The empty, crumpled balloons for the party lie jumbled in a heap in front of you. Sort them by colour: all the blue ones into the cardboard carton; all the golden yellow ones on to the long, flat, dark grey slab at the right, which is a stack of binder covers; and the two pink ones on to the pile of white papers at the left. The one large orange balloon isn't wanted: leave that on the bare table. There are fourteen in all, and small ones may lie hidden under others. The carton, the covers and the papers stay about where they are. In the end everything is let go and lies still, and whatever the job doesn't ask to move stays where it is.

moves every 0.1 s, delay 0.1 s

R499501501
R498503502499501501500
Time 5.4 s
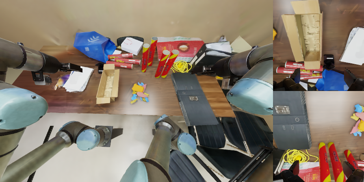C565 R589593319499587548400499500087 L408590324501588548400500503087

R495506505499502503500
R492510508498503505500
R487514512497504506500
R484518514496504507500
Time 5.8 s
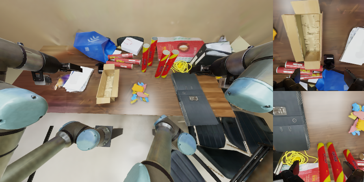C565 R587596322497588547400494504087 L408590324501588548400500503087

R480521516495505508500
R476524516494506508500
R471528518493508509500
R467531518492508509500
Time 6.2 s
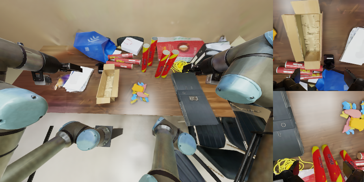C565 R578604327491591541402485512087 L408590324501588548400500503087

R463534518491509509500
R458536516490509508500
R453539514490510507500
R449541512490510506500
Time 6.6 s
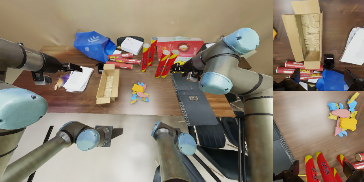C565 R564616334485594531406477525087 L408590324501588548400500503087

R446543508489511505500
R443544504489511504500
R440545500489512503500
R439547496489512502500
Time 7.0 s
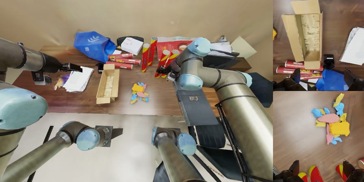C565 R543632336484596521412476541087 L408590324501588548400500503087

R439547491490512500500
R439547485490511499500
R440546481491511498500
R442546477492511498500
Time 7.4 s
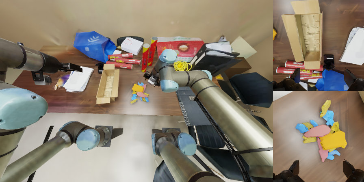C565 R521649331486599510419483556087 L408590324501588548400500503087

R446544474493511497500
R449542471494510496500
R454540469494510496500
R458538468496509496500
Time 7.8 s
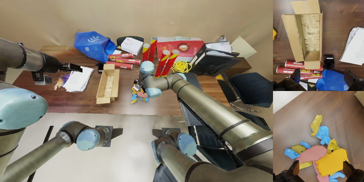C565 R502664322492600504427491568087 L408590324501588548400500503087

R464535469496508496500
R468531471497507496500
R474527473498506496500
R478522475499505496500
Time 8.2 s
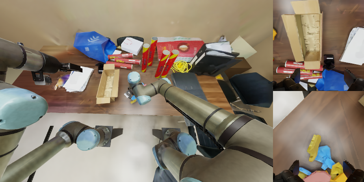C565 R490675311497600501434497575087 L408590324501588548400500503087

R484518479499504497500
R488513485499503498500
R493509491
R497504496
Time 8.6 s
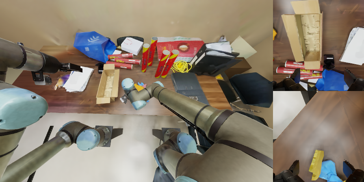C565 R485681305500600500436500577087 L408590324501588548400500503087

R499502499
hold
hold
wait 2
R500499500500500500460
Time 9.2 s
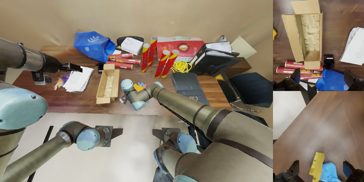C565 R485681305500600500436500577087 L408590324501588548400500503087

R500499500500500500460
R500499500500500500460
R500499501500500500477
R500499500500500500493
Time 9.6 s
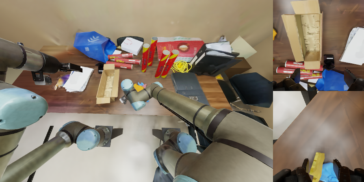C565 R485681305500600500436500577046 L408590324501588548400500503087

hold
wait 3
R501514500
R503539498
R504550497
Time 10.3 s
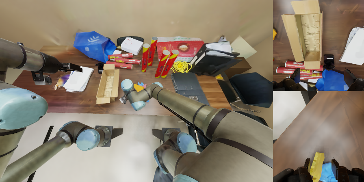C565 R485685305500600500436500577046 L408590324501588548400500503087

R503533497
R501511500
hold
hold
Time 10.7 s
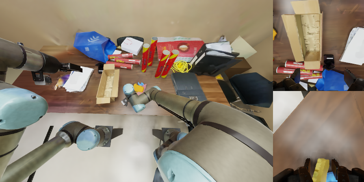C565 R486694304500600500436500577046 L408590324501588548400500503087

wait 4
R500501500
hold
hold
R500502499
R500502499
R500502499
R500501499
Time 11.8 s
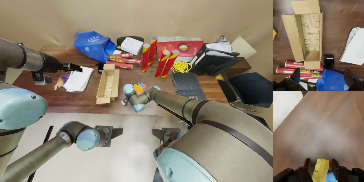C565 R486694304500600500436500577046 L408590324501588548400500503087

R500502500
hold
hold
R500501500
hold
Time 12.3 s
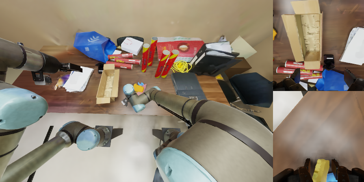C565 R486695304500600500436500577046 L408590324501588548400500503087

R500502500
hold
R500502500
hold
R500502500
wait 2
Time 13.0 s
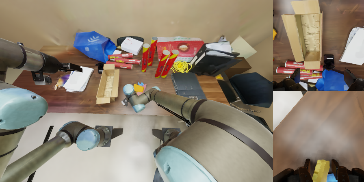C565 R486696304500600500436500577046 L408590324501588548400500503087

R500500500
hold
R500499500
R500498500
R500497500
R499497501
R499498501
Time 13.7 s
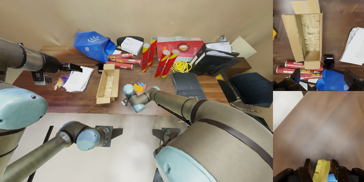C565 R486695304500600499436501577046 L408590324501588548400500503087

R499498501
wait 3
R499498501
R499497501501501500500
R499497501501501500460
R500498500501500500460
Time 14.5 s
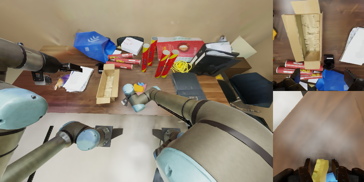C565 R486694304500600500437500578045 L408590324501588548400500503087

R501500499500500500460
R501500499500500500471
R500496500500500500473
R500491500500500500474
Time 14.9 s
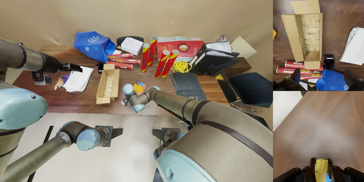C565 R486694304500600501437500578026 L408590324501588548400500503087

R500479500500500500474
R500470500
R519461508500502500490
R537459515500505500490
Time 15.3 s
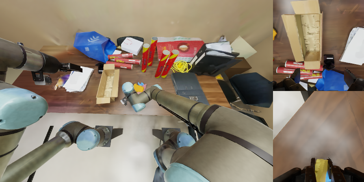C565 R487684304500600500437500578025 L408590324501588548400500503087

R551458521500507500490
R551461519500507500490
R552463520500506500490
R552462521500506500490
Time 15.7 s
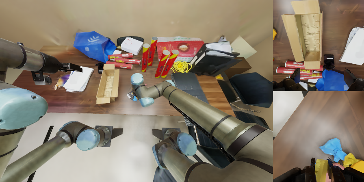C565 R505670312500600500444500583025 L408590324501588548400500503087

R551462521500506500490
R551461520500507500490
R547465519500507500490
R543468517500507500490
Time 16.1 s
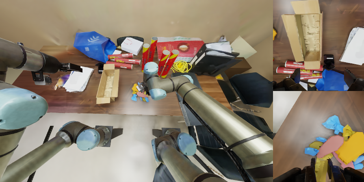C565 R524656319500600500451500587025 L408590324501588548400500503087

R525481510500504500490
R511492505
hold
hold
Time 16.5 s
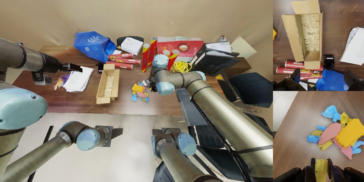C565 R530651321500600500455500589010 L408590324501588548400500503087

R500500500500500500484
R500500500500500500495
hold
hold
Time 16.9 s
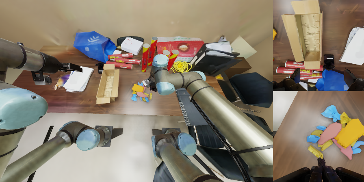C565 R530651321500600500455500589000 L408590324501588548400500503087

hold
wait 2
R505502504
R520508513
R542516526
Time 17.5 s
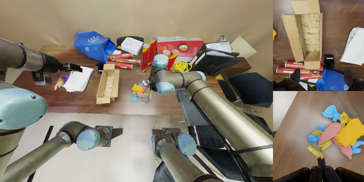C565 R534653324500600500454500589000 L408590324501588548400500503087

R566525535
R586532537
R603537532
R614540523
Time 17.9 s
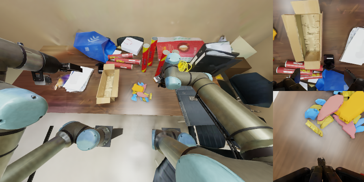C565 R560662336500600500454500589000 L408590324501588548400500503087

R619541512
R616540500
R607537489
R591532482
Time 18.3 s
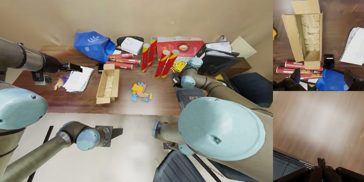C565 R602676338500600500454500589000 L408590324501588548400500503087

R570526481
R543517485
R518508492
R503502497
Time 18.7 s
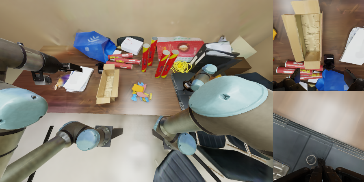C565 R622683333500600500454500589000 L408590324501588548400500503087

hold
hold
hold
R495497499500500500540
R491492499500500500540
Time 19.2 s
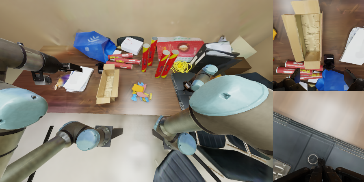C565 R621683333500600500455500589001 L408590324501588548400500503087

R485487498500500500540
R482486498500500500540
R480485497500500500537
R479484497500500500524
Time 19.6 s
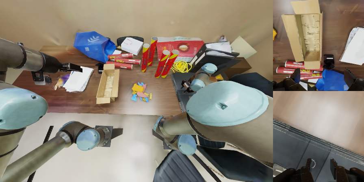C565 R615678332500600500454500589054 L408590324501588548400500503087

R486489498500500500511
R494495499
hold
hold
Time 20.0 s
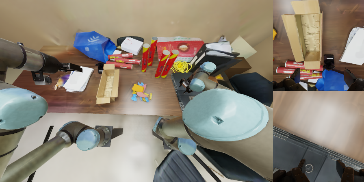C565 R612676331500600500454500589065 L408590324501588548400500503087

R492500502500497500500
R468500508500488500500
R435500513500476500500
R405499513500466500500
R386500506500459500500
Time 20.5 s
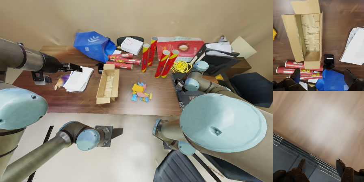C565 R592676335500600500434500575065 L408590324501588548400500503087

R377500496500456500500
R380500484500455500500
R393499476500460500500
R416500474500467500500
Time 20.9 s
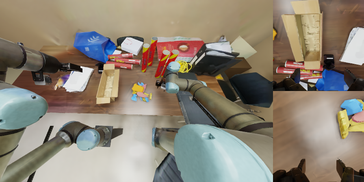C565 R549676331500600500405500530065 L408590324501588548400500503087

R447500481500479500500
R477500490500490500500
R494499498
hold
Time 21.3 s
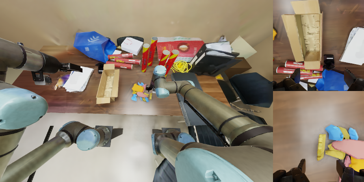C565 R536676326500600499401500512065 L408590324501588548400500503087

hold
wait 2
R500499500500500500468
R500498500500500500468
R500499500500500500470
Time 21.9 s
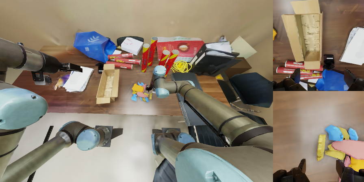C565 R536676326500600499401500512046 L408590324501588548400500503087

R500499500500500500486
hold
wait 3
R498511494500503500500
R495530481501507500500
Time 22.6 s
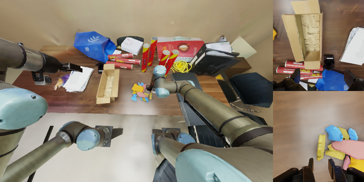C565 R536676326500600500401500512033 L408590324501588548400500503087

R493538474500509500500
R496525481500506500500
R499508494
hold
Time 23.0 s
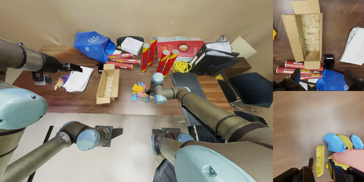C565 R534685319500600500402500520033 L408590324501588548400500503087

hold
hold
R500506499
R500516500
R500520500
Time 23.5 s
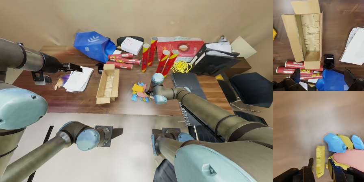C565 R534687319500600500402500520033 L408590324501588548400500503087

R500513499
R500504499
hold
hold
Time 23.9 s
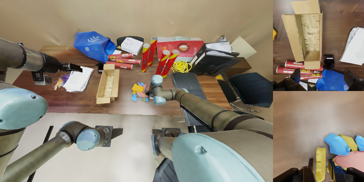C565 R534691319500600500402500520033 L408590324501588548400500503087

hold
R500501500
hold
R500502500
R500502500
R500503500
R500502500
R500502500
R500502500
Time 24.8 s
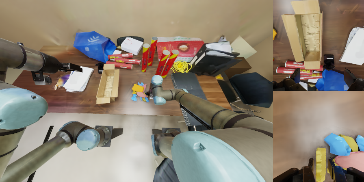C565 R534691319500600500402500520033 L408590324501588548400500503087

R500502500
R500502500
R500502500
R500502500
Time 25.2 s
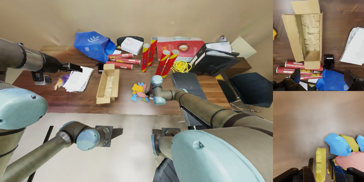C565 R534692319500600500402500520033 L408590324501588548400500503087

R500502500
R500502500
R500502500
R500502500
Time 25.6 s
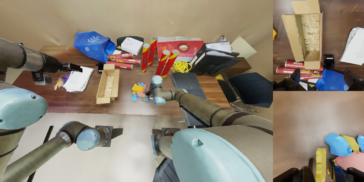C565 R534692319500600500402500520033 L408590324501588548400500503087

R500502500
R500503500
R500503500
R500502500
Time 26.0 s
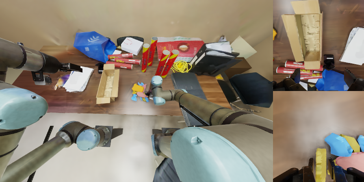C565 R534693319500600500402500520033 L408590324501588548400500503087

R500502499
hold
R500502500
R500502500
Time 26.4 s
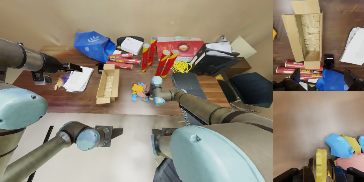C565 R534694319500600500402500520033 L408590324501588548400500503087

R500502500
R500500500
hold
hold
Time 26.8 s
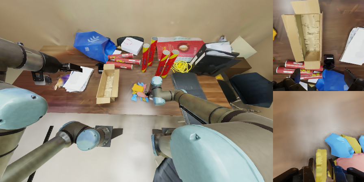C565 R534694319500600500402500520033 L408590324501588548400500503087

hold
hold
R500499501500500500467
R500498501500500500467
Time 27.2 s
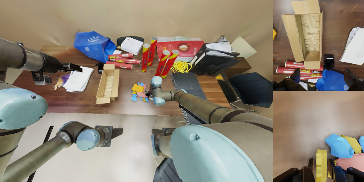C565 R534694319500600500402500520032 L408590324501588548400500503087

R500498501500500500468
R500499501500500500485
R500495501500500500486
R500490501500500500486
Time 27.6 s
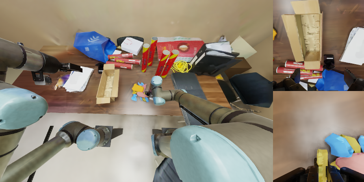C565 R534693319500600500402500520013 L408590324501588548400500503087

R500478500500500500486
R500470500
R505464518501507500490
R510465535500513500490
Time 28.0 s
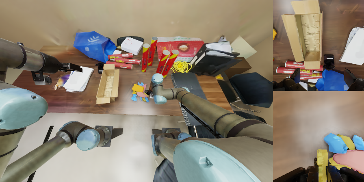C565 R534684320500600500402500522013 L408590324501588548400500503087

R514464549500518500490
R514465548500518500490
R511469541500519500490
R510475534500519500490
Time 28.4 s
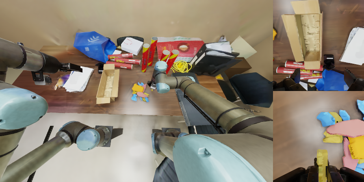C565 R539671338500600501410500544013 L408590324501588548400500503087

R505487518499512500490
R503495507500505500490
hold
hold
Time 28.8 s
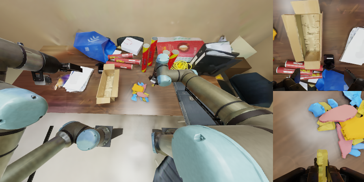C565 R541668342500600500415500553013 L408590324501588548400500503087

hold
hold
R506502502
R525505507
R551510513
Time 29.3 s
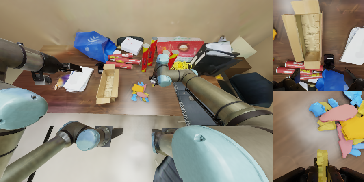C565 R543668343500600500415500553013 L408590324501588548400500503087

R577515514
R596519512
R610521505
R616522496
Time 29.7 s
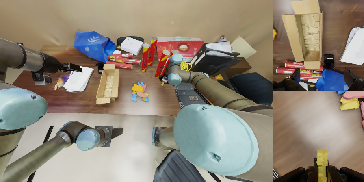C565 R575674348500600500415500553013 L408590324501588548400500503087

R614522486
R604521478
R589519474
R569514475
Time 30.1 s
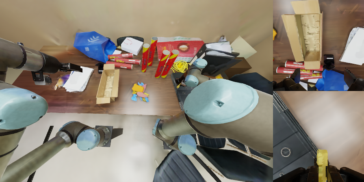C565 R614681341500600500415500553013 L408590324501588548400500503087

R543509482
R518505492
R503503498
hold
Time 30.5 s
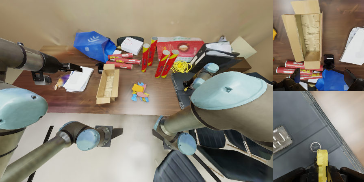C565 R625683337500600500415500553013 L408590324501588548400500503087

hold
hold
R500506500
R500511500
R500513500
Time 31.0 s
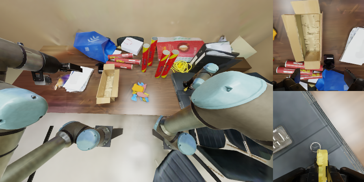C565 R625685337500600500415500553013 L408590324501588548400500503087

R500512500
R500509500
R500507500
R500503500500500500537
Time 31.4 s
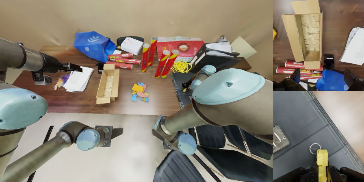C565 R625688337500600500415500553013 L408590324501588548400500503087

R500502500500500500537
R499499500500500500537
R500498500499500500525
R499492499499500500512
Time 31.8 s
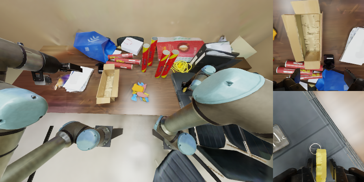C565 R625689337500600500415500553050 L408590324501588548400500503087

R501486500
R500473501
R501464501
R492459502501491500500
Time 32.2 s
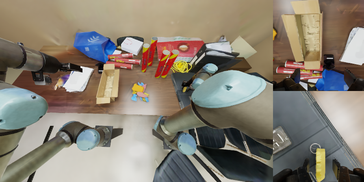C565 R625681336500600499415500553050 L408590324501588548400500503087

R484462502501483500500
R485476503501485500500
R494489502500494500500
hold
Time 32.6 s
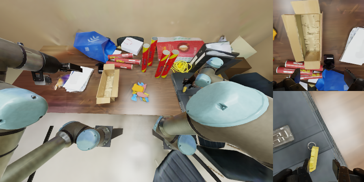C565 R621672337500600500408500540050 L408590324501588548400500503087

hold
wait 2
L502501501
L507504505499499499500
L515509511498497497500
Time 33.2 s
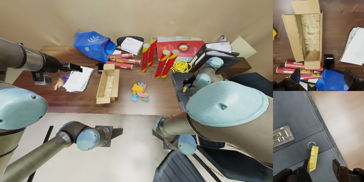C565 R621671337500600500408500540050 L409590324502588548400500503087

L524514516496496495500
L533519520495494494500
L540524523494493493500
L548528525494491492500
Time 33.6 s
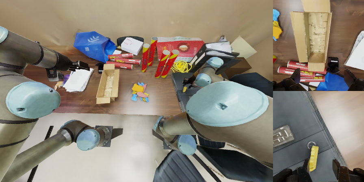C565 R621671337500600500408500540050 L419596331505590543400507496087

L555533524492491492500
L562538522491490492500
L567542520490489492500
L572545516490487493500
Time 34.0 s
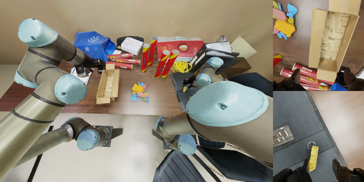C565 R621671337500600500408500540050 L444611340509594533404517480087

L575550510489486494500
L577553503489485495500
L577556497489485496500
L577557491489485497500
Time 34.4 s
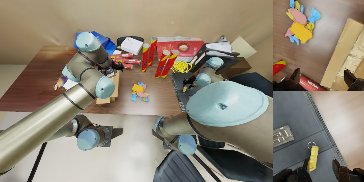C565 R621671337500600500408500540050 L468627342510597524409519462087

L575559485489485498500
L571559480489485499500
L566559475490485501500
L560557471491486502500
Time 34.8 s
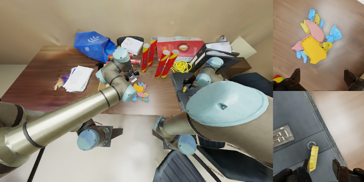C565 R621671337500600500408500540050 L494648336508599512419514443087

L555555468493486502500
L548551467493487502500
L541547468494488503500
L534542470495490503500
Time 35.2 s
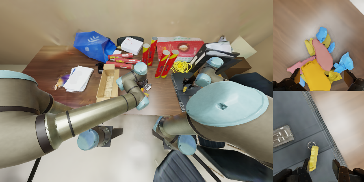C565 R621671337500600500408500540050 L512667324504600504429506430087

L528536473496491503500
L521529476497493503500
L515522482498494502500
L510513489499497501500
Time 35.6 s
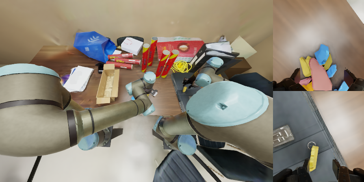C565 R621671337500600500408500540050 L521678315500600500436501423087

L504506495
L501502498
hold
hold
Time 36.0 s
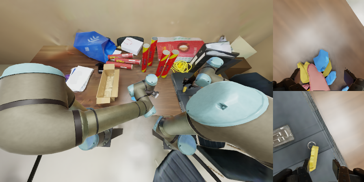C565 R621671337500600500408500540050 L521680314500600500437500422087

hold
L500499500500500500467
L500498500500500500467
L500499500500500500469
L500499500500500500485
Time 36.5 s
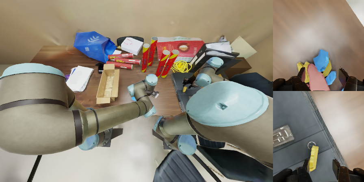C565 R621671337500600500408500540050 L521680314500600500437500422055

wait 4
L503506497500502500500
L509518492500504500500
L511524490500506500500
L507518493500504500500
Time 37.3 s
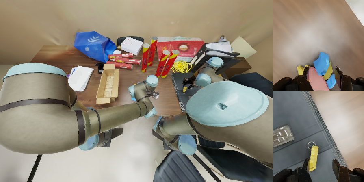C565 R621671337500600500408500540050 L524684312500600500434500425055

L501507497
L499502499
hold
hold
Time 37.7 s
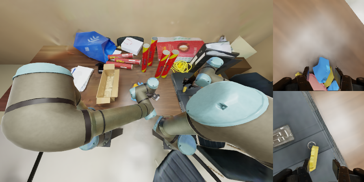C565 R621671337500600500408500540050 L525686311500600500433500426055

hold
L500507500
L500520500
L500525500
L499517500
L499506500
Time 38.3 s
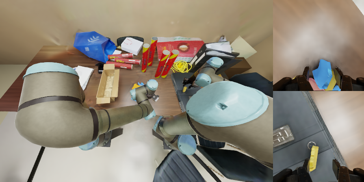C565 R621671337500600500408500540050 L525692312500600500433500426055

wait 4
L500502500
hold
L500502500
hold
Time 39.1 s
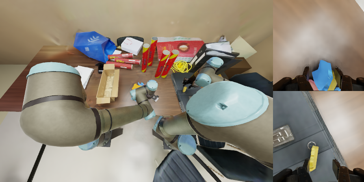C565 R621671337500600500408500540050 L525693311500600500433500426055

L500502500
hold
hold
hold
hold
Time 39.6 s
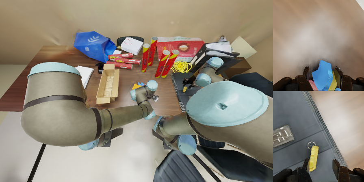C565 R621671337500600500408500540050 L524693311500600500433500426055

L500500500500500500460
L500500500500500500460
L500500500500500500460
L500499500500500500463
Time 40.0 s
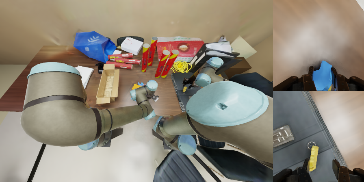C565 R621671337500600500408500540050 L524693311500600500433500426035

L500495500500500500465
L500490500500500500465
L501477500500500500466
L501468500
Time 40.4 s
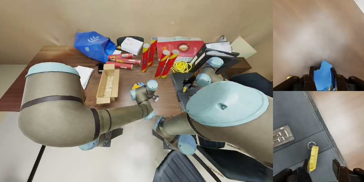C565 R621671337500600500408500540050 L524690311500600500433500426034

L484461509500491500490
L467461518500483500490
L455460526500477499490
L454461525500477499490
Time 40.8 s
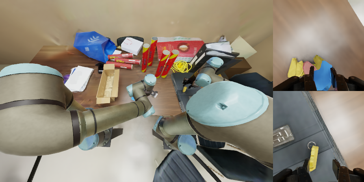C565 R621671337500600500408500540050 L515677316500600500446499416034

L454461525500477500490
L454462524500477500490
L455461525501477500490
L454461525501477500490
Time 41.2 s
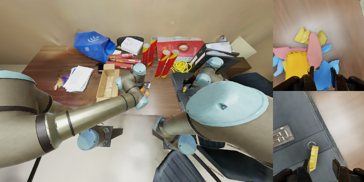C565 R621671337500600500408500540050 L498663325500600499472499404034

L461465522501477500490
L468471518500477500490
L483484510500486500490
L493492505500494500490
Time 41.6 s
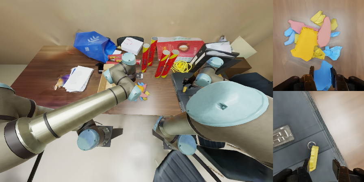C565 R621671337500600500408500540050 L486653332499600500499500400034

hold
hold
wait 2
L494498507
L476499525
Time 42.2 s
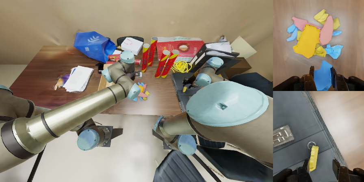C565 R621671337500600500408500540050 L486653332500600500499500400034

L450499548
L423501565
L402501570500499500490
L389503565
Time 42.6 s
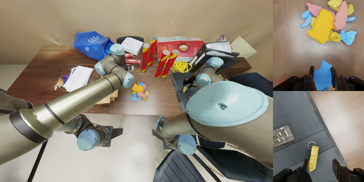C565 R621671337500600500408500540050 L462652353500600500499500400035

L389503553
L404504538
L435503522
L470502509
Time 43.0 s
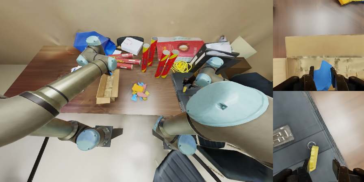C565 R621671337500600500408500540050 L426653368500600500500500400035

L492501502
hold
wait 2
L500511501500499500490
L500535504
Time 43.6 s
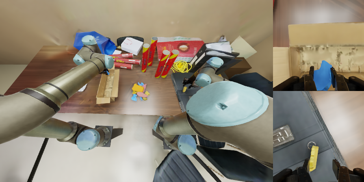C565 R621671337500600500408500540050 L425654369500600500500500400035

L499564506
L497582503499499500490
L496579499
L497556496
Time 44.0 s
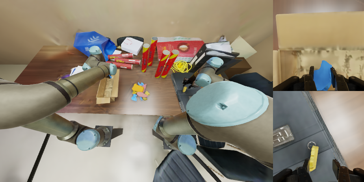C565 R621671337500600500408500540050 L424681370500600500502500400035

L498527497
L499507498
hold
hold
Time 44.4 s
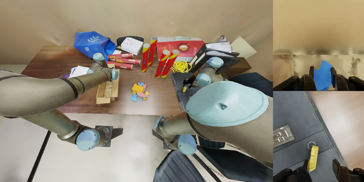C565 R621671337500600500408500540050 L424685370500600500502500400035

hold
L500506499
L500511500
L500514500
L500512500
L500509500
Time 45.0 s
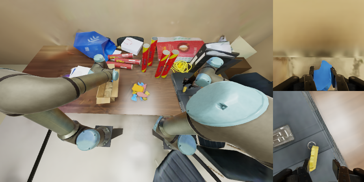C565 R621671337500600500408500540050 L424689370500600500502500400035

L500507500
L500504500500499500515
L500502499500499500515
L500489500500499500515
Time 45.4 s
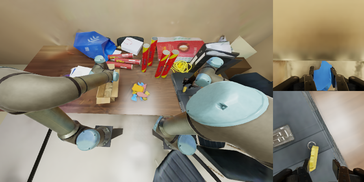C565 R621671337500600500408500540050 L424691370500600500502500400039

L500478500500500500510
L500461501
L500453501
L500447501
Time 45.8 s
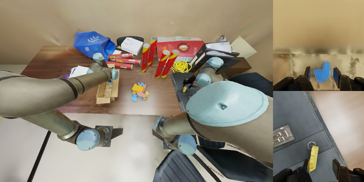C565 R621671337500600500408500540050 L423680369500600499502499400049

L501447501
L501447501501500500529
L501447501501500500529
L510450496501509500528
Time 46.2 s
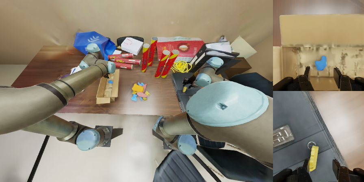C565 R621671337500600500408500540050 L424659369500600500502500400070

L520453491500517500515
L523462489500523500500
L520467491500523500500
L511482495501515500500
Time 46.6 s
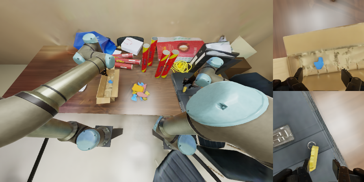C565 R621671337500600500408500540050 L430648366500600499479499402079

L506491498501506500500
L500499501
hold
hold
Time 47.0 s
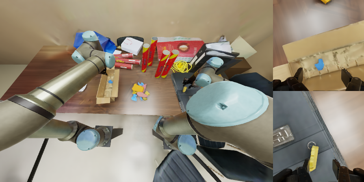C565 R621671337500600500408500540050 L431646366500600500474500403079

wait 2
L510504499500501500500
L538516495500504500500
L575533487500508500500
L608549474500511500500
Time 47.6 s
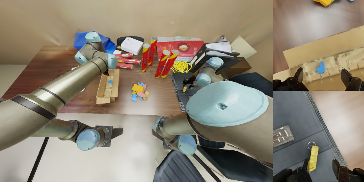C565 R621671337500600500408500540050 L443650364500600500470500405079

L624557457500513500500
L627561439499514500500
L616558427499514500500
L598552424499512500500
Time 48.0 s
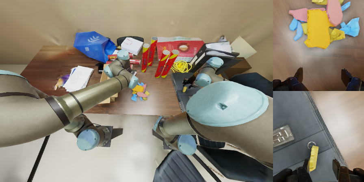C565 R621671337500600500408500540050 L488671345500600500454500411079

L573541432500510500500
L544527453500506500500
L518513478
L503504495
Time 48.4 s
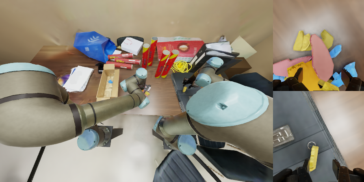C565 R621671337500600500408500540050 L508682326500600500446500416079

hold
hold
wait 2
L500499500500500500481
L500498500500500500481
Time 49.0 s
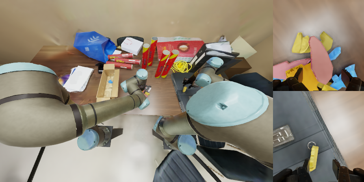C565 R621671337500600500408500540050 L507682326500600500446500416078

L500498500500500500482
L501498500
L501498500
L501498500
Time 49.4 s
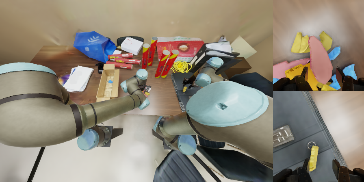C565 R621671337500600500408500540050 L507682326500600500446500416060

hold
hold
hold
L503502499500497500500
L509508498500491500500
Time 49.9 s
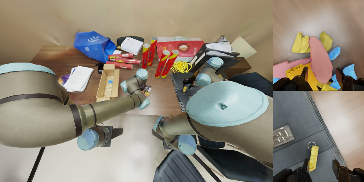C565 R621671337500600500408500540050 L508682326500600500446500416060

L517516495500483500500
L521521493500478500500
L521521492500478500500
L515516495500484500500
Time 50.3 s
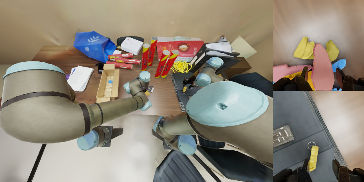C565 R621671337500600500408500540050 L514687324500600500468500405060

L507509498500493501500
L501503500
hold
hold
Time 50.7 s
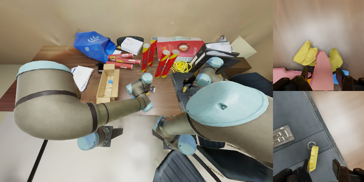C565 R621671337500600500408500540050 L516689324500600500474500403060

hold
L500502499
L500502499
L500502500
L499502500
L499502500
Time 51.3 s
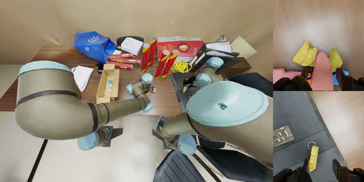C565 R621671337500600500408500540050 L516690323500600500474500403060

L500502500
L500502500
L500502500
L500502500
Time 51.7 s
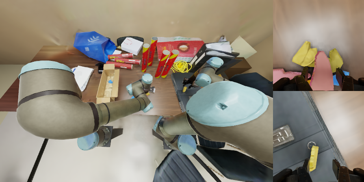C565 R621671337500600500408500540050 L516690323500600500474500403060

L499503500
L499503500
L499502500
L500502500
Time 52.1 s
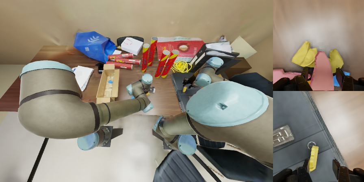C565 R621671337500600500408500540050 L516691323500600500474500403060

hold
L500502500
L500502500
L499502500
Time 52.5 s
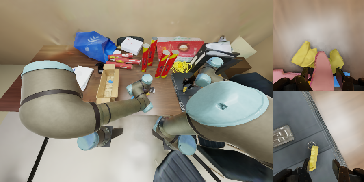C565 R621671337500600500408500540050 L516692323500600500474500403060

L499502500
L499502500
L500502500
L500503500
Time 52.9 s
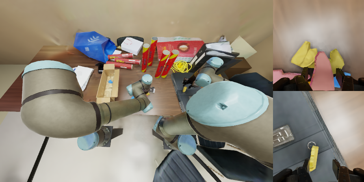C565 R621671337500600500408500540050 L516692323500600500474500403060

L500500500
hold
hold
hold
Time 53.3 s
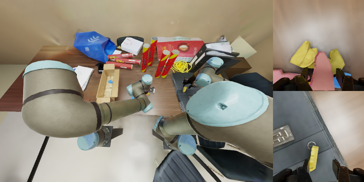C565 R621671337500600500408500540050 L516693323499600500474500403060

hold
hold
L500496500
L500494500
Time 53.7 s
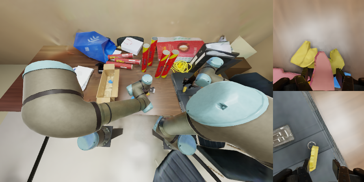C565 R621671337500600500408500540050 L516692323499600500474500403060

L500495500500500499460
L500498501500500499460
L500500500500500499460
L500500500500500500460
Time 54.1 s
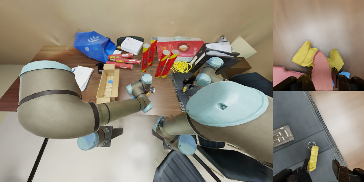C565 R621671337500600500408500540050 L516691324500600500474500403039

L500500500500500500461
L500500500500500500461
L500496500500500500461
L500491500
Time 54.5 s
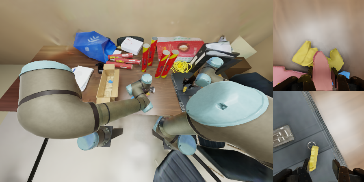C565 R621671337500600500408500540050 L516691324500600500474500403039

L500478500
L500469500
L485459502500497500490
L469457503500494500490
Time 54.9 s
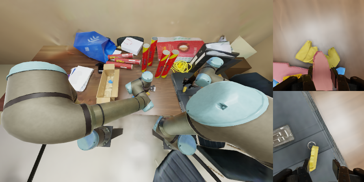C565 R621671337500600500408500540050 L515681323500600500474500403039

L457452505500492500490
L456451505500492500490
L456450505500492500490
L456449505500492500490
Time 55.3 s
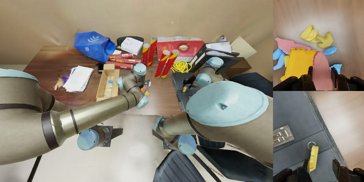C565 R621671337500600500408500540050 L499663325500600500484500401039

L457449505500492500490
L457449506500492500490
L457450506500492500490
L457449505500492500490
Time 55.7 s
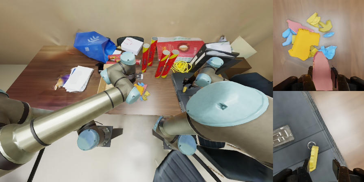C565 R621671337500600500408500540050 L484645327500600500494500400039

L460453504500492500490
L464457504500492500490
L478475503500495500490
L491489502
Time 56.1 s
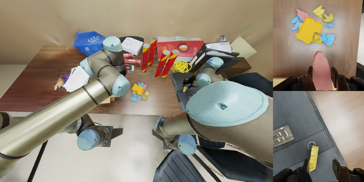C565 R621671337500600500408500540050 L471630328500600500504500400039

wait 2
L497502503
L489504513
L477509528
L463513542
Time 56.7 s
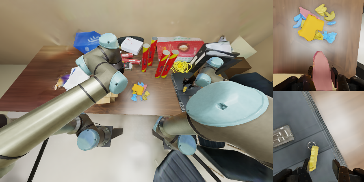C565 R621671337500600500408500540050 L467631333500600500504500400039

L447518553
L430523559
L414528561
L398533559
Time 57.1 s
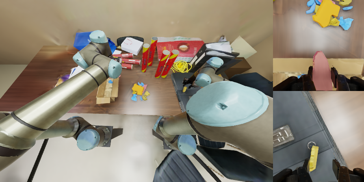C565 R621671337500600500408500540050 L444639353500600500504500400039

L383536553
L371540543
L364541529
L362543515
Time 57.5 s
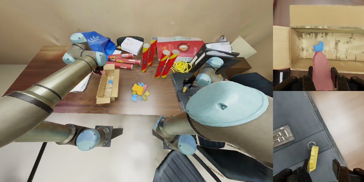C565 R621671337500600500408500540050 L399653369500600500504500400039

L366542501
L375541490
L389537482
L407532479
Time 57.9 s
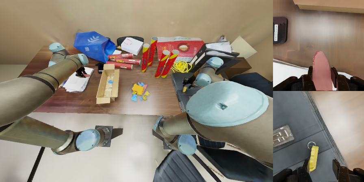C565 R621671337500600500408500540050 L353667367500600500504500400039

L431525480
L458516486
L482507493
L495501498
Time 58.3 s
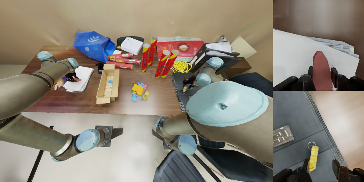C565 R621671337500600500408500540050 L334674362500600500504500400039

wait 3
L500505500
L500511500
L500514500
L500514500
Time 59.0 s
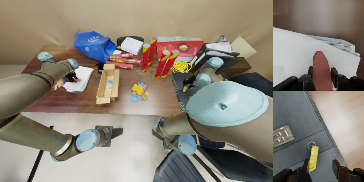C565 R621671337500600500408500540050 L334677362500600500504500400039

L500510500
L500509499
L501505499500499500514
L501503499500499500512
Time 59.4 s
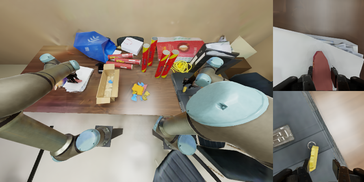C565 R621671337500600500408500540050 L334679362500600500504500400039

L500494499500500500512
L500486500500500500507
L500471500
L500463500
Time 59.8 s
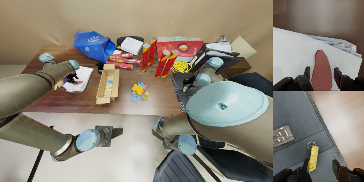C565 R621671337500600500408500540050 L334675362500600500504500400051

L519459496500509500500
L537461491500517500500
L552462487500523500500
L551463487500523500500
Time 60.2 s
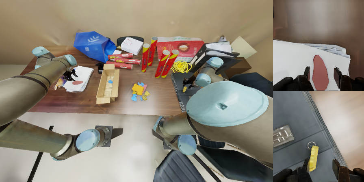C565 R621671337500600500408500540050 L344661359500600500488500401051

L552464487500523500500
L552464487500523500500
L552464486500523500500
L551464487500523500500
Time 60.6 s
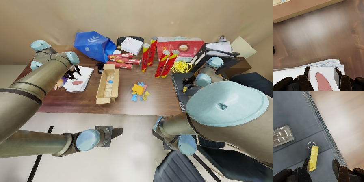C565 R621671337500600500408500540050 L363648354500600500460500408051

L551464487500523500500
L551464487500523500500
L552464486500523500500
L552464486500523500500
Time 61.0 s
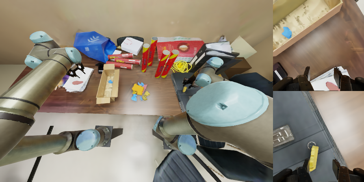C565 R621671337500600500408500540050 L381635350500600500435500424051

L552464487500523500500
L551463488500523500500
L544469489500523500500
L536474491500522500500
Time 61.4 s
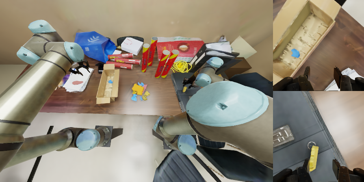C565 R621671337500600500408500540050 L399622345500600500416500445051

L520486495500514500500
L509493498500506500500
hold
hold
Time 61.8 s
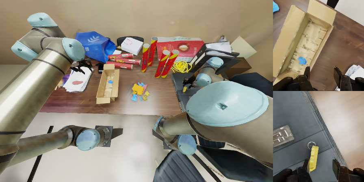C565 R620671337500600500408500539050 L404618344500600500410500456051

R495500503500498500500
R480501512500492500500
R458502524500484500500
R435504535500475500500
R413505540500468500500
R394507539500463500500
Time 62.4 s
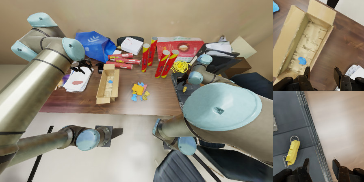C565 R600673348500600500401500513050 L404618344500600500410500456051

R377508533500459500500
R367509523500457500500
R360509510501456500500
R361510497501458500500
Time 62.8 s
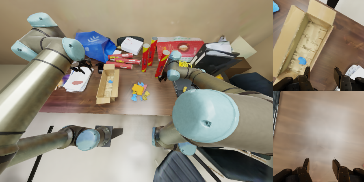C565 R553676357500600500408500461050 L404618344500600500410500456051

R368510485500460500500
R382509477500464500500
R401508472500469500500
R424506474500477500500
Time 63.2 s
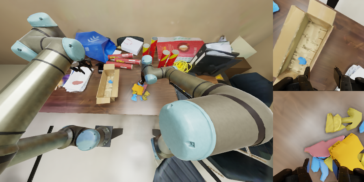C565 R509679350500600500435500424050 L404618344500600500410500456051

R453504482500485500500
R479502492500494500500
R495501498
hold
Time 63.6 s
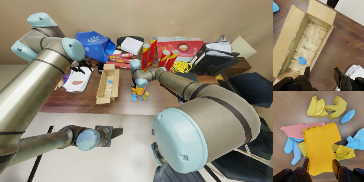C565 R497680346500600500445500416050 L404618344500600500410500456051

hold
hold
R500499500500500500530
R500498500500500500530
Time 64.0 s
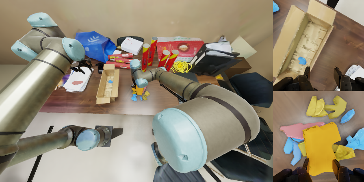C565 R497680345500600500445500416058 L404618344500600500410500456051

R500499500500500500529
R500498501500500500515
hold
hold
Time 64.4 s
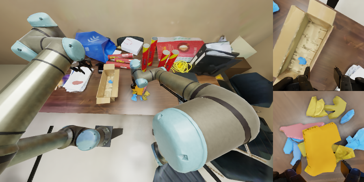C565 R497680346500600500445500416080 L404618344500600500410500456051

hold
hold
R505508498500497500500
R514523494500491500500
R518531492500489500500
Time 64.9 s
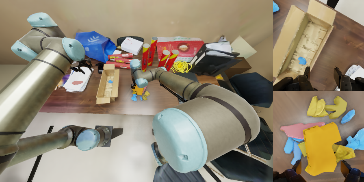C565 R499682345500600500449500414080 L404618344500600500410500456051

R512522494500493500500
R504508498
R500502499
R501502499
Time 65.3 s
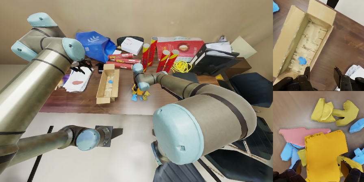C565 R502688344500600500454500411080 L404618344500600500410500456051

R501502499
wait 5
R500503500
R500509500
R500511500
R500507500
hold
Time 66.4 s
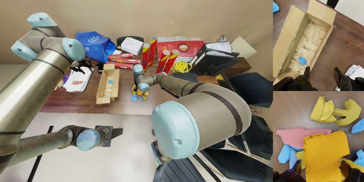C565 R502691344500600500454500411080 L404618344500600500410500456051

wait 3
R500501500
hold
R500502500
R500502500
R500502500
R500502500
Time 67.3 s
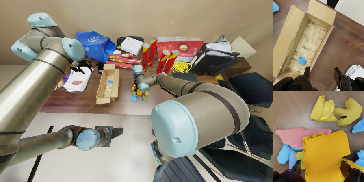C565 R502691344500600500454500411080 L404618344500600500410500456051

R500502499
R500502500
R500502500
R499502500
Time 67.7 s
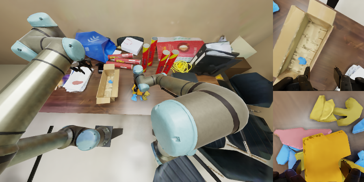C565 R502692344500600500454500411080 L404618344500600500410500456051

R499502500
R500502500
R500502500
R500502500
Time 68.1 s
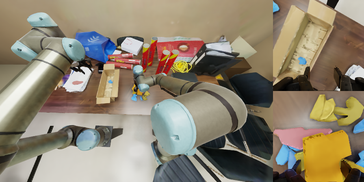C565 R502692344500600500454500411080 L404618344500600500410500456051

R500502500
R500500500
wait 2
R500498500
R500497500
R499496500
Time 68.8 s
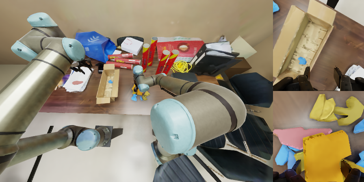C565 R502693343500600500454500411080 L404618344500600500410500456051

R499496501
R499497501
R499498501
R499498501
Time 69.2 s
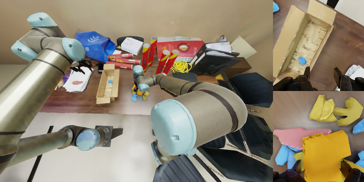C565 R502692343500600500454500411080 L404618344500600500410500456051

hold
hold
hold
R500496501
R500493501
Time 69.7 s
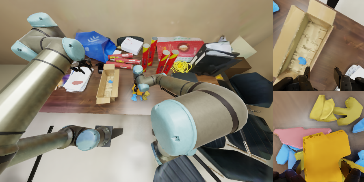C565 R502692344500600500454500411080 L404618344500600500410500456051

R500494501500500500460
R500498500500500500460
R500500500500500500460
R500500500500500500460
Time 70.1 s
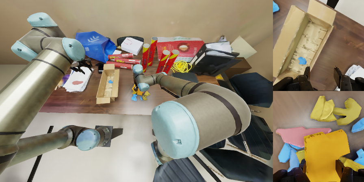C565 R502690344500600501454500411047 L404618344500600500410500456051

R500497499500500500460
R500495499500500500460
R500490499500500500460
R500489499499500500461
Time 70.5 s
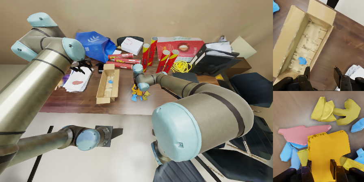C565 R502688344500600501454501411035 L404618344500600500410500456051

R500486499499500500465
R500484499499500500471
R500481499500500500475
R500479500500500500479
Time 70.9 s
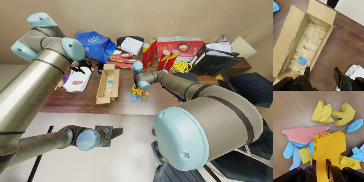C565 R502682344500600500454500411018 L404618344500600500410500456051

R503485500500500500482
R506491500500500500484
R508497500500500500484
R508498499500500500485
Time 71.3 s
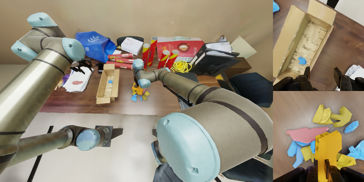C565 R503677344500600501454501411015 L404618344500600500410500456051

R507498499
R507498499
R506498500
R505499499
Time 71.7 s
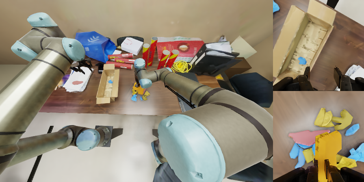C565 R505676344500600501454501411015 L404618344500600500410500456051

R505499499
R504500499
R504500499
R504500499
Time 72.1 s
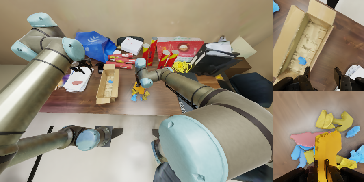C565 R506676344500600501454501411015 L404618344500600500410500456051

R504499499
R504500499
R503500499
R504500499
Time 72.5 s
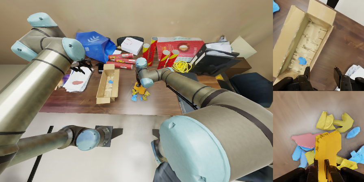C565 R507675344500600501454501411015 L404618344500600500410500456051

R503500499
R503500499
R503500499
R504500499
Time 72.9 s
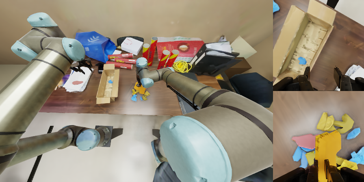C565 R508675345500600501454501411014 L404618344500600500410500456051

R504500499
R503500499
R502500499
R501501499
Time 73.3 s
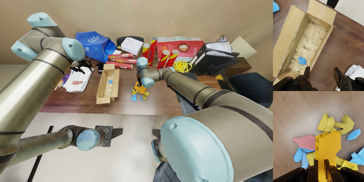C565 R509674345500600501454501411014 L404618344500600500410500456051

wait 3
R515502502
R551505509
R594509513
R620511510
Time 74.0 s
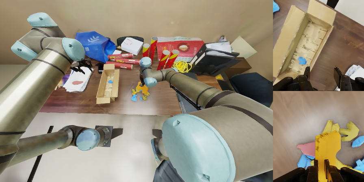C565 R525676347500600500454500411014 L404618344500600500410500456051

R615511500
R581508495
R538504496
R509500499
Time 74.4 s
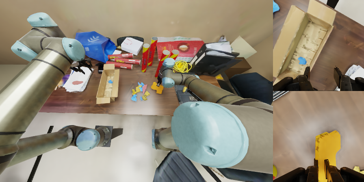C565 R557680346500600500454500411014 L404618344500600500410500456051

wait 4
R500502501
R500504501
R500506501
R499507499
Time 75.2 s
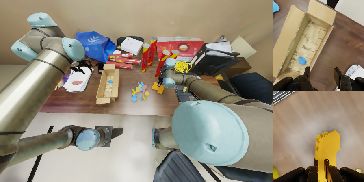C565 R557680347500600501454501411014 L404618344500600500410500456051

R499507499
R500507499
R500507500
R500508499
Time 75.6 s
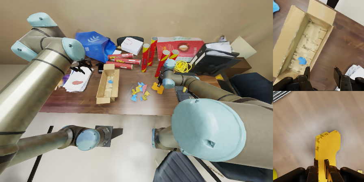C565 R557682347500600501454501411014 L404618344500600500410500456051

R500506499
R500500500
R500500500
hold
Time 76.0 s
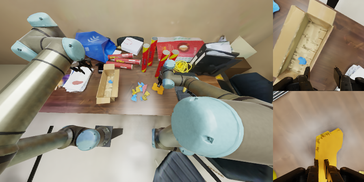C565 R557682347500600501454500411006 L404618344500600500410500456051

R500501500501500500494
hold
hold
hold
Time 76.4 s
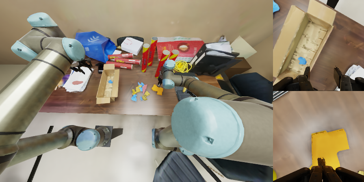C565 R556683347500600501454501411000 L404618344500600500410500456051

hold
R500500500500500500540
R500500500499500500540
R500499500499500500540
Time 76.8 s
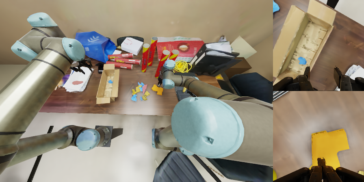C565 R556683347500600501454501411014 L404618344500600500410500456051

R500497501499500500540
R500492500500500500540
R500486501500500500534
R500473500500500500521
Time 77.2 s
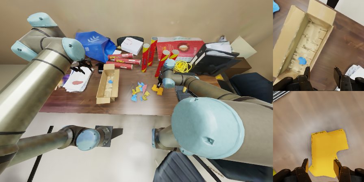C565 R556680347500600500454500411067 L404618344500600500410500456051

R500464501500500500508
R484460508500508500500
R468463517500517500500
R455465523500523500500
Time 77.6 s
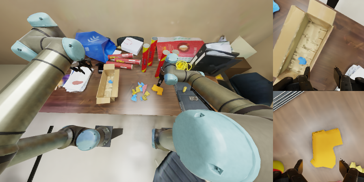C565 R552667349499600501446500416075 L404618344500600500410500456051

R455466523500523500500
R455466522500522500500
R455466522500523500500
R462471518499523500500
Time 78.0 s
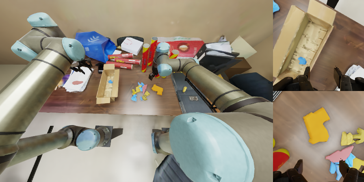C565 R534653359500600501422500437075 L404618344500600500410500456051

R468476516499523500500
R483487508499514500500
R492495504500506500500
hold
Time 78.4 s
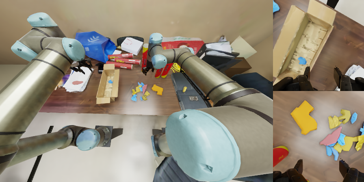C565 R527649362500600500413500451075 L404618344500600500410500456051

hold
hold
hold
R498502498500501500500
R493506496500504500500
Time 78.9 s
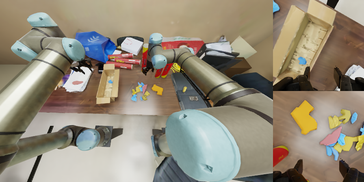C565 R527649362500600500413500451075 L404618344500600500410500456051

R486513494500508500500
R478519491500512500500
R472526487500515500500
R467529483500518500500
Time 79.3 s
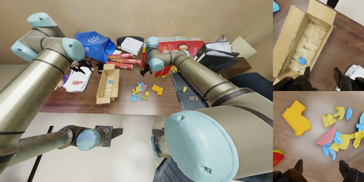C565 R519656358500600501406500466075 L404618344500600500410500456051

R464532480499521500500
R463534477499522500500
R463535474499523500500
R464534472500522500500
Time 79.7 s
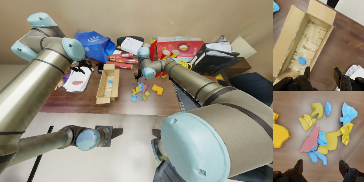C565 R508667350500600500401500489075 L404618344500600500410500456051

R467532472500522500500
R470530472500520500500
R475526474500518500500
R479522477500515500500
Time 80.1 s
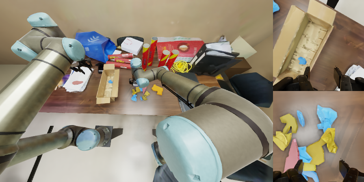C565 R496678340500600500401500515075 L404618344500600500410500456051

R485516482500511500500
R490511489500507499500
R496505495500503499500
R499502499
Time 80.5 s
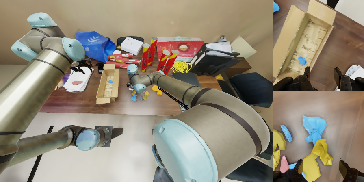C565 R492682335500600500403500526075 L404618344500600500410500456051

hold
hold
hold
R500499500500500500470
R500499500500500500470
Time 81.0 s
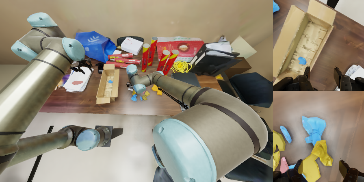C565 R492682335501600500403500526074 L404618344500600500410500456051

R500499500500500500471
R500498500500500500488
hold
hold
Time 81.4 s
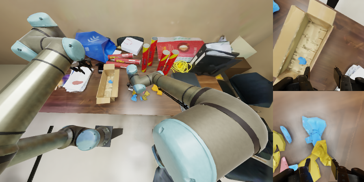C565 R492682335501600500403501526045 L404618344500600500410500456051

hold
hold
R499501500500497500500
R498503500500490500500
R497507499500481500500
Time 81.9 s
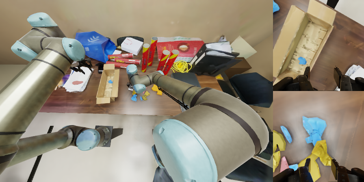C565 R492682335500600500402500522045 L404618344500600500410500456051

R496510497500474500500
R497512495499472500500
R497511495499475500500
R498508497499483500500
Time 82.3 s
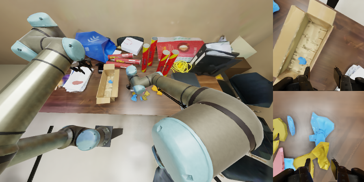C565 R491685335500600500401500489045 L404618344500600500410500456051

R498505498500492500500
R500503498
R500503498
R500502498
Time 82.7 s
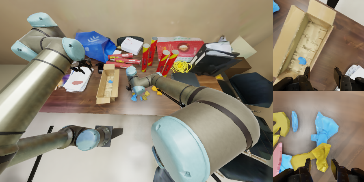C565 R491685335500600500402500483045 L404618344500600500410500456051

R500502499
R500502499
hold
hold
hold
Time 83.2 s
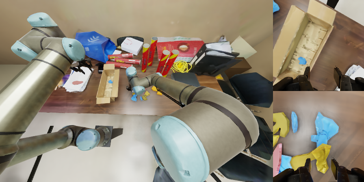C565 R491686334500600500402500483045 L404618344500600500410500456051

hold
R500505500
R500514500
R500518499
R500512499
R500504500
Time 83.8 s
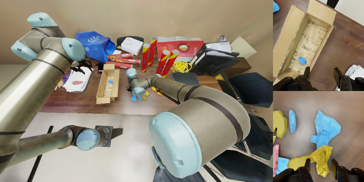C565 R491691334500600500402500483045 L404618344500600500410500456051

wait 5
R500501500
hold
R500502500
R500503499
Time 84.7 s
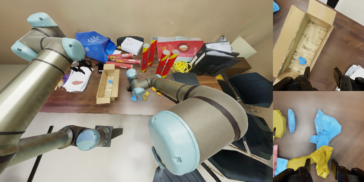C565 R490691334500600500402500483045 L404618344500600500410500456051

R500503499
R501503499
R501502499
R500503499
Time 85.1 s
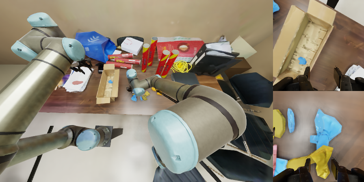C565 R490692334500600500402500483045 L404618344500600500410500456051

R500502499
R500503499
R500502499
R500503499
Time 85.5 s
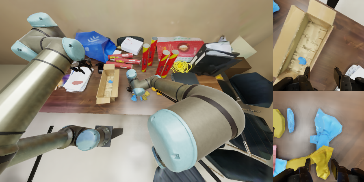C565 R490692334500600500402500483045 L404618344500600500410500456051

R501502499
R501503499
R501503499
R500503499
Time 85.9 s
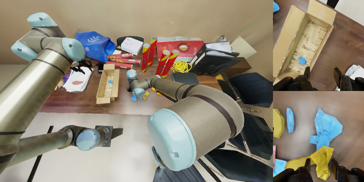C565 R490693334500600500402500483045 L404618344500600500410500456051

R500502499
R500502499
R500502499
R500502499
hold
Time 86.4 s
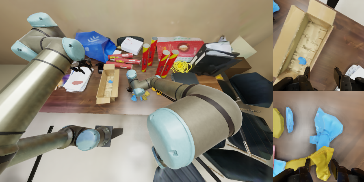C565 R490694334500600500402500483045 L404618344500600500410500456051

hold
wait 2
R500499500500500500460
R500498500500500500460
R500498500500500500460
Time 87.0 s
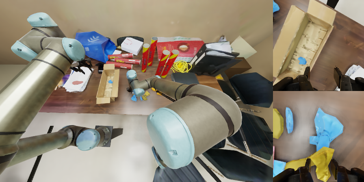C565 R491694334501600500402501483033 L404618344500600500410500456051

R500498500499500501466
R500493500500500501467
R500488500500500500468
R500477501
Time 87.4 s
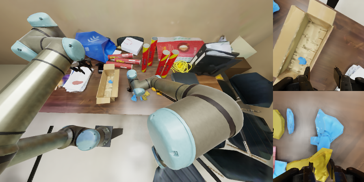C565 R491692334500600500402500483031 L404618344500600500410500456051

R499469501
R517461505
R535459508
R550458511
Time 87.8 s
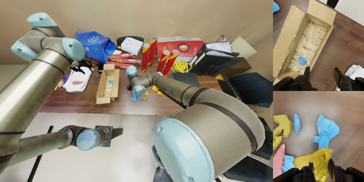C565 R496680335501600500402501483031 L404618344500600500410500456051

R550459510500501501490
R550460509
R550460509500502500490
R550460509
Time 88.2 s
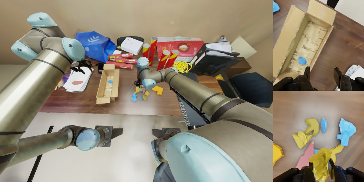C565 R514666338500600499401500484031 L404618344500600500410500456051

R550459510
R550459510
R550459510501501501490
R550459510
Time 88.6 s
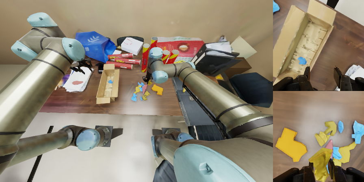C565 R532652341500600499401500485031 L404618344500600500410500456051

R550459510500502500490
R542464509
R536470508
R519483504
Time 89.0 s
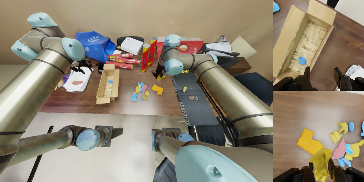C565 R548640344500600499401500486031 L404618344500600500410500456051

R509491502
R500498500
R500498500
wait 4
R514508510
R550533532
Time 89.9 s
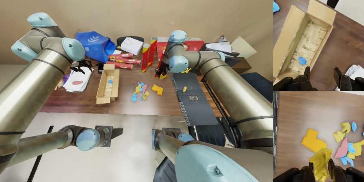C565 R551638345500600499401500486031 L404618344500600500410500456051

R601566553
R581555539
R601567530
R617578519
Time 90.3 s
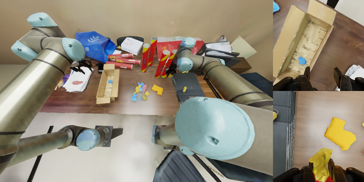C565 R579656360501600500401501486031 L404618344500600500410500456051

R605570515
R584558500
R556540496
R548534495
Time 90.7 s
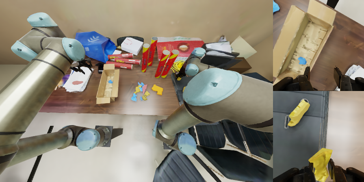C565 R617681363501600500401500487031 L404618344500600500410500456051

R511510498
R500502499
R500502499
R500502499
R500502499
R500502499
hold
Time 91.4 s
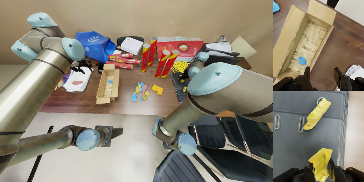C565 R620683363500600499401500486031 L404618344500600500410500456051

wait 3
R504504500
R509508500
R512510500
R507509501
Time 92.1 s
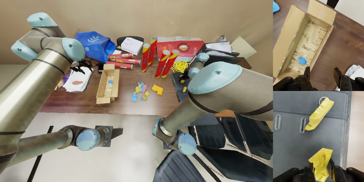C565 R622686363500600499401500487031 L404618344500600500410500456051

R503509501
R500508501
R500507500
R500503500500501500518
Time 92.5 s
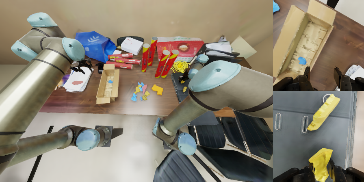C565 R623689363500600499401500487031 L404618344500600500410500456051

R500501500500501500518
R500492500500500500518
R500485500500500500512
R500470501
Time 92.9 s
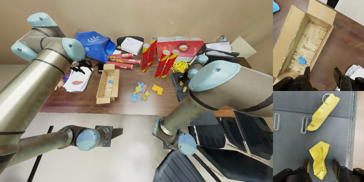C565 R623687362500600499401500487049 L404618344500600500410500456051

R501461502
R492458499501492500500
R484461496501483500500
R485476496501485500500
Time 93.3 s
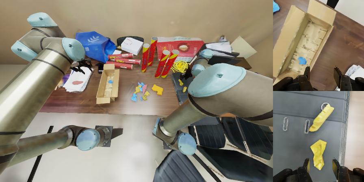C565 R620673362500600500403500476049 L404618344500600500410500456051

R493489498500493500500
hold
hold
hold
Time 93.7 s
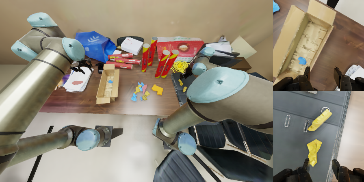C565 R619672361500600500404500473049 L404618344500600500410500456051

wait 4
L507505503500502500500
L527519511500506500500
L558541520500513500500
L588561522500518500500
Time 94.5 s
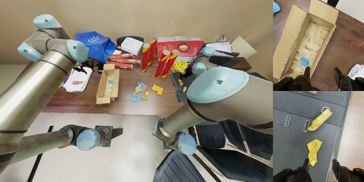C565 R619671361500600500404500473049 L413624347500600500407500462051

L611576515500523500500
L624585500500526500500
L582557494500518500500
L581557482500518500500
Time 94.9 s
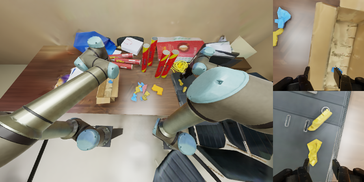C565 R619671361500600500404500472049 L453651350500600500400500491051

L585562469500519500500
L608580451499525500500
L586568447499522500500
L563552452500517500500
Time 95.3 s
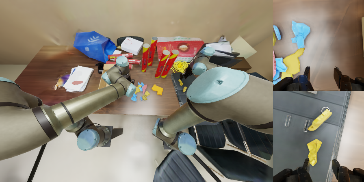C565 R619671361500600500404500472049 L484674336500600500401500516051

L537533467500511500500
L515514485500505500500
L503504497
hold
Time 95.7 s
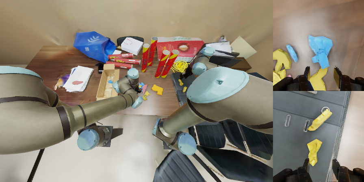C565 R619671361500600500404500472049 L493682328500600500403500526051

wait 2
L500500499500500500509
L500498500500500500509
L500498500500500500509
L500498501
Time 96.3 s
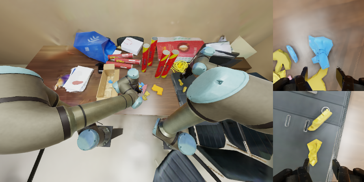C565 R619671361500600500404500472049 L493682328500600500403500526060

L501498501
L501498501
hold
hold
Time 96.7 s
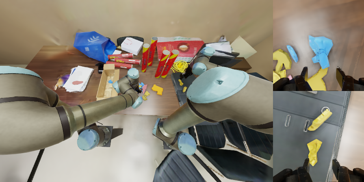C565 R619671361500600500404500472049 L494682328500600500403500526061

hold
L499514494
L496540480
L493551473
L494534481
L498511494
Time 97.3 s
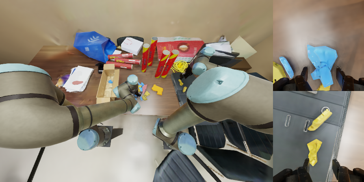C565 R619671361500600500404500472049 L492695321501600500403501526061

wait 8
L500501500
hold
L500501500
L499501500
L499502500
L499502500
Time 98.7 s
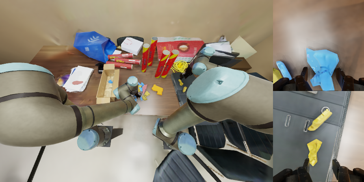C565 R619671361500600500404500472049 L492695321500600500403500526061

hold
L500501500
L500502500
L500502500
hold
L500500500
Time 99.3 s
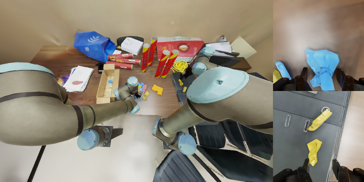C565 R619671361500600500404500472049 L492696321500600500403500526061

hold
L500499500
L500498500
L500497500
L501497501
L501498501
hold
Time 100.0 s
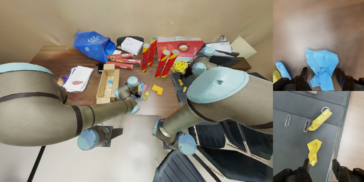C565 R619671361500600500404500472049 L492695321500600500403500526061

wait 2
L501496501
L501494501
L500494501500500500460
L500497500500500500460
L500499500500500500460
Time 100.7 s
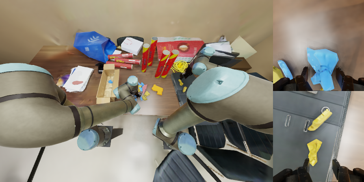C565 R619671361500600500404500472049 L492694321500600500403500526043

L500499500500500500460
L500499500500500500462
L500499500500500500463
L501495500500500500463
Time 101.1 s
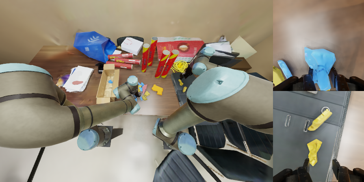C565 R619671361500600500404500472049 L492694321500600500403500526037

L500491500
L500479500
L500470500
L496462517500491500490
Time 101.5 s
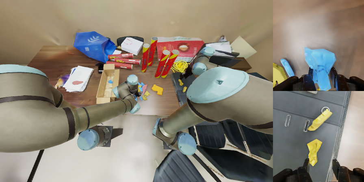C565 R619671361500600500404500472049 L492687321500600500403500526037

L490462533500483500490
L485462546500477500490
L485462545500477500490
L486461545500477500490
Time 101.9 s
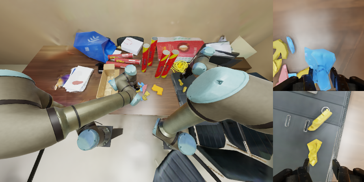C565 R619671361500600500404500472049 L488672337500600500400500499037

L486462545500477500490
L487468538500477500490
L489474532500477500490
L494486517500486500490
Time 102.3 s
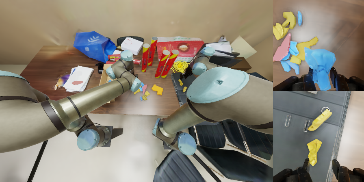C565 R619671361500600500404500472049 L484661349501600500404501474037

L497495508500494500490
hold
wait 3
L495500499500497500490
L482498498500491500490
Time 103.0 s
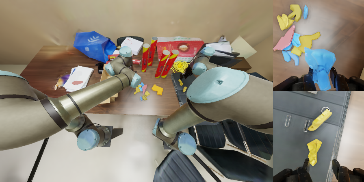C565 R619671361500600500404500472049 L482659351501600500406501467037

L463494496500481500490
L445491492500471500490
L432490487499463500490
L424490481500459500490
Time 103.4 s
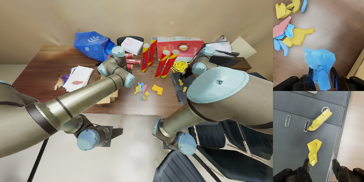C565 R619671361500600500404500472049 L466657348500600500420500440037

L420491476500456500490
L422494471500455500490
L427496468499455500490
L436498467500459500490
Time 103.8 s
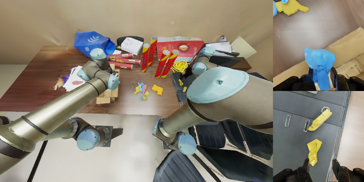C565 R619671361500600500404500472049 L437655339500600500464500407037

L447499469500465500490
L460501475500473500490
L475501484500483500490
L489501492500493500490
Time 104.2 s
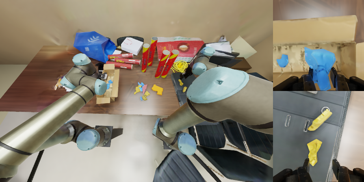C565 R619671361500600500404500472049 L421655329500600500501500400037

L498500498
hold
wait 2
L501507501
L502526504
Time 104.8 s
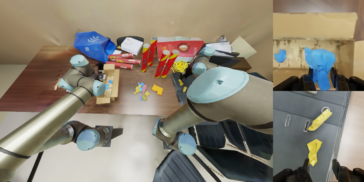C565 R619671361500600500404500472049 L421655329500600500502500400037

L502551505
L502568502500501500490
L500571497
L499562493
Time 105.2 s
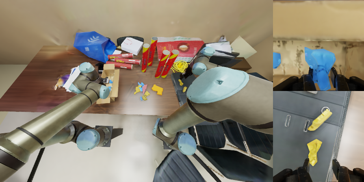C565 R619671361500600500404500472049 L421676330500600500501500400037

L498542493500501500490
L499519496
L500505499
hold
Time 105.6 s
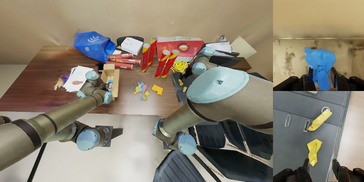C565 R619671361500600500404500472049 L421687328500600500500500400037

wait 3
L500505500
L500510500
L500513499
L500512499
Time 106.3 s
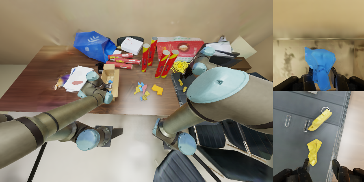C565 R619671361500600500404500472049 L421690328500600500500500400037

L500509499
L500507500
L500503500500500500514
L500502500500500500513
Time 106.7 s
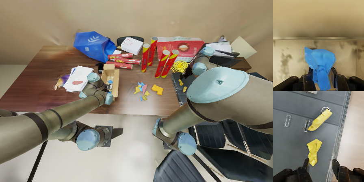C565 R619671361500600500404500472049 L421692328500600500500500400037

L500489500500500500513
L500478500500500500508
L500460501
L500452501
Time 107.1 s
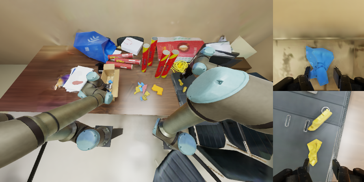C565 R619671361500600500404500472049 L421686328500600500500500400050

L500445501
L500445500
L500445500500500500519
L500445501500500500519
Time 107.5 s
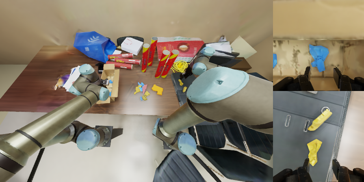C565 R619671361500600500404500472049 L421666328500600500500500400051

L500452501500508500518
L500459501500517500505
L500477500500515500500
L500490500500506500500
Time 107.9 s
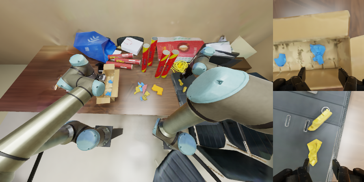C565 R619671361500600500404500472049 L421651328500600500485500401069

hold
hold
hold
hold
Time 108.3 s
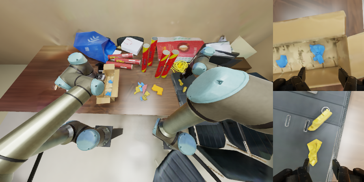C565 R619671361500600500404500472049 L421651328500600500486500401069

L502499502500502500500
L509499508500506500500
L520499516500513500500
L533499523500520500500
L544499529500527500500
L555501533500532500500
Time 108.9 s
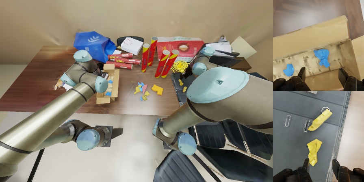C565 R619671361500600500404500472049 L431651335500600500464500407069

L564503535500536500500
L573506534500539500500
L580508532500542500500
L586512528500543500500
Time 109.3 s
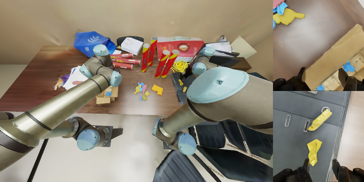C565 R619671361500600500404500472049 L456653347500600500425499434069

L590515523500544499500
L591518517500543499500
L590520511500541500500
L585521505500538500500
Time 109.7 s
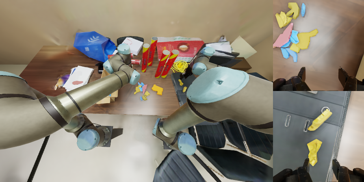C565 R619671361500600500404500472049 L488659354500600500402500482069

L578521501500535500500
L569520497500531500500
L558517495500526500500
L543514495500519500500
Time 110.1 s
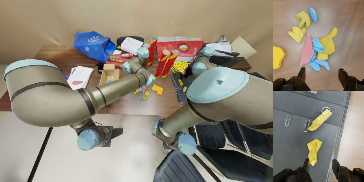C565 R619671361500600500404500472049 L514666354500600500403500522069

L526508497500512500500
L512504498500505500500
L504501500
hold
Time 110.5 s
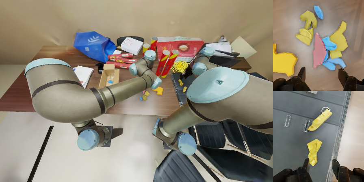C565 R619671361500600500404500472049 L521668353500600500405500532069

hold
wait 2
L500499500500500500488
L499499500500500500488
L499499500500500500489
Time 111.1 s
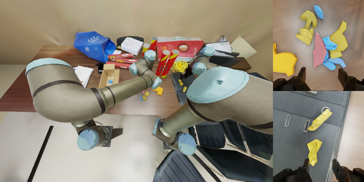C565 R619671361500600500404500472049 L521668353500600500405500532057

hold
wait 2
L500519495
L497555485
L495571479500501500500
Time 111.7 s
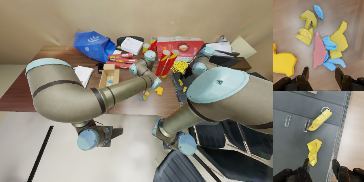C565 R619671361500600500404500472049 L520679350500600500405500532057

L495548485
L498515495
hold
hold
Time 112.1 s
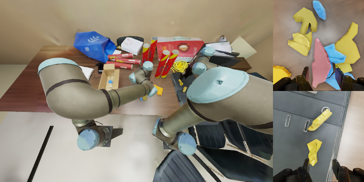C565 R619671361500600500404500472049 L519686347500600500406500533057

hold
L501506500
L501514500
L500518500
L499512499
L499504499
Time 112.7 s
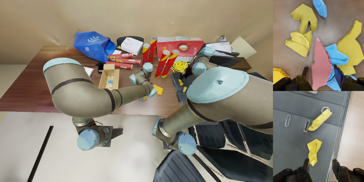C565 R619671361500600500404500472049 L520691348500600500406500533057

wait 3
L500501500
hold
L500502500
L500502500
L500503500
L500503500
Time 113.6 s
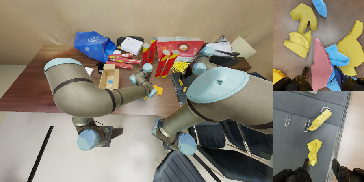C565 R619671361500600500404500472049 L519691348500600500406500533057

L500503500
L500502500
L500502500
L500503500
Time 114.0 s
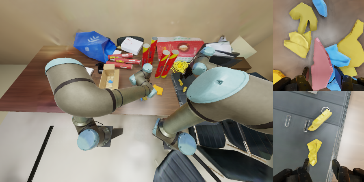C565 R619671361500600500404500472049 L519692348500600500406500533057

L500503500
L500503500
hold
L500502500
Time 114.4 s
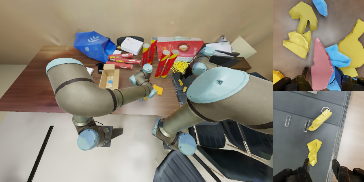C565 R619671361500600500404500472049 L519693348500600500406500533057

L500502500
L500502500
L500502500
L500502500
L500502499
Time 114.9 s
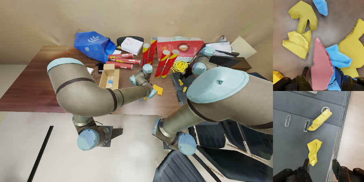C565 R619671361500600500404500472049 L520694348500600500406500533057

L500502499
L500502500
L500502500
hold
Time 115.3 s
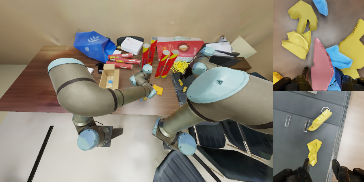C565 R619671361500600500404500472049 L519694347500600500406500533057

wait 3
L500498500
L500496500
L500496500500500500460
L501496501500500500460
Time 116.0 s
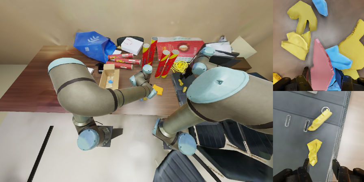C565 R619671361500600500404500472049 L519694347500600500406500533056

L501497501500500500460
L500496500500500500460
L501492501500500500460
L499488500500500500460
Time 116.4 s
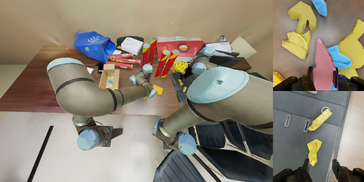C565 R619671361500600500404500472049 L519693347499600500406500533040

L500476501
L501468501
L482460500500495499490
L461459499500490499490
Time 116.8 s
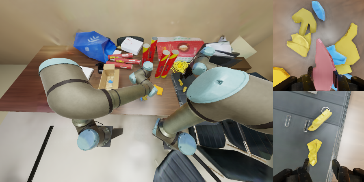C565 R619671361500600500404500472049 L518684347499600500405500533040

L445458498500487500490
L446459498501487500490
L446460497501487500490
L446459497500487500490
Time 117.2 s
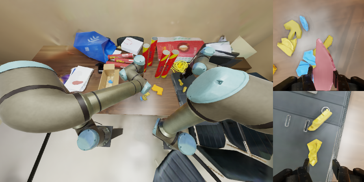C565 R619671361500600500404500472049 L498669346500600500401500516040

L446459497500487500490
L446459498500487500490
L446460497500487499490
L445460498500487500490
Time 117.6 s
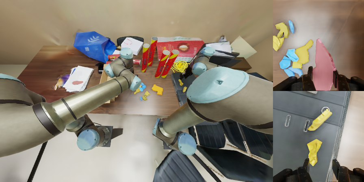C565 R619671361500600500404500472049 L479655345500600500400500500040

L446460497500487500490
L446459497501486500490
L446458498501487500490
L446458498501487500490
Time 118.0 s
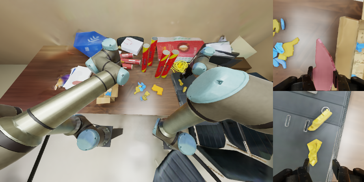C565 R619671361500600500404500472049 L459641344500600500401500483040

L453464498500487500490
L460469498500486499490
L477482499500491500490
L490491500500496500490
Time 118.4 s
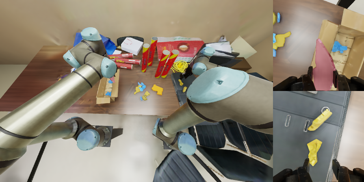C565 R619671361500600500404500472049 L444630343500600500405500468040

hold
hold
hold
L496499506
L483500522
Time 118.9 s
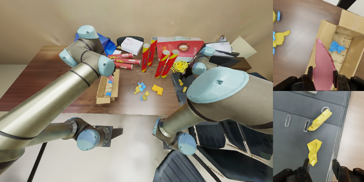C565 R619671361500600500404500472049 L444629344500600500405500468040

L463503545
L439507566
L413513578
L386521582
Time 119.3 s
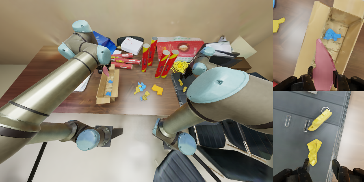C565 R619671361500600500404500472049 L425631364500600500405500468040

L362530576
L405522546
L396527535
L380534527
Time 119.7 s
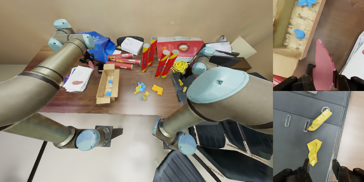C565 R619671361500600500404500472049 L387640385500600499405500468040

L392530522
L401531508
L403531500
L383538497
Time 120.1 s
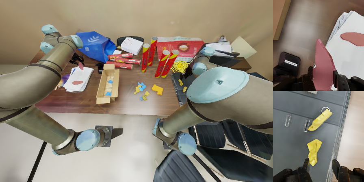C565 R619671361500600500404500472049 L344652391500600499405500468040

L427525494
L467512496
L492503498
hold
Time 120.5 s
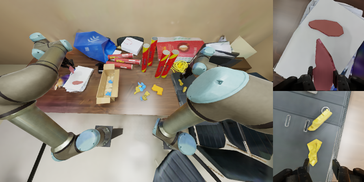C565 R619671361500600500404500472049 L325659389500600499405500468040

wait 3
L500505500
L500511500
L500515500
L500517500
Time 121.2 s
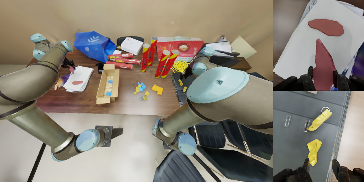C565 R619671361500600500404500472049 L325662389500600500405500468040

L500516500
L500517500
L500516500
L500516500
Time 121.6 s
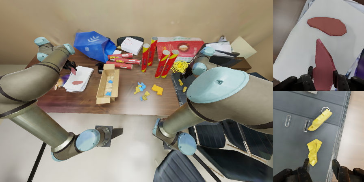C565 R619671361500600500404500472049 L325667389500600500405500468040

L500516500
L500517499
L500517500
L500517500
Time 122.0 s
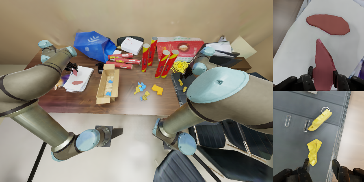C565 R619671361500600500404500472049 L325673389500600500405500468040

L500516500
L500516499
L500515499
L500514500
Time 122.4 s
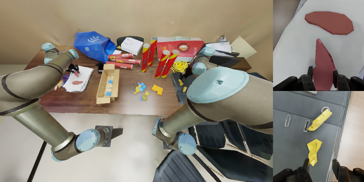C565 R619671361500600500404500472049 L325678389500600500405500468040

L500510500
L500508500
L501504499500500500514
L500503500500500500512
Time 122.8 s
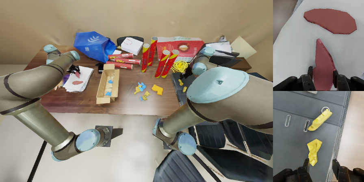C565 R619671361500600500404500472049 L325681389500600500405500468042

L500493500500500500512
L500484501500500500507
L500471500
L500462501
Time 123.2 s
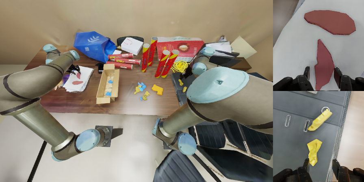C565 R619671361500600500404500472049 L325675389500600499405500468052

L517458494501509500500
L535461487501517500500
L549463482501523500500
L549463483500523500500
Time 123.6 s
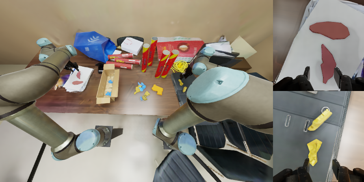C565 R619671361500600500404500472049 L335663385500600500401500484052

L549463483500523500500
L549463482500523500500
L549463482500523500500
L549463482500523500500
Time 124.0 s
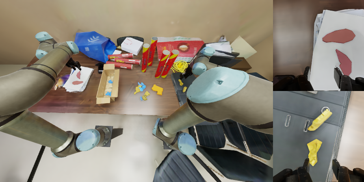C565 R619671361500600500404500472049 L352650379500600500401500513052

L549464482500523500500
L549464482500523500500
L549464482500523500500
L549464482500523500500
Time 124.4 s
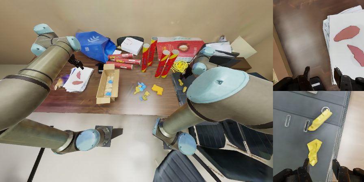C565 R619671361500600500404500472049 L370637372500600500409500541052

L542469484500523500500
L535474487500523500500
L519486493500514500500
L508494497500506500500
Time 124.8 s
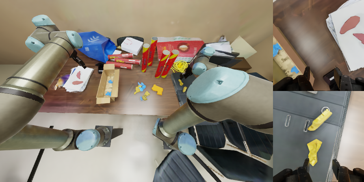C565 R619671361500600500404500472049 L383627367500600500423500564052

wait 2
R497500500
R490501501500502500500
R478502501500505500500
R466504502500508500500
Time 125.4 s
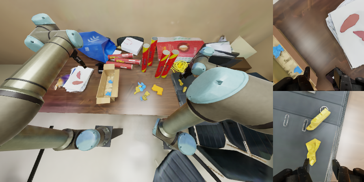C565 R616672362500600500403500475049 L383627367500600500423500564052

R455505501500509500500
R446506499500511500500
R438506496500512500500
R433507493500514500500
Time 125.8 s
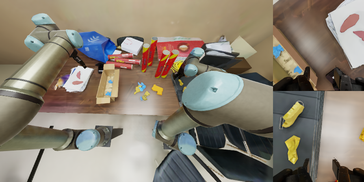C565 R597674362500600500401500488049 L383627367500600500423500564052

R430508489500514500500
R428508485500515500500
R427508481500516500500
R428508477500516500500
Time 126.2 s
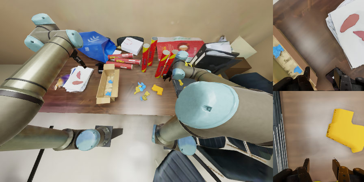C565 R568677356500600500400500509049 L383627367500600500423500564052

R431509474500516500500
R436508471500515500500
R441508470500515500500
R447507470500514499500
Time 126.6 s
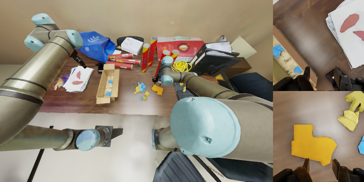C565 R548680347500600500403500526049 L383627367500600500423500564052

R454507471500512499500
R461505474500510500500
R469504477500508500500
R477503483501507500500
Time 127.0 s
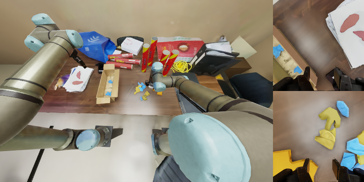C565 R532682337500600499408500539049 L383627367500600500423500564052

R487502489501504500500
R495501495
hold
hold
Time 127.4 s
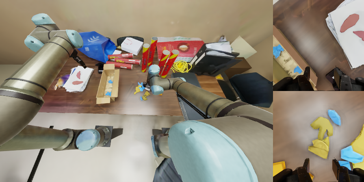C565 R529683335500600500409500542049 L383627367500600500423500564052

hold
hold
R499503496500501500517
R498506493500501500517
R498508491499501500516
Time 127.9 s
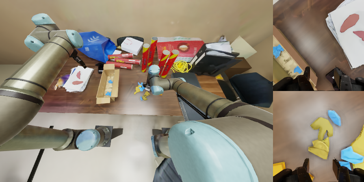C565 R529684333500600500410500543064 L383627367500600500423500564052

R498508492
R498510492500501500500
R498511492500502500500
R498512493
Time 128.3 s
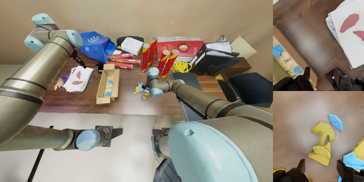C565 R528687330500600500410500544066 L383627367500600500423500564052

R498512494
R499513496
R500512498
R500512500
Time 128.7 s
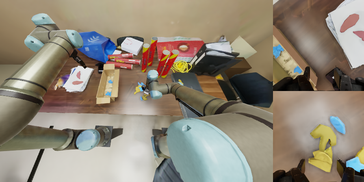C565 R528691329500600500410500545066 L383627367500600500423500564052

R500512500
R500511500
R500509499
R500507499
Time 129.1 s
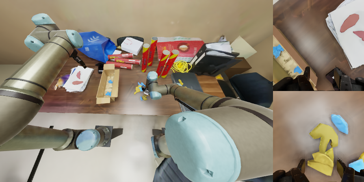C565 R528694329500600500410500545066 L383627367500600500423500564052

R500506499
R500504500
R500502500
R500501500500501500460
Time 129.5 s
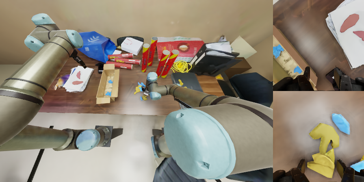C565 R528695329500600500410500545066 L383627367500600500423500564052

R500501500500501500460
R500500500500501500460
R501501499499500499460
R501501499499500499460
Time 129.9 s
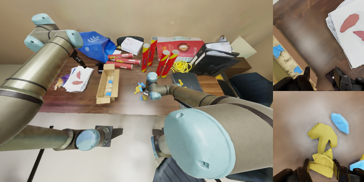C565 R527695329500600500411500545048 L383627367500600500423500564052

R501500500500500500460
R501495500500500500460
R501491500
R500478500
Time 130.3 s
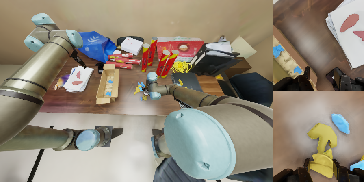C565 R528694329500600499411501545048 L383627367500600500423500564052

R499469502
R510460514
R522460526
R531459535
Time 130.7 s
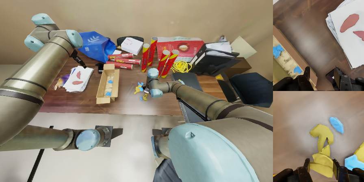C565 R531682332500600499411501545048 L383627367500600500423500564052

R531459535
R526464530
R522470526
R511484514
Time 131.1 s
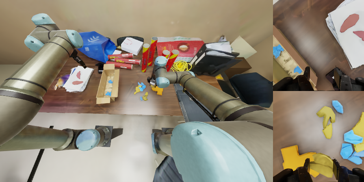C565 R541669344500600499411501545048 L383627367500600500423500564052

R505492507
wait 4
R507500501
R526504502
R554509501
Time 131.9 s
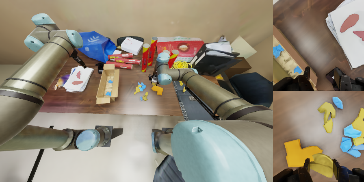C565 R544668345500600500411500545048 L383627367500600500423500564052

R579515497
R597518490
R608520480
R611521468
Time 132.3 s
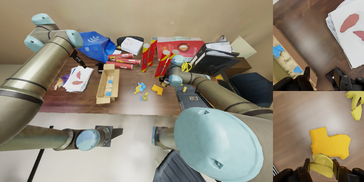C565 R577674342500600500411500545048 L383627367500600500423500564052

R607521457
R597520450
R584518448
R567515451
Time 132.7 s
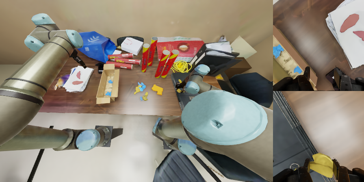C565 R613681325500600500411500545048 L383627367500600500423500564052

R549512459
R529507473
R512504487
R502501497
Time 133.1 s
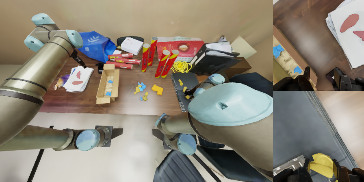C565 R626685314500600500411500545048 L383627367500600500423500564052

hold
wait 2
R500505500
R500511500
R500514500
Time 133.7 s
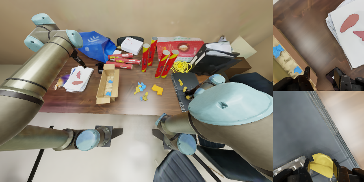C565 R626687314500600500411500545048 L383627367500600500423500564052

R499513500
R499510500
R499508499
R500504499500500500514
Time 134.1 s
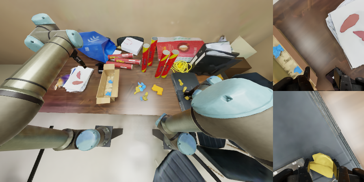C565 R626690314500600500411500545048 L383627367500600500423500564052

R500502499500500500512
R500493500500500501512
R500486500500500501507
R500472500
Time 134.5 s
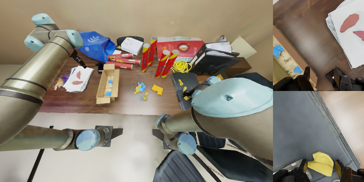C565 R626688314499600500411500545060 L383627367500600500423500564052

R501464500
R493460502500494499500
R484463504500488499500
R485478503500490500500
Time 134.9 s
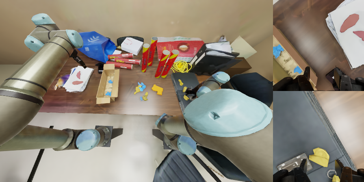C565 R623675315500600500408500539060 L383627367500600500423500564052

R494490501500496500500
hold
hold
hold
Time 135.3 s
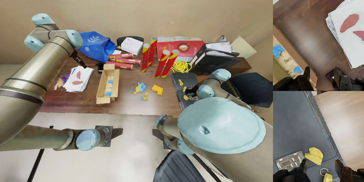C565 R622673315500600500407500536060 L383627367500600500423500564052

hold
L501500500
L504502501500499500500
L510504503500497500500
L516507506500495500500
L521509508500493500500
L526511509500491500500
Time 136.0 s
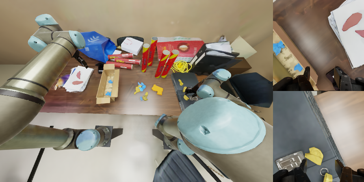C565 R622673315500600500407500536060 L388629369500600500420500559052

L531513509500490500500
L535516509500488500500
L539517509500487500500
L543519509500486500500
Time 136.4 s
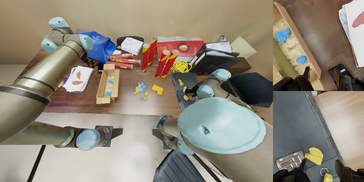C565 R622673315500600500407500536060 L400634372500600500412500547052

L547519508500485500500
L549521507500484500500
L552522505499483500500
L554523503499483500500
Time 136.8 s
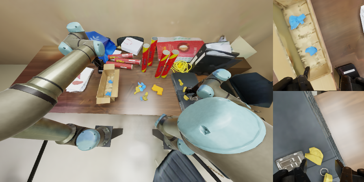C565 R622673315500600500407500536060 L417641375500600500404500529052

L557523500500482500500
L558524498500482500500
L559525496500481500500
L559525494500481501500
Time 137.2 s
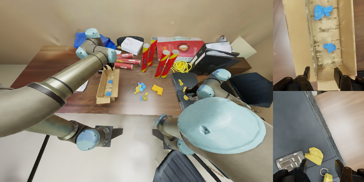C565 R622673315500600500407500536060 L438650375500600500400500506052

L560524490500481500500
L558524488500481500500
L557524485500481500500
L556524483500481500500
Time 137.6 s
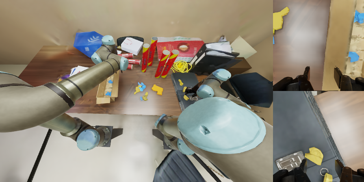C565 R622673315500600500407500536060 L459658371500600500402500481052

L554523481500481500500
L551522480500482500500
L549521478500483500500
L546520477500484500500
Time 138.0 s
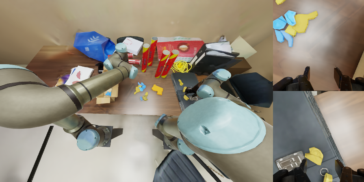C565 R622673315500600500407500536060 L478666364500600500409500459052

L542519477500484500500
L539518477500485500500
L535517478500486500500
L532516478500487500500
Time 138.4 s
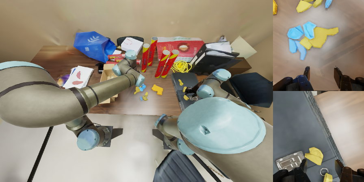C565 R622673315500600500407500536060 L492672356500600500418500443052

L528514480500489500500
L524512482500490500500
L519510485500492500500
L515508487500493500500
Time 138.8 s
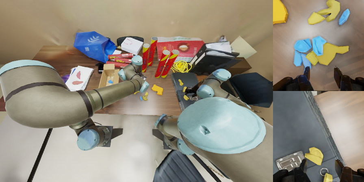C565 R622673315500600500407500536060 L501677350500600500427500432052

L511506490500496500500
L507504494
L503502497
hold
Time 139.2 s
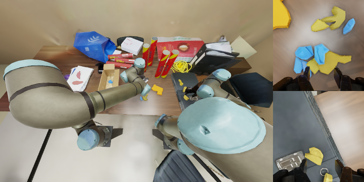C565 R622673315500600500407500536060 L504678347500600500429501429052

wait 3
L500499500500500500507
L500498500500500500507
L500498500500500500507
hold
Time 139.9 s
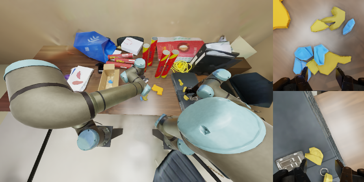C565 R622673315500600500407500536060 L504678347500600500429500430059

hold
hold
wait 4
L505514496
L513539487
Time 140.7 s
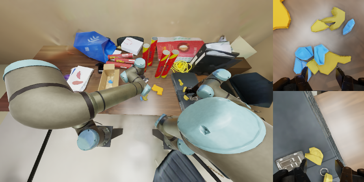C565 R622673315500600500407500536060 L505678347501600501429501429059

L515551482
L509535487
L502512496
L499502500
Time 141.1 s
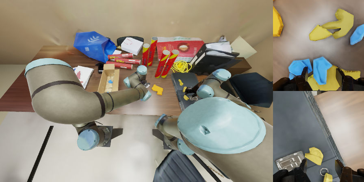C565 R622673315500600500407500536060 L509691342501600501429501430059

L499502500
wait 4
L500501500
hold
L500502500
L500502500
L500502500
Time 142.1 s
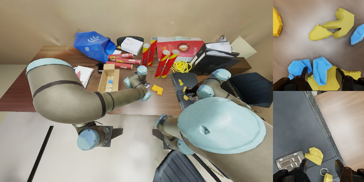C565 R622673315500600500407500536060 L509692343500600500429501430059

L500502499
L500502499
L500502499
L500502500
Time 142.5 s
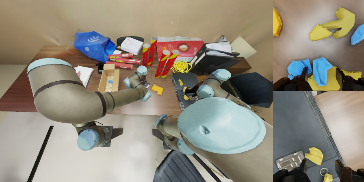C565 R622673315500600500407500536060 L509692343500600500429501430059

L500502500
L500503500
L500502499
L499502499
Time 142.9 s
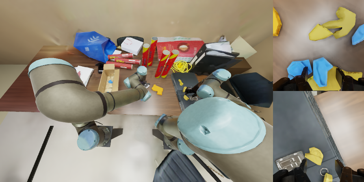C565 R622673315500600500407500536060 L509693343500600500429501430059

L499502499
hold
L500502500
L500502500
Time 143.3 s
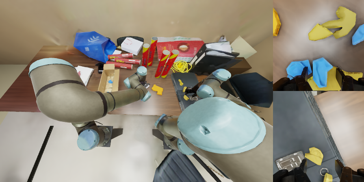C565 R622673315500600500407500536060 L509693343500600500429501430059

L500503500
L500502500
L500502499
hold
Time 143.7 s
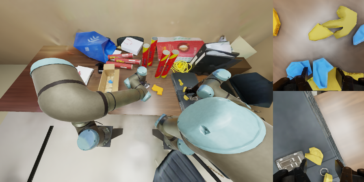C565 R622673315500600500407500536060 L509694342500600500429501430059

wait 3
L500499500
L500497500
L500497500500499500460
L501496500500499500460
L501497501500499500460
L499496499500500500460
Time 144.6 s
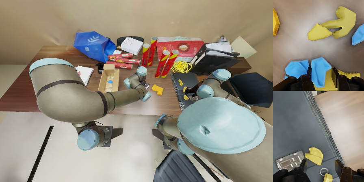C565 R622673315500600500407500536060 L508693342500600500430500429034

L500498500500500500466
L499497499500500500466
L500498500500500500466
hold
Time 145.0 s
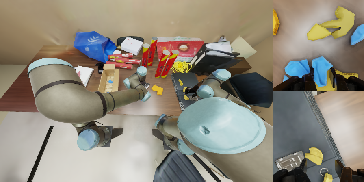C565 R622673315500600500407500536060 L508693342500600500430500429034

L501498500
L501498501
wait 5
L500495500
L500490500
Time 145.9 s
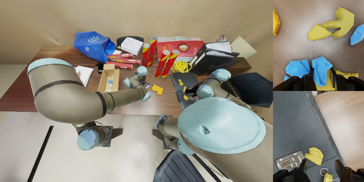C565 R622673315500600500407500536060 L508692342500600500430500429034

L500478500
L500470500
L484460503500492500490
L467456507500484500490
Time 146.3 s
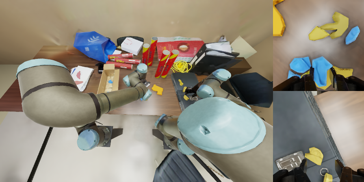C565 R622673315500600500407500536060 L507682342500600500431500428034

L454452509500477500490
L453453509500477500490
L454453508500477500490
L454452509500477500490
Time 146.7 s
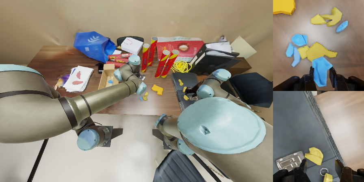C565 R622673315500600500407500536060 L491665345500600500454500411034

L460458508500477500490
L466464507500477500490
L481481504500486500490
L492492502500494500490
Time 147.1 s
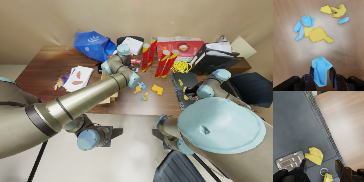C565 R622673315500600500407500536060 L478651348500600500480500402034

hold
hold
hold
L488501504500498500490
L457502513500495500490
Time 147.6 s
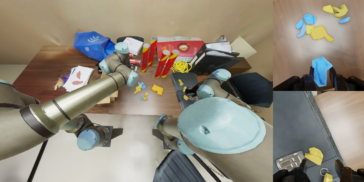C565 R622673315500600500407500536060 L477651348500600500480500402034

L416504522500491500490
L386504522500488500490
L377504514500487500490
L390503504500488500490
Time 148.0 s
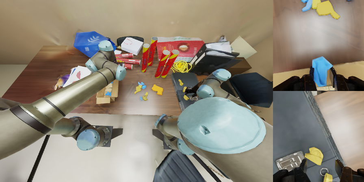C565 R622673315500600500407500536060 L437653356500600500495500400034

L424503498500492500490
L465502497500496500490
L492501499
hold
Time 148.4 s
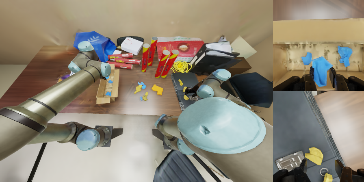C565 R622673315500600500407500536060 L423653355500600500501500400034

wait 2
L500510502
L501534505
L500564507
L499582504500499500490
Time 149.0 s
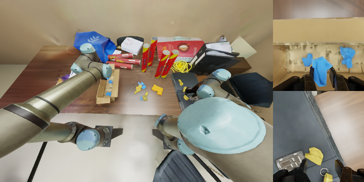C565 R622673315500600500407500536060 L423664357500600500500500400034

L497578499
L497556496
L498527497
L499508499
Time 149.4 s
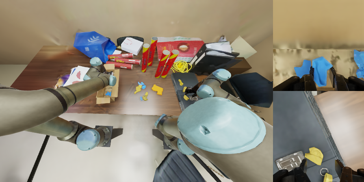C565 R622673315500600500407500536060 L423685357500600501501501400034

hold
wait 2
L500506499
L500511499
L500513500
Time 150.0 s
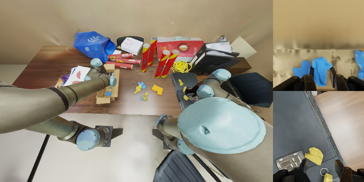C565 R622673315500600500407500536060 L422687356500600500501500400034

L500512500
L500509500
L500507500
L500503500500499500516
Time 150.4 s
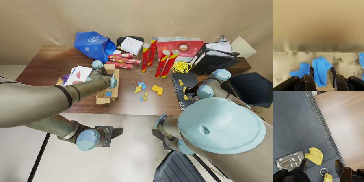C565 R622673315500600500407500536060 L422691356500600500501500400034

L500501500500499500516
L500489500500499500516
L500478500500500500511
L500460501
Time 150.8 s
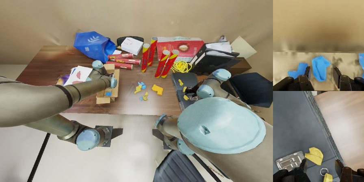C565 R622673315500600500407500536060 L422688356500600500502500400049

L500452501
L501446502
L501447501
L501447501
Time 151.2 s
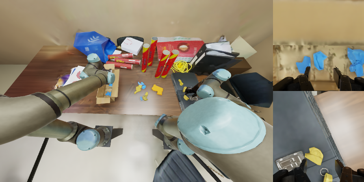C565 R622673315500600500407500536060 L422671356500600500502500400050

L500447501
L501441501500492500500
L500436501500484500500
L500440501501477500500
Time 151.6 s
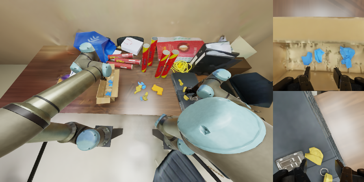C565 R622673315500600500407500536060 L422650356500600499511499401050

L500449501501477500500
L501471500501485500500
L501486501500494500500
hold
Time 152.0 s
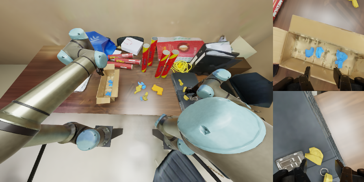C565 R622673315500600500407500536060 L422638356500600500531500405050

hold
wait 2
R497500503
R487501510
R472503520
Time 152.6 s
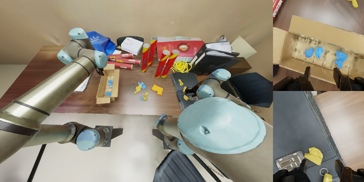C565 R620673316500600500407500536060 L422638356500600500530500405050

R456504529500502500500
R442506534
R428507535500503500500
R416508533500503500500
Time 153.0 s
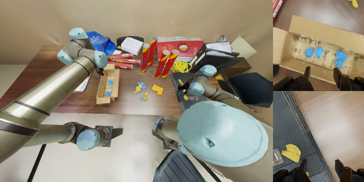C565 R601675327500600500407500538060 L422638357500600500530500405050

R407508529500503500500
R401509522500503500500
R399510514501503500500
R400510505501503500500
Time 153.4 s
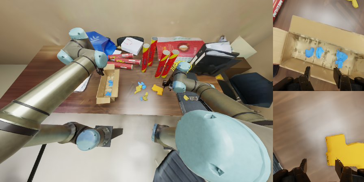C565 R566678335500600500409500542060 L422638357500600500530500405050

R406510497500503500500
R415509491
R429508489500502500500
R446505489
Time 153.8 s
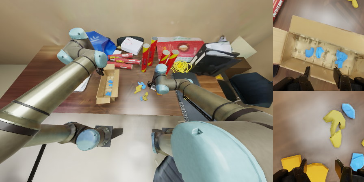C565 R534682333500600500410500544060 L422638357500600500530500405050

R467503492
R486501497
R497500500
hold
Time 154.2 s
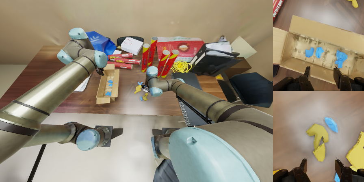C565 R526683331500600500410500545060 L422638357500600500530500405050

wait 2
R499503498500499500492
R498507494500497500492
R497510492500496500493
R497512492500496500500
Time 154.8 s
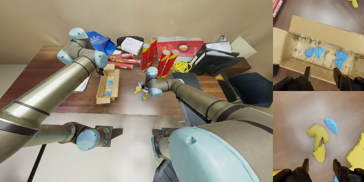C565 R525684330500600500409500542052 L422638357500600500530500405050

R497512493500496500500
R497513493500496500500
R498514494500496500500
R498515495499496500500
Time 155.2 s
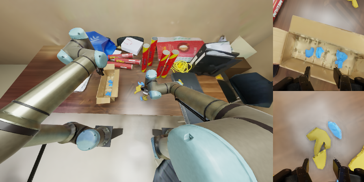C565 R524688328500600501407500538052 L422638357500600500530500405050

R499515496
R499513497
R500511498
R500510499
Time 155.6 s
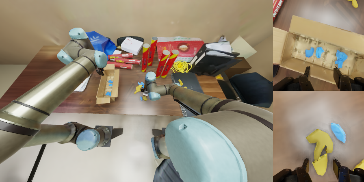C565 R524693327500600500407500536052 L422638357500600500530500405050

R500507499
R500506499
R500503499
R500502499
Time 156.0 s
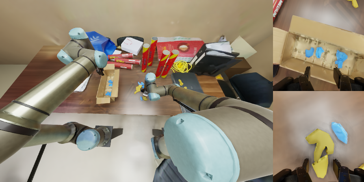C565 R524695327500600500407500536052 L422638357500600500530500405050

R500501499500500500460
R500501499500500500460
R500501499500500500460
R500500500500500500466
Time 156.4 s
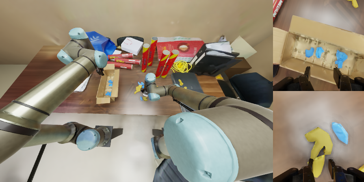C565 R524695327500600500407500536028 L422638357500600500530500405050

R500500500500500500472
R500500500500500500473
R500500500500500500473
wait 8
R500495500
R500490500
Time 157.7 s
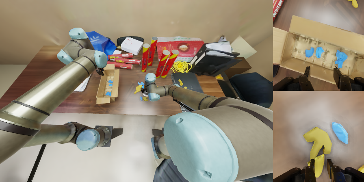C565 R524695327500600500407500536027 L422638357500600500530500405050

R499477500
R499469501
R516461511
R533460520501502500490
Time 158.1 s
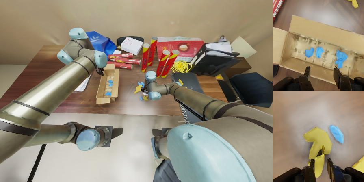C565 R525686327500600499407500536027 L422638357500600500530500405050

R545458528
R545459527501503500490
R545459527
R545459526500503500490
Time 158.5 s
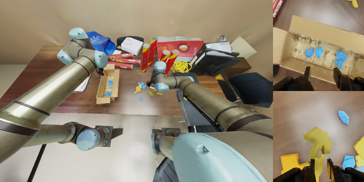C565 R541671336500600500408500538027 L422638357500600500530500405050

R538464523
R532470519500503500490
R518484511
R508492505
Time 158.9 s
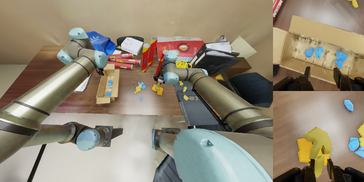C565 R553661343500600499409500541027 L422638357500600500530500405050

hold
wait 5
R508501503
R527506507
R556514512
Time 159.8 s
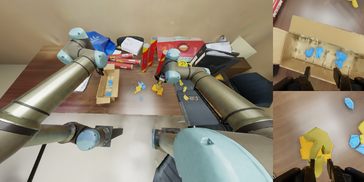C565 R556661344500600500409500541027 L422638357500600500530500405050

R584523513
R606530507
R619533497
R625534485
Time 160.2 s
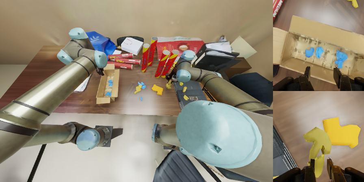C565 R591670347500600500409500541027 L422638357500600500530500405050

R623534474
R613532464
R595529460
R572523463
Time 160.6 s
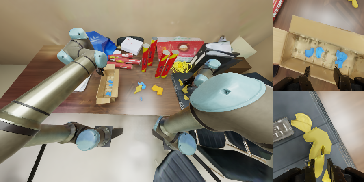C565 R633680336500600500409500541027 L422638357500600500530500405050

R544515475
R519508487
R504503496
R499502499
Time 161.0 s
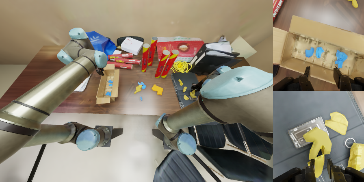C565 R644684330500600500409500541027 L422638357500600500530500405050

R499502499
R499502499
R499502499
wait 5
R500505500
R500510500
R500513500
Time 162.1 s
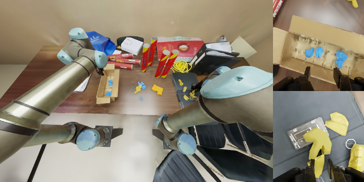C565 R644686330500600500409500541027 L422638357500600500530500405050

R500512500
R501509500
R500507500
R500503500500500500523
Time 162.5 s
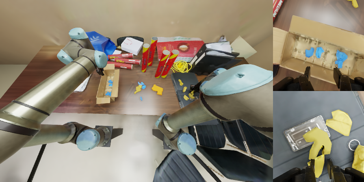C565 R644689330500600500409500541027 L422638357500600500530500405050

R500501500500500500523
R501492500500500500523
R500485500500500500515
R501470501
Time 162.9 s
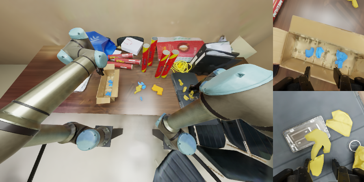C565 R644688330499600499409500541050 L422638357500600500530500405050

R501462501
R493458503501497499500
R484462503501493499500
R485476503501494499500
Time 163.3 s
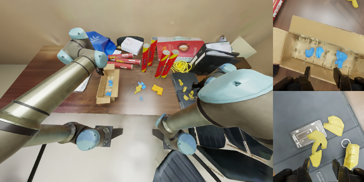C565 R641675330500600500408500538050 L422638357500600500530500405050

R494489502
R501498501
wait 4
L507503500500503500500
L526512500500512500500
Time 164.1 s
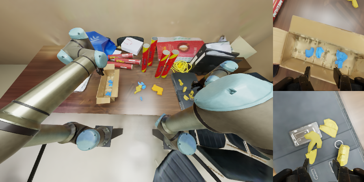C565 R640672331500600500407500536050 L424638357500600500528500404050

L555526499500524500500
L582539493500537500500
L601548484500546500500
L612554470500553500500
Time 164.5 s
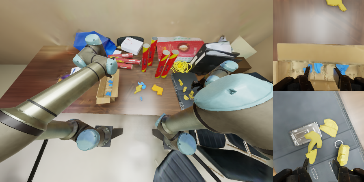C565 R640672331500600500407500536050 L448649355500600501490501400050

L616558456499556500500
L612558443499558500500
L601555434499556500500
L585549431500552500500
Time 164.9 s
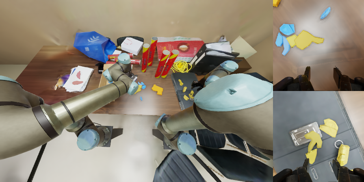C565 R640672331500600500407500536050 L489669336500600500427500432050

L567541434500544500500
L548532446500535500500
L528520464500522500500
L512510484500510501500
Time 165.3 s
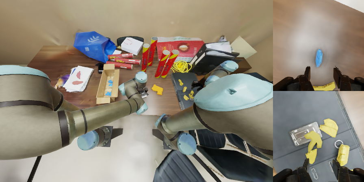C565 R640672331500600500407500536050 L509681316500600500404500472050

L502503495
hold
hold
hold
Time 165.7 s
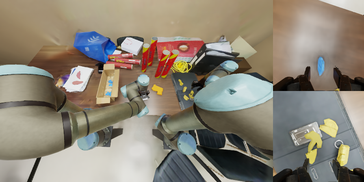C565 R640672331500600500407500536050 L509682315500600500403500474050

L500504500500500500481
L500507501500500500481
L500511501500500500482
L499512501
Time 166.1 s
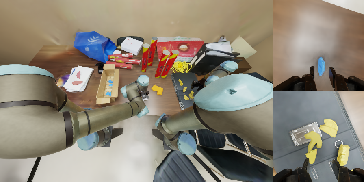C565 R640672331500600500407500536050 L510684315500600500403500474031

L499514501
L499515501
L500514501
L499513501
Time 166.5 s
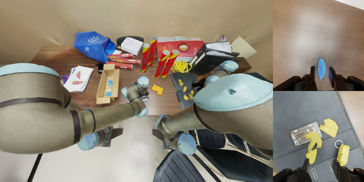C565 R640672331500600500407500536050 L510689315500600500403500474031

L500511501
L499512500
L500510500
L499510500
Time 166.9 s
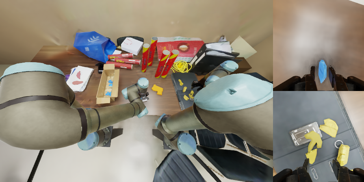C565 R640672331500600500407500536050 L510692315500600500403500474031

L500507500
L499506500
L500503500500500500469
L499502500500500500469
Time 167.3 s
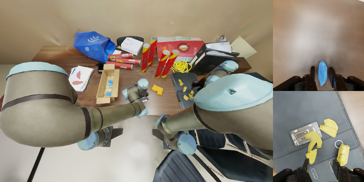C565 R640672331500600500407500536050 L510694315500600500403500474030

L500501500500500500470
L499501500500500500486
L499501500500500500489
L499500500500500500490
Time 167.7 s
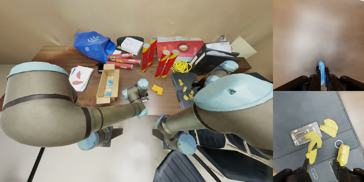C565 R640672331500600500407500536050 L510694315500600500403500474009

L499495500500500500490
L499491500500500500491
L500478500
L501469501
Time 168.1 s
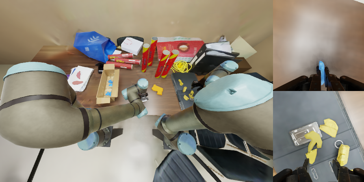C565 R640672331500600500407500536050 L509690315500600500403500474009

L485461510500491500491
L468460519500483500491
L454459525500477500491
L454459525500477499491
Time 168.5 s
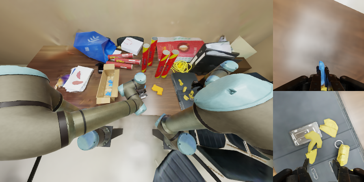C565 R640672331500600500407500536050 L500678320499600500409499459009

L454459525500477499491
L455459526500477499491
L455459525500477500491
L455459525500477500491
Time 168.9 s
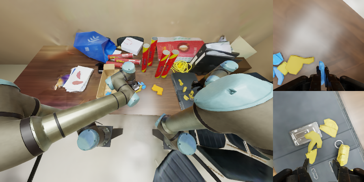C565 R640672331500600500407500536050 L481662330500600499427499432009

L461465521501477500491
L468471518501477500491
L483484510500485500491
L493492505500494500491
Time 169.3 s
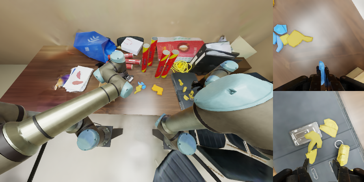C565 R640672331500600500407500536050 L471653336500600500445500416009

hold
hold
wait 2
L490500504500496499491
L462501512500486500491
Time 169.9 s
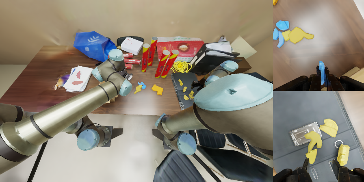C565 R640672331500600500407500536050 L470653336500600500445500416009

L426503520500473500491
L400504521500464500491
L392504515500462500491
L403503507500466500491
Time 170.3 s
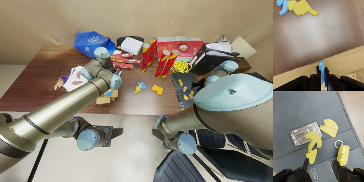C565 R640672331500600500407500536050 L439654343500600500481500402009

L433502501500476500491
L468502499500489500491
L492501499
hold
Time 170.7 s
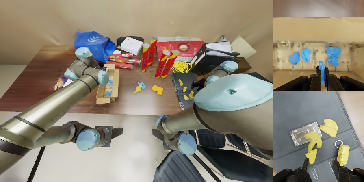C565 R640672331500600500407500536050 L422654343500600500502500400009

hold
hold
L500510502
L501535504
L501565505
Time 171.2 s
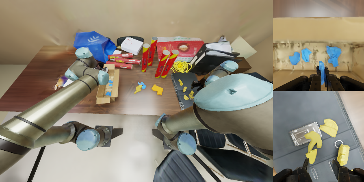C565 R640672331500600500407500536050 L423658344500600500502500400009

L500582501
L499578496
L498555493
L498526495
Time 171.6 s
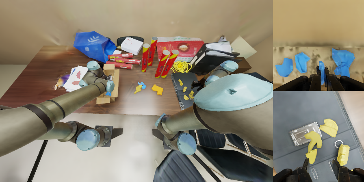C565 R640672331500600500407500536050 L422685343500600500502500400009

L499507499
L500500500
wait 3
L500505501
L500510501
L500514500
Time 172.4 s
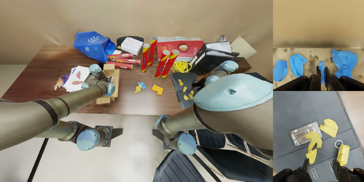C565 R640672331500600500407500536050 L422688343500600500502500400009

L500513499
L500510499
L500508499
L500505499500501500540
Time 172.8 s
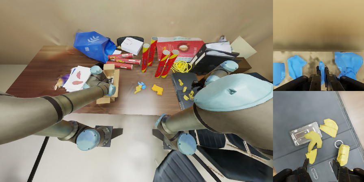C565 R640672331500600500407500536050 L422691343500600500502500400009

L500502499500501500540
L500499499500501500540
L500498499500500500529
L500489499500500500516
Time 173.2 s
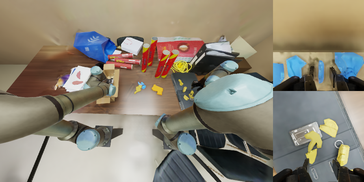C565 R640672331500600500407500536050 L422692343500600500501500400047

L500480499
L500463500
L500453501
L500446501
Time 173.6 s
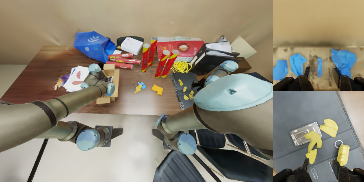C565 R640672331500600500407500536050 L422681343500600500501500400050

L500447500
L500447500
L500446500
L500441501500508500500
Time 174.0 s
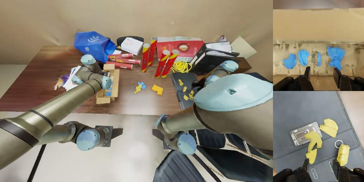C565 R640672331500600500407500536050 L422659343500600500500500400050

L500436500500517500500
L500442501500523500500
L500450500500523500500
L500473500500514500500
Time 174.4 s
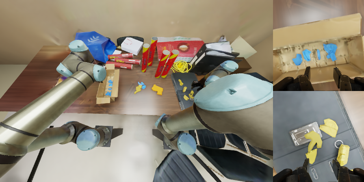C565 R640672331500600500407500536050 L422641343500600500477500403050

L500488500500506500500
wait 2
R496500503
R485501512500498500500
R468502524500497500500
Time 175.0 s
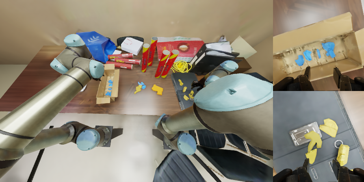C565 R638672332500600500407500536050 L422637343500600500472500404050

R450504536499495500500
R432506543499494500500
R416507547500493500500
R400508545500492500500
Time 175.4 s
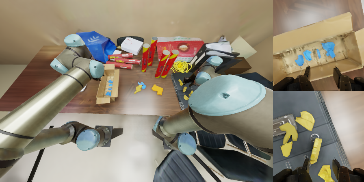C565 R611674348500600500404500528050 L422638343500600500472500404050

R388508541500492500500
R377509533500491500500
R371510523500491500500
R367510511500491500500
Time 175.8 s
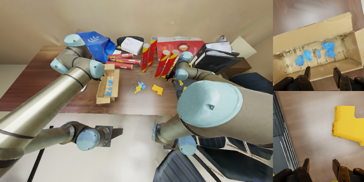C565 R573677359500600500402500518050 L422638343500600500472500404050

R369510500500491500500
R376510489500492500500
R386510481500492500500
R401509476500493500500
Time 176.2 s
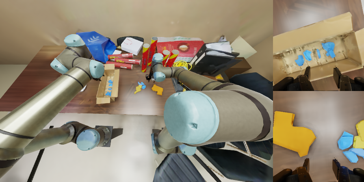C565 R528680356500600500400500508050 L422638343500600500472500404050

R418507475500494500500
R439505479500496500500
R462504486
R484502493
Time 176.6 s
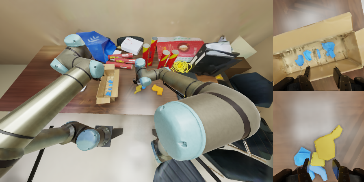C565 R503682348500600500400500502050 L422638343500600500472500404050

R496501498
hold
hold
hold
R500503497500502500526
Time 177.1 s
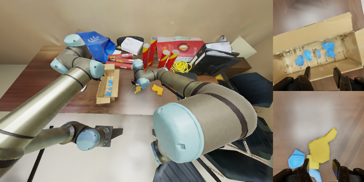C565 R502683348500600500400500502050 L422638343500600500472500404050

R500505494500504500526
R500508491499505500525
R500508491500505500511
R500509492500504500500
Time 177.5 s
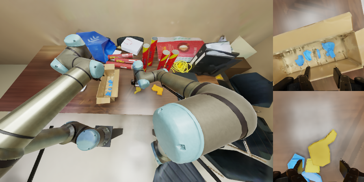C565 R502685346500600500400500507075 L422638343500600500472500404050

R500510492500505500500
R500510493500505500500
R500512493500505500500
R500513493500504500500
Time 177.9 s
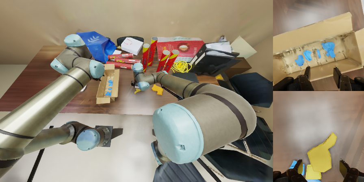C565 R502688343500600500401500513075 L422638343500600500472500404050

R500513494499505500500
R500514496499503500500
R500514498
R500513499
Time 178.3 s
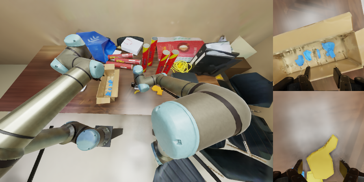C565 R502692342500600500401500517075 L422638343500600500472500404050

R500511499
R500508499
R500506498
R500503498
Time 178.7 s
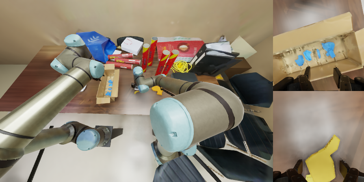C565 R502695342500600500401500517075 L422638343500600500472500404050

R500502499
R500501499500500500460
R500501499500500500460
R500501499500500500460
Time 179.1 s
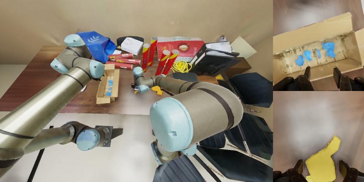C565 R502696342500600500401500517057 L422638343500600500472500404050

R500500500500500500460
R500500500500500500460
R500500500500500500460
R500500500500500500460
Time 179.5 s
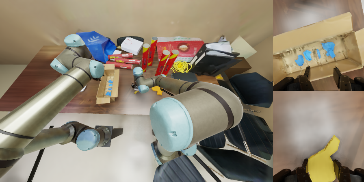C565 R502696342500600500401500517053 L422638343500600500472500404050

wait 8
R500495500
R500490500
R500478500
R500468501
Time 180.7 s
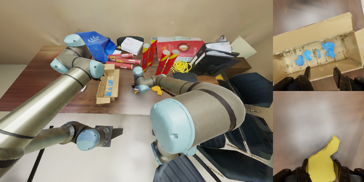C565 R502691341500600499401500517052 L422638343500600500472500404050

R519461503501508500490
R538459504501515500490
R554458504500521500490
R554459503500520500490
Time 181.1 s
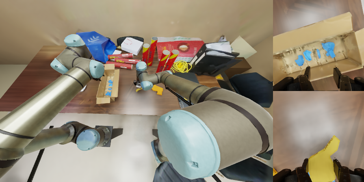C565 R513679342500600500405500531052 L422638343500600500472500404050

R554459503500521500490
R554459503500521500490
R554459503500521500490
R554458504501520500490
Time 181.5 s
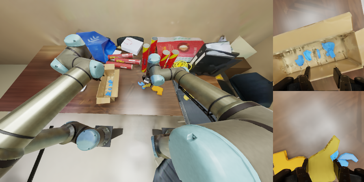C565 R532664343500600499416501555052 L422638343500600500472500404050

R546464503501520500490
R540468503501520500490
R522482502500513500490
R510491502500506500490
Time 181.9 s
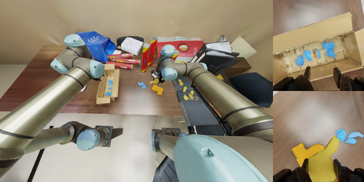C565 R547653344500600500432500573052 L422638343500600500472500404050

hold
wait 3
R505501500
R520506500
R543512499
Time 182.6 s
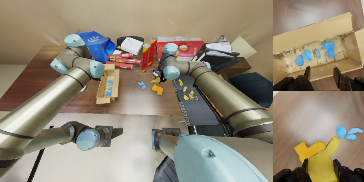C565 R551654344500600499432500573052 L422638343500600500472500404050

R566519495
R582524489
R594528480
R599531470
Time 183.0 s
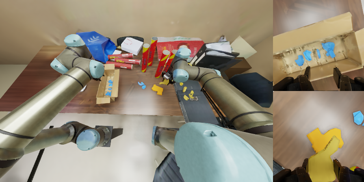C565 R576662341500600499432500573052 L422638343500600500472500404050

R600532458
R596533448
R588531440
R576530436
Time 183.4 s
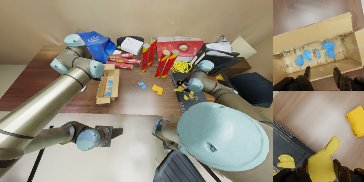C565 R611673324500600500432500573052 L422638343500600500472500404050

R563527436
R550524440
R537519448
R525514460
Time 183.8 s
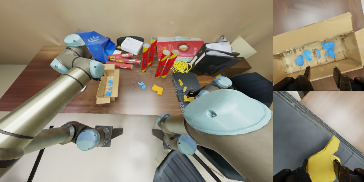C565 R631682302500600500432500573052 L422638343500600500472500404050

R514508475
R506504488
R502501496
hold
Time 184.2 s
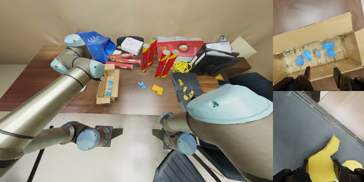C565 R635685296500600500432500573052 L422638343500600500472500404050

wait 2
R504505500
R508509500
R508510500
R504509500
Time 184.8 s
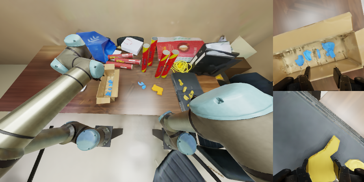C565 R637687296500600500432500573052 L422638343500600500472500404050

R501509500
R500509500
R499507499
R500503500500500500514
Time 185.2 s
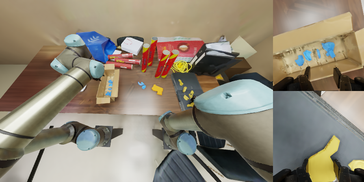C565 R637690296500600500432500573052 L422638343500600500472500404050

R499502499500500500514
R500493500500500500514
R500486500500500500510
R500471500
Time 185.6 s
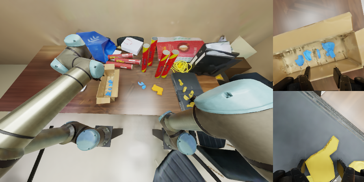C565 R637688296500600500432500573066 L422638343500600500472500404050

R500464500
R501454500
R501451501
R501455500
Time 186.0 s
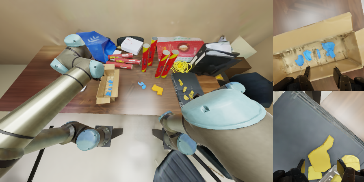C565 R637673296500600500432500573067 L422638343500600500472500404050

R500462500
R500479500
R501490501
hold
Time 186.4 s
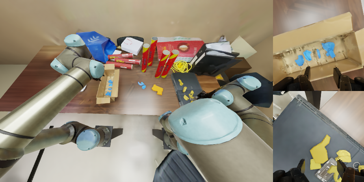C565 R637664296500600500432500573067 L422638343500600500472500404050

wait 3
L510504507
L536515523500498500500
L575533544500496500500
L612552554500495500500
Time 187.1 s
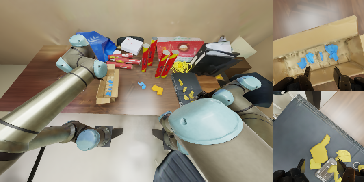C565 R637664296500600500432500573067 L439645353500600500475500403050

L639569549500494500500
L595549527500496500500
L598554515500496500500
L600559506501496500500
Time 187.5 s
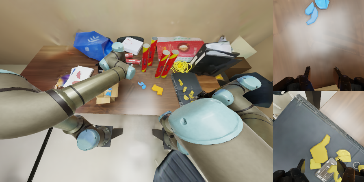C565 R637664296500600500432500573067 L478666363500600500481500402050

L590552504501497500500
L566542496500497500500
L544528496
L538524496
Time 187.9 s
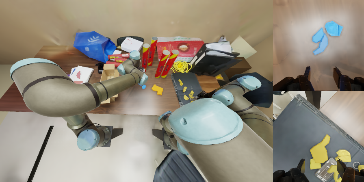C565 R637664296500600500432500573067 L502681363500600500484500401050

L510506499
hold
hold
hold
L504503499500500500510
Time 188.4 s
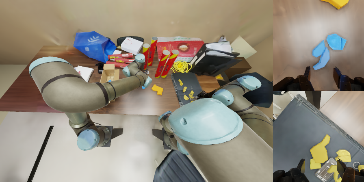C565 R637664296500600500432500573067 L504682362500600500484500401050

L507507499500500500510
L509510499500500500509
L508511499
L508512499
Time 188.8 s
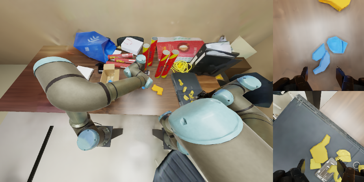C565 R637664296500600500432500573067 L507685362500600500484500401060

L507513498
L506514498
L506515498
L503514499
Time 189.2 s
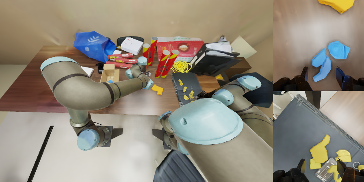C565 R637664296500600500432500573067 L509690362500600500484500401060

L501513499
L499510500
L499510500
L499507500
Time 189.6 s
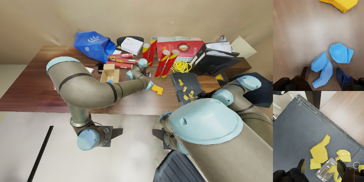C565 R637664296500600500432500573067 L510694362500600500484500401060

L499506499
L499503499
L499502499
L499501500500500500460
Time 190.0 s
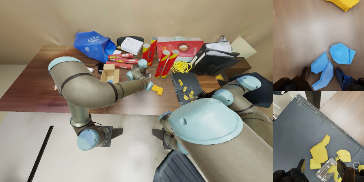C565 R637664296500600500432500573067 L510695362500600500484500401060

L499501500500500500460
L499501500500500500460
L499501500500500500460
L499501500500500500467
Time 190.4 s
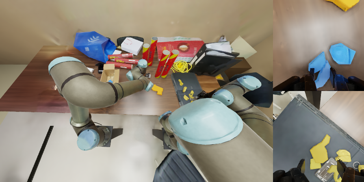C565 R637664296500600500432500573067 L510695362500600500484500401032

L499501500500500500468
L498498498500500500468
hold
L499498499
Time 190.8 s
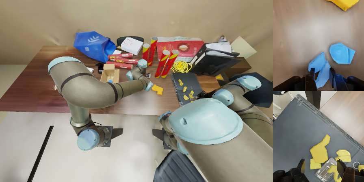C565 R637664296500600500432500573067 L509695361500600500484500401031

L501498500
L501498500
L501498501
hold
hold
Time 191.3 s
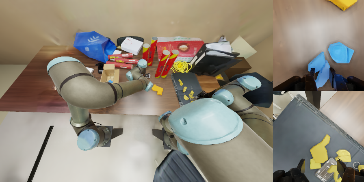C565 R637664296500600500432500573067 L509694361500600500484500401031

hold
L500495500
L500490500
L500478500
L500470500
L484462499500497500490
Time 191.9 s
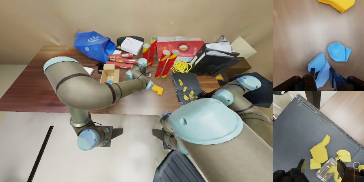C565 R637664296500600500432500573067 L509688361500600500484500401031

L467461498500495500490
L453460498500493500490
L453461498500494500490
L453461498500494500490
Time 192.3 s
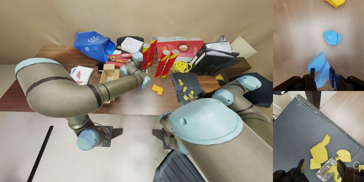C565 R637664296500600500432500573067 L494672360500600500492500400031

L454461497500493500490
L460467498500493500490
L467472498500493500490
L482486499500496500490
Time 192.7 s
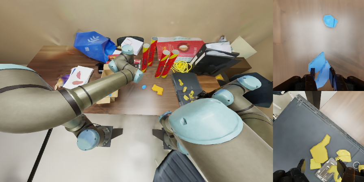C565 R637664296500600500432500573067 L482661360500600500499500400031

L492494499
hold
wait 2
L485498496
L447492485
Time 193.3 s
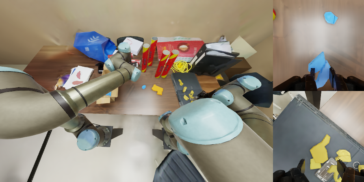C565 R637664296500600500432500573067 L476659359500600500501500400031

L401485466
L372485445
L372491430
L393499429
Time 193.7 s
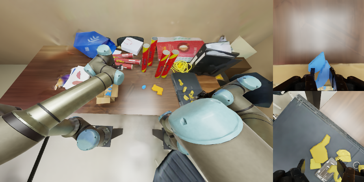C565 R637664296500600500432500573067 L439655342500600500501500400031

L430503448
L469502475
L493501494
hold
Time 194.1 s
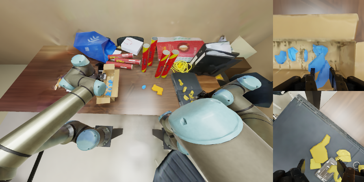C565 R637664296500600500432500573067 L421655329500600500501500400031

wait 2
L501508501
L502527505
L502551508
L501565507
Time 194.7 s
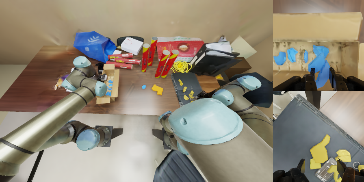C565 R637664296500600500432500573067 L422664331500600500501500400031

L499563503
L498545499
L498522499
L499505499
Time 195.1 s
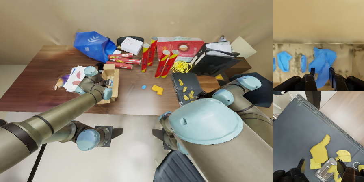C565 R637664296500600500432500573067 L422681331500600500501500400031

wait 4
L500505501
L500510501
L500514500
L500513499
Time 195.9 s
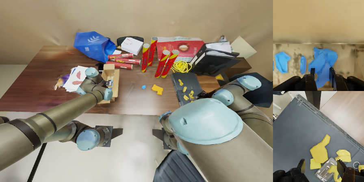C565 R637664296500600500432500573067 L422684332500600500501500400031

L500510499
L500508500
L500504499500501500523
L500502499500501500523
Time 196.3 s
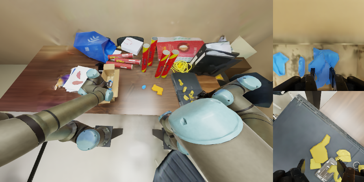C565 R637664296500600500432500573067 L422687332500600500501500400030

L500489499500501500523
L500478500500500500515
L500457501
L500445501
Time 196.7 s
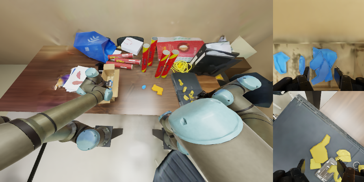C565 R637664296500600500432500573067 L422680331500600500500500400053

L500434501500500500512
L500434500500500500512
L514448503500491500511
L528463505500483500500
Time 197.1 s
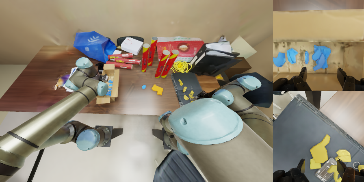C565 R637664296500600500432500573067 L422657332500600500502500400065

L539474506500477500500
L538474506500478500500
L532477506500477500500
L527481505500477500500
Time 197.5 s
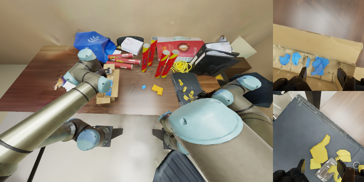C565 R637664296500600500432500573067 L436648334500600500531500405065

L514490502500485501500
L507496501500494500500
hold
hold
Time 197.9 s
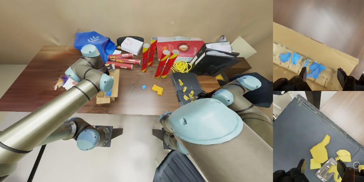C565 R637664296500600500432500573067 L440645334500600500543500410065

hold
hold
L507503505
L528510515500497500500
L558521526500494500500
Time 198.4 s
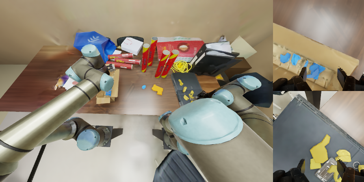C565 R637664296500600500432500573067 L445647337500600500545500410065

L587534533500491500500
L608547531500490501500
L619557524500489501500
L620563512500489500500
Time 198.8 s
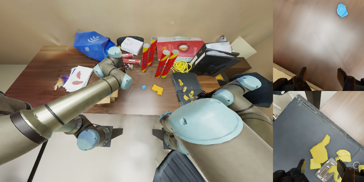C565 R637664296500600500432500573067 L478661347500600500554500416065

L609563501500490500500
L588554492500492500500
L557537491500495500500
L525517495
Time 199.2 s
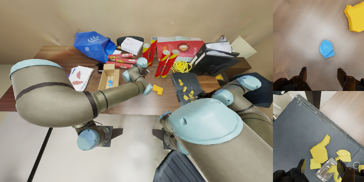C565 R637664296500600500432500573067 L512681346500600500563500422065

L506505499
hold
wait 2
L503503502500500500491
L505506505500500500491
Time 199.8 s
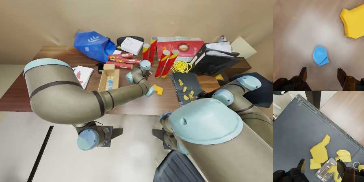C565 R637664296500600500432500573067 L513682346500600500563500422064

L507509506500500500491
L507510506
L507511506
L506512505
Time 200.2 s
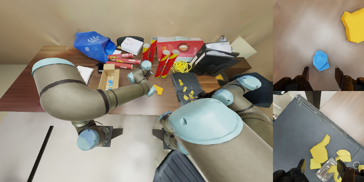C565 R637664296500600500432500573067 L516686348500600500563500422056

L505513505
L504514504
L503514503
L501514501
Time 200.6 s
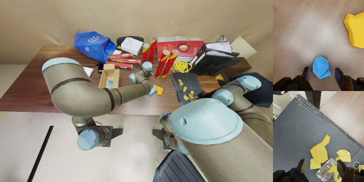C565 R637664296500600500432500573067 L518691350500600500563500422056

L500511500
L499510499
L499507499
L499506499
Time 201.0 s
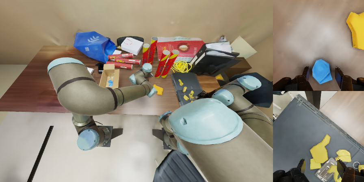C565 R637664296500600500432500573067 L518694350500600500563500422056

L499503499
L499502499
L499501499500500501460
L499501499500500501460
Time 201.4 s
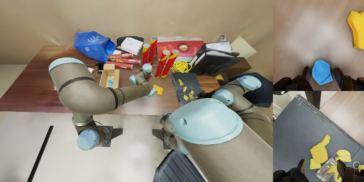C565 R637664296500600500432500573067 L518695350500600500563500422054

L500501500500500500460
L501500500500500500462
L500500500500500500466
L499500500500500500466
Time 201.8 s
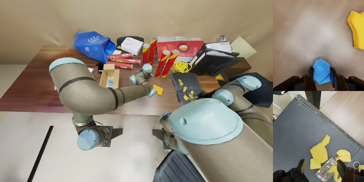C565 R637664296500600500432500573067 L518695350500600500563500423034

L500500500500500500466
hold
hold
hold
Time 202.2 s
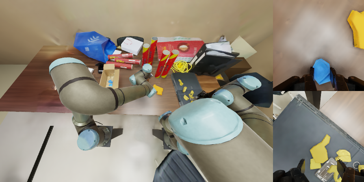C565 R637664296500600500432500573067 L518694350500600500563500423033

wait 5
L500495500
L500490500
L500477500
L501468501
L482461506500508499490
L463461512500516499490
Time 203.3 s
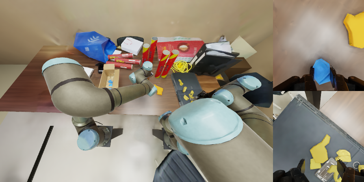C565 R637664296500600500432500573067 L517686350500600500562500421033

L447460515500521500490
L447460515500521500490
L446460514500521500490
L446460515500522499490
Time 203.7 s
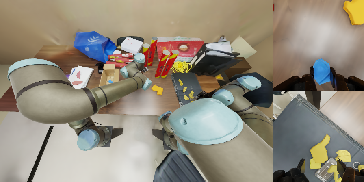C565 R637664296500600500432500573067 L498671356500600500539500408033

L447461514501522500490
L447460515501521500490
L452463514501521500490
L455466513500521500490
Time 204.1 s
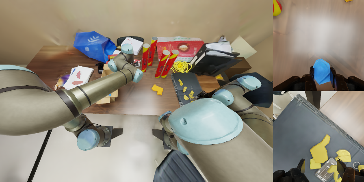C565 R637664296500600500432500573067 L479658361500600500512500401033

L474480507500514500490
L488490503500506499490
L500498500
hold
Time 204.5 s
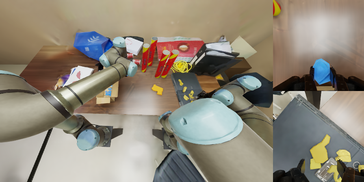C565 R637664296500600500432500573067 L472653362500600500500500400033

hold
hold
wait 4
L484501501
L446502500
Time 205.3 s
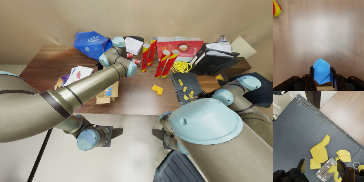C565 R637664296500600500432500573067 L471652362500600500500500400033

L400504494
L374506483
L381508475
L416506477
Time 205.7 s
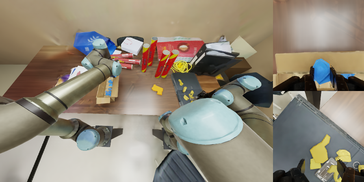C565 R637664296500600500432500573067 L432654358500600500500500400033

L461503487
L490501496
hold
hold
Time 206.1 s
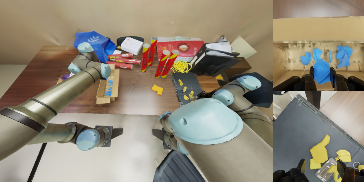C565 R637664296500600500432500573067 L422655354500600500500500400033

hold
L501517503
L501552508
L500584508500499501490
L498579504
L498543500
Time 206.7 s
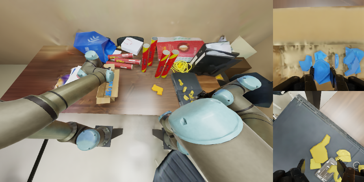C565 R637664296500600500432500573067 L422678357500600500501500400033

L499512500
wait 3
L500505500
L500511500
L500514500
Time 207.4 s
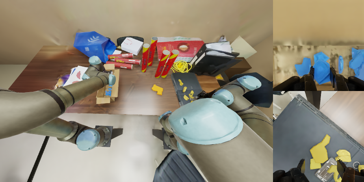C565 R637664296500600500432500573067 L422682357500600500501500400033

L500513500
L500509500
L500507500
L500504499500500500517
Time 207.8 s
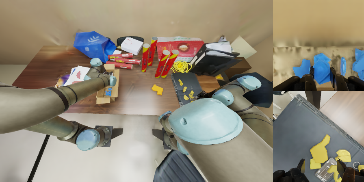C565 R637664296500600500432500573067 L422686357500600500501500400033

L500502499500500500517
L500490499500500500517
L500478500500500500510
L500456501
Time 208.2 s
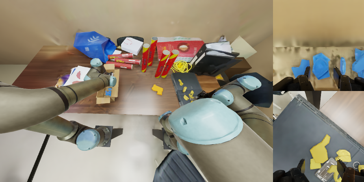C565 R637664296500600500432500573067 L422683356500600500501500400050

L500444501
L500434501
L500435501
L500446501
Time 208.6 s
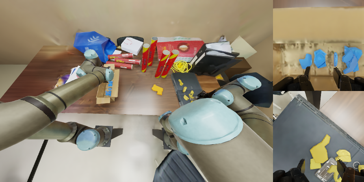C565 R637664296500600500432500573067 L422662357499600500501500400050

L500457501
L500478500
L500489500
hold
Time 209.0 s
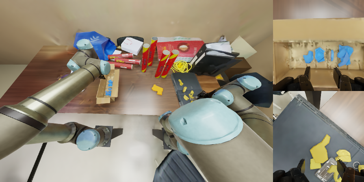C565 R637664296500600500432500573067 L422651357500600500501500400050

hold
hold
hold
hold
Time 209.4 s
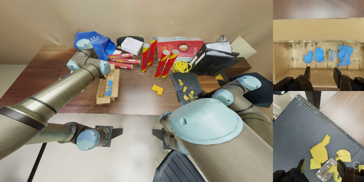C565 R637664296500600500432500573067 L422651357500600500501500400050

hold
hold
hold
hold
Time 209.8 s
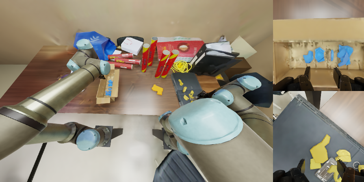C565 R637664296500600500432500573067 L422651357500600500501500400050

hold
hold
hold
hold
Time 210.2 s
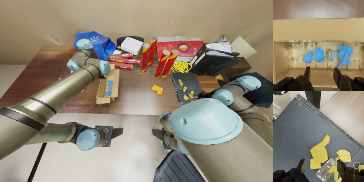C565 R637664296500600500432500573067 L422651357500600500501500400050

done
